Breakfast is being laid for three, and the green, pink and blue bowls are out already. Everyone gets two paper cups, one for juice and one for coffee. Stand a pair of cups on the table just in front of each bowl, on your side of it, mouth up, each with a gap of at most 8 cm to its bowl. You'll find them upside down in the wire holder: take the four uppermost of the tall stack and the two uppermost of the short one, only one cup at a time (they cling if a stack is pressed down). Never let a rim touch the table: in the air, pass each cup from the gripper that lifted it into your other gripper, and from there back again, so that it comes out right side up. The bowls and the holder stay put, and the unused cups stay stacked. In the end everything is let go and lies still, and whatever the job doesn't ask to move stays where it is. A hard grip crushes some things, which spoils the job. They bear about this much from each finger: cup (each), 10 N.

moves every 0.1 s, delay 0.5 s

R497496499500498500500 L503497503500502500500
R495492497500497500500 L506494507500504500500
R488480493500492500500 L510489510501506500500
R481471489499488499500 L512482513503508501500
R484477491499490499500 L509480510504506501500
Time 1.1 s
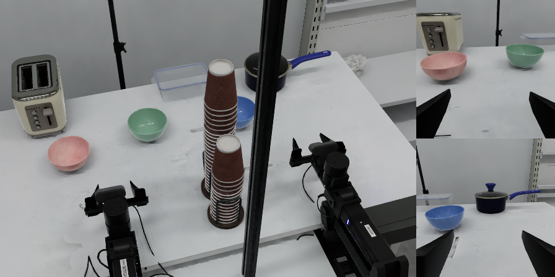C545 R574790537473500596596504527088 L433794494479513597598499521088

R484480491499490499500 L513475514505508501500
R482476490499488499500 L518473520504511501500
R479468488500486499500 L521468523504513501500
R475463486499483499500 L526462530505517501500
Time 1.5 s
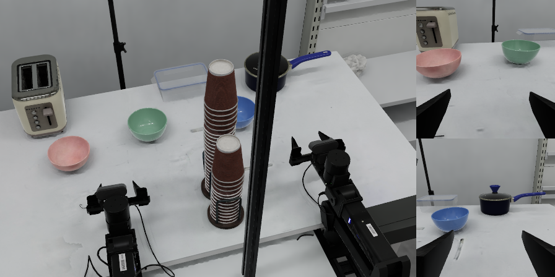C545 R571784535465500594594504535088 L435796497485517597599499516088

R471458483498481498500 L532459536505521501500
R469455481499479498500 L536457539506523501500
R469456481499479498500 L536457539506523501500
R469458482499479498500 L536460539505523501500
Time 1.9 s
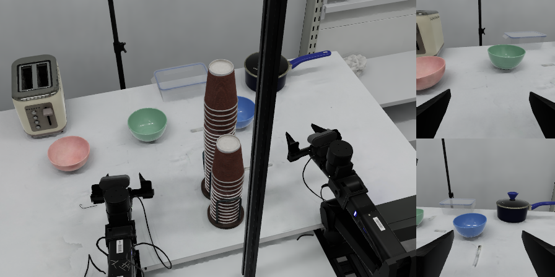C545 R563772531450501586586503550088 L442789504499516599600498502088

R470457481499479498500 L536461539505523501500
R470457481499480498500 L536462539505523500500
R470457481499480498500 L536462538505523500500
R471457481499480498500 L536463538505523499500
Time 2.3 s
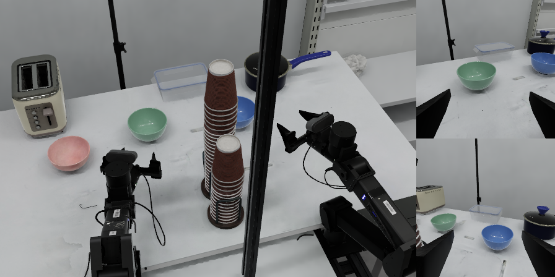C545 R552755524429503570570503571088 L455776519526513596597498474088

R471457481500479498500 L536465538504523499500
R475464483500482498500 L531471532502520499500
R478471485499484498500 L526476526502517499500
R480473486499486498500 L524479524502516499500
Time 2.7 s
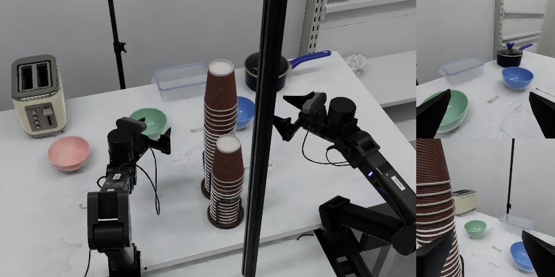C545 R541737517413505549549502587088 L468764535552508585585498448088

R487483491500491498500 L516487516501510500500
R491488493500493498500 L515486515500510499500
R491488494500493499500 L516483519501511499500
R490487494500493500500 L517485519501511499500
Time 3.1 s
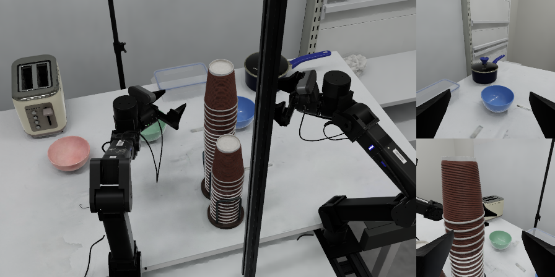C545 R533724512405506531531501595088 L478755546569505572572499430088

R492490494500494499500 L515488515500510499500
R494493496500496499500 L510491510500507500500
R496497498 L508493508500506500500
R498499499 L508493509500505500500
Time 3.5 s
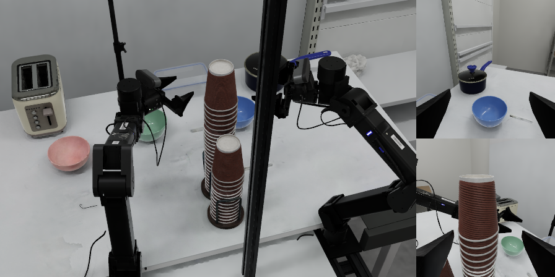C545 R529717509402507521521500598088 L484749553579503562562499421088

L508494508500505500500
R498499499 L507495507500505499500
R498499499 L506495506500504499500
L506495506501504500500
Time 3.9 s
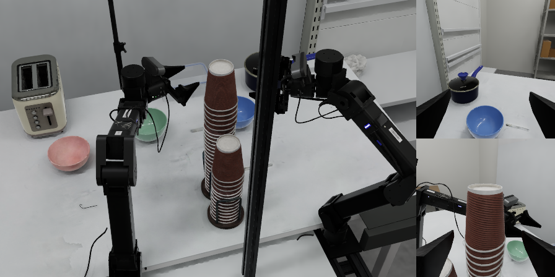C545 R527714508402508516516500599088 L488746558584502554554499416088

L506494506501504500500
L505496506500503500500
L503499504
L502499502
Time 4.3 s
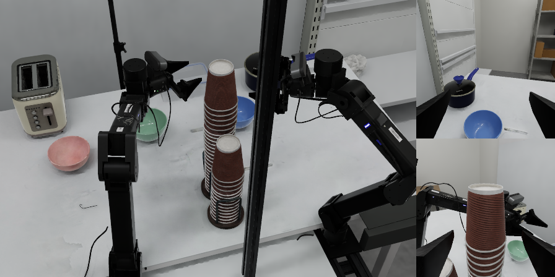C545 R527714508402508515515500599088 L490744560586502550550498414088

L501499502
L501499502
L501499502
L501499502
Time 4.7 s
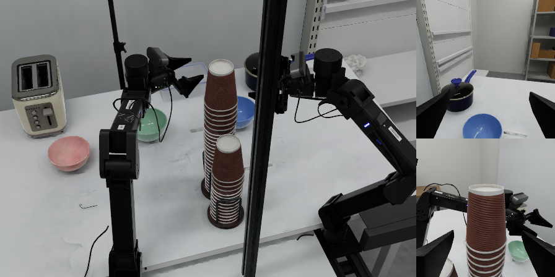C545 R526714508401508515515500599088 L491743562588502548548499412088

hold
hold
hold
hold
R489501501
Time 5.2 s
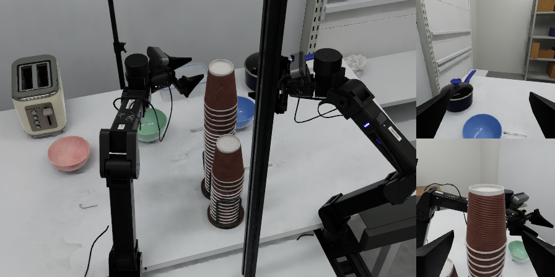C545 R526714508401508515515500599088 L492743562588502548548499412088

R477502502
R471503506500501500495
R473501507499502501495
R477499506
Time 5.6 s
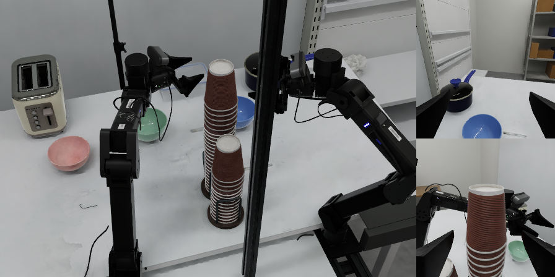C545 R526714507401508514514500599088 L492743562588502547547499412088

R485498504
R488497503
R489497503
R490498503
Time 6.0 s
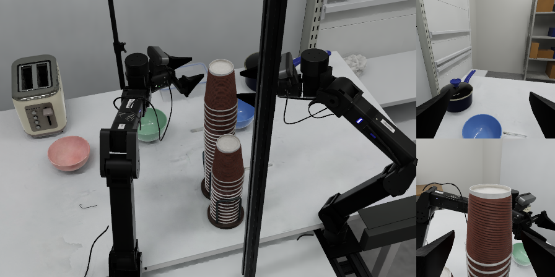C545 R516716508401510513514500599084 L492743562588502547547499412088

R492499502
R493498502
R494497502
R494498502
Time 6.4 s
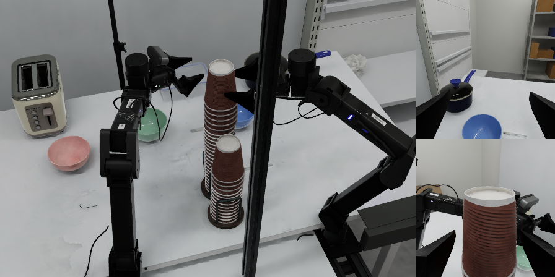C545 R510716509401509514514501599084 L492743562588502547547499412088

R493498502
R495498502
R498497501500500501495
R500497501500500501495
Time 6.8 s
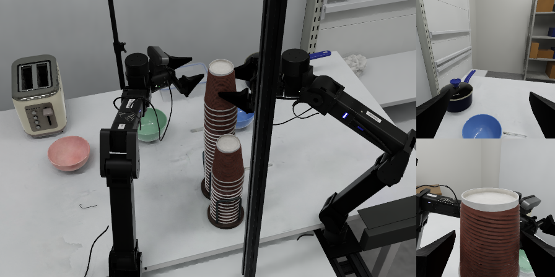C545 R507716510401509514514501599084 L492743562588502547547499412088

R500497501500500501495
R500498501500501501495
R500498501500501501495
R500499501500500501495
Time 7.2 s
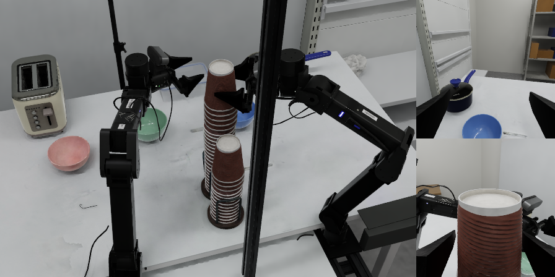C545 R506717510401509514514501599081 L492743562588502547547499412088

hold
hold
hold
hold
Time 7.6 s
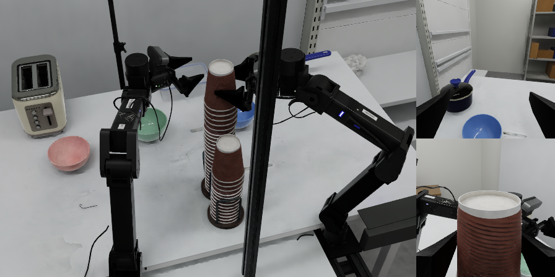C545 R506716510401509515515500599074 L492743562588502547547499412088

hold
hold
hold
R500489499
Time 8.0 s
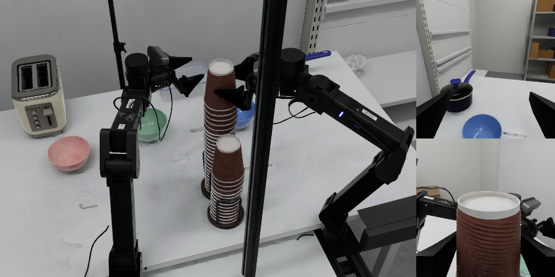C545 R506716511401508515515501599074 L492743562588502547547499412088

R500478500
R500465500
R500459500
R499461499
R499466500499501497500
R499474503498501496500
R500480506498501496500
R500492513498500497500
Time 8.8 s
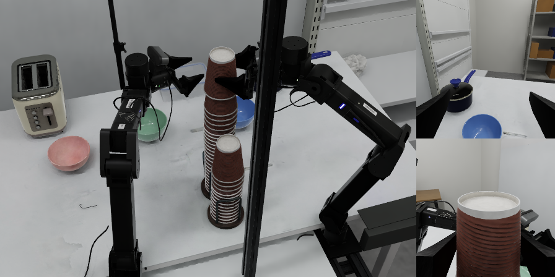C545 R506701510401505514514500599074 L492743562588502547547499412088

R501500519498500497500
R502505527
R502511533
R501511529500498499500
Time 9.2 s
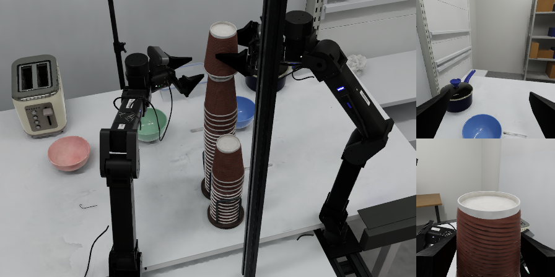C545 R506686511401505515515500599074 L492743562588502547547499412088

R501512527
R502513529
R503513532
R501509522
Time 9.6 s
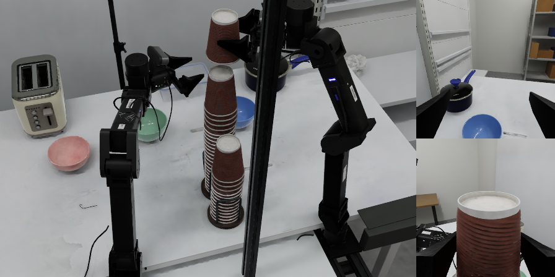C545 R508686522402507516516502599074 L492743562588502547547499412088

R500513520501498501500
R500520524
R501522528
R500515519
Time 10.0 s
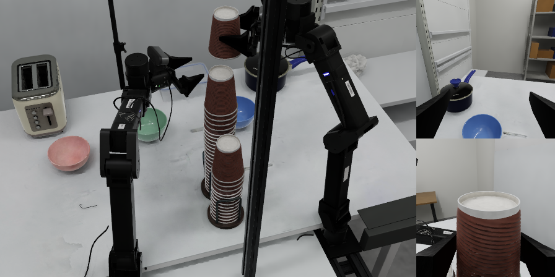C545 R509692534401508515515502599074 L492743562588502547547499412088

R500517517502498500500
R500523519
R499529523
R498520517
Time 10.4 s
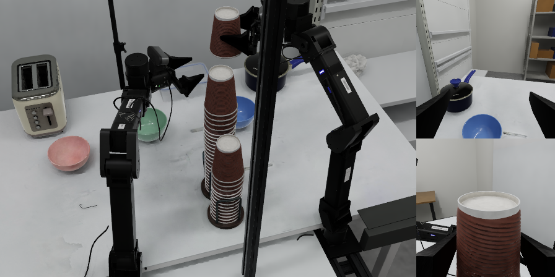C545 R509699543401507514514503599074 L492743562588502547547499412088

R498520514
R498525515502498500500
R498532519
R498523514
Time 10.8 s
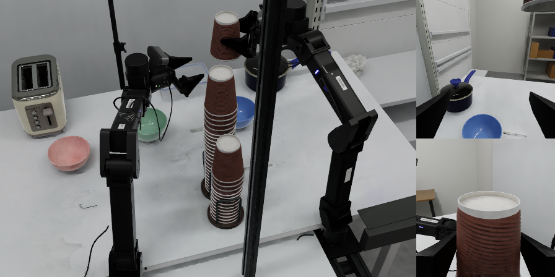C545 R509709551401508513513503599074 L492743562588502547547499412088

R497522512
R497527512502498501500
R496535516
R497524512
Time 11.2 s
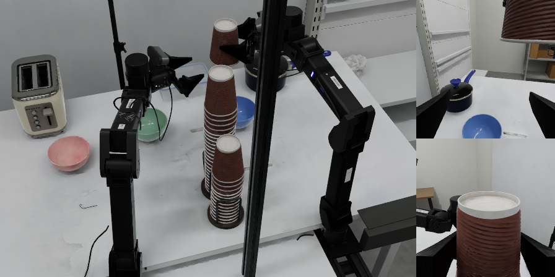C545 R509720558401508512512503599074 L492743562588502547547499412088

R497522510502499500500
R497525510
R496530512501499499500
R496526510
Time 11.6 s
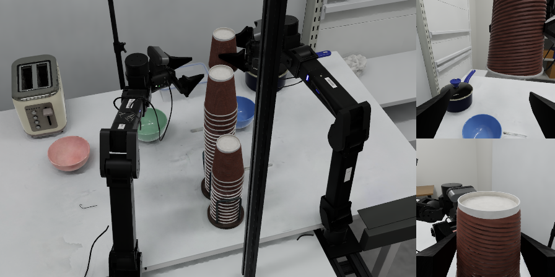C545 R508730562401508510511503599074 L492743562588502547547499412088

R498514506
R498511505
R498512504501499500500
R498514504
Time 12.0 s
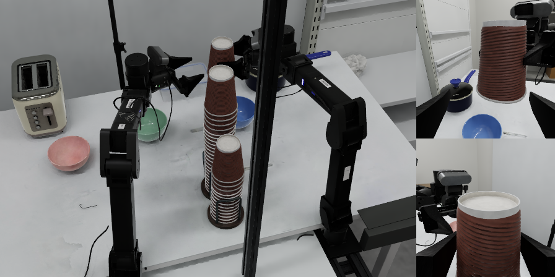C545 R507740566401508510510503599074 L492743562588502547547499412088

R498512504
R498509504
R498509504
R498510504
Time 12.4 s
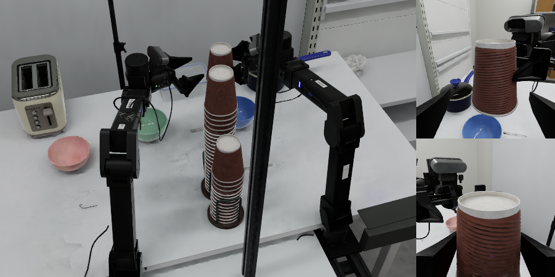C545 R506744568401508509509502600074 L492743562588502547547499412088

R499510504
R499508502
R499505502
R499503501
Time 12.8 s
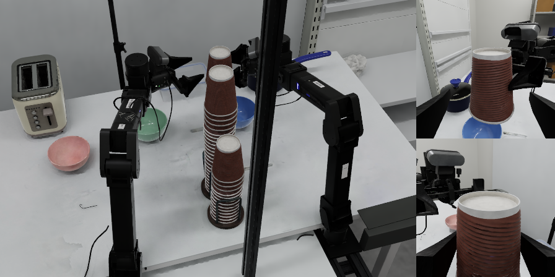C545 R506748569401508509509502600074 L492743562588502547547499412088

R499503501
R499502501
R499502501
R499502501
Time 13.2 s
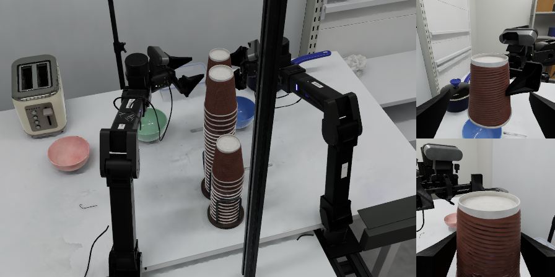C545 R506750570401508509509502600074 L492743562588502547547499412088

hold
hold
hold
hold
hold
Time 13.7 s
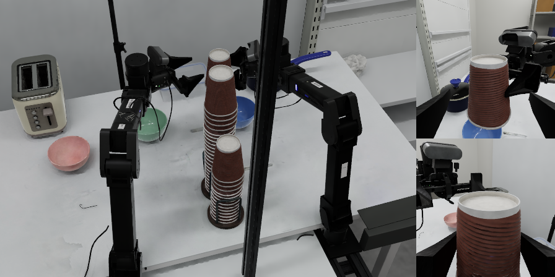C545 R506750570401508509509502600074 L492743562588502547547499412088

R489501494500499499500
R479502488
R473503485 L500500500500500500495
R476502488 L500500500500500500495
R480501491 L500500500500500500495
R486501495 L500500500500500500495
R488502497 L500500500500500500495
R490501497 L500500500500500500495
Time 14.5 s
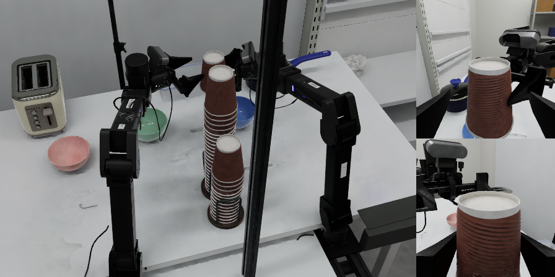C545 R499751566401509506506501600074 L492743562588502547547499412086

R490500497 L500500500500500500495
R492499498
R493499498
R494499499
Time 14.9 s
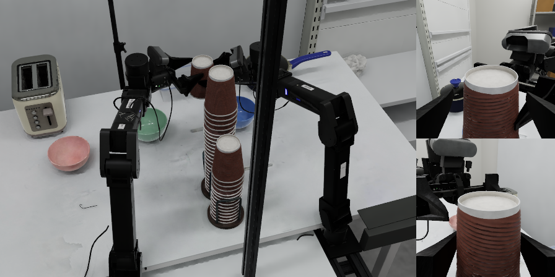C545 R492751562401510507507501600074 L492743562588502547547499412079

R494499499
R494499499
R495499499
R498499500 L500500500500500500495
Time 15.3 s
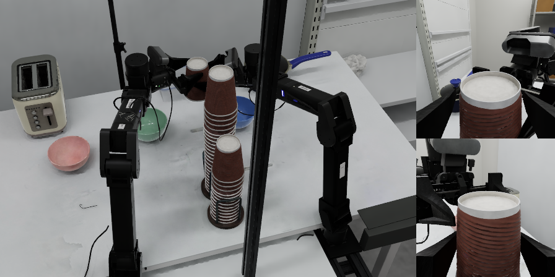C545 R489752561401510507507502600074 L492743562588502547547499412075

R499499501 L500500500500500500495
L500500500500500500495
L500500500500500500495
L500500500500500500495
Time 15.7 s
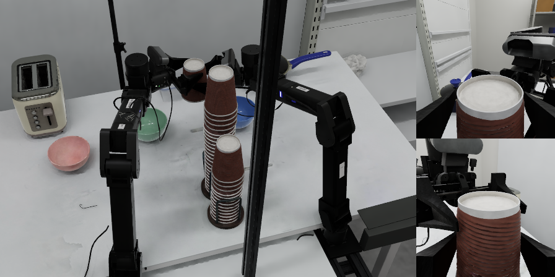C545 R487752560401510507507501600074 L492743562588502547547499412075

L500500500500500500495
hold
hold
hold
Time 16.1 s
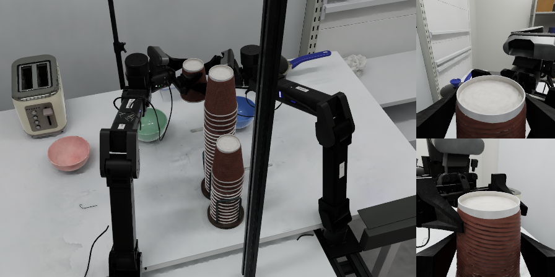C545 R487752559401510507507501600074 L492743562588502547547499412068

L500500500500500500508
hold
hold
hold
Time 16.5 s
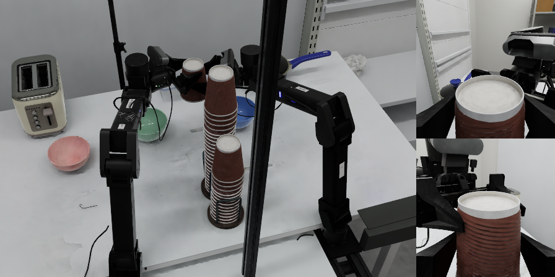C545 R487751560401510507507502600074 L492743562588502547547499412066

R500499500500500500514
R501499501500500500514
R510499499500499500509
R519498499
R529496498 L500500500512500506500
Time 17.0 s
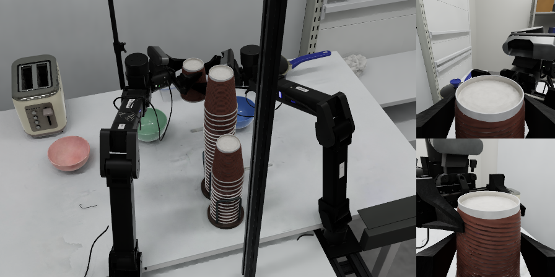C545 R487751560401509507507502600074 L492743562588502547547499412066

R535496497499499498500 L500500500524500512500
R530493497499499496500 L500500500539500520500
R522492497498498494500 L500501500549500526500
R514489497498498492500 L500501500554500529500
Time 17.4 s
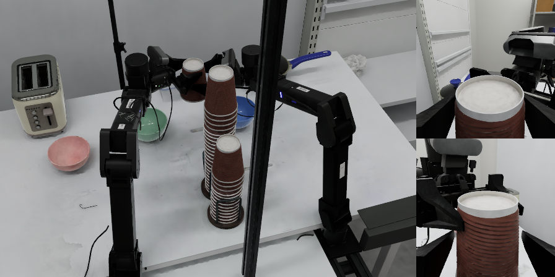C545 R490751560401509508508502600087 L492743562588502547547499412066

R511485497497498491500 L500501499554500529500
R507482498497499490500 L500501499554500529500
R505484499496499490500 L500501499551500527500
R503493499496499492500 L500500499535500518500
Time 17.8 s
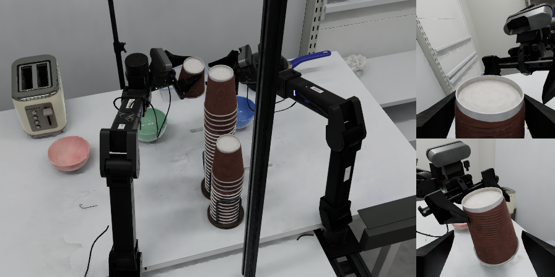C545 R501747560401512508509503600087 L492742562588501547542545421066

R501496498497499494500 L500500499529500515500
R500494499498500495500 L500501499527500515500
R500491498499499496500 L500501499525500514500
R501493498499499497500 L500501499521500511500
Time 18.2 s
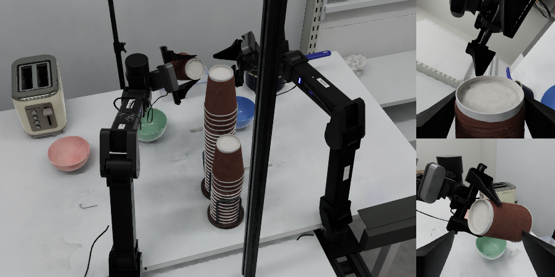C545 R503737560403523508509504600087 L492741563588501548515595471066

R501498498498499498500 L500501499515500508500
R500498498 L500501499518500510500
R499495499 L500501499522500512500
R499494499 L500501499525500514500
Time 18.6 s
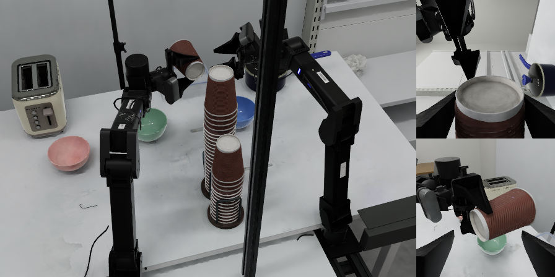C545 R503733560404528507509505599087 L492741562588500548496600506066

R499495499499499498500 L500501499526500514500
R500498498 L500501499536500520500
R501502498 L500501499546500525500
R501503499 L500501499552500528500
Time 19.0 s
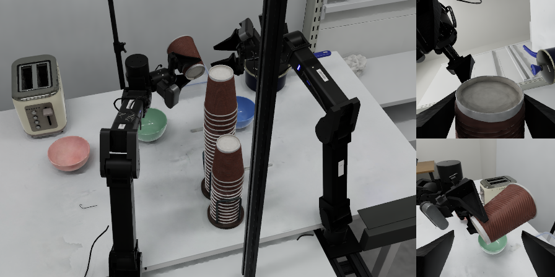C545 R503731560405529507509506599087 L492741562588500548483594531066

R500502499 L500500499554500529500
R500502499 L500501500541500521500
R500502499 L499501500527500514500
L499500500513500507500
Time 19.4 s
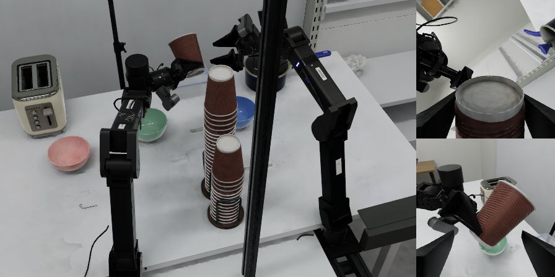C545 R503729560405531506509507599087 L492741562588500547464566566066

L500501500505500503500
hold
hold
hold
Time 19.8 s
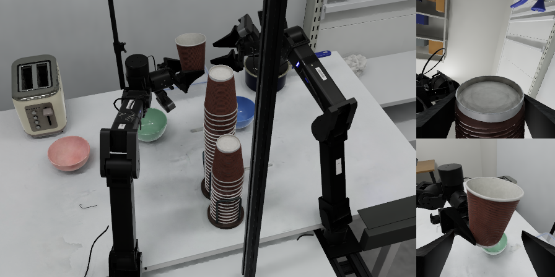C545 R503729560405531506508506599087 L493741561588500547453510588066

hold
R491501500
R482502501
R473504503500501500495
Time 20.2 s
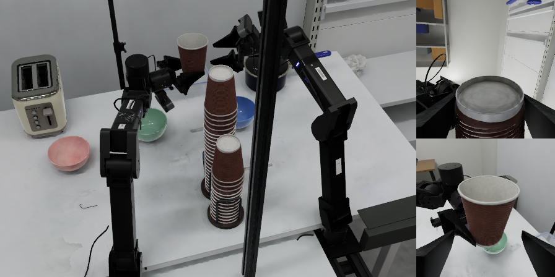C545 R503730559405531506508506599087 L493741561588500547453507588066

R470505504500502500495
R474505504
R478505504
R486501505
R491500504
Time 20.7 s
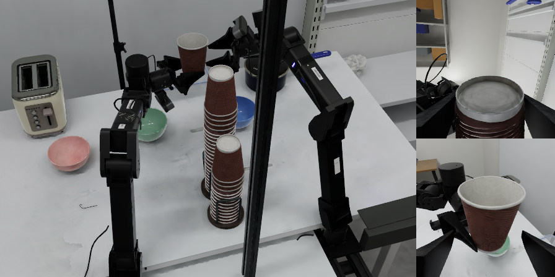C545 R497731559405531504507507600086 L493741561588500547453507588066

R497499503501502501495
R499498502501502501495
R500497502500501500495
R500497502500501500495
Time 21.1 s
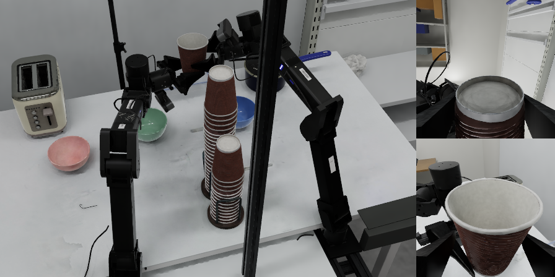C545 R488734560405532504507507600083 L493741561588500547453507588066

R500499501500501500495
R500500501500501500495
R500500501500501500495
R500500501500501500495
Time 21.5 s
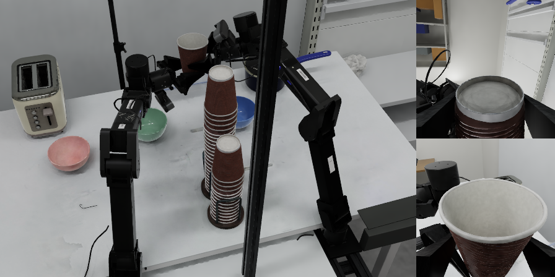C545 R487734560405531505507507600078 L493741561588500547453507588066

R500500501500501500508 L500500500500500500522
L500500500500500500522
R510499505 L500500500500500500512
R519499509
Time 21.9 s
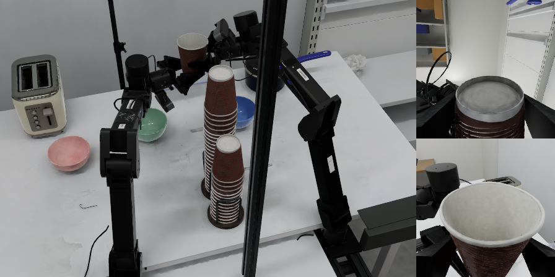C545 R487734560405531505508506599075 L493741561588500547453507588066

R529501513
R533503513
R527503509
R522509504501500501500
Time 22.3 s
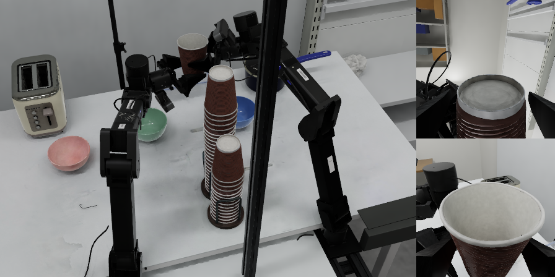C545 R488734561405532506509507599075 L493741561588500547453507588087

R521515500501502501500
R520520497503504502500
R517524494504505502500
R509513497504503502500
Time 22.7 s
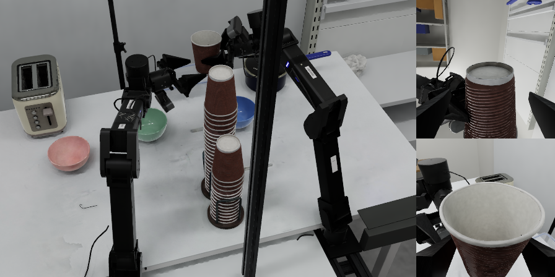C545 R499735567405532508511507599075 L493741561588500547453507588087

R508514497504504502500
R509524493503506502500
R508522494502506501500
R507521494503506501500
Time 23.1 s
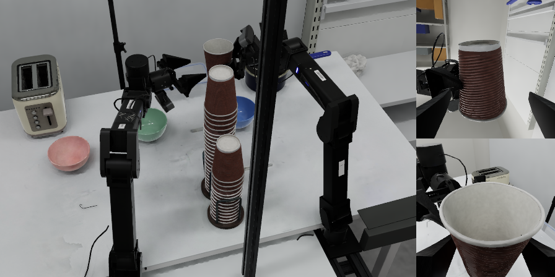C545 R507746565406532512515508599075 L493741561588500547453507588087

R508525491503506502500
R508528490503506502500
R507528491503507502500
R507527490504507502500
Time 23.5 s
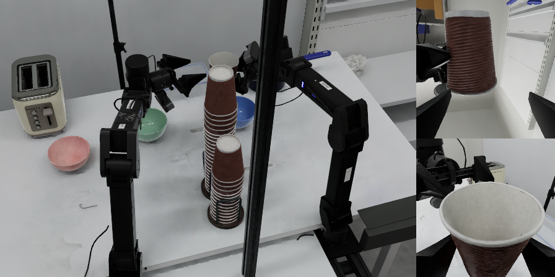C545 R510755562407531518521506597075 L493741561588500547453507588087

R507528490504507501500
R505516495503504501500
R504517496503504502500
R505524493503505502500
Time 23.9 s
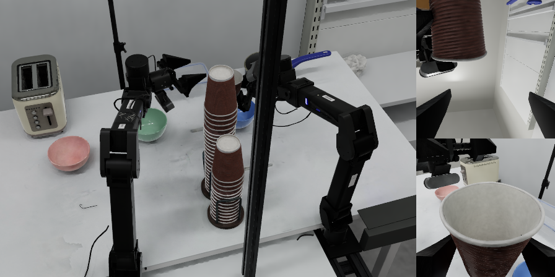C545 R513767558408531526529505596075 L493741561588500547453507588087

R506530491503506501500
R504517496503504501500
R502516499503503502500
R501521499503502502500
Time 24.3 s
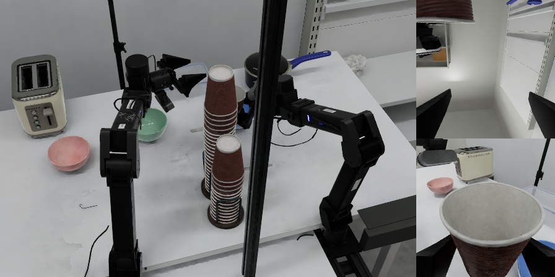C545 R515777554410529533535503594075 L493741561588500547453507588087

R502526498
R501518499502501501500
R500508500503501502500
R500507501502501502500
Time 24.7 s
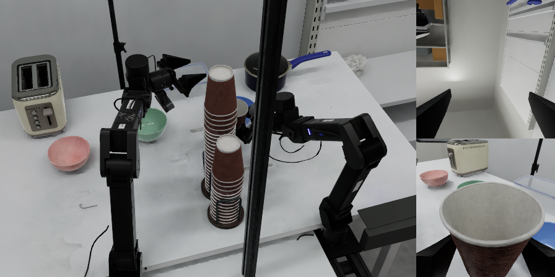C545 R517788551412529538540502592075 L493741561588500547453507588087

R500507501
R500508501
R500506501
R501504500
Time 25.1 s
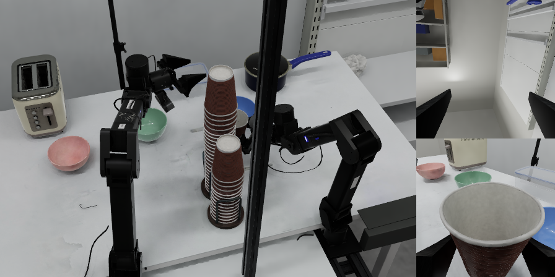C545 R518798550413529539542502591075 L493741561588500547453507588087

R501504500
R501505501
R500505501
R501502501
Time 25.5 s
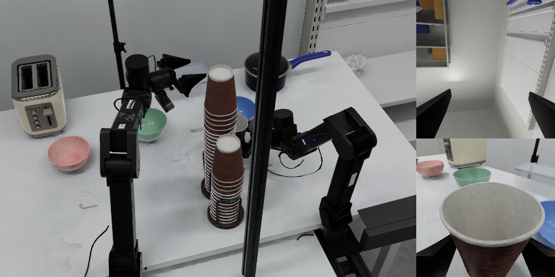C545 R517802550413528539542502591075 L493741561588500547453507588087

hold
hold
hold
hold
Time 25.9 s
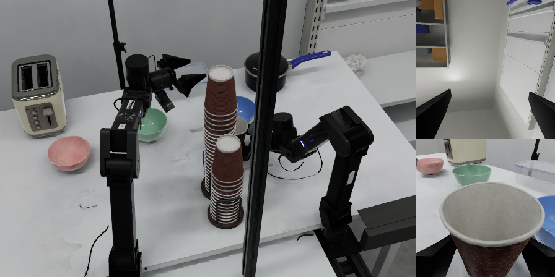C545 R517805550413528540542502591075 L493741561588500547453507588087

hold
R500501500
R500504500
R500505500
R500507499
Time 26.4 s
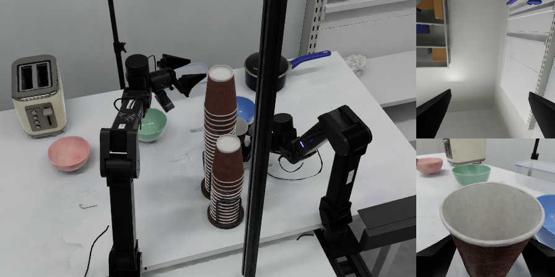C545 R518805551413528540542502591075 L493741561588500547453507588087

R501509499
R501511499
R500500500500500500500
hold
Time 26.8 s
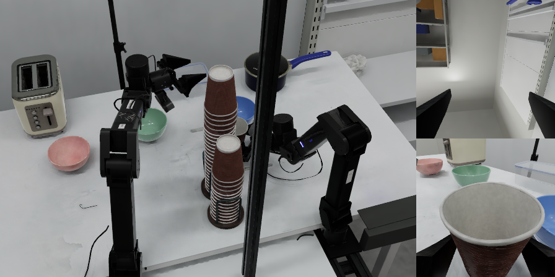C545 R517805551412526540542501591075 L493741561588500547453507588087

R500502500
R500503500
R500503500
R501503500500500500514 L500500500488500494500
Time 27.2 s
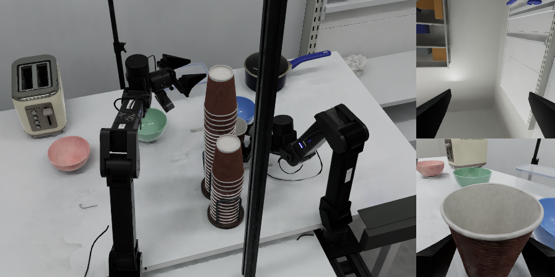C545 R517805551411524540541500591075 L493741561588500547453507588087

R501502500500500500513 L500500500476500487500
R508495497500500500508 L499500500461500479500
R515489494 L500500500452500474500
R519480491 L500500499451500474500
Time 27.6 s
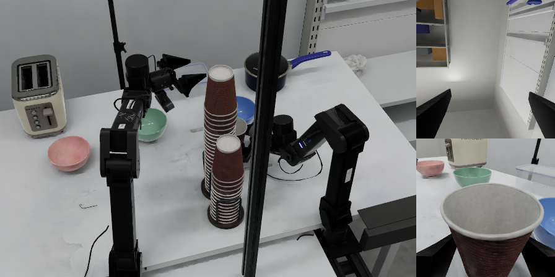C545 R517805551411524540541500591075 L493741561588500547453507588087

R520476488 L500499499454500476500
R517478489 L500499499462500480500
R514478488 L500499500464500481500
R512473488499497500500 L500499500463500481500
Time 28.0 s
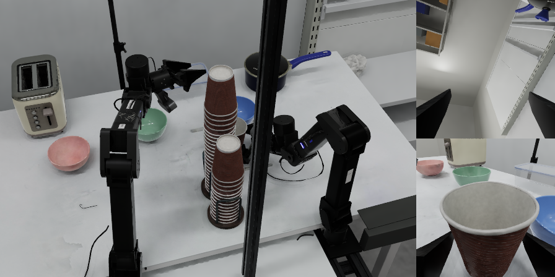C545 R521802550412524541542500591087 L492741562588500547461558572087

R511467489500497501500 L500499500462500481500
R509468486500496501500 L500499500462500480500
R507468484500496501500 L500499499462500480500
R505467484500496501500 L500499499462500480500
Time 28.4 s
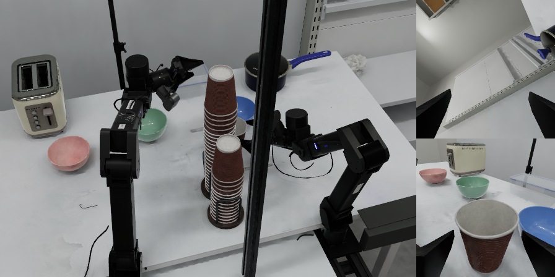C545 R527793546412524541542500591087 L492741562588500547478589540087

R503467483500496501500 L500499499462500480500
R501468481500496501500 L500499499462500480500
R499468480500495502500 L500499500462500480500
R498467480500495502500 L500499500462500480500
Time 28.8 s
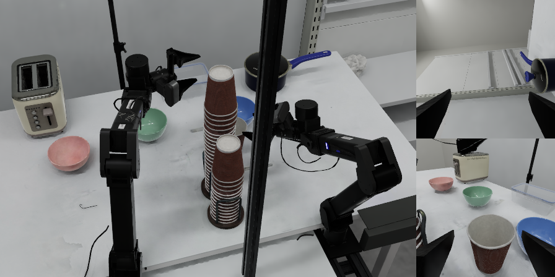C545 R531779541410521538539500592087 L492741562588501547501600496087

R497467479500495502500 L500499500462500480500
R496467478500496502500 L500499499462500480500
R495468479499496502500 L500499500462500480500
R495468480499496502500 L500499500462500480500
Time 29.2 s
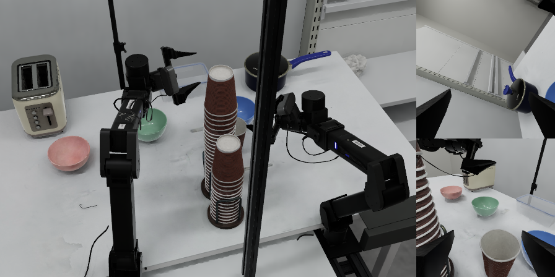C545 R531766535408519534535500594087 L492742563588501547524585453087

R496468481500496502500 L500499500462500480500
R495468481500497502500 L500499500472500485500
R494467481500497502500 L500499500481500490500
R493467481500497502500 L500499500486500493500
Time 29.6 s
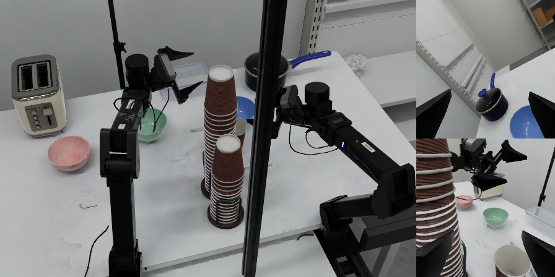C545 R530753527405516528529500596087 L492742562588501547541547422087

R493469482500497502500 L500499500492500496500
R493473485499497501500 L500498500496500498500
R494478488499498501500 L500498500
R494482490499498501500
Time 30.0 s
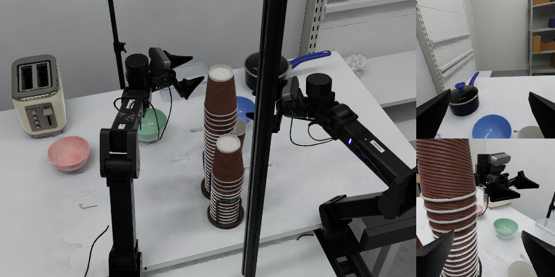C545 R527738518403513522522500597087 L492743562588501547547505412087

R496489494
R497490495
R497491495500500501500
R498490496
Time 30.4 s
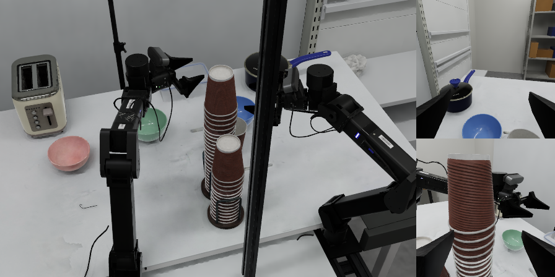C545 R525728513402510518518500598087 L492743562588502547547499412087

R498492497
R498492497500499501500
R498493497
R498493496
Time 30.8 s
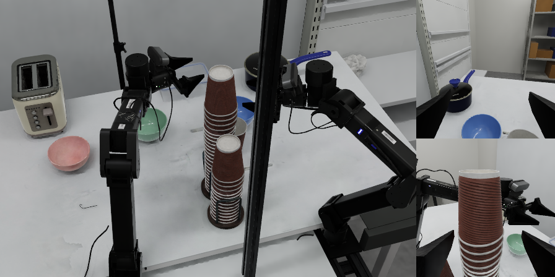C545 R523724510402510516517501599087 L492743562588501547547499412087

R498493496
R499496499
hold
hold
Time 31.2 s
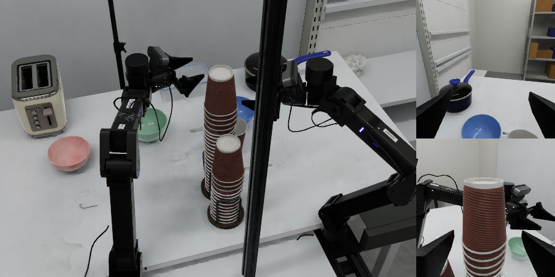C545 R523721509402509516516501599087 L492743562588501547547499412087

hold
hold
R491500502
R482500504
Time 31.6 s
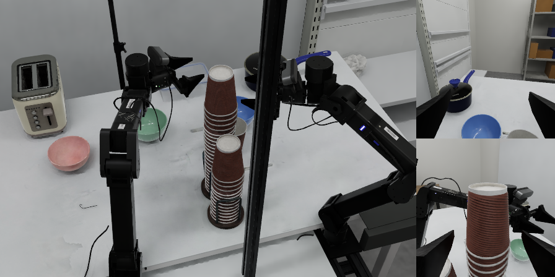C545 R522720508402509515515501599087 L492743562588501547547499412087

R473501505500500500495
R470500506501500501495
R473499505
R477498504
R485496502
R491496502
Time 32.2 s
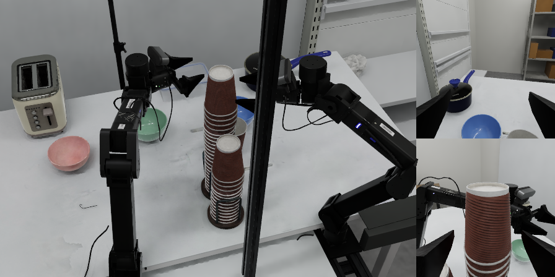C545 R516721509402510515515502599086 L492743562588501547547499412087

R497496501500500501495
R499497500500500501495
R500498499500500501495
R500499499501500501495
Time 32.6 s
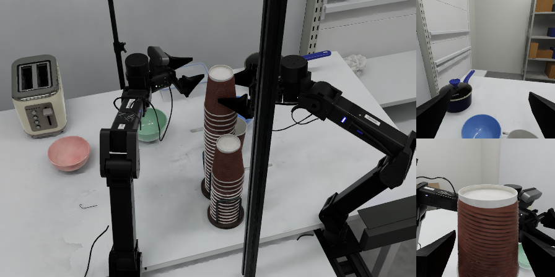C545 R507722511402510515515501599083 L492743562588501547547499412087

R500499500501500501495
R500499500501500500495
R500499500500500500495
R500499500500500500495
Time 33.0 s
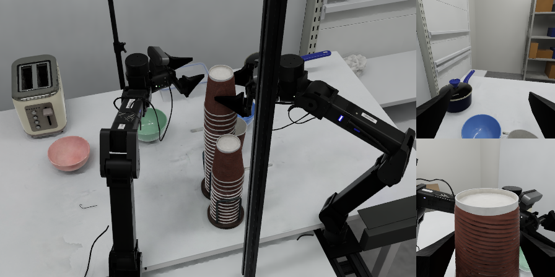C545 R506721511402510515515501599078 L492743562588501547547499412087

R500488500500500500508
R500477500
R500463499
R500455499
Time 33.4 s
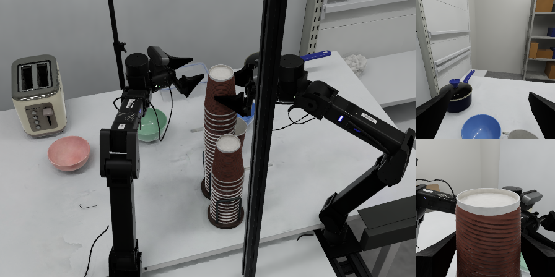C545 R506721511402509515515501599075 L492743562588501547547499412087

R500456500
R500461500
R500473505499500497500
R501483510498500497500
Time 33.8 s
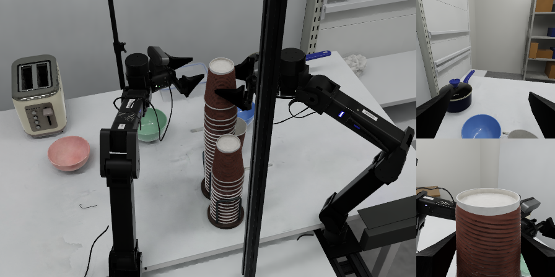C545 R506711511401507515515501599075 L492743562588501547547499412087

R504495522498499497500
R506503530499498497500
R503506520499497498500
R503510518499497499500
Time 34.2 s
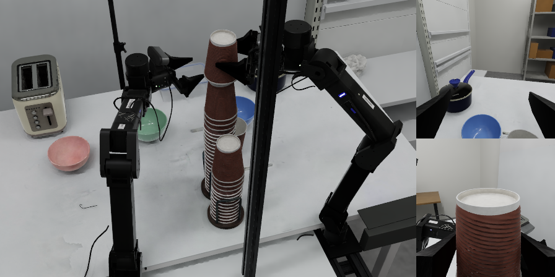C545 R506692512401506516516500599075 L492743562588501547547499412087

R505512525500497499500
R506514532
R503511521
R502513519500497500500
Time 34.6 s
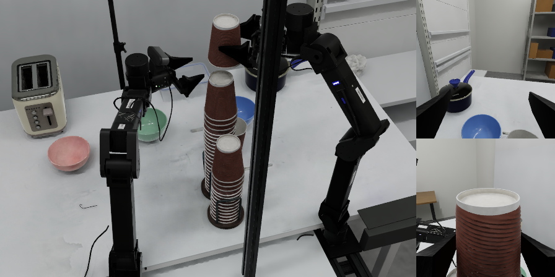C545 R508691522402509517517501599075 L492743562588501547547499412087

R503517523501497501500
R503522529
R502515520
R501516517
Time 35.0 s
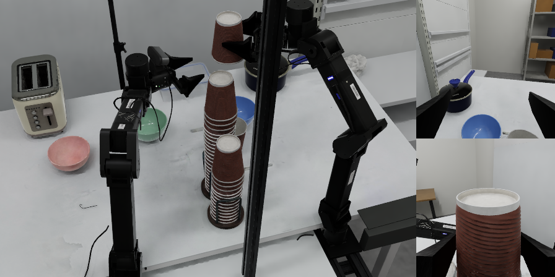C545 R510696532402510516516502599075 L492743562588501547547499412087

R500523520501497500500
R501526523
R500520517
R499521515
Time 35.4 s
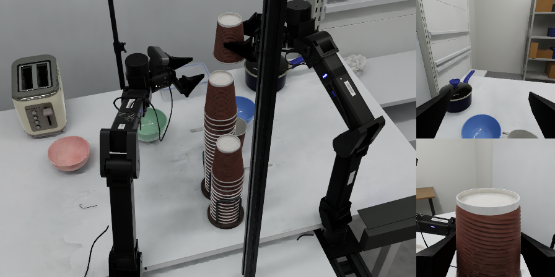C545 R511703542402510515515502599075 L492743562588501547547499412087

R498525516
R497530519501497501500
R497521514
R496522513
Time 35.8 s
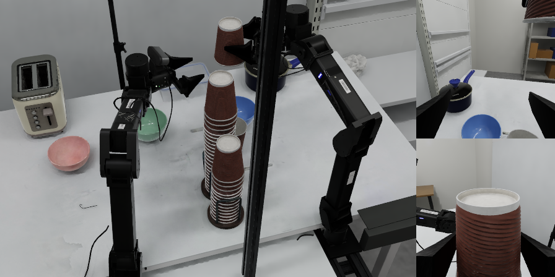C545 R512713550402511513514503599075 L492743562588501547547499412087

R496526513
R495533516
R496524512
R495522511501498501500
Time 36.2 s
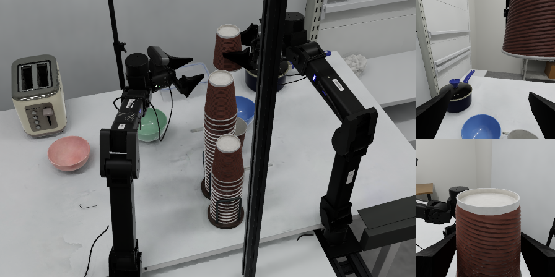C545 R511724557401510512512503599075 L492743562588501547547499412087

R495524511501497501500
R494529513
R495525510
R497513506
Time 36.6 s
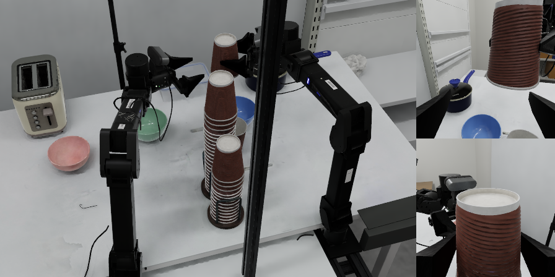C545 R509734562401511512512503599075 L492743562588501547547499412087

R498510504
R498512504
R497514504
R498512504
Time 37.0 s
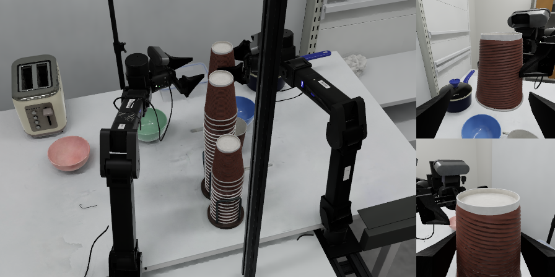C545 R507743566401510510510503599075 L492743562588501547547499412087

R498509503501498500500
R498508503
R498509503
R499509503
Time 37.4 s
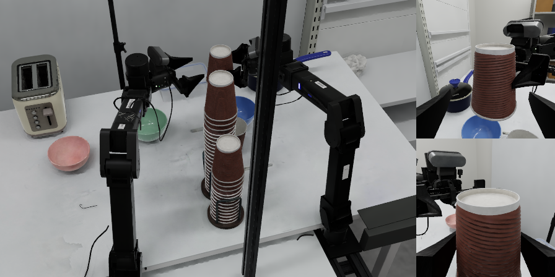C545 R506747568401510510510502599075 L492743562588501547547499412087

R499507502
R500505501
R500503500
R500503500
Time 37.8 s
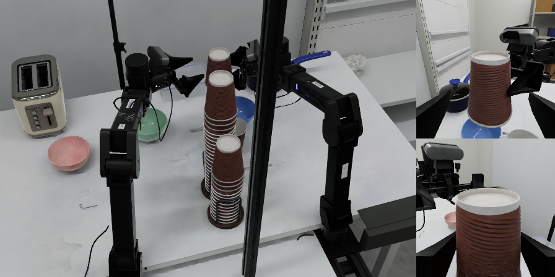C545 R506750569401510509509501600075 L492743562588501547547499412087

R500502500
R500503500
hold
hold
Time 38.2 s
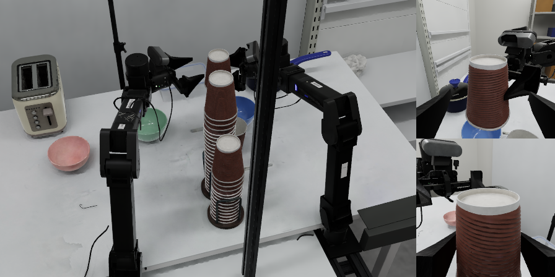C545 R505751570401510509509501600075 L492743562588501547547499412087

hold
hold
R490501494499500501500
R480501488
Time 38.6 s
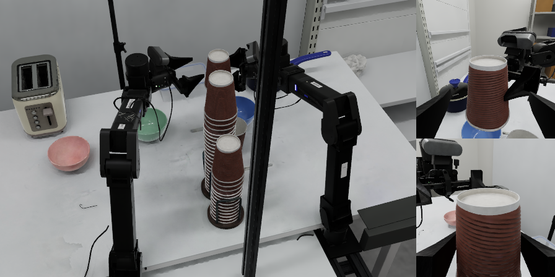C545 R505752570401510508509501600075 L492743562588501547547499412087

R470500483 L500500500500500500495
R467498483 L500500500500500500495
R478498490 L500500500500500500495
R482499493 L500500500500500500495
R481499493 L500500500500500500495
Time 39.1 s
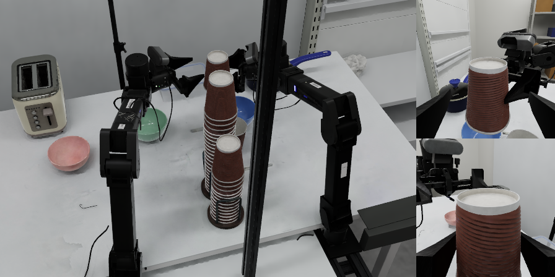C545 R502753567401509507508502600075 L492743562588501547547499412087

R482498492 L500500500500500500495
R488497495
R496497500 L500500500500500500495
R498497501 L500500500500500500495
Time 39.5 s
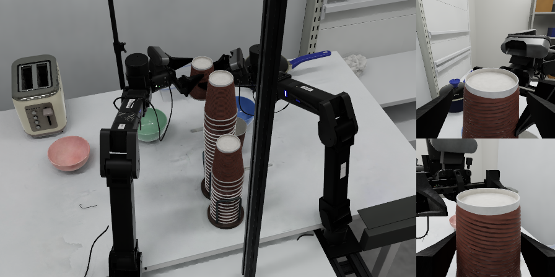C545 R492753562401509507507502600075 L492743562588501547547499412080

R499497501 L500500500500500500495
R499498500 L500500500500500500495
R499498500 L500500500500500500495
R499497500 L500500500500500500495
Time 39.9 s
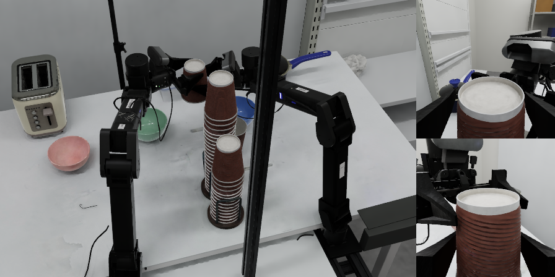C545 R487753560401510507508502600075 L492743562588501547547499412074

R499498500 L500500500500500500495
R499498500
hold
hold
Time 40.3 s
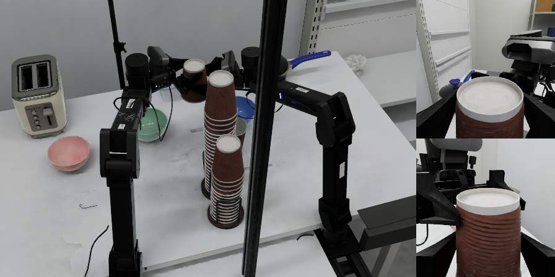C545 R487753560401509507508502600075 L492743562588501547547499412067

R500499500500500501514 L500500501500500500508
R501499500500500501513
R510499500500500500508
R519501499
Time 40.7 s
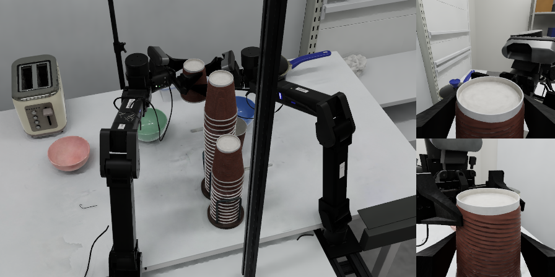C545 R487753560401509508508502600075 L492742562588501547547499412066

R529499499 L500500500512500506500
R534499497500499498500 L500500500524500513500
R529496497499499496500 L500500500539500521500
R522494497498498494500 L500500500549500526500
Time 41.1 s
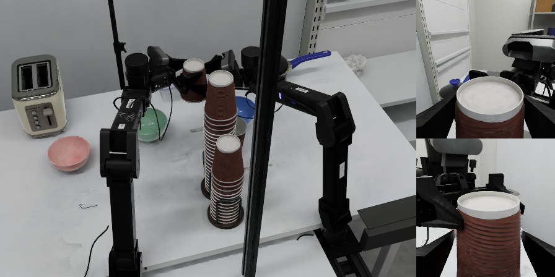C545 R488752560401508508508502600087 L492743562588501547547499412066

R514490498497498492500 L500500499554500528500
R511487498497498490500 L500500499555500529500
R507485498497498489500 L500500499555500529500
R506487499496499489500 L501500499553500528500
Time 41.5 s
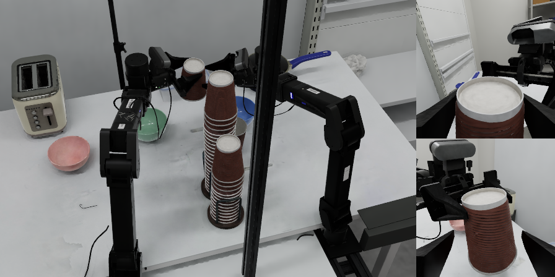C545 R499749560401510510510502599087 L492743562588502547545527415066

R504496499496500492500 L501500499535500519500
R502497499497500494500 L501500498529501515500
R500495501498499495500 L500500498527501515500
R500492500499499496500 L500500499526500514500
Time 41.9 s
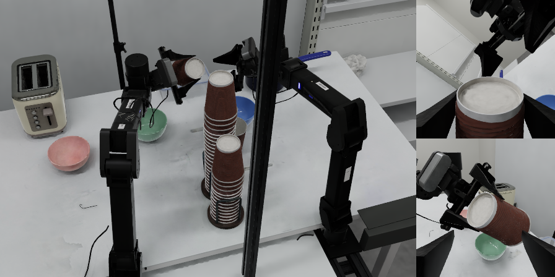C545 R503741559402520508509503600087 L491742563588501548523587456066

R500494499498499497500 L501501499522500512500
R500498499498499498500 L500500499515500508500
R500499499 L500501499517500509500
R499498499 L500501499521500511500
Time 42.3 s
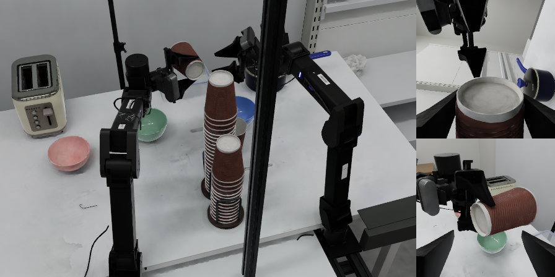C545 R504736560404528507509505599087 L492741562588500548500600498066

R499496499500499498500 L500501499525500513500
R499496499 L500501499526500514500
R500499499 L500501499518500510500
R500502500 L500501499528500516500
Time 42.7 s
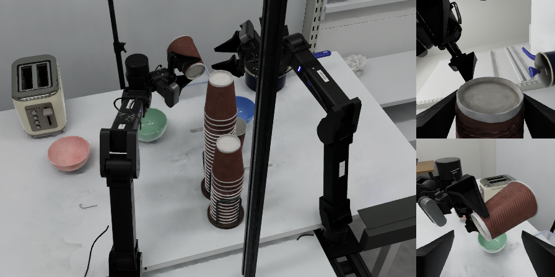C545 R504733560405530507509507599087 L492741562588500548488597522066

R500503500 L500501499542500523500
R500503500 L500501499551500527500
R500503500 L500500499554500529500
R500503500 L500501499541500522500
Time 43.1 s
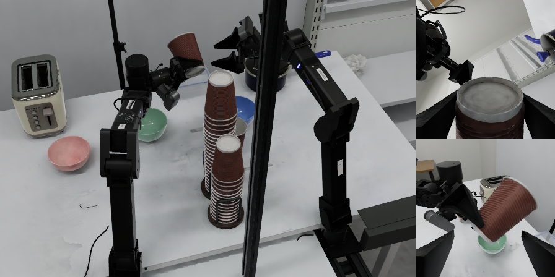C545 R504731559405531507509506599087 L492740562588500548474583549066

R500503500 L500501500527500515500
R500502500 L500501500513501507500
L500501500506501503500
hold
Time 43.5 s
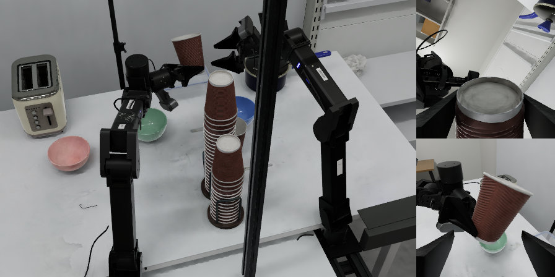C545 R504731560405531507509506599087 L492741561588500547455533583066

L501499498
L501499498
L501499498
hold
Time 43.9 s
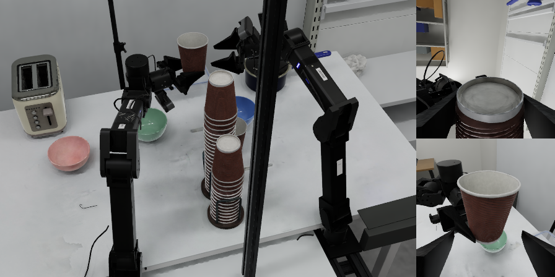C545 R503732560405532506509506599087 L493741561588500547453508588066

hold
hold
hold
R490499500
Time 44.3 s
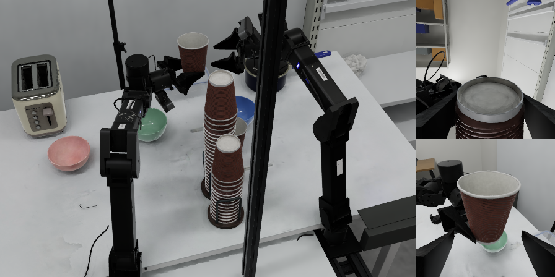C545 R503731560405531506508507599087 L493741561588500547453507588066

R481499501
R472503502500501500495
R470505504500502500495
R473505504
R478505503
R485503503
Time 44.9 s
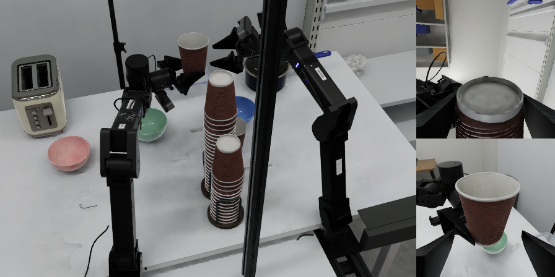C545 R499731559405531505507506600086 L493741561589500546454506588066

R490502502
R495500502500501500495
R497499501500501500495
R499501501499501500495
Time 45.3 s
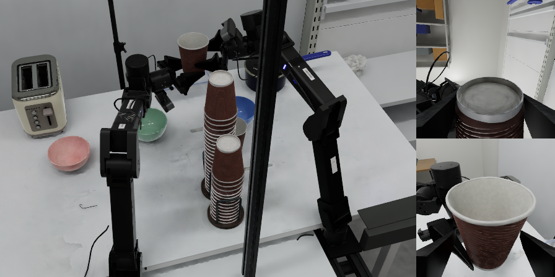C545 R490734560405531505508506600083 L493741561589500546454506588066

R499501501499501500495
R499500501500501500495
R499500501500501500495
R500500502500501500495
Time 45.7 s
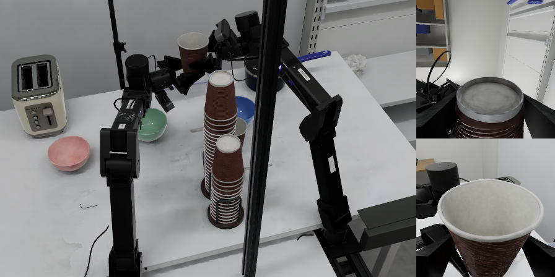C545 R488734561405531506508506600078 L493741561589500546454506588066

R500500501500501500495
R500500501500501500508
L500500500500500500523
L500500501500499500523
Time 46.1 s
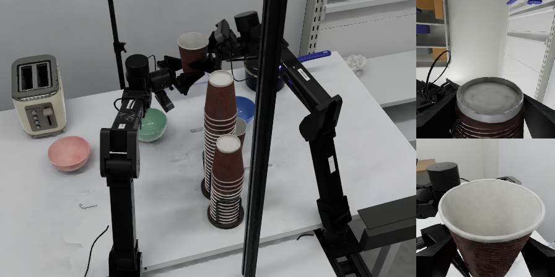C545 R488734560405531505507506600075 L493741561588500547454506588066

R510500504 L500500501500499500513
R519500509
R529502512
R533505511500499500500
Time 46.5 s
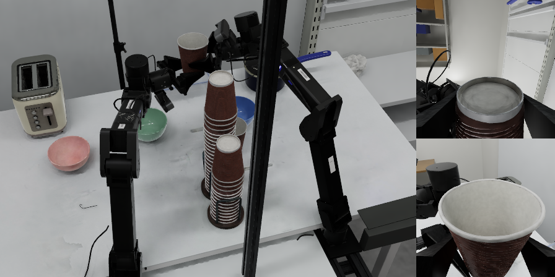C545 R488734561405531507509506599075 L493741561589500546454506588075

R533505509
R532510505501501500500 L500501500489500495500
R531517501501502501500 L500501500479500489500
R522512500502502501500 L500501500479500489500
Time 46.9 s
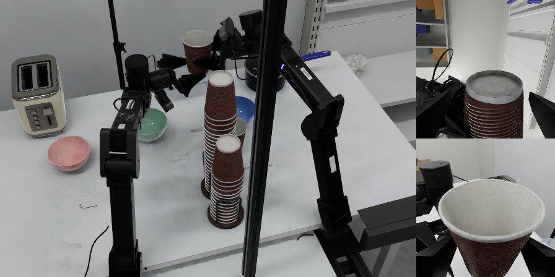C545 R494735565405531508511507599075 L492741561588500547454506588087

R520513499503502502500 L500500500473500486500
R522519495503504502500 L500499500465500482500
R521518496503504501500 L500499500465500481500
R520518496503505501500 L500499500465500481500
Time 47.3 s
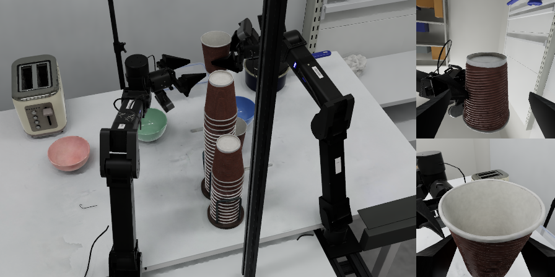C545 R508741568406532512515508599075 L492741561588500547454522586087

R522523496503506501500 L500499500465500481500
R524526496502506501500 L500500500463500481500
R515514498502504501500 L500501500475500487500
R514514497502504501500 L500501500475500487500
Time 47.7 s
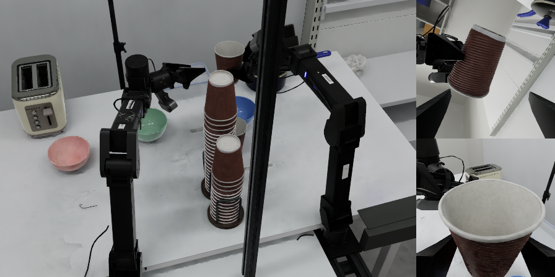C545 R515747567407531517520507598075 L492741561588500547460556573087

R518521495502505501500 L500500500471500485500
R522527495502507501500 L501500500466500482500
R515517497502505501500 L500500500474500486500
R514516497503505501500 L500501500473500486500
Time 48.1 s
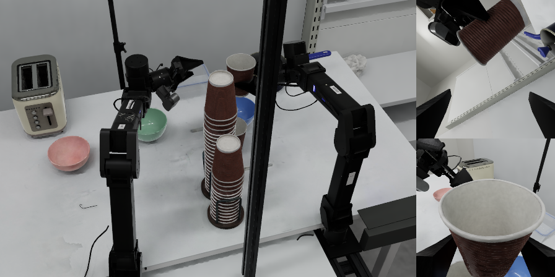C545 R523757565408531525528505596075 L492741562588500548475586545087

R517522495502505501500 L500501500469500484500
R520528494502506501500 L500501500465500482500
R514518496502505501500 L500501500474500487500
R512518497502504500500 L500501500473500486500
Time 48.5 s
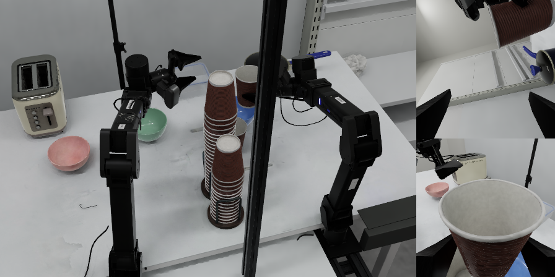C545 R531767563410530533535504593075 L492741562588500548494599511087

R513524496503505500500 L500500500469500484500
R516531495502506500500 L500500500465500482500
R511519497502504501500 L500500500474500487500
R508519499503502501500 L500499500474500486500
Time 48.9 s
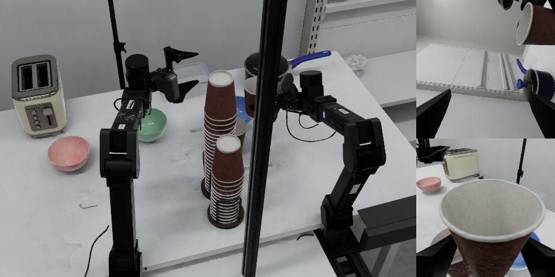C545 R537777561413529539542503591075 L492741562588500547512597477087

R506524498503502501500 L500499500472500485500
R505527497 L500499500471500485500
R504520499 L500499500475500487500
R503510500 L499499501483500491500
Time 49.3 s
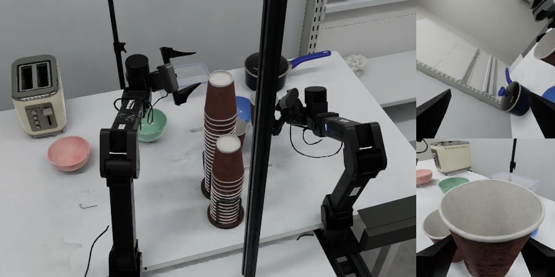C545 R542788559416529545548502588075 L492742562588501547528579446087

R501508499 L499498501484500491500
R499509499 L500498501482500491500
R499510498 L500499501482500491500
R499507498501500500500 L500500501485500492500
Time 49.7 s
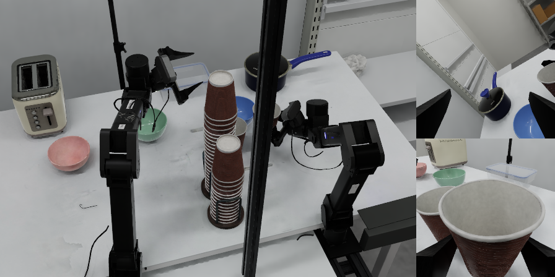C545 R544798558417529547550502587075 L492742562588501547539554425087

R499506499 L499501501487500493500
R500506499 L499501501488500493500
R500507499 L500501501488500494500
R500506499 L500502501488500494500
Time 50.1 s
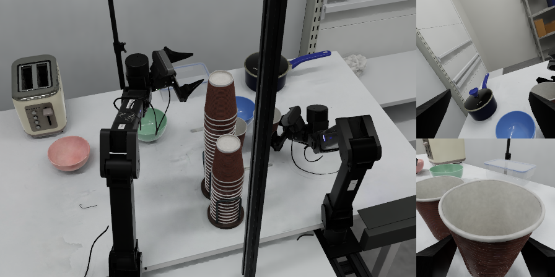C545 R544802558417528548550502586075 L492742562588501547544536418087

R500504499 L499502501490500495500
L499502501488500494500
L500501501485500493500
L500502501489500495500
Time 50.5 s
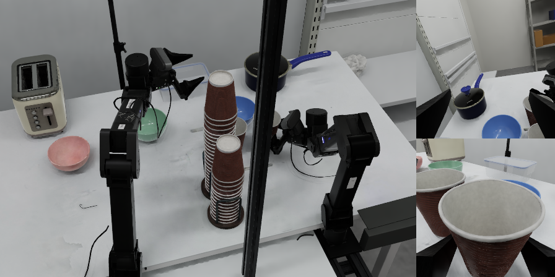C545 R544805558417528548551501586075 L492742562588501547546521414087

L499501501495500497500
hold
hold
L500502501
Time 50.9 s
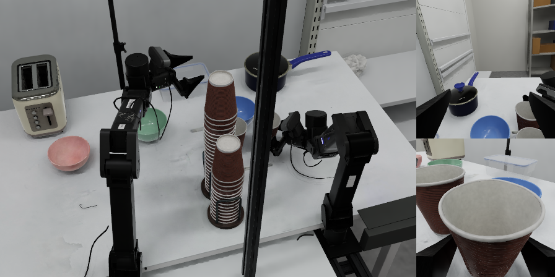C545 R544806558417528548551501586075 L492742562588501547547504412087

L500502501
L500502501
hold
hold
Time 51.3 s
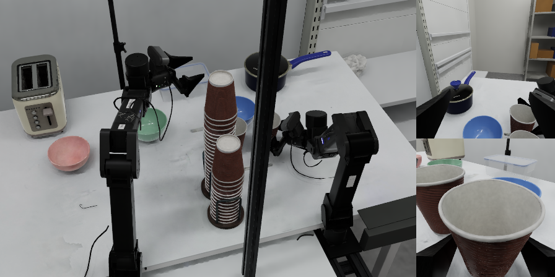C545 R544806558417528548551501586075 L492742562588501547547501412087

hold
hold
R500500500500500500514 L498497490
R500500500500500500514 L495495481499499501500
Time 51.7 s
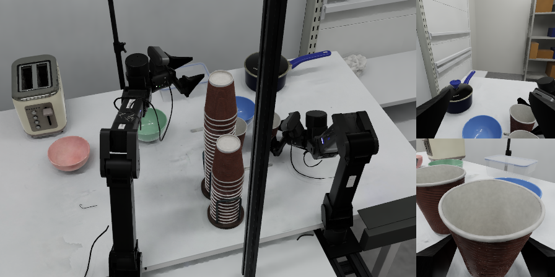C545 R544806558417528548550501586075 L492742562588501547547499412087

R506496497500500500508 L493488471
R511492494 L491486466501498501500
R511492493 L491489468500498501500
R511487492 L492490468500497502500
R513480491499498500500 L492491467500497502500
R514475491 L492489465500497502500
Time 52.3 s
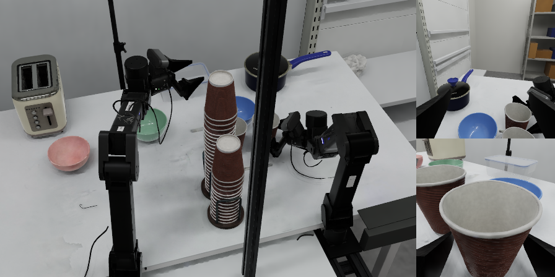C545 R545804558417527548550500586087 L491740554588502548548498412087

R508485494 L494493479
R502483497499497501500 L496493478500497501500
R499474500499496502500 L496494471499497501500
R498465501501495503500 L496488464500497501500
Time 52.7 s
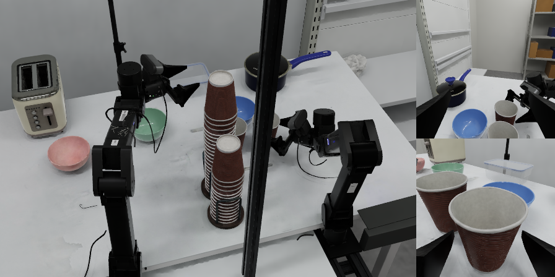C545 R550798555417527548550500586087 L488737542587503550550499413087

R499479500500497502500 L497491477
R491482501499496502500 L500494478499497501500
R482477504499494502500 L503494472499495502500
R477470505500492503500 L504488464500495502500
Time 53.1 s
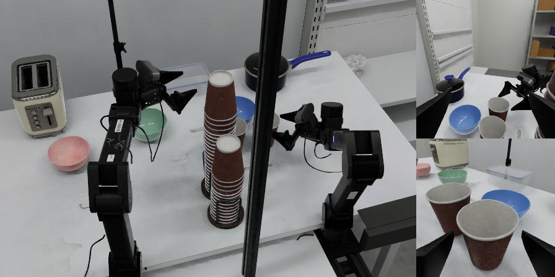C545 R552790554415526546547500588087 L486734532585504552552499415087

R486482502499495503500 L503492477500497501500
R482487501499496503500 L508496481499496501500
R473484502499494503500 L514497477498495501500
R467479504501494503500 L517491469500495501500
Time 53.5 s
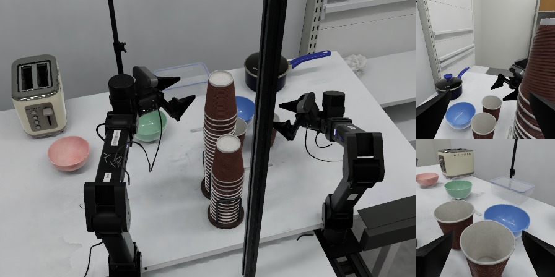C545 R549780555411523541542500591087 L486730521583505556556499417087

R479486504500497502500 L510493480500496501500
R478488504500497502500 L507497488499496501500
R472485504500495502500 L509497489499496501500
R466482503500494503500 L511493485500496500500
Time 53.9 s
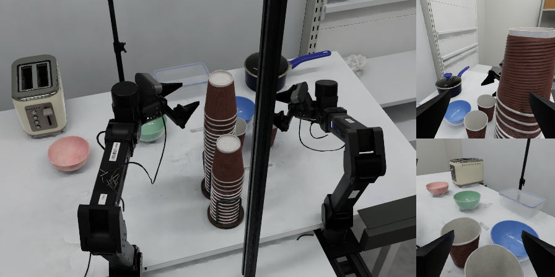C545 R540773556407519532533501594087 L490727511580507559559499419087

R478488503500497502500 L506493490500497500500
R478488503499497502500 L500495495
R472484504499496502500 L498496498
R466481503500494503500 L498496498
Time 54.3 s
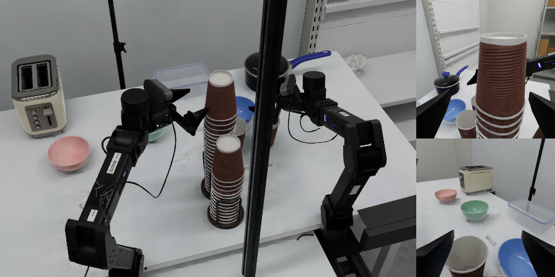C545 R530767557405516525526501597087 L495726505578508562562500422087

R478488502500497502500 L498496498
R478487503499497502500 L498495497
R473482504499495503500 L499496498
R467480503499493503500 L499497499
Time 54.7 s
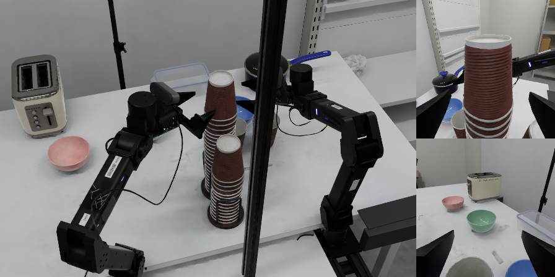C545 R520762557403513518519501598087 L497725502577509563563499423087

R478488502499496502500
R478487501499495502500
R476484503499495502500
R474484501498494502500
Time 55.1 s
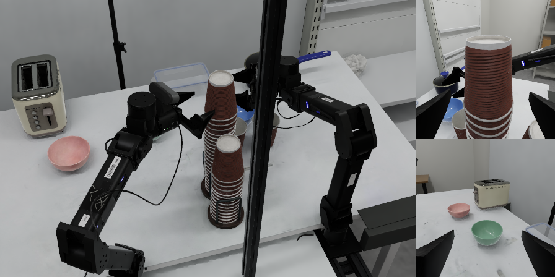C545 R510756558401510511512501599087 L497724502577508563564500423087

R479488501498495502500
R487494501498497501500
R489495501498498501500
R489493501498498501500
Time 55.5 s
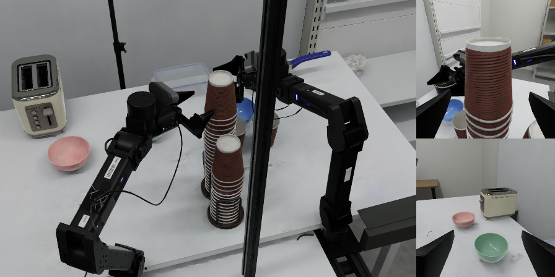C545 R500750560400506504504500600087 L497724502577508563564500423087

R489494500498497501500
R491495500
R491497501
R491497501499498500500
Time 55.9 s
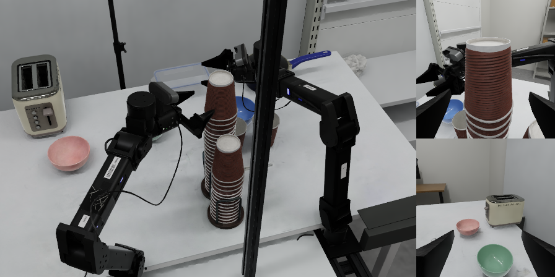C545 R494746560400504499499501600087 L497724502577508563564500423087

R492497501
R492497501498499500500
R494499500
R496501501
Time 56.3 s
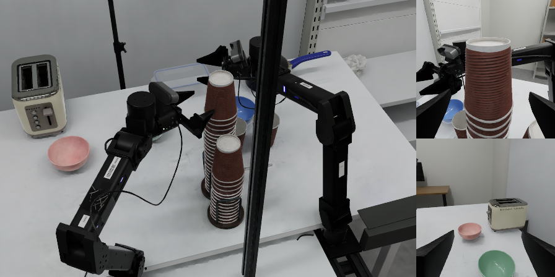C545 R491744560400503496496501600087 L497724502577508563564500423087

R498502501
R498502501
R498501501
R498501501
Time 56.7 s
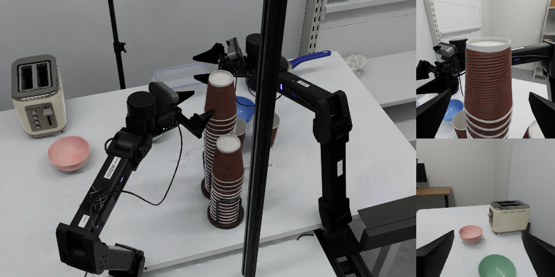C545 R489742560400502495495501600087 L497724502577508563564500423087

hold
hold
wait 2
L507500506
L514500513
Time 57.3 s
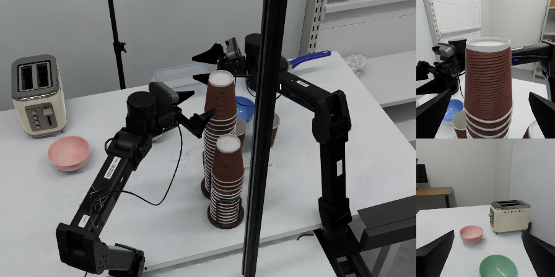C545 R489743560400502494494502600087 L497724502577508563564500423087

L520501521500499500495
L522501523501498500495
L520500521
L517499518
L511498512
L506498508
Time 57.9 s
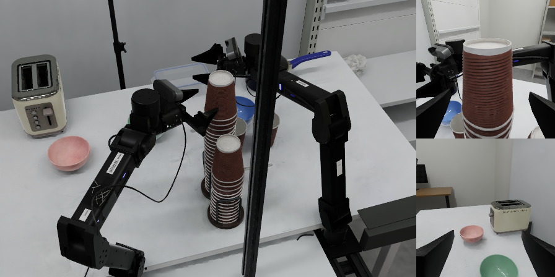C545 R488743560400502494494502600087 L501724506578509562563499422086

L502498504501499499495
L500499503500499499495
L500499502500499500495
L500500502500499500495
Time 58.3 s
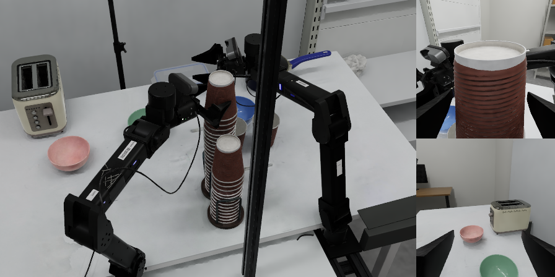C545 R488743560400502494494502600087 L508725512577509563564500423083

L500501502500499500495
L500501502500499500495
L500501502
hold
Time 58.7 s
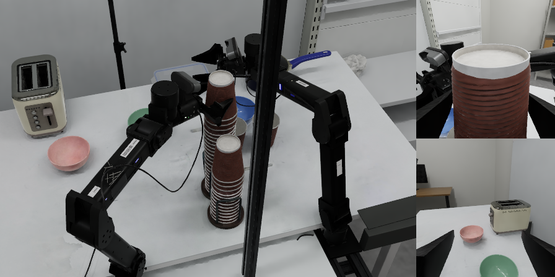C545 R488743560400502494494502600087 L509725513577508563564500423078

hold
L500490501
L500480500
L499462499
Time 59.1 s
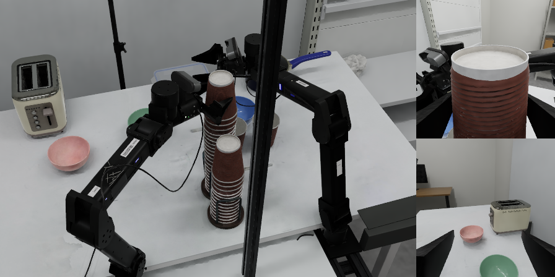C545 R488743560400502494494502600087 L509724513577508564564500423074

L500451499
L499450499
L499454499
L496470506
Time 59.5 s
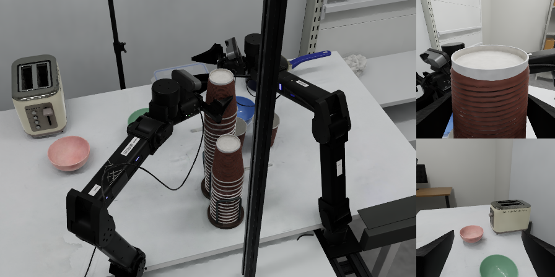C545 R488743560400502494494502600087 L509721514576508564564500423074

L492484512
L487499522
L484505527
L486505524500502500500
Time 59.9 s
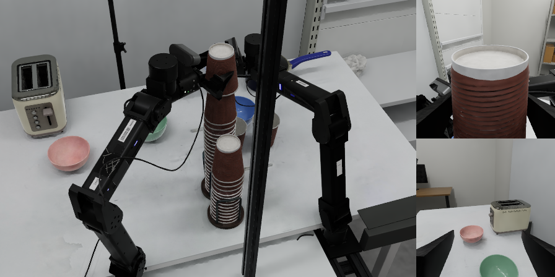C545 R488743560400502494494502600087 L509699514576506564565501424074

L486505523501503499500
L484506524502503499500
L482509528502502500500
L490507518
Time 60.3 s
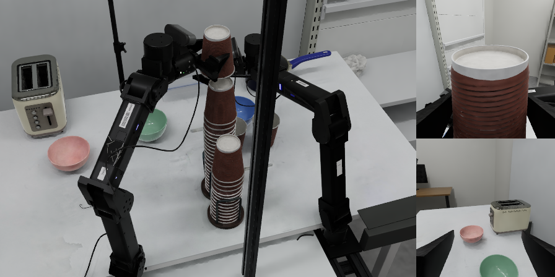C545 R488743560400502494494502600087 L504696522575509565565499424074

L490509518
L486511521502503500500
L482515528
L489512519
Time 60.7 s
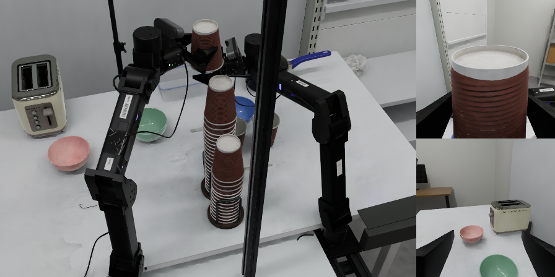C545 R488743560400502494494502600087 L498699533576507564565499424074

L490512516
L487514519502502500500
L483521526
L488517518
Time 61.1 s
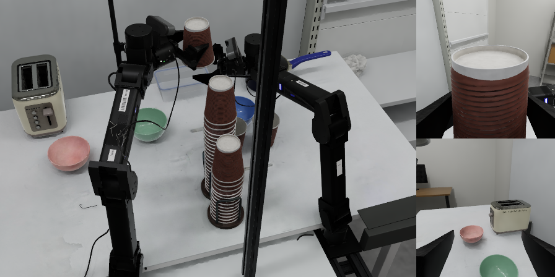C545 R488743560400502494494502600087 L492704542577507564564499423074

L490517514501503500500
L488520515502503500500
L486528520
L489520514
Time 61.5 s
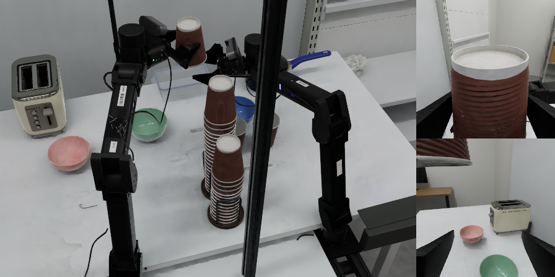C545 R488743560400502494494502600087 L487710550577507564564499423074

L491520509501502500500
L490525507501503501500
L487533510500503501500
L491524507
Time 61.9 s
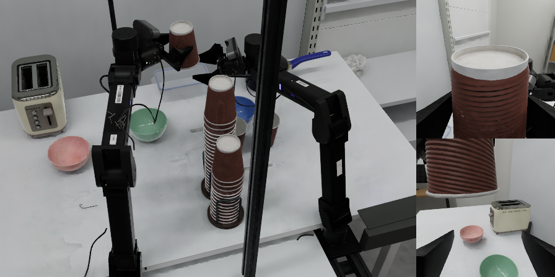C545 R488743560400502494494502600087 L481720558577507563563498422074

L494524503
L494526501501503501500
L493528501501503501500
L494524501
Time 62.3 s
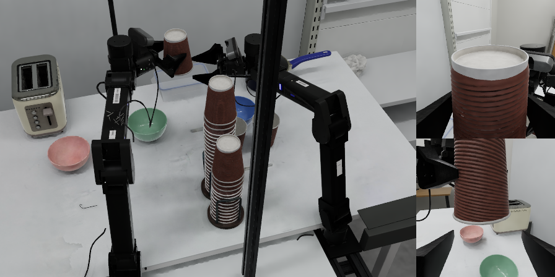C545 R488743560400502494494502600087 L477728561578507562562498421074

L497515500
L498512499
L498512498
L498512498500502501500
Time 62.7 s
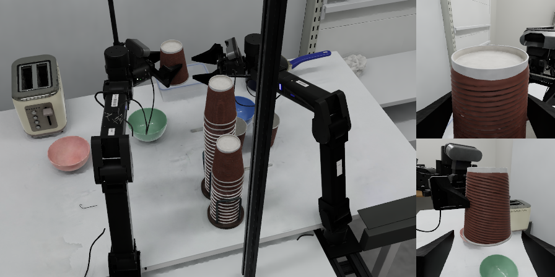C545 R488743560400502494494502600087 L475738562579508560561498420074

L498509498
L498509498
L499510498
L499509498
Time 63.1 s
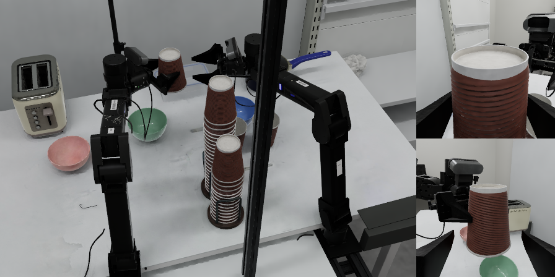C545 R488743560400502494494502600087 L474744562580508560560499420074

L498509498
L498506498
L499503499
hold
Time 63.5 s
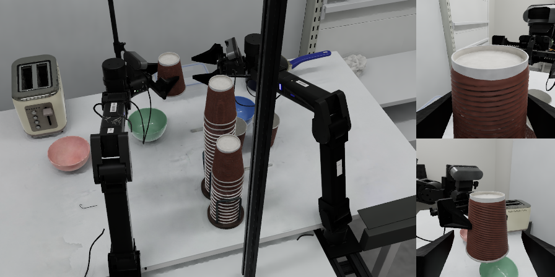C545 R488743560400502494494502600087 L473747562580508559560499420074

hold
hold
hold
hold
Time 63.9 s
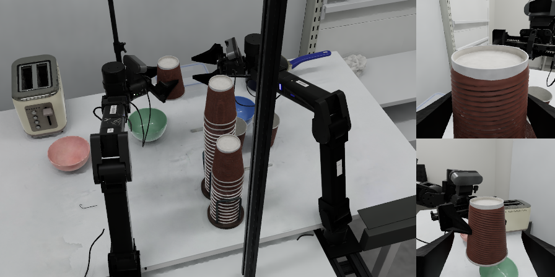C545 R488743560400502494494502600087 L473749562580508559560499420074

hold
hold
hold
hold
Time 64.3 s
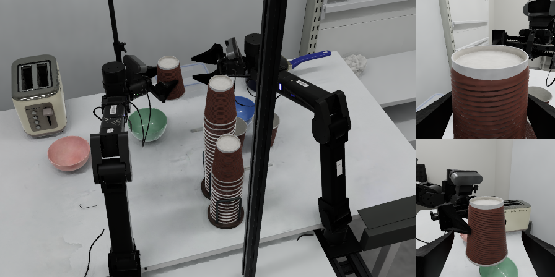C545 R488743560400502494494502600087 L473749561580508559559499419074

L511503501499501500500
L522506502
R500500500500500500495 L533506504
R500500500500500500495 L537504504
R500500500500500500495 L523502504
R500500500500500500495 L517500504
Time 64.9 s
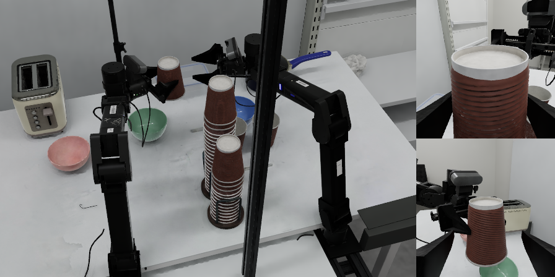C545 R488743560400502494494502600087 L473750562581508559559499419074

R500500500500500500495 L518500504
R500500500500499500495 L517499503
L514497501
R501500500500500500495 L505496502
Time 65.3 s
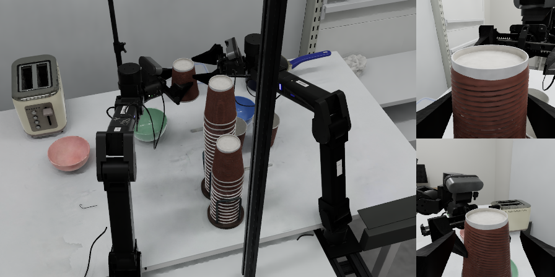C545 R488743560400502494494502600082 L486752562582509556557499418074

R501500499500500500495 L500496503
R501500500500500500495 L500496502
R500500500500500500495 L500496502
R500500500500500500495 L500497502
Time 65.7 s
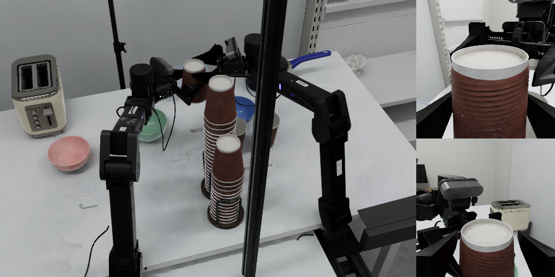C545 R488743561400502494494502600076 L493753562582509557557499418074

R500500500500500500495 L500497502
R500500500500500500495 L500498501
L500498501
hold
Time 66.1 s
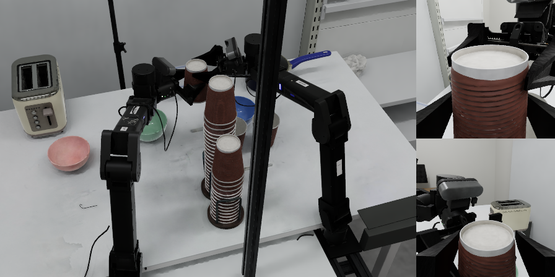C545 R488743560400502494494502600069 L493752562582509557557499418074

hold
L499499500500500499515
L499499500500500499515
L491499493500501500509
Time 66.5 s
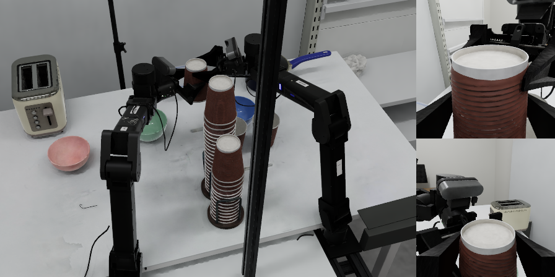C545 R488743561400502495495502600065 L492752563581509558558499418074

L483500486
R500500500513500501500 L475497480498501501500
R500500500527500502500 L473496478497501502500
R500500500543500503500 L478493482495502503500
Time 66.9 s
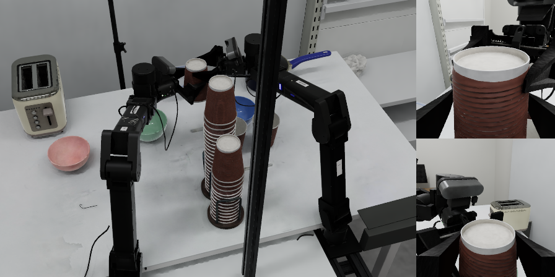C545 R488743561400502495495502600065 L492751563581508558558499419087

R500499499554500504500 L485492487493502504500
R500498499560500504500 L492488491490502505500
R500498500561500505500 L495484493489502506500
R500499500561500505500 L497483495489502506500
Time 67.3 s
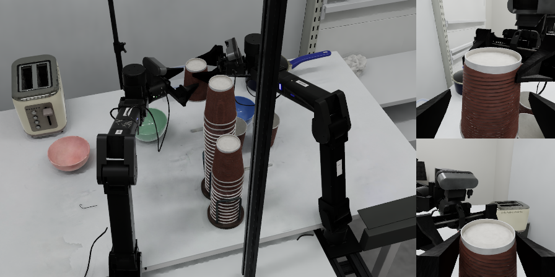C545 R488743561400503495494482598065 L482748557580510559559498419087

R500499500558500504500 L498487497488502506500
R500499500539500502500 L499495498491501504500
R500499499532500502500 L500497498493500503500
R500499499530500502500 L501495499495500502500
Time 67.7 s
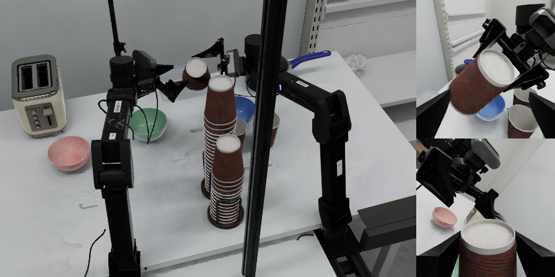C545 R488743561400502495495427568065 L479741555580519557559496419087

R500499499529500502500 L501493499496501502500
R500500499525500502500 L501494499496501502500
R500500500518500501500 L500498499496501501500
R500500500521500502500 L501499499497501501500
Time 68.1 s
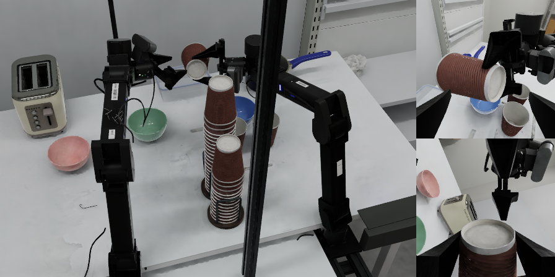C545 R488743562400501496498402518065 L478735555579529554559491420087

R500500500526500502500 L501498499
R500500500530500502500 L502497499
R500500500530500502500 L502497500
R500500500541500503500
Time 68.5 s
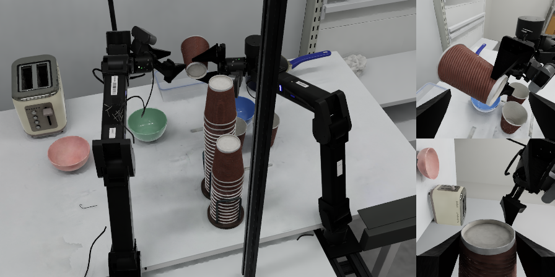C545 R488743562400501496500401487065 L478731555578532554559490420087

R500500500552500503500 L501503499
R500501500558500504500 L501503499
R500501500560500504500 L501503499
R500500500545500503500 L501503499
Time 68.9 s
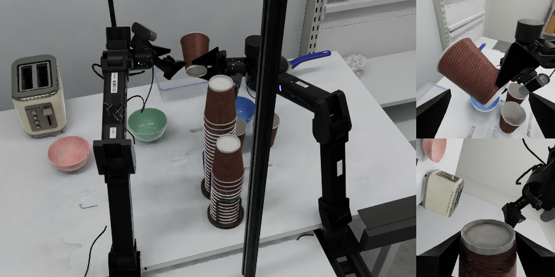C545 R488742562400500496502411454065 L478728556578533553559490420087

R500500501530500502500 L501503500
R500500501515500501500 L501502500
R500500501507500500500
hold
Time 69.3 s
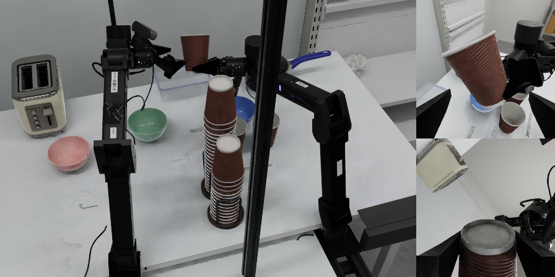C545 R488742561400499495505460409065 L478728555578533553559489420087

hold
hold
hold
L508501504
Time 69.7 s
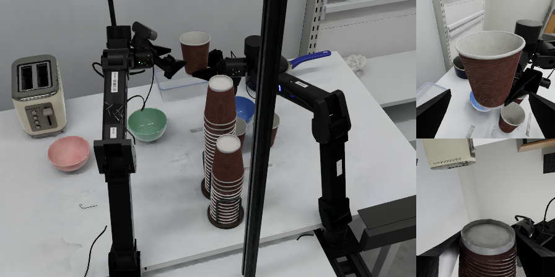C545 R488742561400500494506485401065 L478729556578533553559489420087

L516502509
L523506515499499500495
L524508518499498500495
L520508517
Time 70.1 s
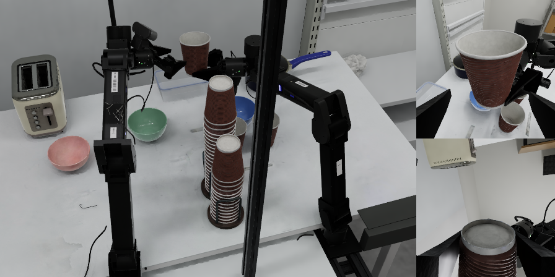C545 R488742561400500494506485401065 L478729555578533553559489420087

L515507515
L509504511
L505502508
L502500505500498500495
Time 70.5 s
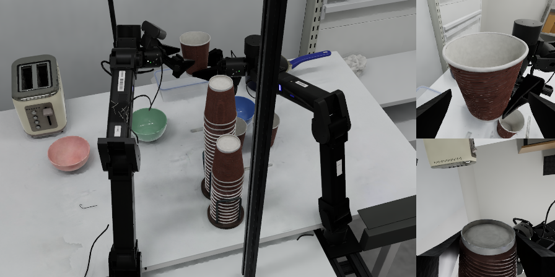C545 R488742561400500494506486401065 L487731559579534551557488419083

L500499504500498500495
L498500503500498500495
L498501502499499500495
L499501502499499500495
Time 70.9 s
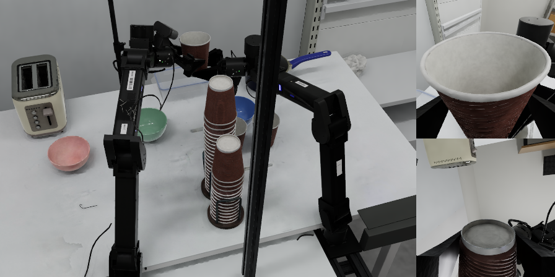C545 R488742561400500494506486401065 L492733563579534551557488419083

L499501501500499500495
L499500501500499500495
L499500501500499500495
R500499500500500501523 L499500501500499500508
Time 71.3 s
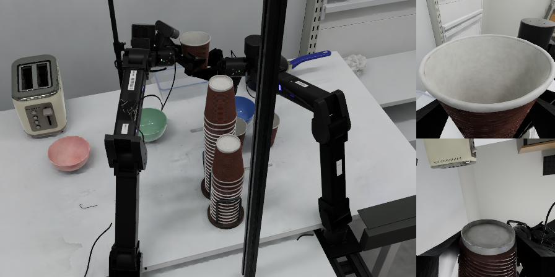C545 R488742561400500494506486401065 L492733564579534552558488419076

R500499500500500501523 L498500501
R500500500499500500514 L488500499
L479499498
L469500496
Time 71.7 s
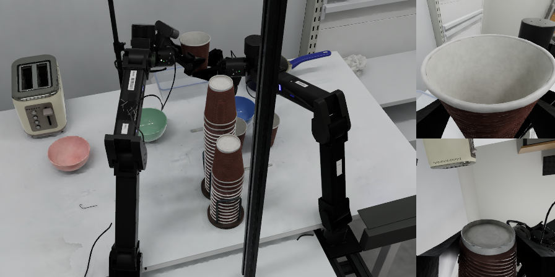C545 R488742561400500494506485401065 L492733564579534552558488420075

L464504494
L474503494
L482508493501500500500
L485514491502499500500
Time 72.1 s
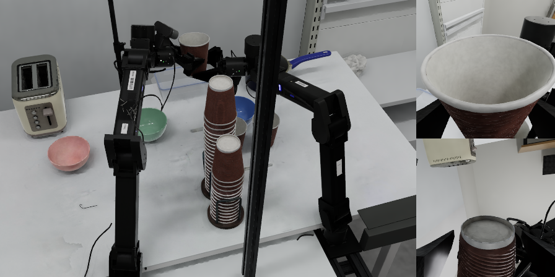C545 R488742561400499494506486401087 L489734564578534553559488420075

L488519490504497500500
L489523490506496500500
L494527491506495501500
L496529492506493501500
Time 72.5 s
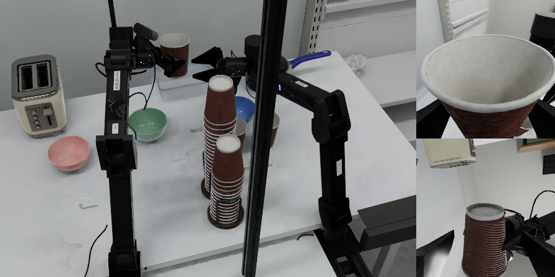C545 R488742561400499494506485401087 L476738562577535554561486422075

L498520494505495501500
L499520495505495500500
L500526492504494500500
L500530491504493500500
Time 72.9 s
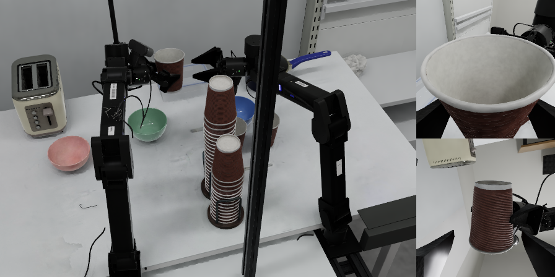C545 R488742561400499494506485401087 L473748558574534558565489424075

L501529492505493501500
L501528492505493501500
L501530491505493501500
L500519494504495500500
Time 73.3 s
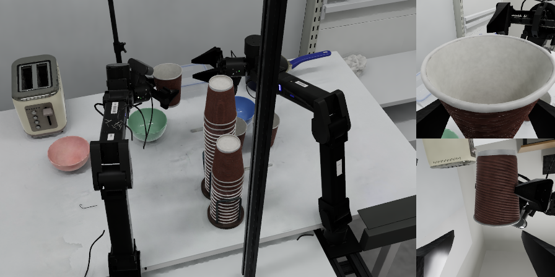C545 R488742561400499494506485401087 L472761554568532566571492431075

L500519496504496501500
L501524494505495501500
L502533492504495501500
L501520496504496500500
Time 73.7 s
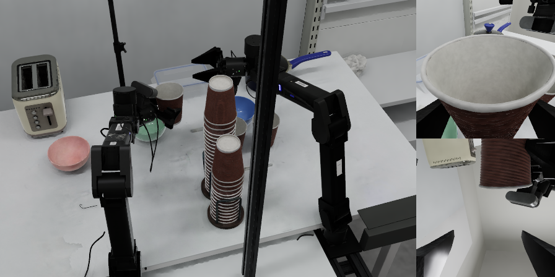C545 R488742561400499494506485401087 L472775550562531572577495437075

L499519498503497500500
L500524498503498500500
L500529498502498500500
L501522499
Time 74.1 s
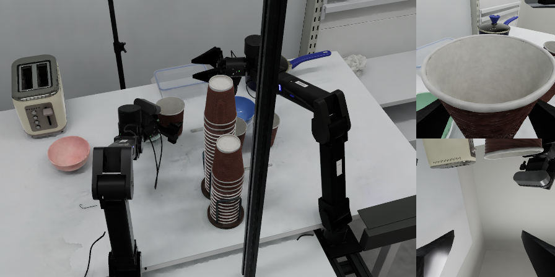C545 R488742561400499494506485401087 L473785547557530576580497441075

L500510500503499500500
L500508499
L500510499
L500512499
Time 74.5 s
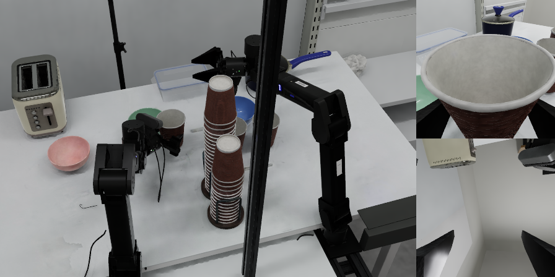C545 R488742561400499494506485401087 L473795546555529578582498443075

L501509500
L501506500
L500506499
L500507499
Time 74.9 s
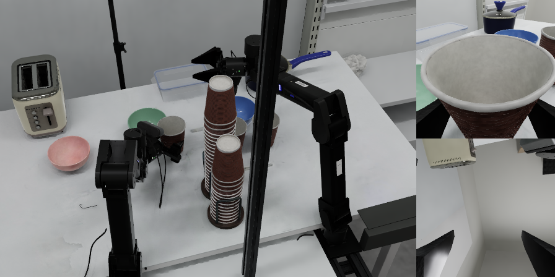C545 R488742561400499494506485401087 L473800546554528579583499444075

L500507499
L500505499
L500502499
L500502498
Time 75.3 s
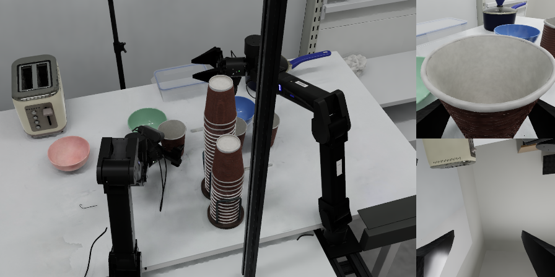C545 R488742561400499494506485401087 L473803546554527579583499444075

L500502498
L500502498
L500502499
L500502499
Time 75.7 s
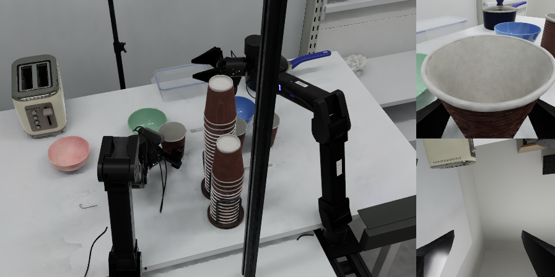C545 R488742561400499494506485401087 L473805546554527580583500444075

L500502499
hold
hold
hold
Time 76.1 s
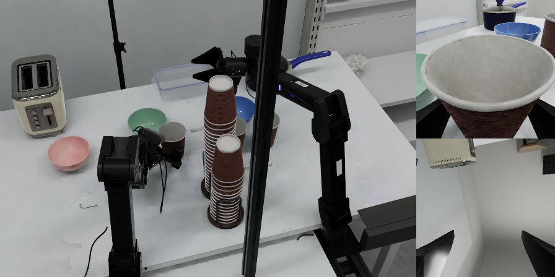C545 R488742561400499494506485401087 L473805546554526580583500444075

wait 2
R500500500487500499500 L500501499499500500514
R500500500474500498500 L500501499499500500513
R500500500458500497500 L495492493501500500508
R500500499447500497500 L490482487
R500500500448500497500 L489473483
R500500500453500497500 L489469482
R500501500457500497500 L490468481
R499501500460500497500 L493468481501503500500
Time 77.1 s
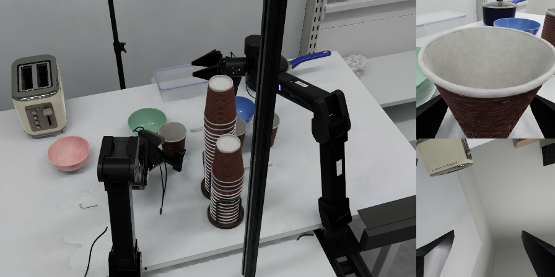C545 R488742562400500494505458409087 L473806544554529579583498444087

R499501500461500497500 L496467481501503500500
R499501499461500497500 L498466482502504500500
R499501499472500497500 L499474488502503500500
R499501499472500498500 L503473488503504499500
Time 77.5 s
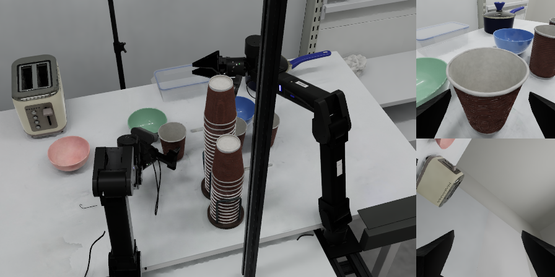C545 R488742562400499495503414449087 L468795538554527580583499444087

R500500500467500498500 L507468485503504499500
R500500500463500497500 L509461483504505499500
R500501499472500498500 L507472488503504499500
R499501499472500498500 L510474487502504498500
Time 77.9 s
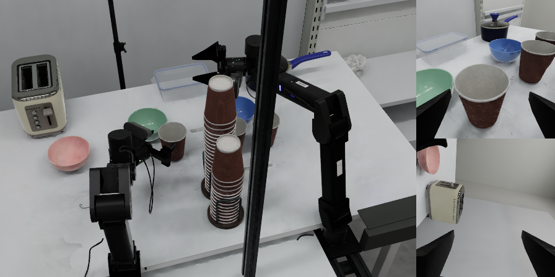C545 R488743561400500495500401490087 L466784531556526579582499442087

R499501500467500497500 L514470485502504498500
R499501500463500497500 L517462483504505498500
R499502500472500498500 L512472488503504499500
R499502500472500498500 L512474487503503499500
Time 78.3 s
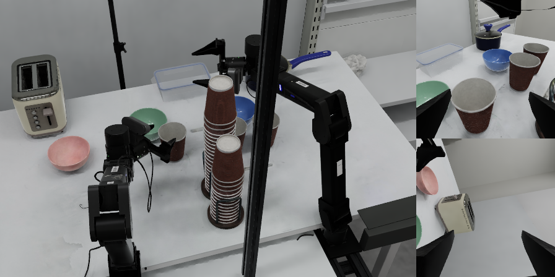C545 R489743561400501495498404528087 L468773526559523577579500439087

R499502500467500497500 L516470485503504498500
R499502500463500497500 L518463483504504498500
R499502500472500498500 L512473488503503499500
R500501500472500498500 L513474489503503499500
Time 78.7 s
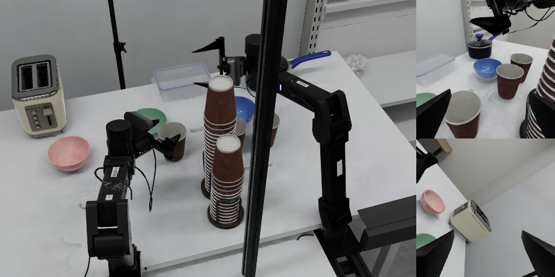C545 R489742561400501495496421561087 L473764520563520575577499436087

R500501500468500497500 L516470487503503498500
R499501500463500497500 L519463484504504498500
R499501500473500498500 L513472488503502498500
R499502500482500499500 L513474489502502498500
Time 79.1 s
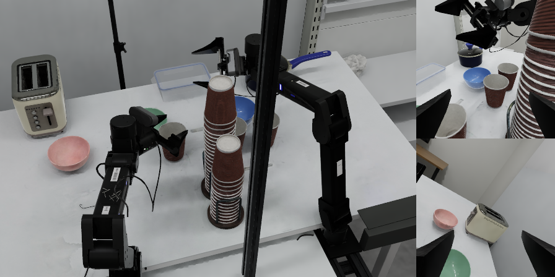C545 R489743561400502495494450587087 L479754515568517572573499431087

R500501500488500499500 L515471488503503498500
R500501500490500499500 L515468487504503498500
R500501500492500499500 L513473488503502498500
R500500501495500500500 L507482492
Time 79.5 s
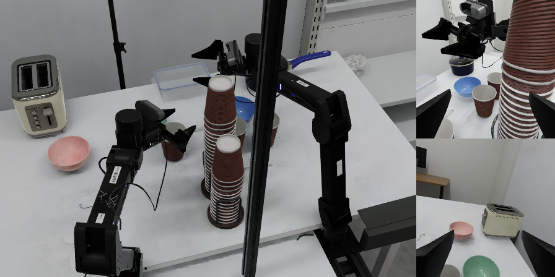C545 R488743560400502494494489599087 L486744510571514569569499428087

L505484494503501499500
L506483494503501499500
L506482494503501499500
L505485495
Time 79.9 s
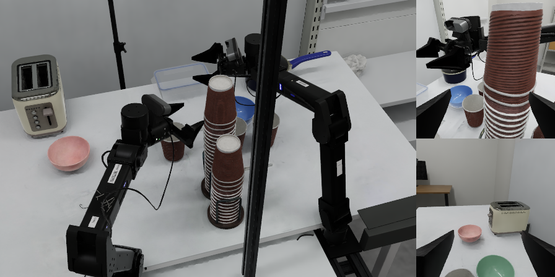C545 R488743560400502494494500600087 L491737506574512566567499425087

L504487496502501499500
L503488496
L503487495503501499500
L504487495503501499500
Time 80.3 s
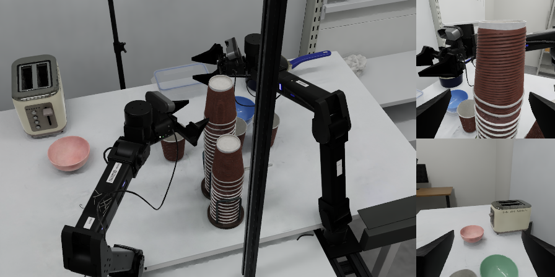C545 R488743560400502494494502600087 L494733504575511565565499424087

L502488496
L500491498
L500492498
L500492498
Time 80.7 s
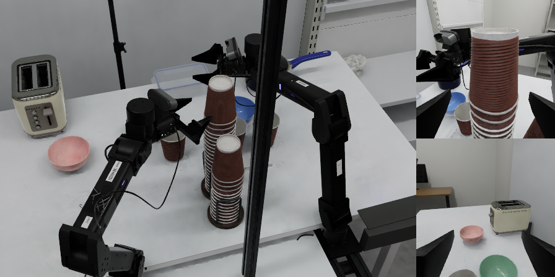C545 R488743560400502494494502600087 L495731503576510564564499424087

L499492498
L499492499
L499494499
L500495499
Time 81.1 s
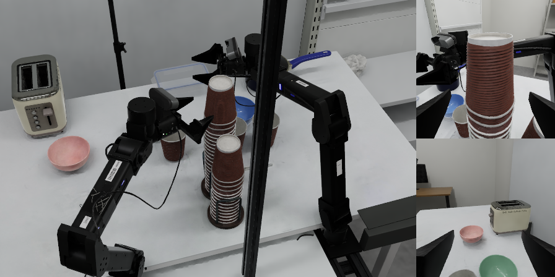C545 R488743560400502494494502600087 L496730503576510564564499423087

L500497499
L500498499
hold
hold
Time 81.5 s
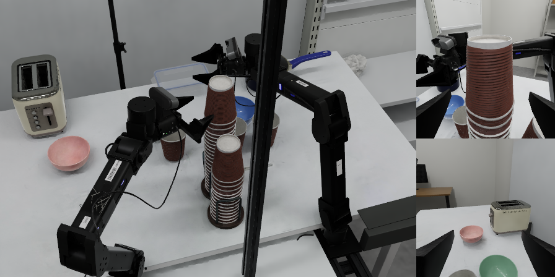C545 R488743560400502494494502600087 L496729502576509564564500423087

hold
L507501506
L515501513
L522502520500499500495
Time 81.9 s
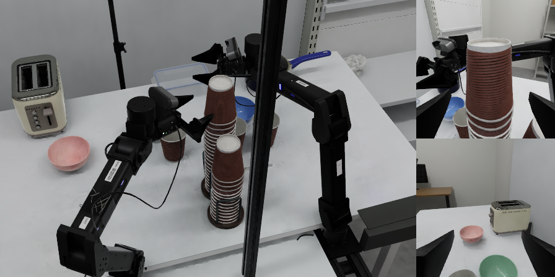C545 R488743560400502494494502600087 L496728502576508564564500423087

L524502523500499499495
L521501520
L518500517
L512499511
L507499507
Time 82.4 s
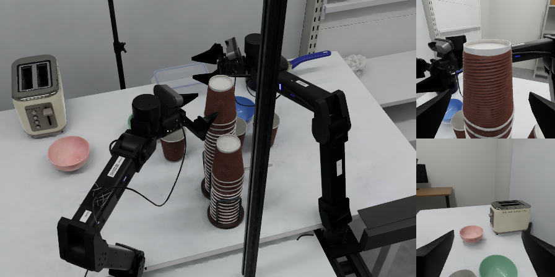C545 R488743560400502494494502600087 L502729507577509563564500423085

L503499503500499500495
L502499502500500500495
L501500501500500500495
L501501501500500500495
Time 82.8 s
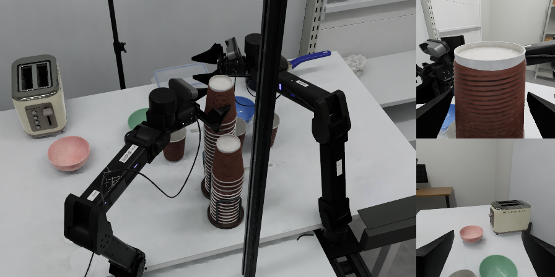C545 R488743560400502494494502600087 L508729513577508564564500423083

L500501501500500500495
L500501501499500500495
L500502500499500501495
hold
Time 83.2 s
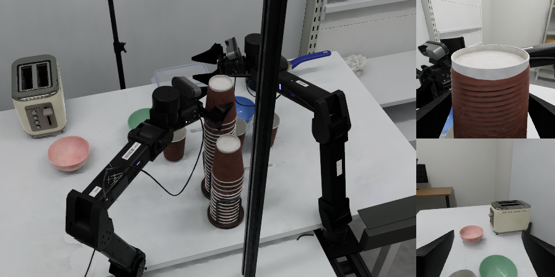C545 R488743560400502494494502600087 L509729513576508564564500423078

hold
L500491500500500500508
L500481500
L500464500
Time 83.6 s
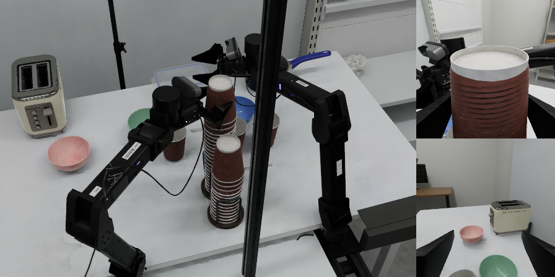C545 R488743560400502494494502600087 L509729513576508564564500423074

L500454500
L499450499
L499452499
L495466502
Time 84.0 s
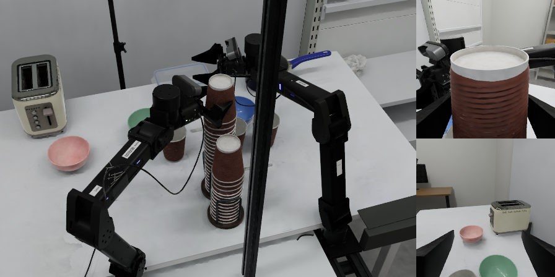C545 R488743560400502494494502600087 L509723514576508564564500423074

L491479505
L481494513497501502500
L473501518
L480504512
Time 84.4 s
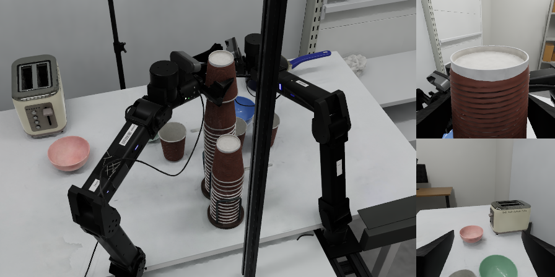C545 R488743560400502494494502600087 L509704514577506564564501423074

L482507511
L478510514
L473514520
L476518519501503500500
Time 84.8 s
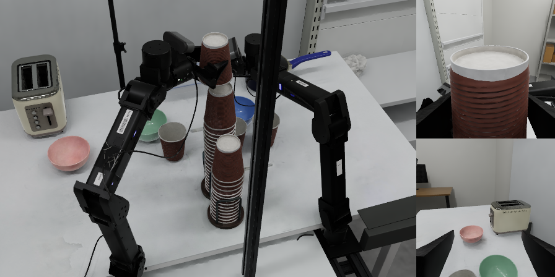C545 R488743560400502494494502600087 L502699519576509564565499424074

L477520519501503500500
L478520518501503501500
L488511511
L490514511502502500500
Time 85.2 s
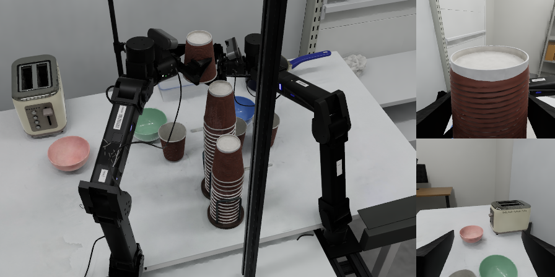C545 R488743560400502494494502600087 L493703525576510564565499424074

L487520514502503500500
L483526520
L490516512
L493516512
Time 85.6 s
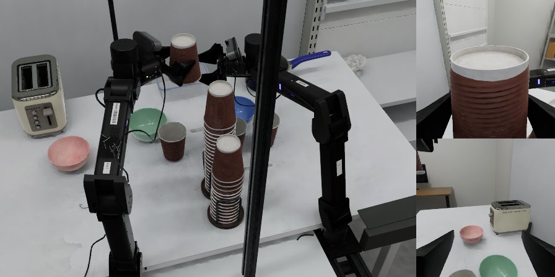C545 R488743560400502494494502600087 L484711533577510563564498423074

L492520515502502500500
L488529521
L492519514
L495517513502502501500
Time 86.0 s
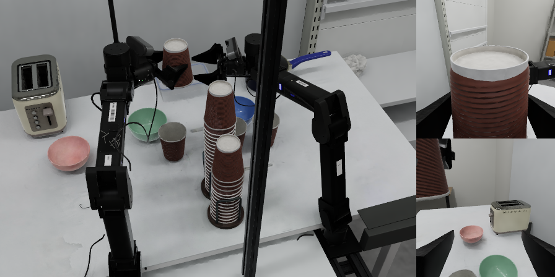C545 R488743560400502494494502600087 L479719539578510562562497422074

L495521516503503501500
L492531522
L495520514
L497517512
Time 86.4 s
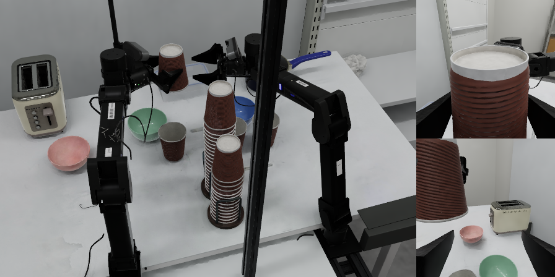C545 R488743560400502494494502600087 L476728545578510561562497421074

L497518514502502500500
L496525517
L496522514
L498511508
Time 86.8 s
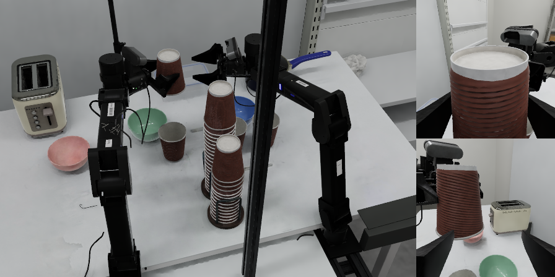C545 R488743560400502494494502600087 L474737552580510560560499420074

L499509506
L499510506
L499511506501501499500
L499510505
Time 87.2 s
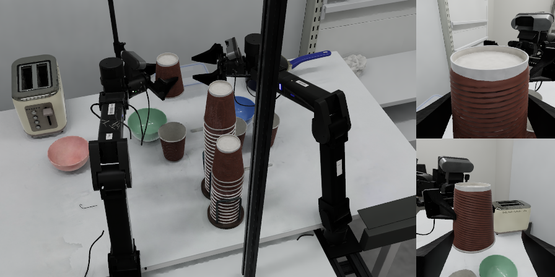C545 R488743560400502494494502600087 L473744557580510559560498420074

L499508505
L499507505
L499508505
L499507504
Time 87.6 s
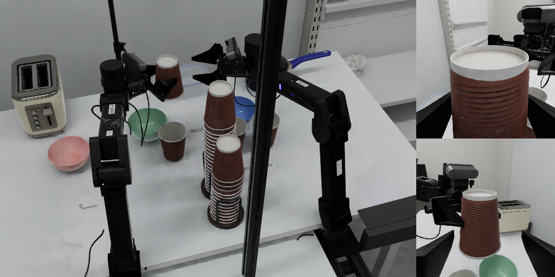C545 R488743560400502494494502600087 L472747559580509559559499419074

L499504502
hold
hold
hold
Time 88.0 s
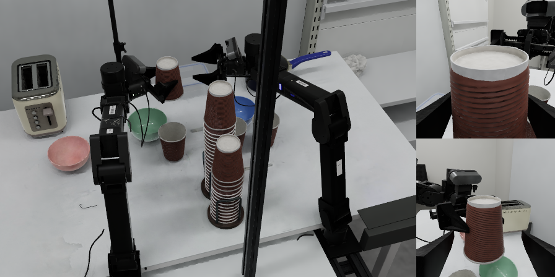C545 R488743560400502494494502600087 L472750561580508559559499419074

hold
hold
hold
hold
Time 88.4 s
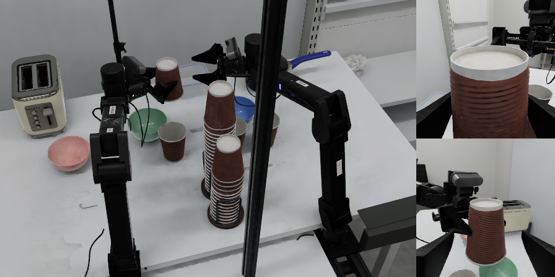C545 R488743560400502494494502600087 L472750562581508559559499419074

L512501502
L524502503
R500500500500500500495 L534503504
R500500500500500500495 L538502504
R500500500500500500495 L525502504
R500500500500500500495 L520501504
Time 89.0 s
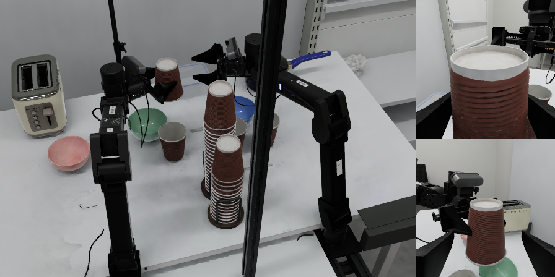C545 R488743560400502494494502600087 L472750562581508559559499419074

R500500500500500500495 L521500504
R500500500500500500495 L518499504
R500500500500500500495 L514498502
R500500500500500500495 L505497502
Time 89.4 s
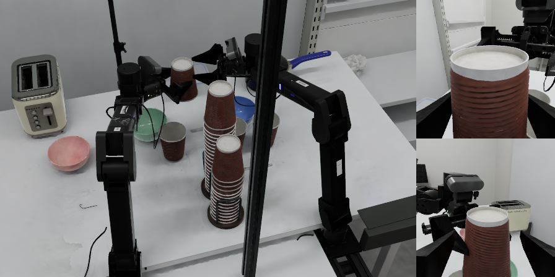C545 R488743560400502494494502600082 L486751562582508557557499418074

R500500500500500500495 L500497502
R500500500500500500495 L500497502
R500500500500500500495 L500497502
R500500500500500500495 L500497501
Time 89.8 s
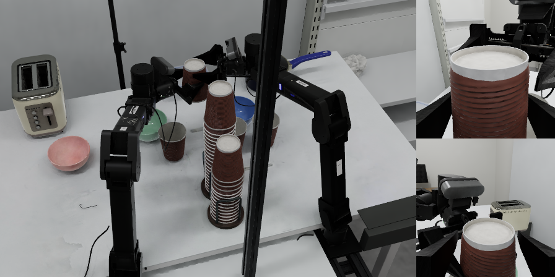C545 R488743560400502494494502600075 L493752563582509557558498418074

R500500500500500500495 L500498501
R500500499500500500495 L500498501
hold
hold
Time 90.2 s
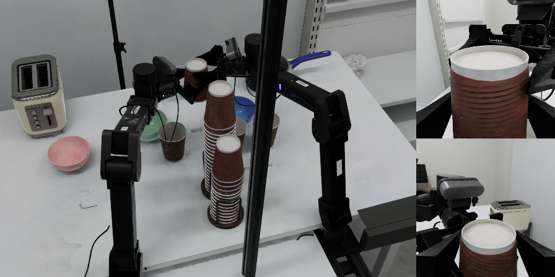C545 R488743560400502494494502600068 L493752563581509558558499419074

R500501499499500500508
L499499501500500500515
L499500501500500500515
L491500493500501500508
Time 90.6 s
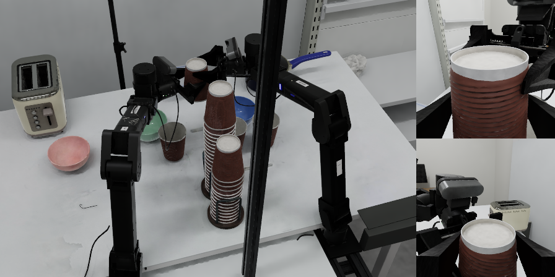C545 R488743561400502495495501600065 L493752563581508558558499419074

L483501486
R499500499513500500500 L475497480498501501500
R500500500526500501500 L474494478498502502500
R500499500543500503500 L479491481495503503500
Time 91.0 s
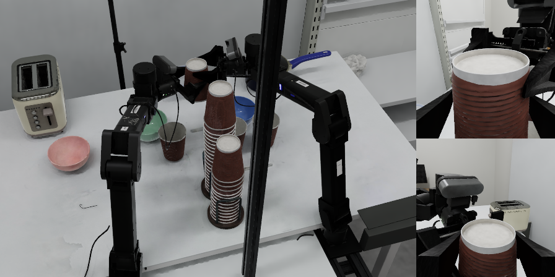C545 R489743561400502495495502600065 L493751564581508559559499419087

R500498501555500504500 L486491486492503504500
R500498501560500505500 L492487490490503505500
R500499501561500505500 L495484492490503506500
R500499500562500505500 L497483494489503506500
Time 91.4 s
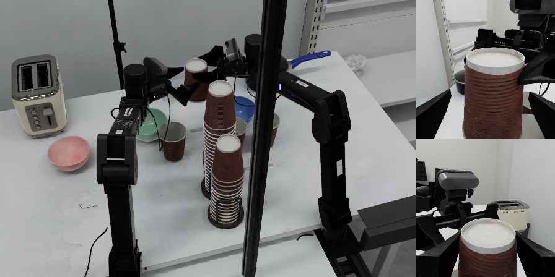C545 R488744560400503494494482598065 L483748558580510559560499420087

R500499500558500504500 L499486496488502505500
R500499500540500503500 L500494496491501503500
R500499500533500502500 L500496497493501503500
R500500500531500502500 L501494499495501502500
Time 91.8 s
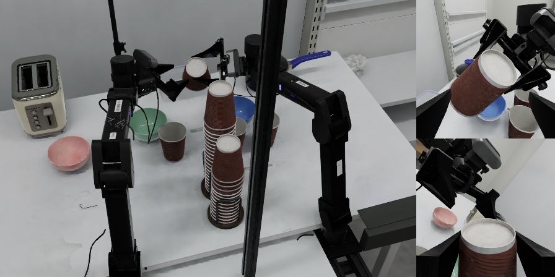C545 R488743561400502495495427569065 L479741555580519557559496419087

R500500500529500502500 L501492498496501502500
R500500500524500502500 L501493498497501501500
R500500500518500501500 L501497499497501501500
R500500500521500501500 L501498499497502501500
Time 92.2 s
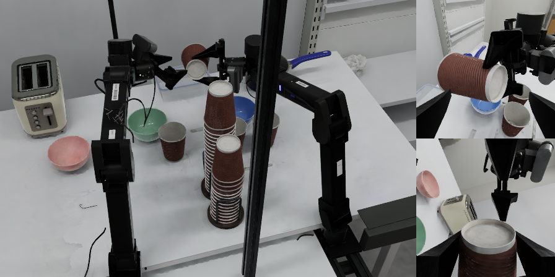C545 R488743561400501496498402518065 L478735555579529555559491420087

R500500500526500502500 L502497499
R500500500530500502500 L503497498
R500499500530500502500 L503496498
R500500500541500503500 L502498499
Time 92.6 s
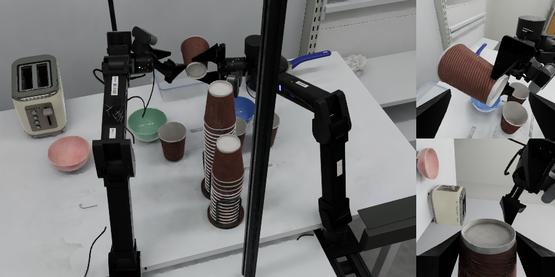C545 R488743562400501496500401487065 L478731556578532554560490420087

R500500500552500504500 L501502499
R500500500559500504500 L501504499
R500501500561500504500 L501503499
R500501501545500503500 L501503499
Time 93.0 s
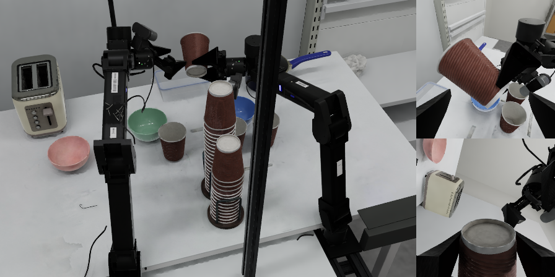C545 R488743562400500496502411455065 L478728556578533553559490420087

R500501501530500502500 L501503499
R500500501515500501500 L502503499
R501500501507500500500 L502501499
hold
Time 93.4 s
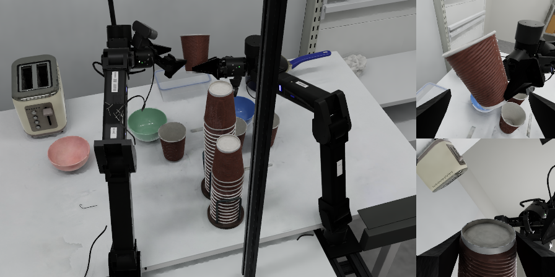C545 R488742561400499495505466406065 L478728556578533553559489420087

hold
hold
R501499501
hold
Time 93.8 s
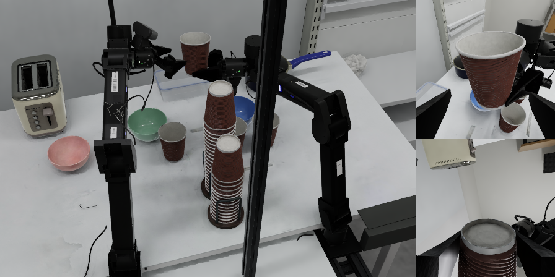C545 R488742561400500494506484401065 L478729556578534553559489420087

hold
hold
hold
L507502504
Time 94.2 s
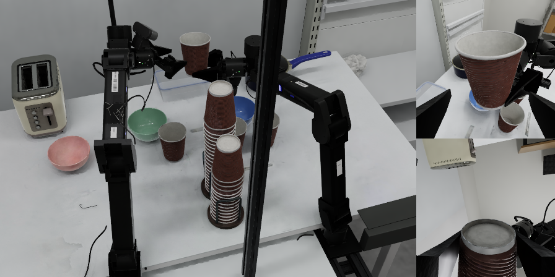C545 R488742561400500494506485401065 L478729556578534552558488420087

L515503509
L522506515499499500495
L523509519499498500495
L520509518
L516507515
L509503511
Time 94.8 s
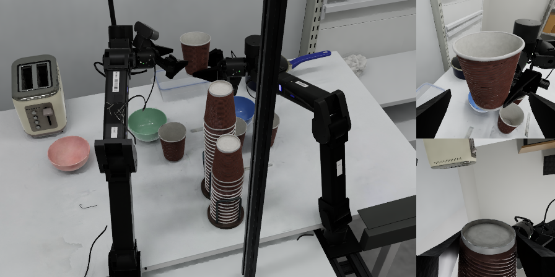C545 R488742561400500494506485401065 L482729556579533551557489419087

L505501508
L501501505500498500495
L499500503500498500495
L499500503500498500495
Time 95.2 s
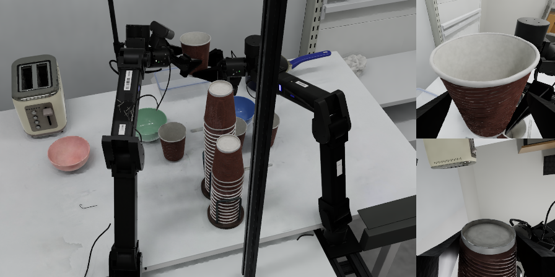C545 R488742561400500494506485401065 L491733562579534551557488419083

L499501502500498500495
L499501502500499500495
L499499501500499500495
L499499501500499500495
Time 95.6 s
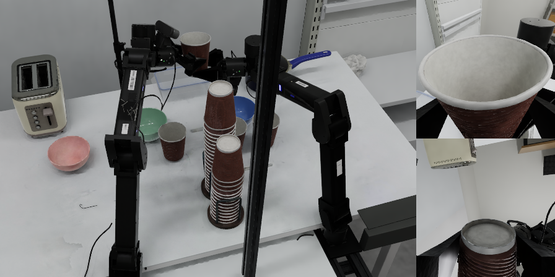C545 R488742561400500494506485401065 L492733564579534551558488419078

L499500501500499500495
R500500501500500500523 L499500501500499501508
R499500500500500500523 L498500501
R500500500500500500513 L488500499
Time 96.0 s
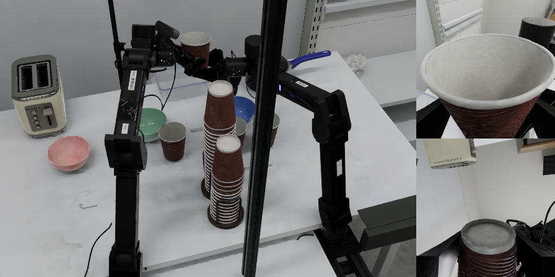C545 R488742561400500494506485401065 L492734564579534552558488419075

L478502499
L468503496
L464505494501500500500
L469505493
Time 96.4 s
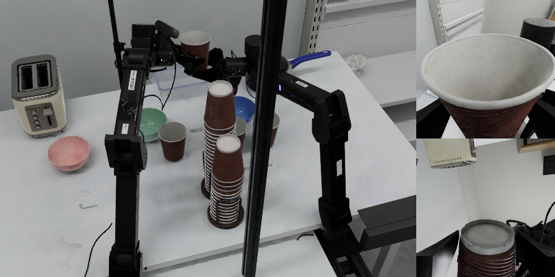C545 R488742561400500494506485401086 L492733564578534553559488420075

L473507491503500499500
L473515488503499499500
L483508492503500500500
L486510492504499500500
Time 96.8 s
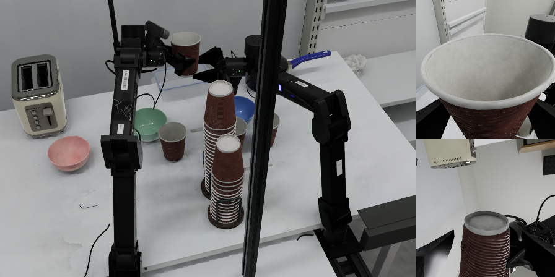C545 R488742561400500494506485401087 L481735563577535553560487421075

L485519488504497500500
L487515490504498500500
L485515491505497500500
L486522487504496500500
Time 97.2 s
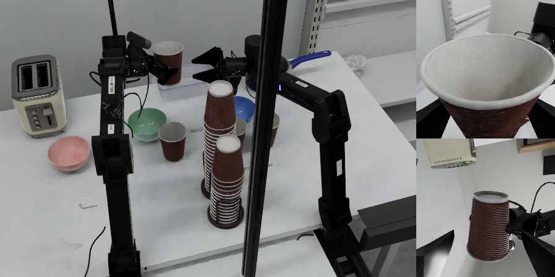C545 R488742561400500494506485401087 L469741560575534556563488424075

L485523487504495500500
L484522488504495501500
L484524488505494501500
L483527488504494501500
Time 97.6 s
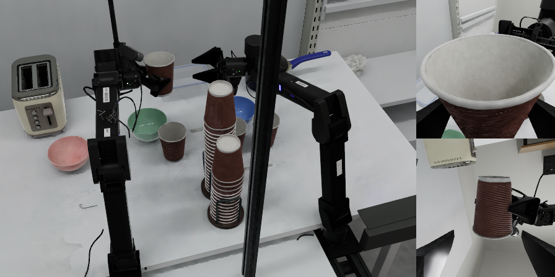C545 R488742561400500494506485401087 L465748556573533560566490426075

L488517493504496501500
L489517492504496501500
L488522489504495501500
L485528488503494501500
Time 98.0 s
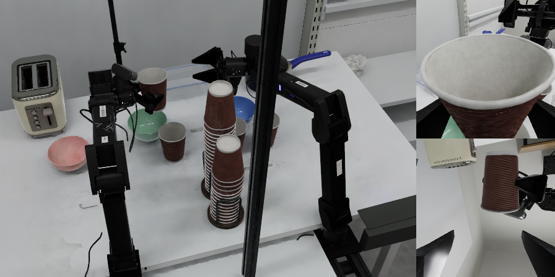C545 R488742561400500494506485401087 L459760550568532566571492430075

L489518493503496501500
L490518493503496501500
L490524491504496501500
L488530490503495501500
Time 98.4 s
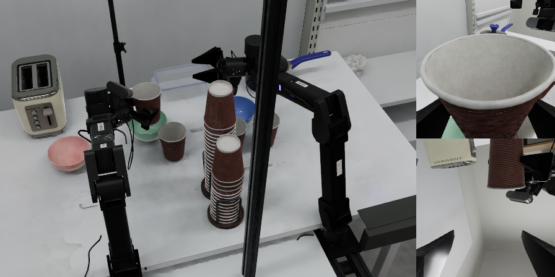C545 R488742561400500494506485401087 L455770546564530571575495435075

L491519494503496501500
L494520497503497501500
L495525497503498501500
L495529497
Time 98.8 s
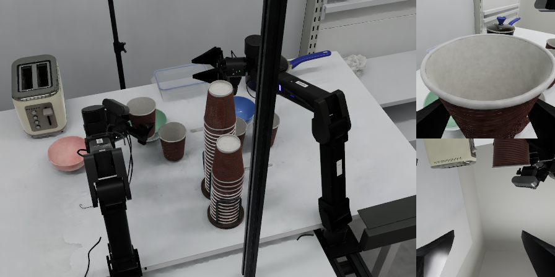C545 R488742561400500494506485401087 L450782541559529576580497440075

L496522498502498500500
L497511499
L498508501
L498509501
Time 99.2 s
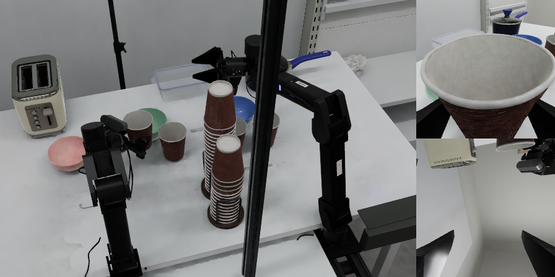C545 R488742561400500494506485401087 L448793539556528578582498442075

L499512500
L499509500
L499507500
L499507500
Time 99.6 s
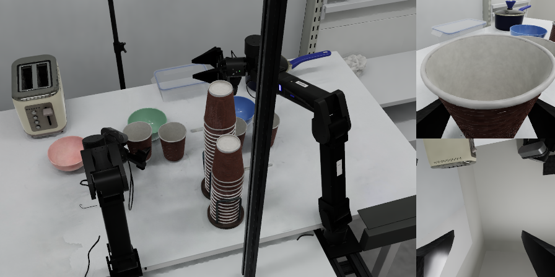C545 R488742561400500494506485401087 L447798538555527579583499444075

L499508500
L499507500
L499505500
L499502500
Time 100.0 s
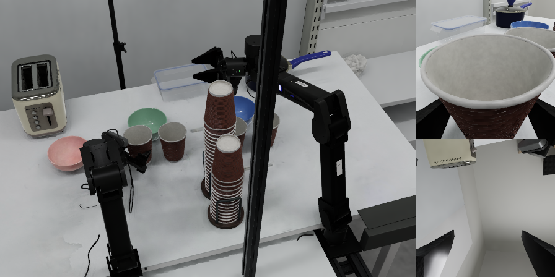C545 R488742561400500494506485401087 L447802538555527579583499444075

hold
hold
hold
hold
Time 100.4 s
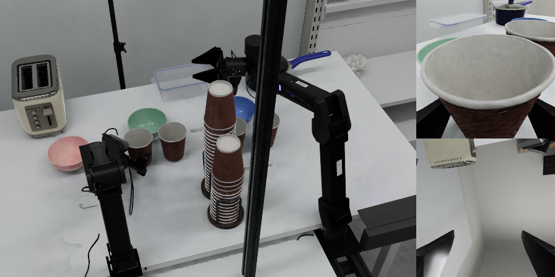C545 R488742561400500494506485401087 L447805538555527579583499444075

hold
R500500500487500499500 L500500500500500500514
R500500500474500498500 L500500499500500500513
R500500500457500497500 L495494492500500500508
R499500500446500497500 L490487485
R499501500447500497500 L490479480
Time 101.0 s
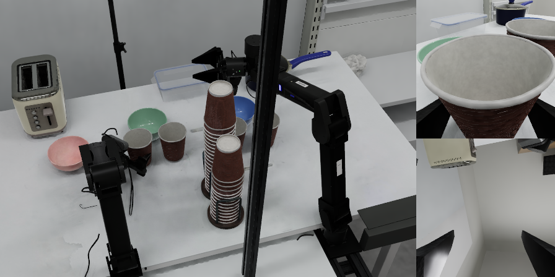C545 R488742561400500494506485401087 L447805538554527580583499444075

R499501500452500497500 L492475477
R499500499457500497500 L493474477
R499500499459500497500 L498476474500500499500
R499501500459500497500 L504477472
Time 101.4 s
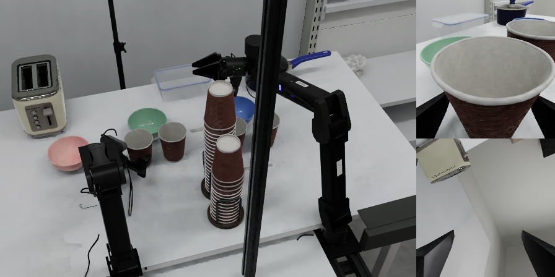C545 R489742562400499495505444418087 L445802536553526580583500445087

R499502500459500496500 L506476471501499499500
R499502500471500497500 L504485481
R499501500471500497500 L511489481500499498500
R499501500467500497500 L518488477
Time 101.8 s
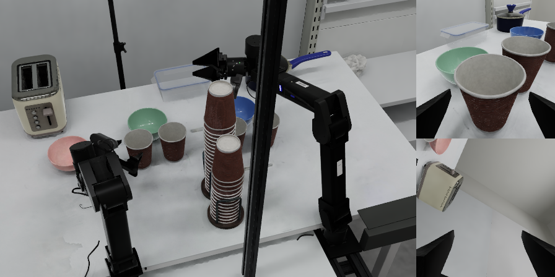C545 R489742561400499495503409459087 L441792527553526581584500446087

R499501500462500497500 L521483474501498498500
R499502500472500498500 L514490482
R499501500471500498500 L516492484500499498500
R499501500466500497500 L522490481
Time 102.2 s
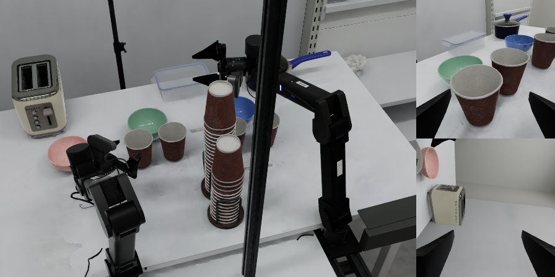C545 R489742561400501495499400503087 L444784517551523583585501447087

R499502500462500497500 L527486478501499498500
R499502500472500498500 L517492484
R499502500471500498500 L517493485
R499502500466500497500 L523491482500499499500
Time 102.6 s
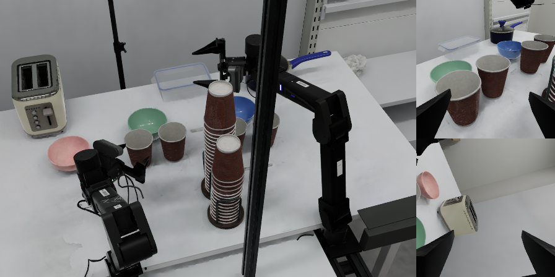C545 R489743561400501495498406535087 L450779510550521584586501448087

R499502500462500497500 L528488479501500499500
R499501500472500497500 L517493486
R499501501468500497500 L516493486500498498500
R499502501460500497500 L522489482501499498500
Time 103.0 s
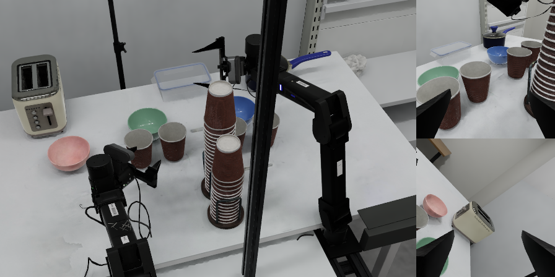C545 R489742561400501495495430571087 L460774502551519584585501448087

R499502501461500497500 L522488482
R499501500470500497500 L519489484501498499500
R499501501477501498500 L520486483502498499500
R499501501486501499500 L521485483503499499500
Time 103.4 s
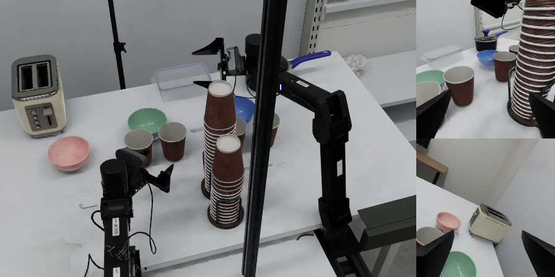C545 R489742560400502494494457590087 L468771497552517584585500448087

R499501500493500499500 L519484484503498498500
L519484484503498498500
L519483484503498498500
L520483485502498498500
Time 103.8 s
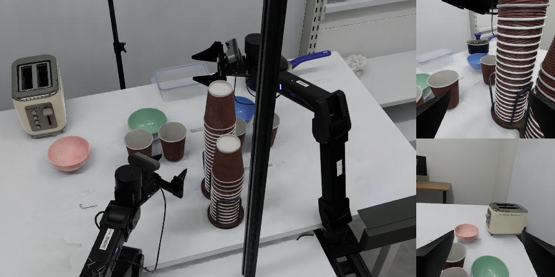C545 R489743560400502494494496600087 L479768489555515582583500444087

L518482486502498497500
L514484489502498497500
L508487493502498497500
L507488495502498497500
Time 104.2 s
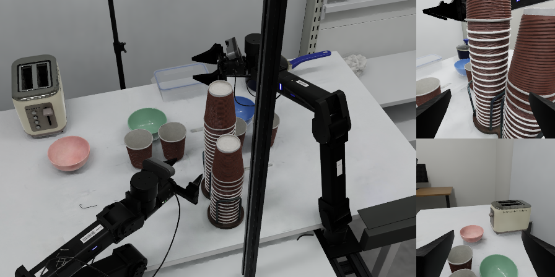C545 R489743560400502494494502600087 L489764481558513581581501442087

L507489495502499497500
L506490495
L504490496
L504491496
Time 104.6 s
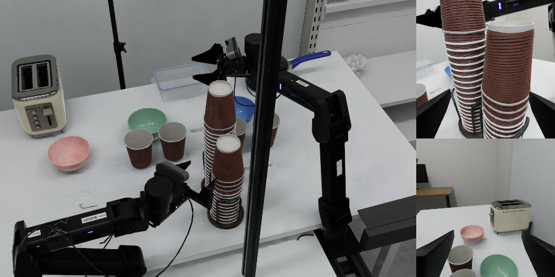C545 R488743560400503494494502600087 L497760476559511580581502441087

L504491496501500498500
L504492497
L504492497
L502493498
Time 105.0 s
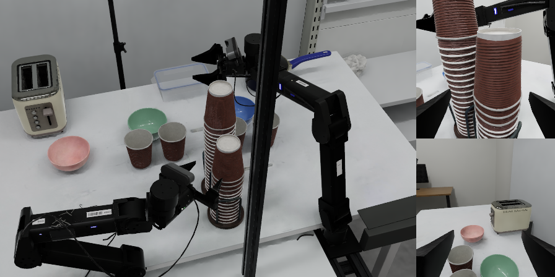C545 R488743560400503494494502600087 L500758474558510581581502441087

L499493499
L498494500
L498495500
L498495500
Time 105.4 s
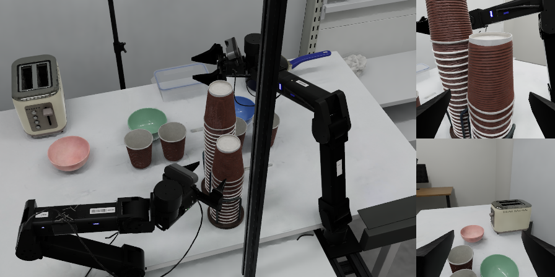C545 R488743560400503494494502600087 L503757473559509580580501441087

L498495500
L498497500
L499498500
hold
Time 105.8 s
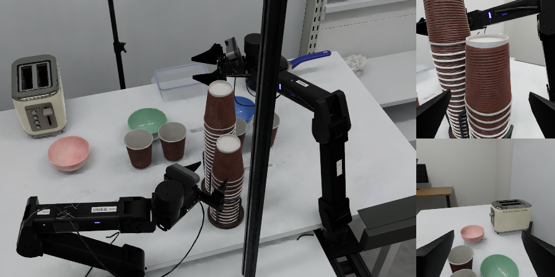C545 R488743560400503494494502600087 L503757472559509580581501441087

hold
hold
hold
L506500509
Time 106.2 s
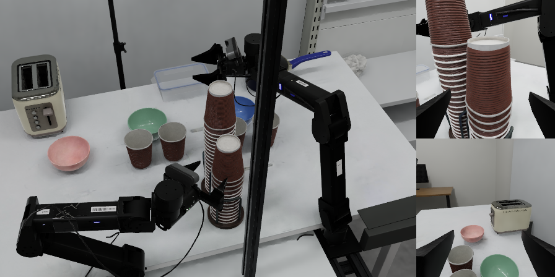C545 R488743560400503494494502600087 L502756472559508581581501441087

L512500518
L520501524500502500495
L524500527500503499495
L517499517
L514499512
L514499515
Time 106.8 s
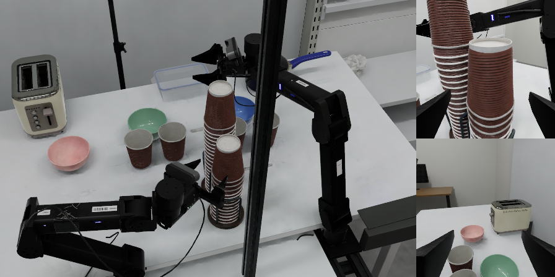C545 R488743560400503494494502600087 L505756477557509582582501443087

L512500514
L509499509
L505498503501501500495
L503500501501501500495
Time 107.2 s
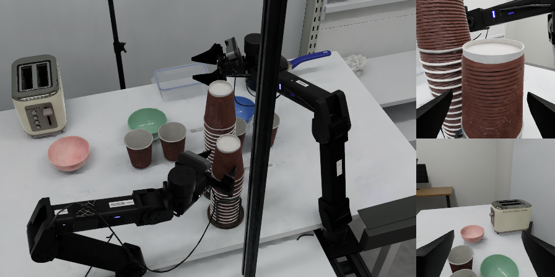C545 R488743560400503494494502600087 L510756484558508581581500441083

L501500500500500500495
L502500500500501500495
L501501501500500500495
L501501500500500500495
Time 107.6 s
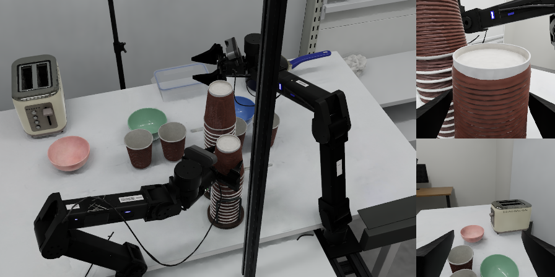C545 R488743560400503494494502600087 L513757488559508581581500441081

L501501500500500500495
hold
hold
L500489500500500500508
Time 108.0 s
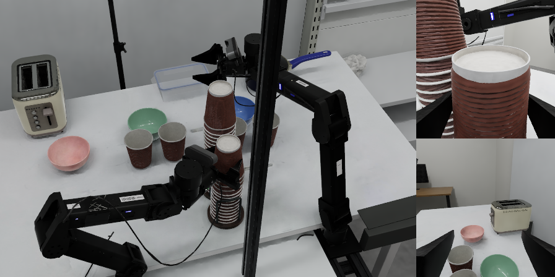C545 R488743560400503494494502600087 L514756488559508581581500441074

L500478500
L500460500
L499452500
L498449500
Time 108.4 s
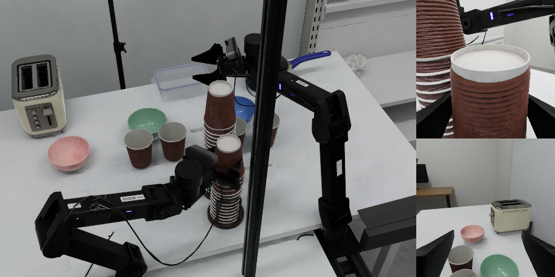C545 R488743560400503494494502600087 L514756488559508581581500441074

L498452500499500503500
L489468499498501504500
L480482499497502504500
L471496502497503504500
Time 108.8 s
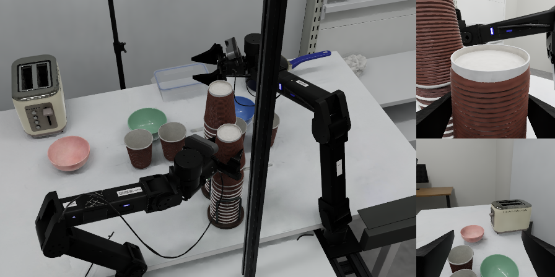C545 R488743560400503494494502600087 L514738488559506581581499441074

L467502504497504503500
L474504503497504503500
L477507506497505503500
L474508512498506502500
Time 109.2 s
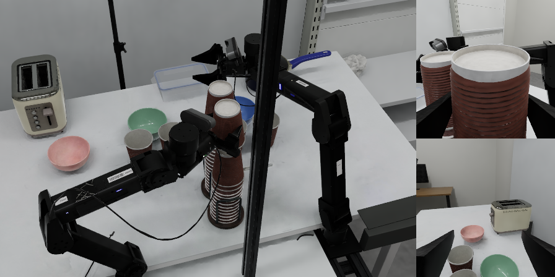C545 R488743560400503494494502600087 L510726488559508580580500441074

L483506507499505501500
L489509510499506501500
L484511519499506501500
L486508516500505501500
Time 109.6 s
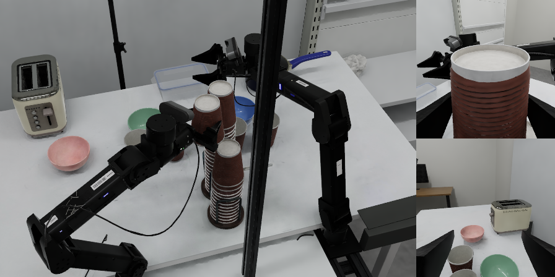C545 R488743560400503494494502600087 L498726492561512579579500439074

L491508517500506500500
L489508524501506500500
L486512530501505500500
L492508518501505500500
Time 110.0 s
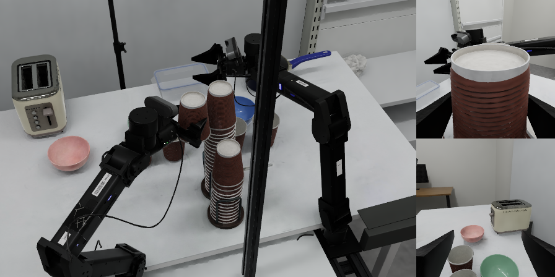C545 R488743560400503494494502600087 L488729499563514576577500436074

L494506519502505500500
L493507526502505500500
L490510532501504500500
L494505521501504500500
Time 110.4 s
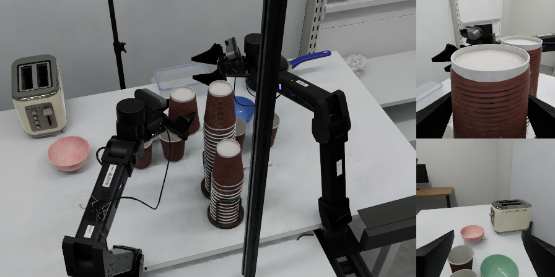C545 R488743560400503494494502600087 L483732508566515573574499433074

L495503521503504499500
L494504527503505499500
L492508534502505499500
L495505523502504500500
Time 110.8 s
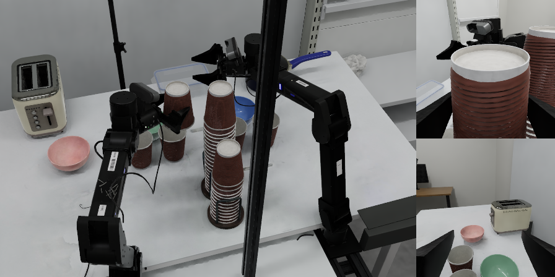C545 R488743560400503494494502600087 L480737519569515570571498430074

L497505522502504500500
L496505527503504499500
L494510533502504499500
L496507523501503499500
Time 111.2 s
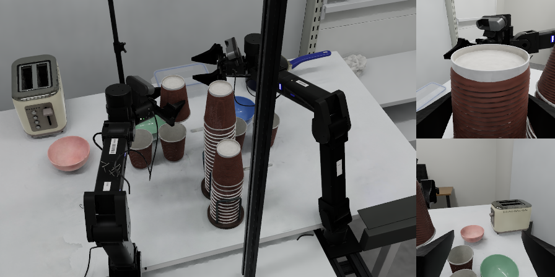C545 R488743560400503494494502600087 L477740530573513567568498427074

L497504523502504499500
L497505527502505499500
L496510528500504499500
L497509522500503499500
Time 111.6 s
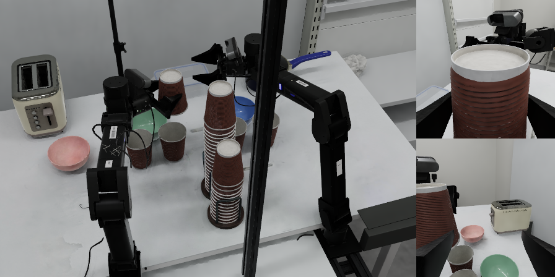C545 R488743560400503494494502600087 L475744541575512565565499424074

L499503513
L499502511501502499500
L499503512
L498505511499502499500
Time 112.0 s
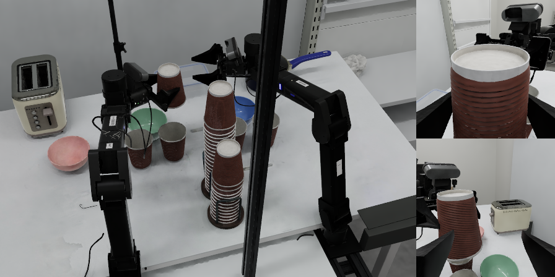C545 R488743560400503494494502600087 L473747551578510562562499422074

L498504509
L499503507
L500504507499502499500
L500505507
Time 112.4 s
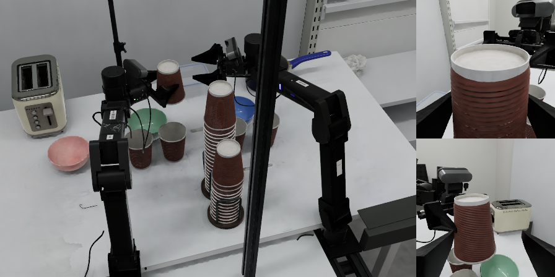C545 R488743560400503494494502600087 L473749557579509560561500420074

L499504507
L499502505
L500502503
L500502501
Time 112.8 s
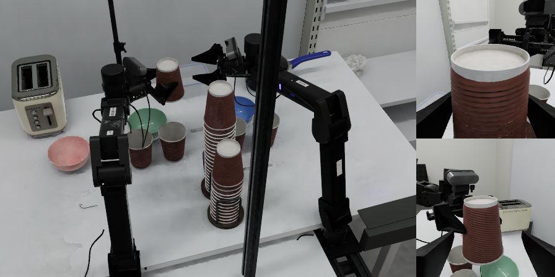C545 R488743560400503494494502600087 L472749560580508559560500420074

L500502500
hold
hold
hold
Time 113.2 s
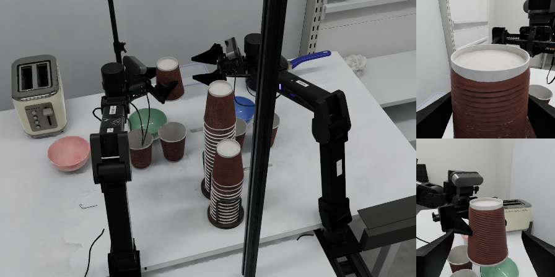C545 R488743560400503494494503600087 L472750562580508559559500419074

hold
hold
hold
L511502501
L523503502500501499500
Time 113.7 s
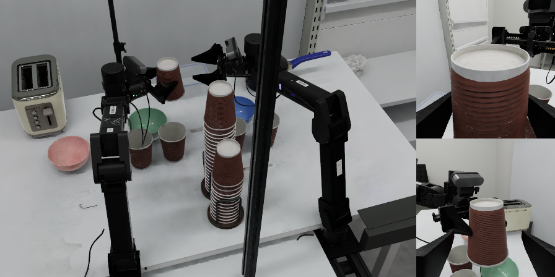C545 R488743560400503494494503600087 L472750562581508559559499419074

R500500500501500500495 L533504504
R500500501501500500495 L538505504
R500500501500500500495 L524504503
R500500500500500500495 L519503503
R501500500500500500495 L519503503
R501500500500500500495 L516503503
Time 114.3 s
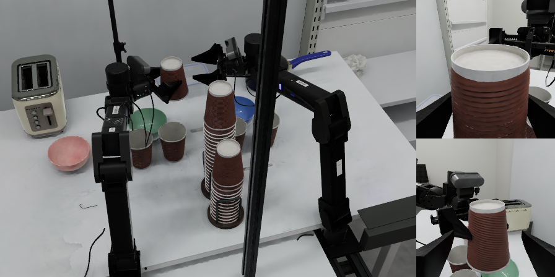C545 R488743560400503494494502600085 L481751562582507557557499418074

R500500500500500500495 L513501501
R500500500500501500495 L505500502
R501500500500500500495 L501500503
R500500500500500500495
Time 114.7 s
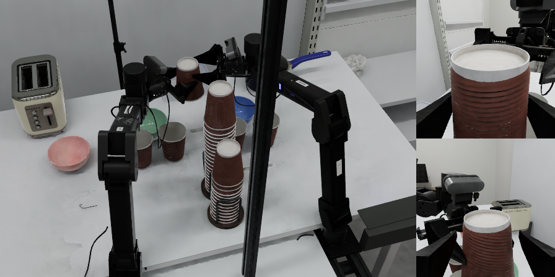C545 R488743560400503494494502600078 L488751563581508558558499419074

R500500500500500500495
R500500501500500500495
R500500500500500500495
R500500500500500501495
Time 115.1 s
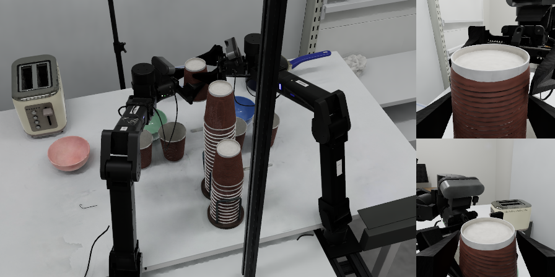C545 R488743560400503494494502600072 L492752563582508557557498418074

hold
hold
R500500499500500500508 L499500500499499500515
L499500500499499500515
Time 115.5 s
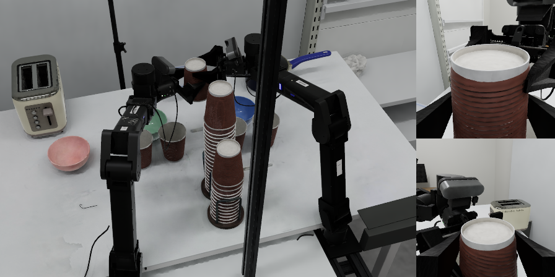C545 R488743561400503495495502600066 L492752563582508557557498418074

L491499493499500500508
L483498486
R500500500513500501500 L475496480
R500500500526500502500 L472496477497502501500
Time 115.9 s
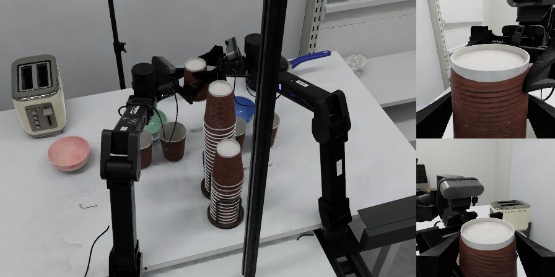C545 R488743561400502495495502600066 L492752563581508558558498419079

R500499500543500503500 L479492481495502503500
R500499500554500504500 L486490486493503505500
R500499500560500504500 L492487491491503506500
R500500500561500504500 L496484492489503506500
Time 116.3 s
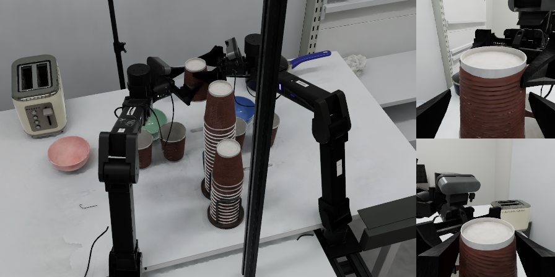C545 R488743561400502495494498600066 L486750560580508559560498420087

R499500499561500504500 L498484495489502506500
R499500499558500504500 L499487496488502506500
R500500500539500503500 L500494497491501505500
R500500500532500502500 L500496497493501503500
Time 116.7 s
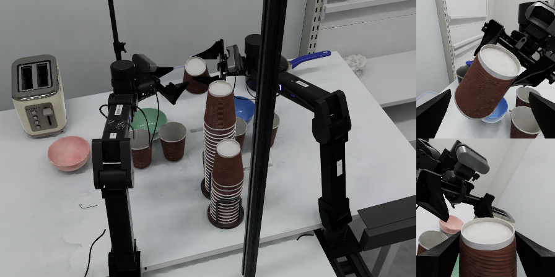C545 R489743561400502495495441581066 L479744556580516558559496419087

R500500500530500502500 L501494499495501502500
R500500500529500502500 L501492499496501502500
R500500500524500501500 L501494498497501502500
R500501500518500501500 L501498498497501501500
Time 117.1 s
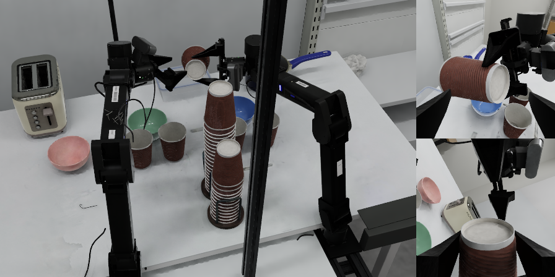C545 R488743561400501495498404526066 L478736555579527555559492419087

R500501500520500501500 L501498499
R500501500525500501500 L502496499
R500501500529500502500 L502495499
R500501500530500502500 L503495499498501501500
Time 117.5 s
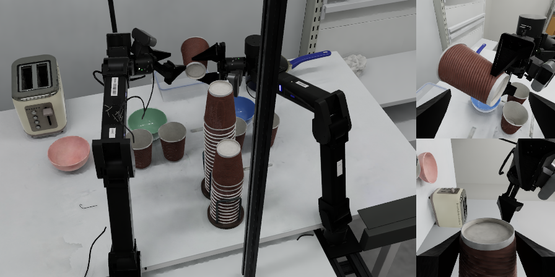C545 R488743561400500496500400491066 L478732556578531554559490420087

R500501500541500503500 L502499499
R500501500552500503500 L502503498
R500501501558500503500 L501504498
R500501500559500504500 L501503498
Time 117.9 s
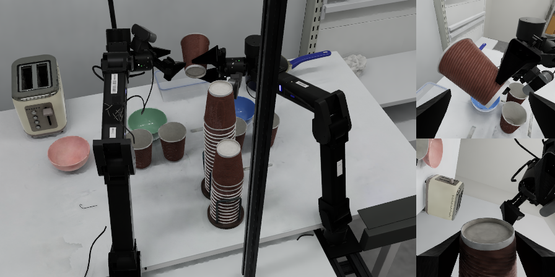C545 R488742561400500496502409458066 L478729556578532554559490420087

R500501501545500503500 L501502498
R501501501530500502500 L501501499
R501501501515500501500 L501501498
R501501501506500500500 L501501499
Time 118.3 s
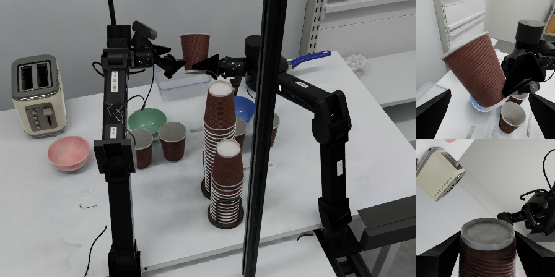C545 R488742561400500495504444417066 L478728556578533553559489420087

hold
hold
hold
hold
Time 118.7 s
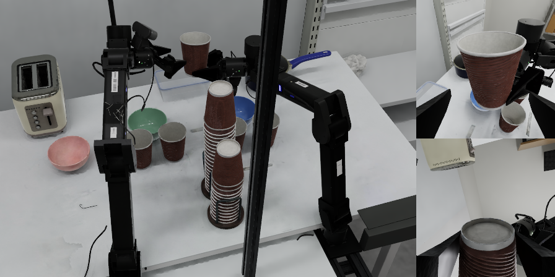C545 R488742561400499495505484401066 L478729556578534553559489420087

L509502504
L517503509
L523507515499499500495
L523510519499498501495
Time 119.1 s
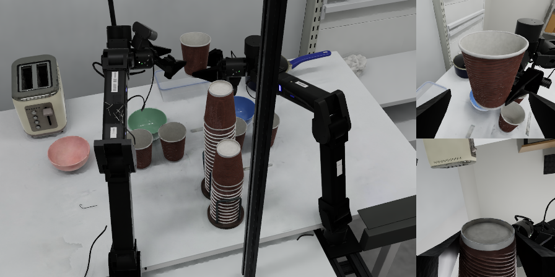C545 R488742561400499495505485401066 L478729556578534553559489420087

L519508517
L516507515
L509504511
L505502508
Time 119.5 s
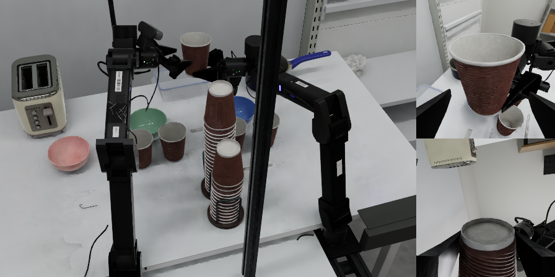C545 R488742561400500495505485401066 L484730558579534551557488419086

L501500505500498500495
L500499504500498500495
L498500504500498500495
L498501503500499500495
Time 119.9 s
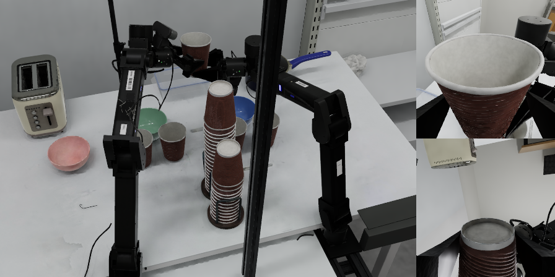C545 R488742561400500495505485401066 L491734562579535551557488419083

L499501502500499500495
L499500502500499500495
L499500502500499500495
L499500501500499500495
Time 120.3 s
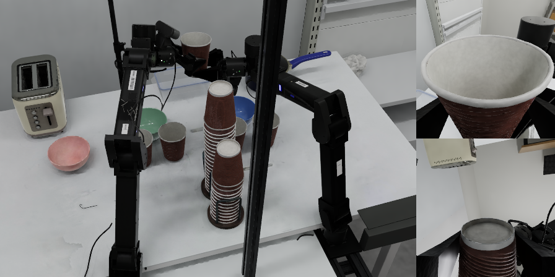C545 R488742561400499494506485401066 L492734563578535552558488419078

R499499500500500500522 L499500501500499500508
R499500500500500500522
R499500499500500500513 L490500499
L480500498
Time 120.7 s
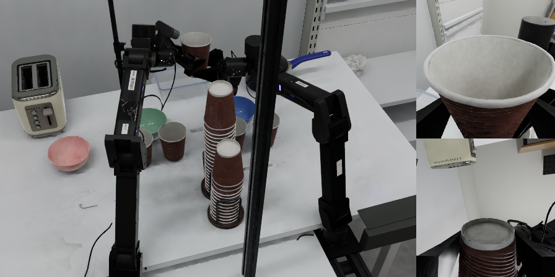C545 R488742561400499494506485401066 L492734563578535552558489419075

L470500495
L464502492500500500500
L470502491
L473506488501498500500
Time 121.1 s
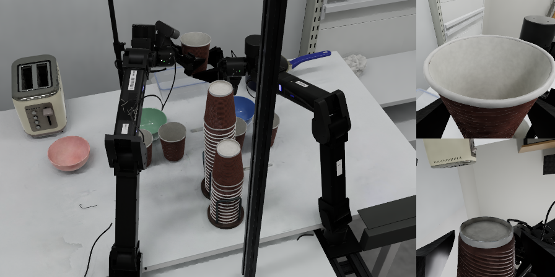C545 R488742561400499494506485401087 L492734564578535552559488420075

L472510484502496500500
L479504488504498500500
L479504488505496500500
L478512484503495500500
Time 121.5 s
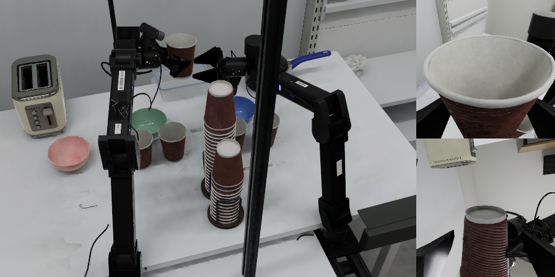C545 R488742561400499494506485401087 L477736562576536554562487422075

L481509486503495500500
L479509486503493500500
L478514483503492500500
L477515483503491500500
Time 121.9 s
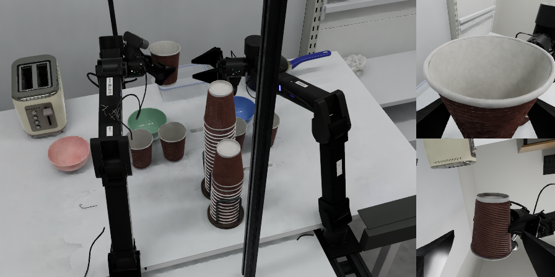C545 R488742561400500494506485401087 L469740558573535559566488426075

L476514483503491501500
L476516481503491501500
L475517480503490501500
L485509488503493501500
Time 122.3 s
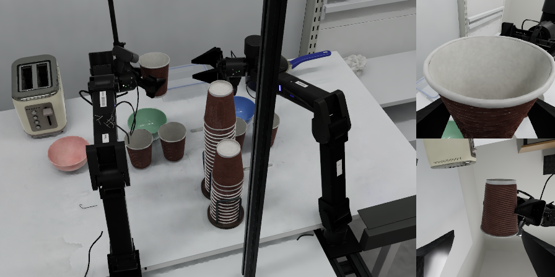C545 R488742561400500494506485401087 L460746551567534566572489432075

L485509488503493501500
L480514483503492501500
L475518480502490500500
L484510488502493500500
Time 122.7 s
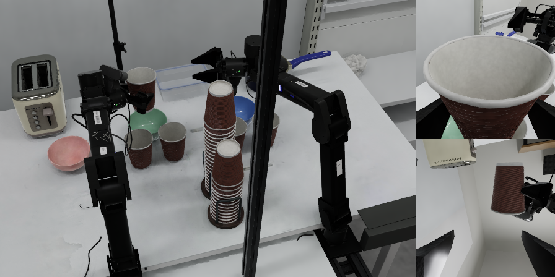C545 R488742561400499494506485401087 L450754543557533575581491442075

L486509488503494501500
L481514483503492501500
L476519479502490501500
L485510488502493501500
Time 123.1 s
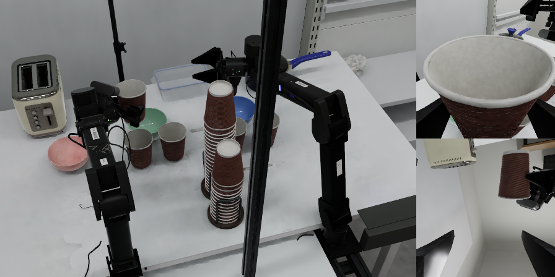C545 R488742561400499494506485401087 L444760537549532581586493450075

L486510488502494502500
L481515483502492502500
L477520479502490502500
L486511488502494502500
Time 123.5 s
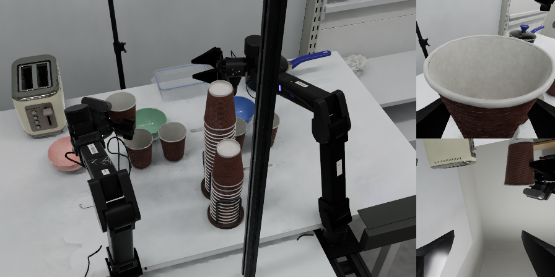C545 R488742561400499494506485401087 L436766531540531586591494460075

L486511488503494502500
L482516484503492502500
L478521480502491501500
L486511488502494501500
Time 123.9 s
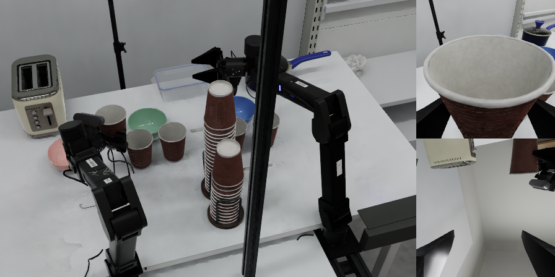C545 R488742561400499494506485401087 L430773525530530590595495470075

L489513489502495502500
L487520486503494502500
L483526484502493502500
L489513491502496502500
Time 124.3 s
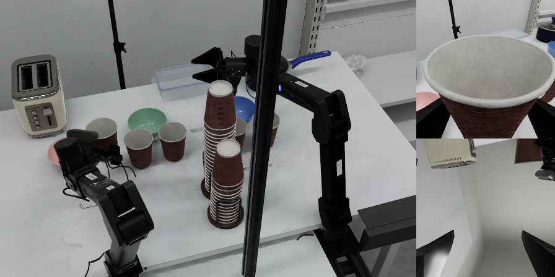C545 R488742561400499494506485401087 L422780519520529593598497480075

L495513495502498502500
L497519496502499502500
L497522495
L497515497502500502500
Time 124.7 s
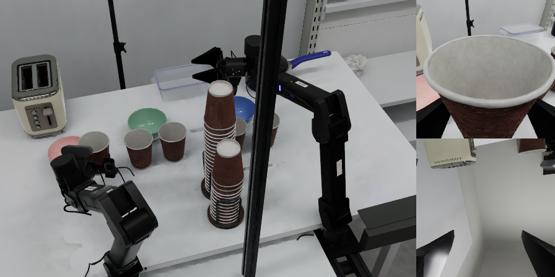C545 R488742561400499494506485401087 L417789513511529595599497489075

L499509498502500503500
L501507499502500502500
L501507499
L500507499
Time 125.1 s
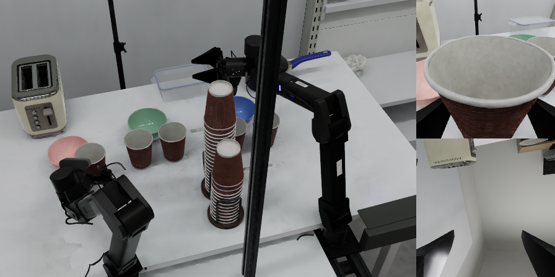C545 R488742561400499494506485401087 L415797512508529595600497493075

L500506500
L500505500
L501505499
L501505499
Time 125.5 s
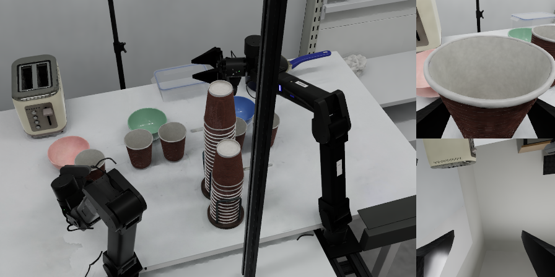C545 R488742561400499494506485401087 L414801511507528596600499493075

L501503499
hold
hold
hold
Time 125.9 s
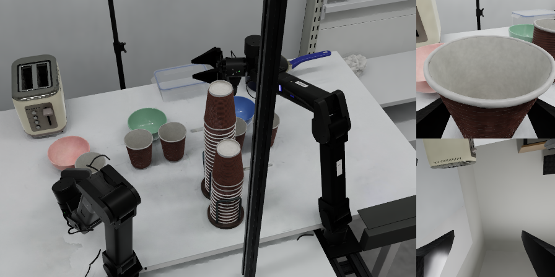C545 R488742561400499494506485401087 L414804511507527596600499493075

hold
hold
hold
R500500500487500499500 L500500500500501500514
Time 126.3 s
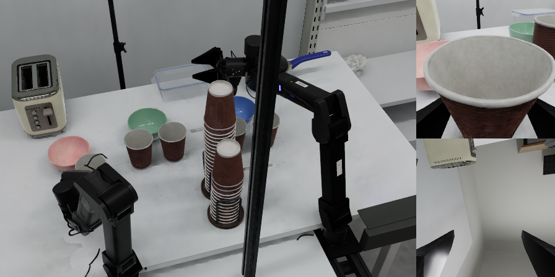C545 R488742561400499494506485401087 L414805511507527596600499493075

R500500500474500498500 L500500499500500500513
R501500500457500497500 L500495493500501500508
R500500500446500497500 L499490486
R500501500440500496500 L501484479
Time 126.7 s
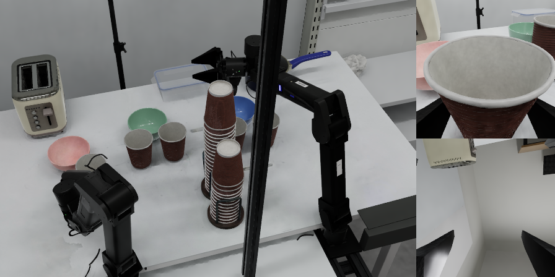C545 R488742561400499494506485401087 L414805511507527596600499493075

R500501501438500496500 L502480475
R500501500439500496500 L506477475
R500501501441500496500 L509475476500502499500
R500501500459500497500 L508483484
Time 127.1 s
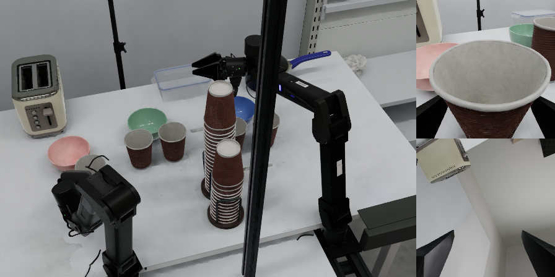C545 R488742561400499495504436423087 L413801507506526596600501493087

R500501500461500497500 L514485485500503498500
R500501500456500496500 L521481483501503499500
R500501500460500496500 L521482485502504499500
R500501500462500497500 L525486488501504498500
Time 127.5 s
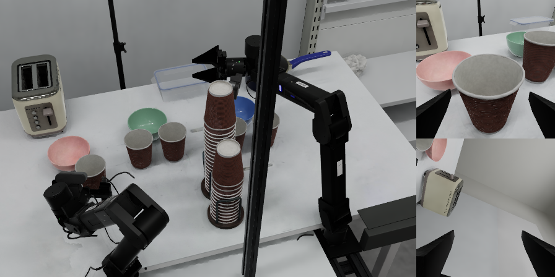C545 R488742561400500495501403477087 L414792499506525597600501493087

R499501501461500497500 L531486490501505499500
R500500501458500497500 L536485491502506499500
R500501501472500498500 L524491495501504498500
R500502500472500498500 L524492497501503497500
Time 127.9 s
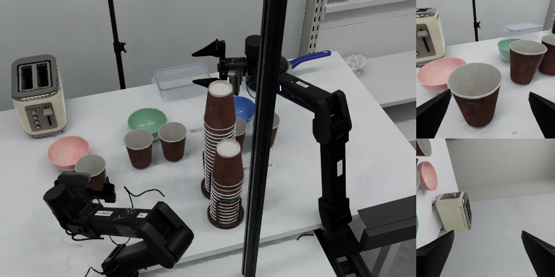C545 R488743561400501495498403524087 L420786493509524597600501490087

R500501500466500497500 L531491497501504498500
R500502501460500497500 L536490496501505498500
R500501501472500497500 L522496497500502497500
R500501501467500497500 L521495497500502498500
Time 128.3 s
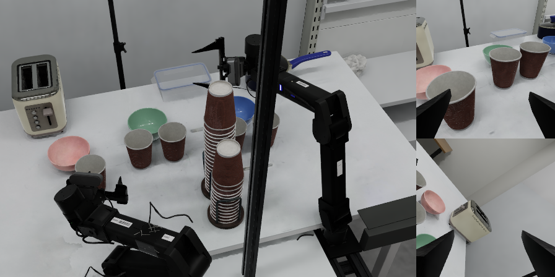C545 R488743561400501495496421562087 L431781490514521597599501485087

R500501501457500497500 L528493497500503498500
R500502501462500497500 L524493497
R500501501472500498500 L520492497501501499500
R500501501478500498500 L522491497501502499500
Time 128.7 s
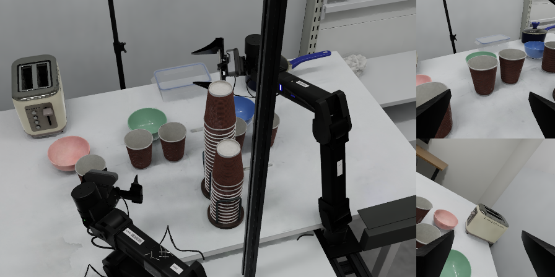C545 R488743560400502495495450587087 L443777489522519596597501478087

R500501501487500499500 L524490496501503499500
R500501501494500499500 L520491496501501499500
L518491496502501499500
L517490496502500499500
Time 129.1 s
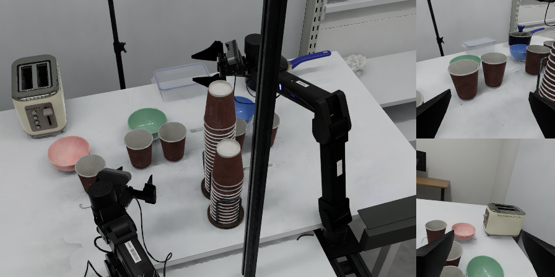C545 R488743560400502494494490599087 L453775488527518595596500472087

L518488496502501499500
L518487496503501499500
L521487495503502499500
L524486494503502498500
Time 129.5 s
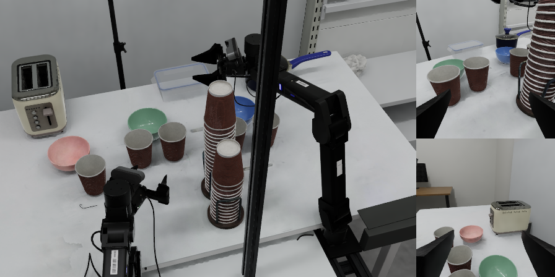C545 R488743560400502494494501600087 L465773486536517592593500464087

L526485493503502498500
L528484492503503498500
L524484493503503497500
L525484492503503497500
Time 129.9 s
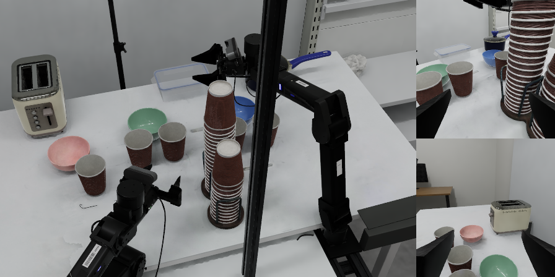C545 R488743560400503494494502600087 L474770484542515589591501457087

L525485492502504497500
L523486492502504497500
L519487493502503497500
L511490496
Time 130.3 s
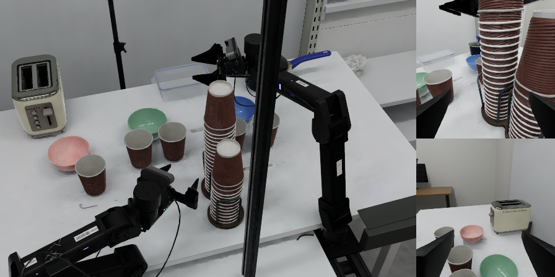C545 R488743560400503494494502600087 L486767480549513586587502450087

L508491497501500498500
L508492497501501498500
L509492497
L507492498501501499500
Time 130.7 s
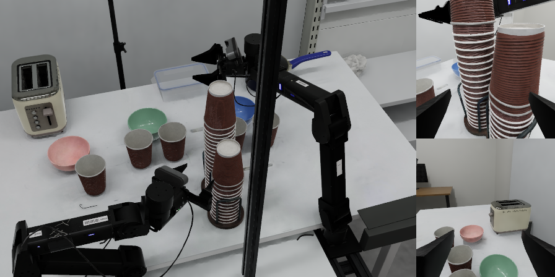C545 R488743560400503494494502600087 L496763477555511583583501445087

L506493498
L506494498501501499500
L505494498
L505493498501501499500
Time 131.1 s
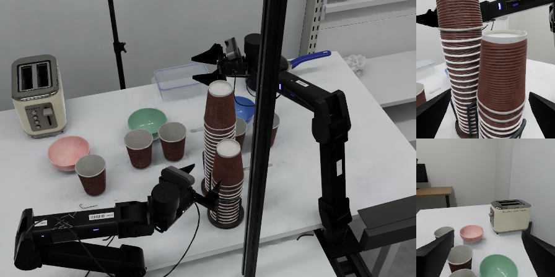C545 R488743560400503494494502600087 L500762476557509582582501443087

L503494499
L501495500
L499496500
L499496500
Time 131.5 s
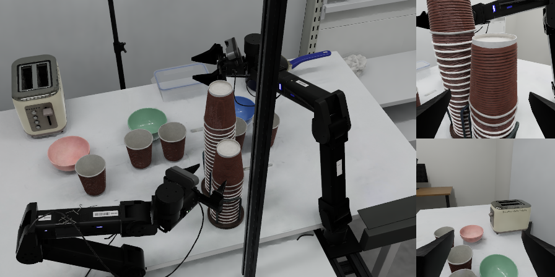C545 R488743560400503494494502600087 L503761475558509581581501441087

L499496501
L499496501
L499497500
hold
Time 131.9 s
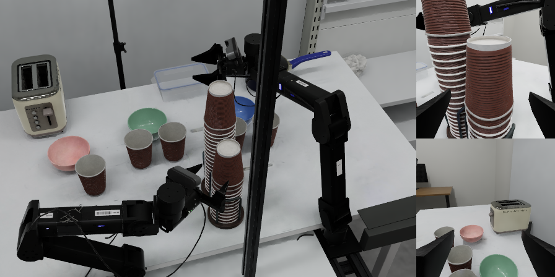C545 R488743560400503494494502600087 L504761474559508580580501441087

hold
hold
hold
L506501508
L512501516
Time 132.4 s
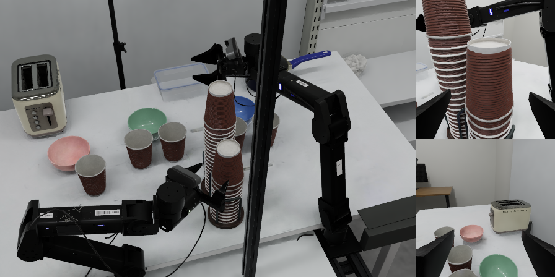C545 R488743560400503494494502600087 L503760474559508581581501441087

L519501522500501500495
L522500524500502499495
L520500521
L517499518
L512499512
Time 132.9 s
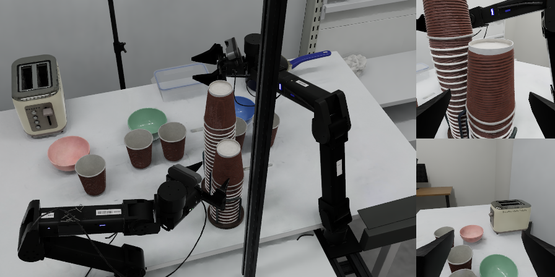C545 R488743560400503494494502600087 L506760479557509581582501442087

L508499507
L504499503500501499495
L503499501500501499495
L502499500500501499495
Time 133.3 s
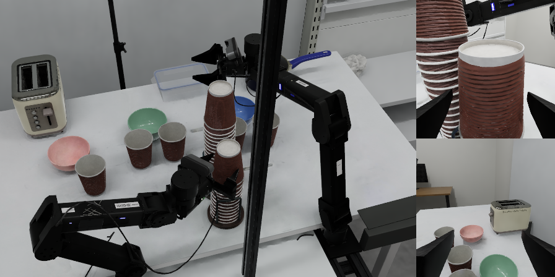C545 R488743560400503494494502600087 L512761486558509581581501442083

L502500500500501499495
L501500500500501500495
L501500500500501500495
L501501500500500500495
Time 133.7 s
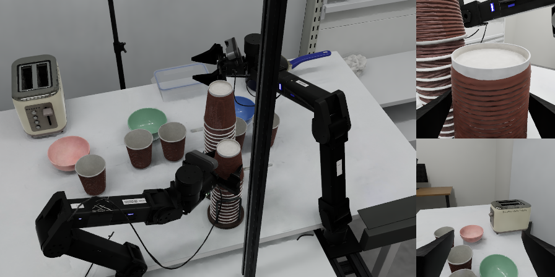C545 R488743560400503494494502600087 L513761488558508581581501441079

hold
hold
L500490500500500500508
L500480500
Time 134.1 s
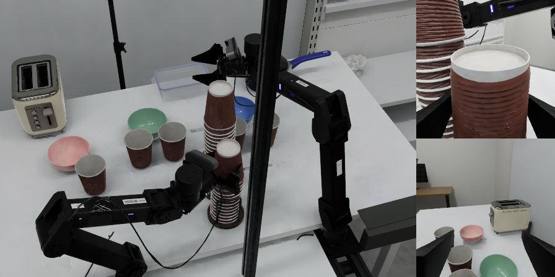C545 R488743560400503494494502600087 L514761488559508580581500441074

L500464500
L499455500
L499450499
L499451499
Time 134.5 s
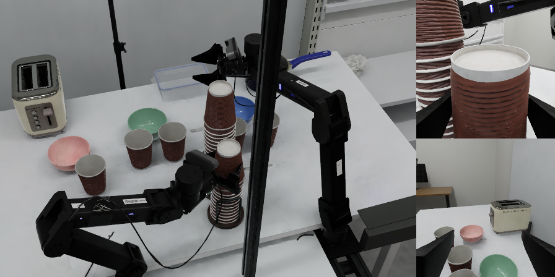C545 R488743560400503494494502600087 L514758488559508580581500441074

L492465499498500503500
L486478498497501504500
L476492498497503504500
L467498499496505503500
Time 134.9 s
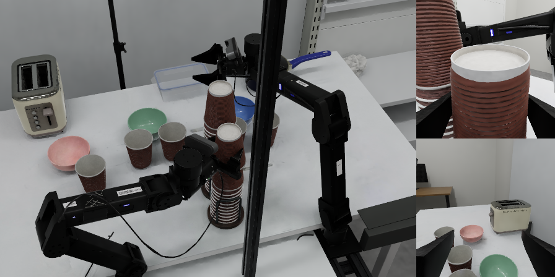C545 R488743560400503494494502600087 L514741488559506581581499441074

L476501498497504502500
L480505502498505502500
L475508508498506502500
L473509513498506502500
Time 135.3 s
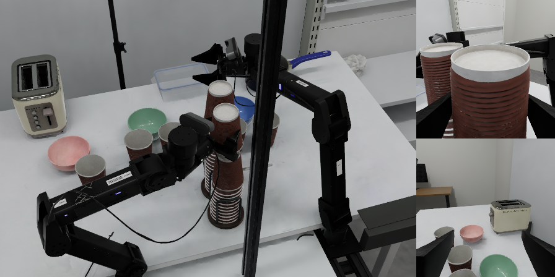C545 R488743560400503494494502600087 L508729488560509580580500440074

L478511514498508502500
L482513519498508502500
L484512523499508501500
L489509519500506500500
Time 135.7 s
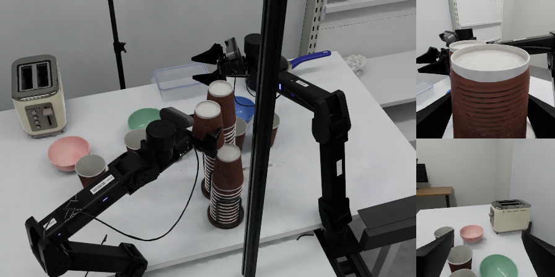C545 R488743560400503494494502600087 L495730492562512577578500437074

L491507521501506500500
L490507526502506500500
L488510531501505500500
L494505518502504500500
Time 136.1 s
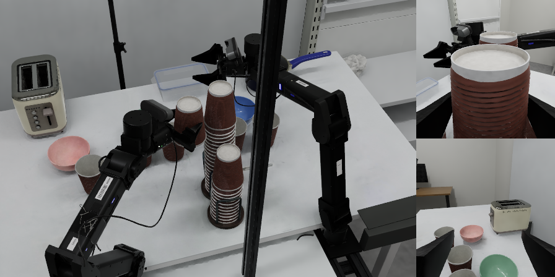C545 R488743560400503494494502600087 L487734499566515573574499433074

L495504519502504500500
L493504526503504499500
L490508534502504499500
L495503521502503500500
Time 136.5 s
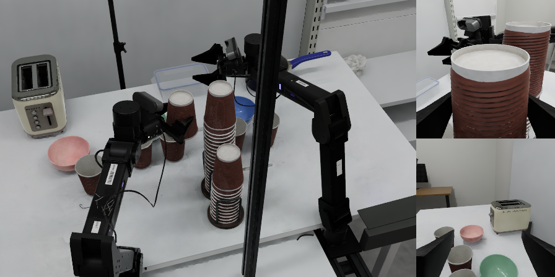C545 R488743560400503494494502600087 L482738510570515570571499429074

L497501520503503500500
L495502527503504499500
L492507535502504499500
L496505521
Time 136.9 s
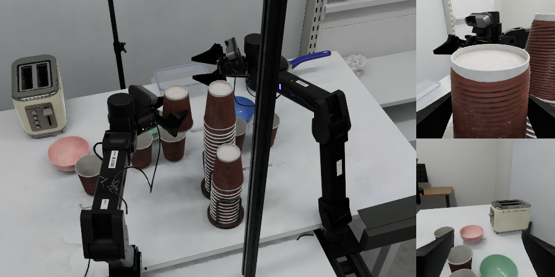C545 R488743560400503494494502600087 L479741521572515567568498427074

L497502520502503499500
L496502528503504499500
L493508535501503499500
L497506521
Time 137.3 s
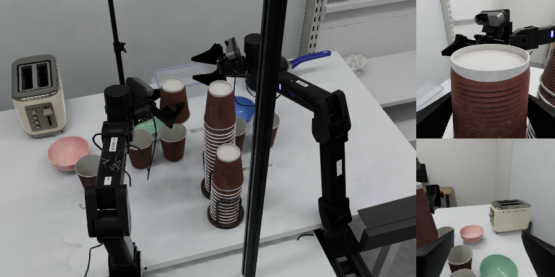C545 R488743560400503494494502600087 L476744532575513565566498425074

L498503521502503499500
L498503526502504499500
L496508528
L497506521500502499500
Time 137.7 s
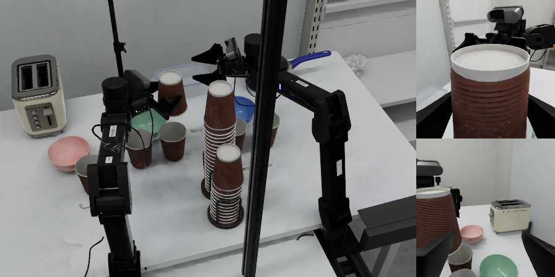C545 R488743560400503494494502600087 L474746542577512563563499423074

L498503512
L499503511
L499503511500502499500
L499503511
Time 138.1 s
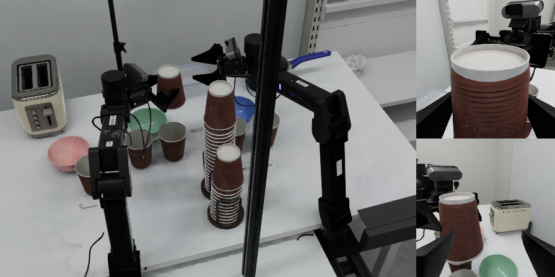C545 R488743560400503494494502600087 L473748552579510561561499421074

L499503509
L500503508
L500504508
L499504508499501499500
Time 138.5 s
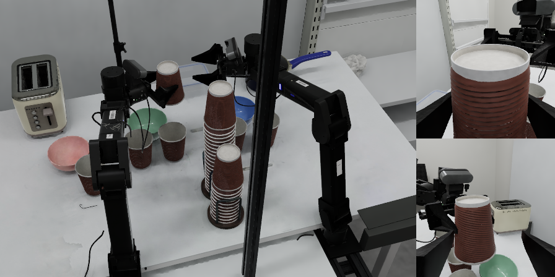C545 R488743560400503494494502600087 L473749557580509560560500420074

L500503507
L500502504
L500502502
hold
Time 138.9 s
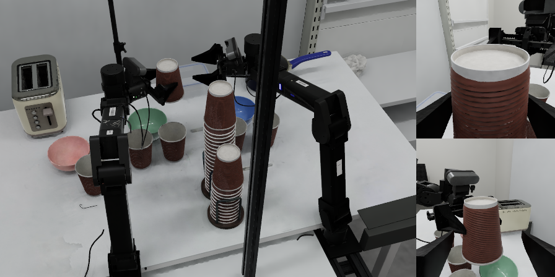C545 R488743560400503494494502600087 L472750560580509559560500420074

L500502501
L500502501
L500502501
hold
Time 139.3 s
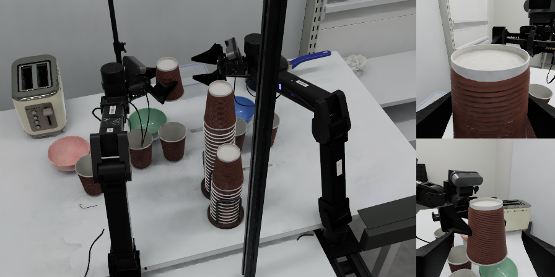C545 R488743560400503494494502600087 L472750562580509559559500419074

hold
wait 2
L512501501501501499500
L524503502
R500500500500500500495 L534504503
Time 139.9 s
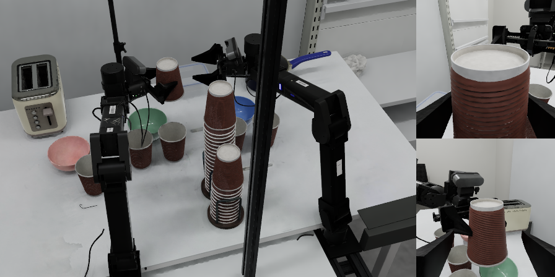C545 R488743560400503494494502600087 L472751562581509558559499419074

R500499500500500500495 L538505503
R500499500500500500495 L524504503
R500500500500500500495 L519504503
R500500500500500500495 L520503504
R500500500500500500495 L517503504
R500500500500500500495 L514501502
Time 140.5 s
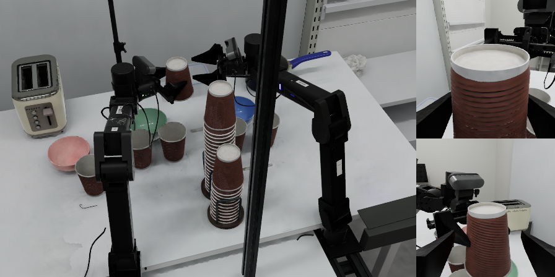C545 R488743560400503494494502600083 L483751562582507557557500418074

R500500500500500500495 L505500502
R500500500500500500495
R500500500500500500495
R500500500500500500495
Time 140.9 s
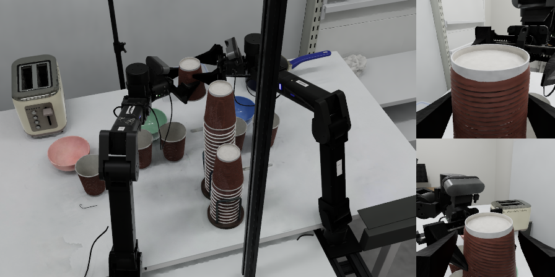C545 R488743560400503494494502600077 L491752563582508557557499418074

R500500500500500500495
R500500500500500500495
R500500500500500500495
R500500499500500500495
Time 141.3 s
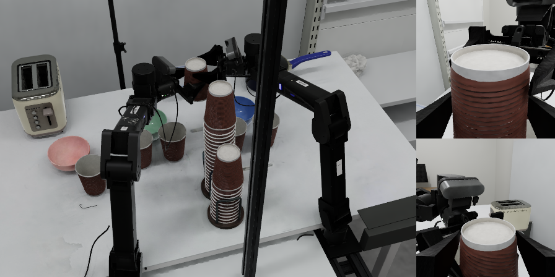C545 R488743560400503494494502600070 L493752563582508557557499418074

hold
R500500500500500500508 L499500500500499499515
L499500500500499499515
L491501493499500500508
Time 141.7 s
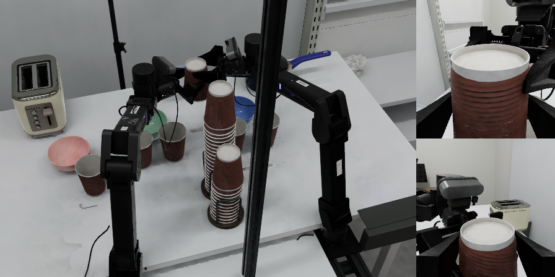C545 R488743561400503494495502600066 L493752563582508557557499418074

L483500485
R500500500513500501500 L475496480499501501500
R500500500526500502500 L473494478498502502500
R500500500543500503500 L480491481495503503500
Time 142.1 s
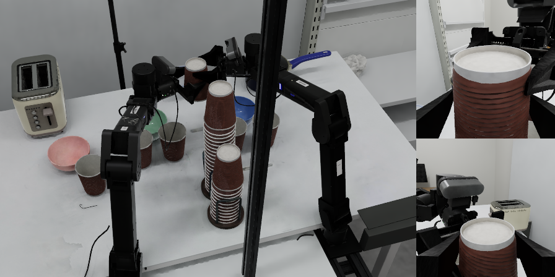C545 R488743561400503494494502600066 L492751564581507559559499419087

R500499500554500504500 L486489486492503504500
R500498500560500505500 L492485491491502505500
R500499500561500505500 L496482493490502506500
R500499500561500504500 L498481495489502506500
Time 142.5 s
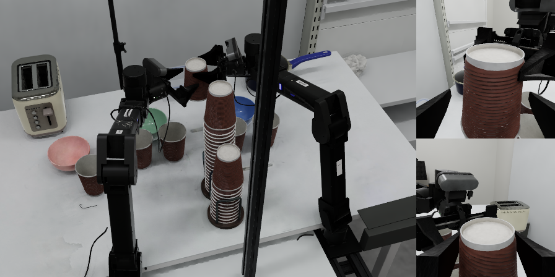C545 R488743561400503494494488599066 L483749558580508559560499420087

R499499500558500504500 L498485496488502506500
R499499500539500503500 L499494497491501504500
R500499500532500502500 L500496497494501503500
R500500500530500502500 L500492499495501502500
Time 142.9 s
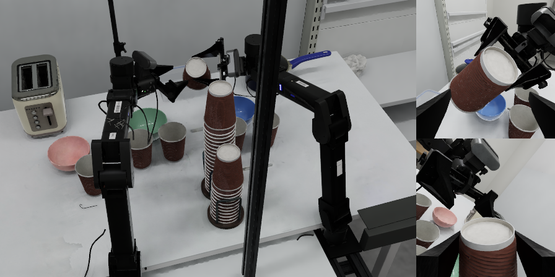C545 R489743561400502495496421561066 L479740555580520557559495419087

R500501500529500502500 L501490499496501502500
R500501500524500502500 L502492498497501502500
R500500500518500501500 L501497498497501501500
R500500500520500501500 L501497499
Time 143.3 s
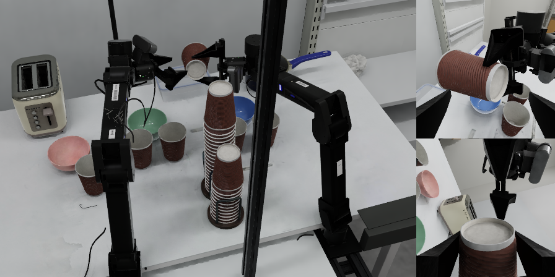C545 R488743561400501495498401513066 L478735555579529554559490420087

R500500500525500502500 L502495499
R500500500529500502500 L502494499
R500500500530500502500 L502494499499501501500
R500501500520500501500 L502497499
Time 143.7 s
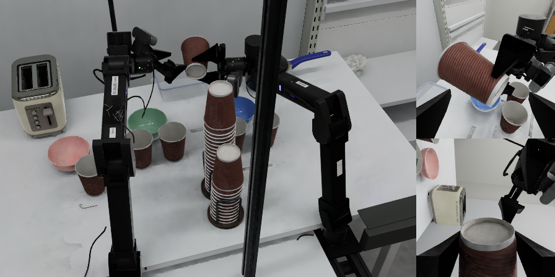C545 R488743562400500495500401487066 L478732556578532553559489420087

R500501500530500502500 L502501498
R500501500546500503500 L501502498
R500501501557500504500 L501501499
R500501501560500504500 L501501499
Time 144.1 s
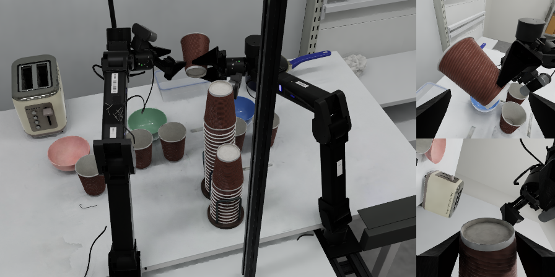C545 R488742562400500495502411455066 L478729556578533554559490420087

R500500501545501503500
R500499501530501502500
R501499502515501501500
R501499501506500501500
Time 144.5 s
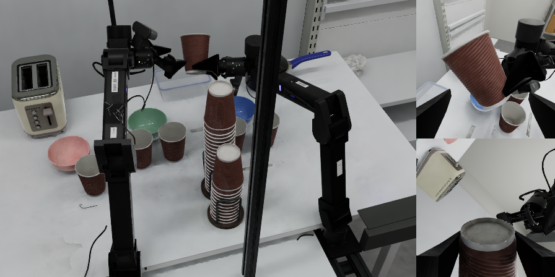C545 R488742561400500495505444418066 L478729556578534553559489420087

hold
hold
hold
hold
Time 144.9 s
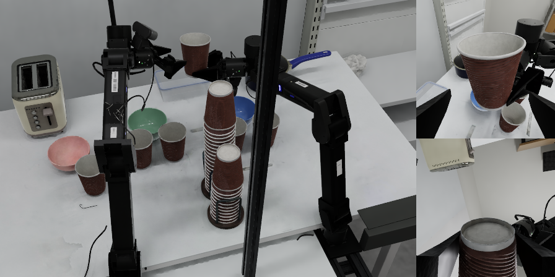C545 R488742561400500494506483402066 L478729556578534553559489420087

hold
hold
hold
L509502504
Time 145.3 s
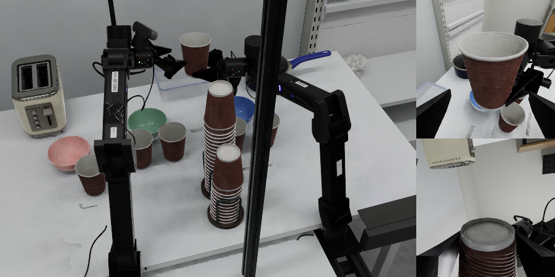C545 R488742561400499494506485401066 L478729556578534552559489420087

L517504508499500500500
L523508515499499500495
L524509518499498500495
L520507517
L517505515
L510502512
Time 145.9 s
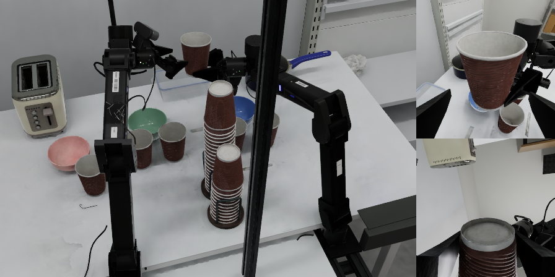C545 R488742561400499494506485401066 L482730556579534551557488419087

L505500509
L501498505501498500495
L499498503501498500495
L499498503501498500495
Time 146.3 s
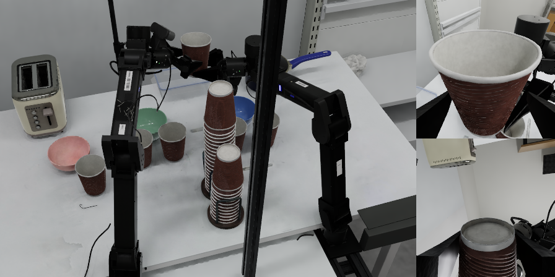C545 R488742561400499494506485401066 L491734561579535550557487419083

L499498502500498501495
L498498502500498501495
L499499502500499500495
L499500502500499500495
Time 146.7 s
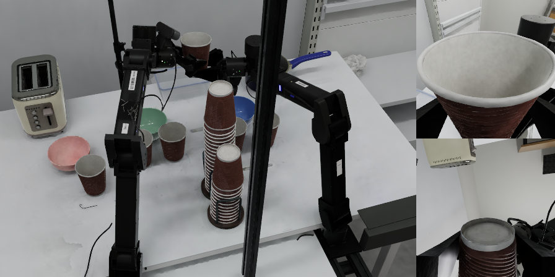C545 R488742561400499494506485401066 L493735563579534551557487419079

L499500502501499500495
R499500501500501500522 L499500502501499500508
R499500500500500500522
R499500499500500500513 L489499498
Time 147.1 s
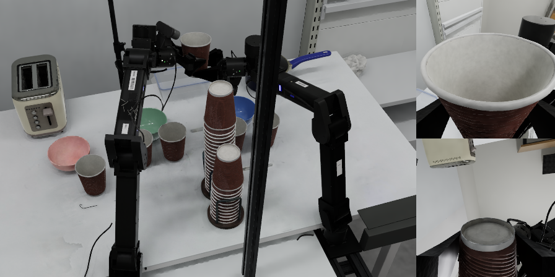C545 R488742561400499494506485401066 L492734563578535551558487420075

L479499497
L469499494
L464501492500500500500
L465502490500500500500
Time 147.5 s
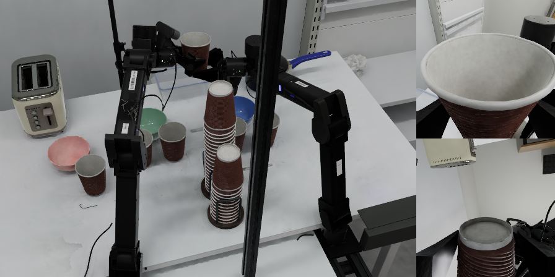C545 R488742562400499494506485401086 L492735564578535552559488420075

L467503487501499500500
L468505484501498500500
L468503484503497500500
L478500489503498500500
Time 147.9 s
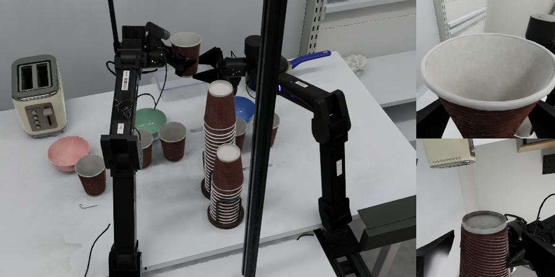C545 R488742561400499494506485401087 L481735563577535554561488421075

L479501488503498500500
L474506485502496500500
L470506482503495500500
L478502488503497500500
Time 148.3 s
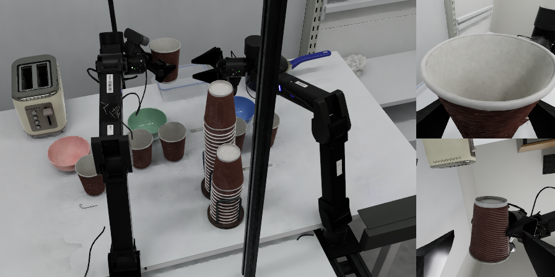C545 R488742561400499494506485401087 L466737558573535558566488426075

L480502487503497500500
L475506483502496500500
L470507481503494500500
L479503486503497500500
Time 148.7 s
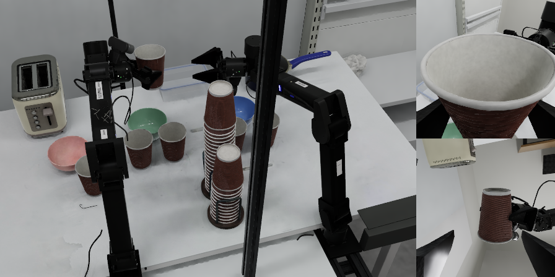C545 R488742561400499494506485401087 L455740553568535564571489431075

L481503486503497500500
L476507483503496500500
L471508480503494500500
L480505486502496501500
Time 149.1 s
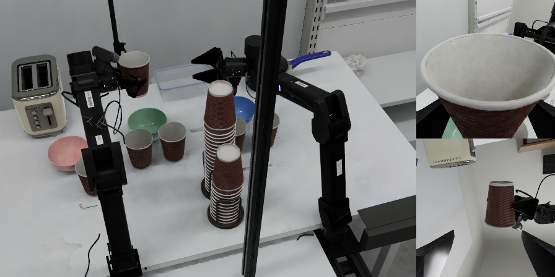C545 R488742561400499494506485401087 L444743548562534570577490437075

L482504486502496501500
L477508483502495500500
L471510480503494500500
L481506486503496501500
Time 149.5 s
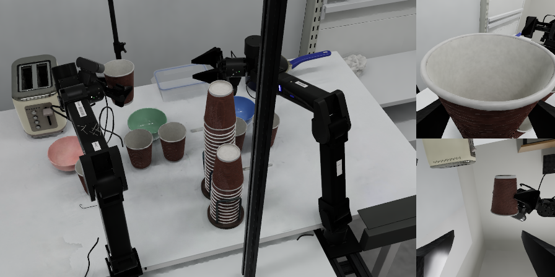C545 R488742561400499494506485401087 L435746543557533575581490442075

L483506486503496501500
L478508482503495501500
L472511479502493501500
L482507486502496501500
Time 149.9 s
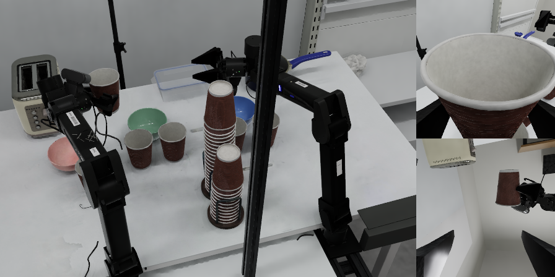C545 R488742561400499494506485401087 L424750537549533581587491451075

L485508486503496501500
L480512482503495501500
L475514479502493501500
L484509486502495501500
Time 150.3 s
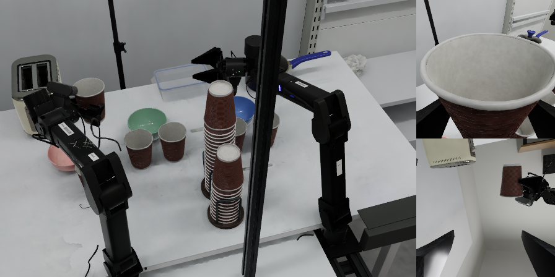C545 R488742561400499494506485401087 L415753531542532585591493459075

L487511486503495501500
L483516482503493501500
L479520479502491501500
L487512486502495501500
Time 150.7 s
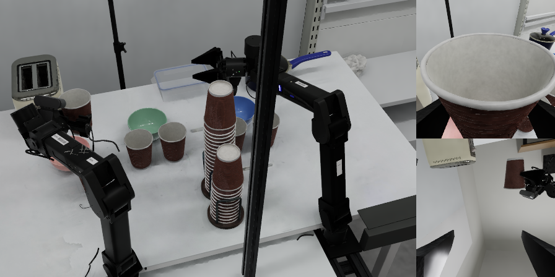C545 R488742561400499494506485401087 L406758525533532589594494467075

L489514487503494502500
L488522484503493502500
L485527481502491501500
L489517487502493501500
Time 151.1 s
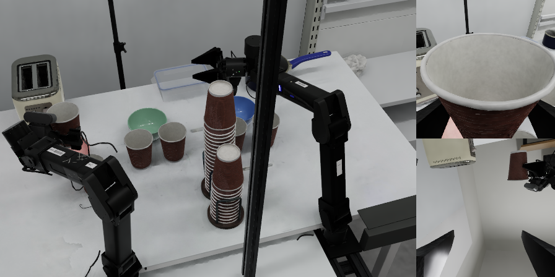C545 R488742561400499494506485401087 L399765519523531592597495477075

L492517488502493502500
L492524486502493503500
L490531484501491502500
L493520490501494502500
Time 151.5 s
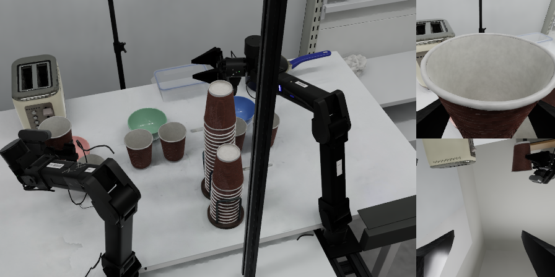C545 R488742561400499494506485401087 L393775512512529595599496488075

L495520493502496502500
L497526493502496502500
L498529493501496501500
L498521495501497502500
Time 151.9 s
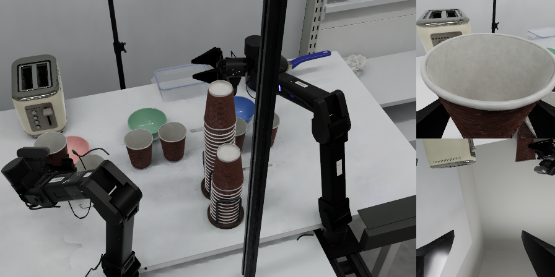C545 R488742561400499494506485401087 L390784507503529596600497497075

L498511497
L500510498
L501511498
L502512498
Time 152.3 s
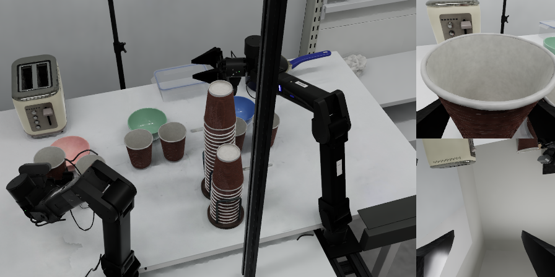C545 R488742561400499494506485401087 L388794505498528596600498503075

L502508499
L502507499
L502507499
L502508499
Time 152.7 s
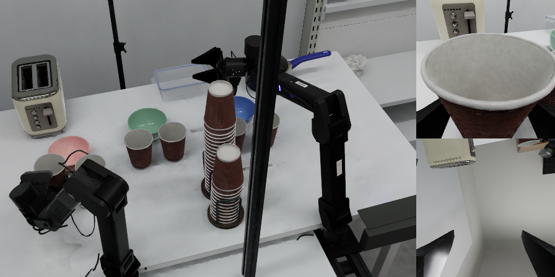C545 R488742561400499494506485401087 L387799504496528596600499505075

L502507499
L502505498
L503502498
L503500499
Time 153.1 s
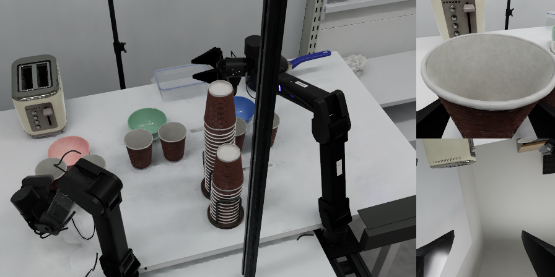C545 R488742561400499494506485401087 L387803504496527596600500505075

L503500499
L503500499
L503500499
L502499499
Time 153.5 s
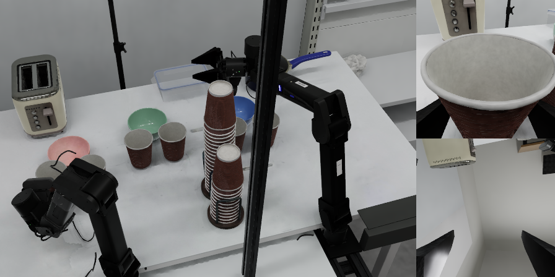C545 R488742561400499494506485401087 L387805504495527596600500505075

hold
hold
hold
hold
L501500500500500500514
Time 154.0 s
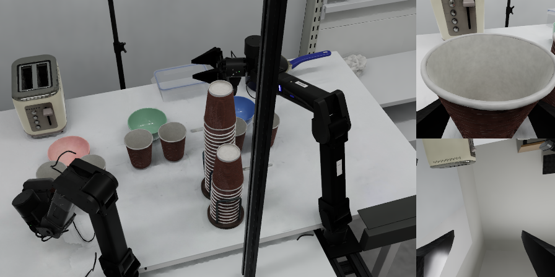C545 R488742561400499494506485401087 L387805504495527596600500505075

L501500500500500500514
L500494492500500500508
L501489483
L501480476
L501474473
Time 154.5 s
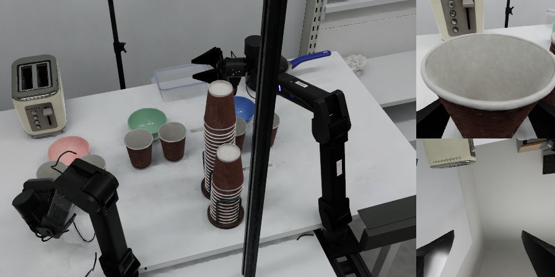C545 R488742561400499494506485401087 L388805504496527596600500505083

L498468474500500499500
L496466475
L497464481499499498500
L500463485
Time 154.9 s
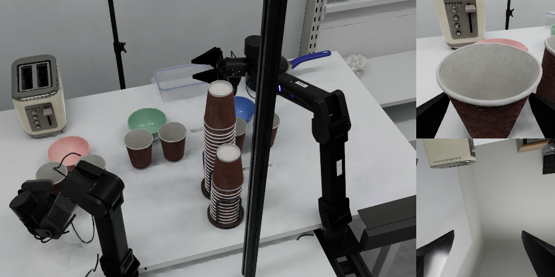C545 R488742561400499494506485401087 L387798497495527596600501505087

L508465495500499498500
L514466502
L509479503
L502493501
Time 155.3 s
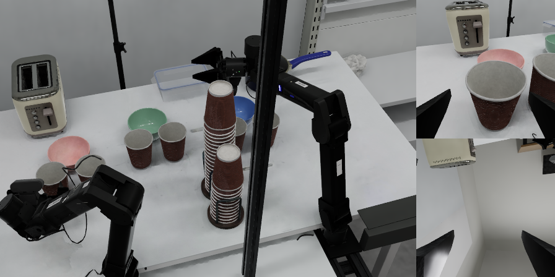C545 R488742561400499494506485401087 L385784488493527596600501507087

L500502500498498498500
hold
hold
hold
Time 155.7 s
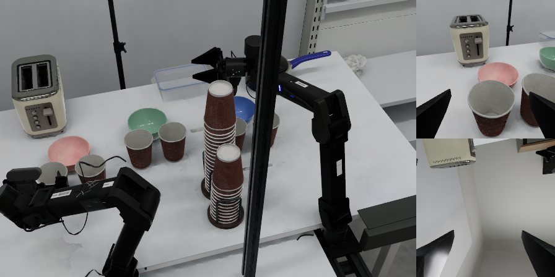C545 R488742561400499494506485401087 L388773488493526596600501507087

hold
hold
hold
hold
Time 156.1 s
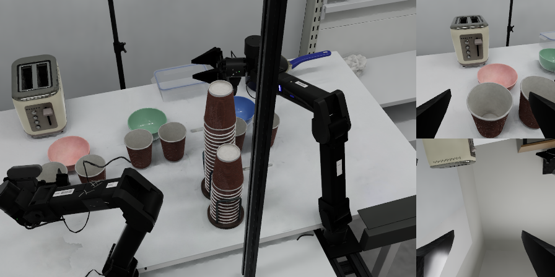C545 R488742561400499494506485401087 L388773487491527596600500509087

hold
hold
hold
hold
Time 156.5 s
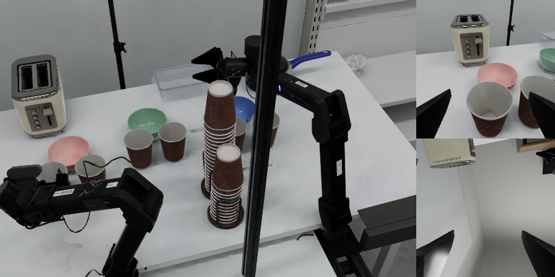C545 R488742561400499494506485401087 L388774487491527596600500509087

hold
hold
hold
hold
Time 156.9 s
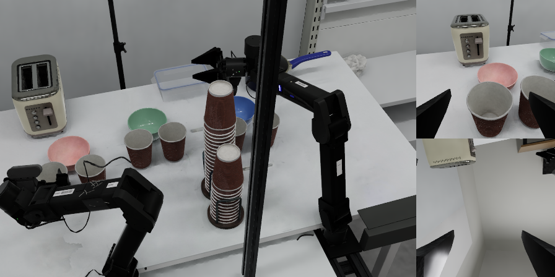C545 R488742561400499494506485401087 L388774487491527596600500509087

hold
hold
hold
hold
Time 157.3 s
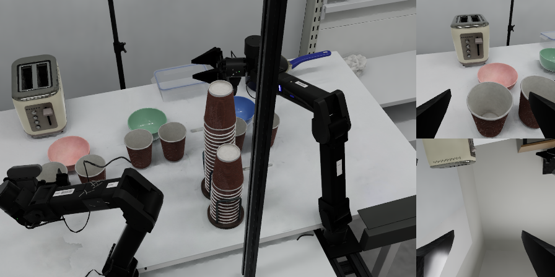C545 R488742561400499494506485401087 L388773487491527596600500509087

done
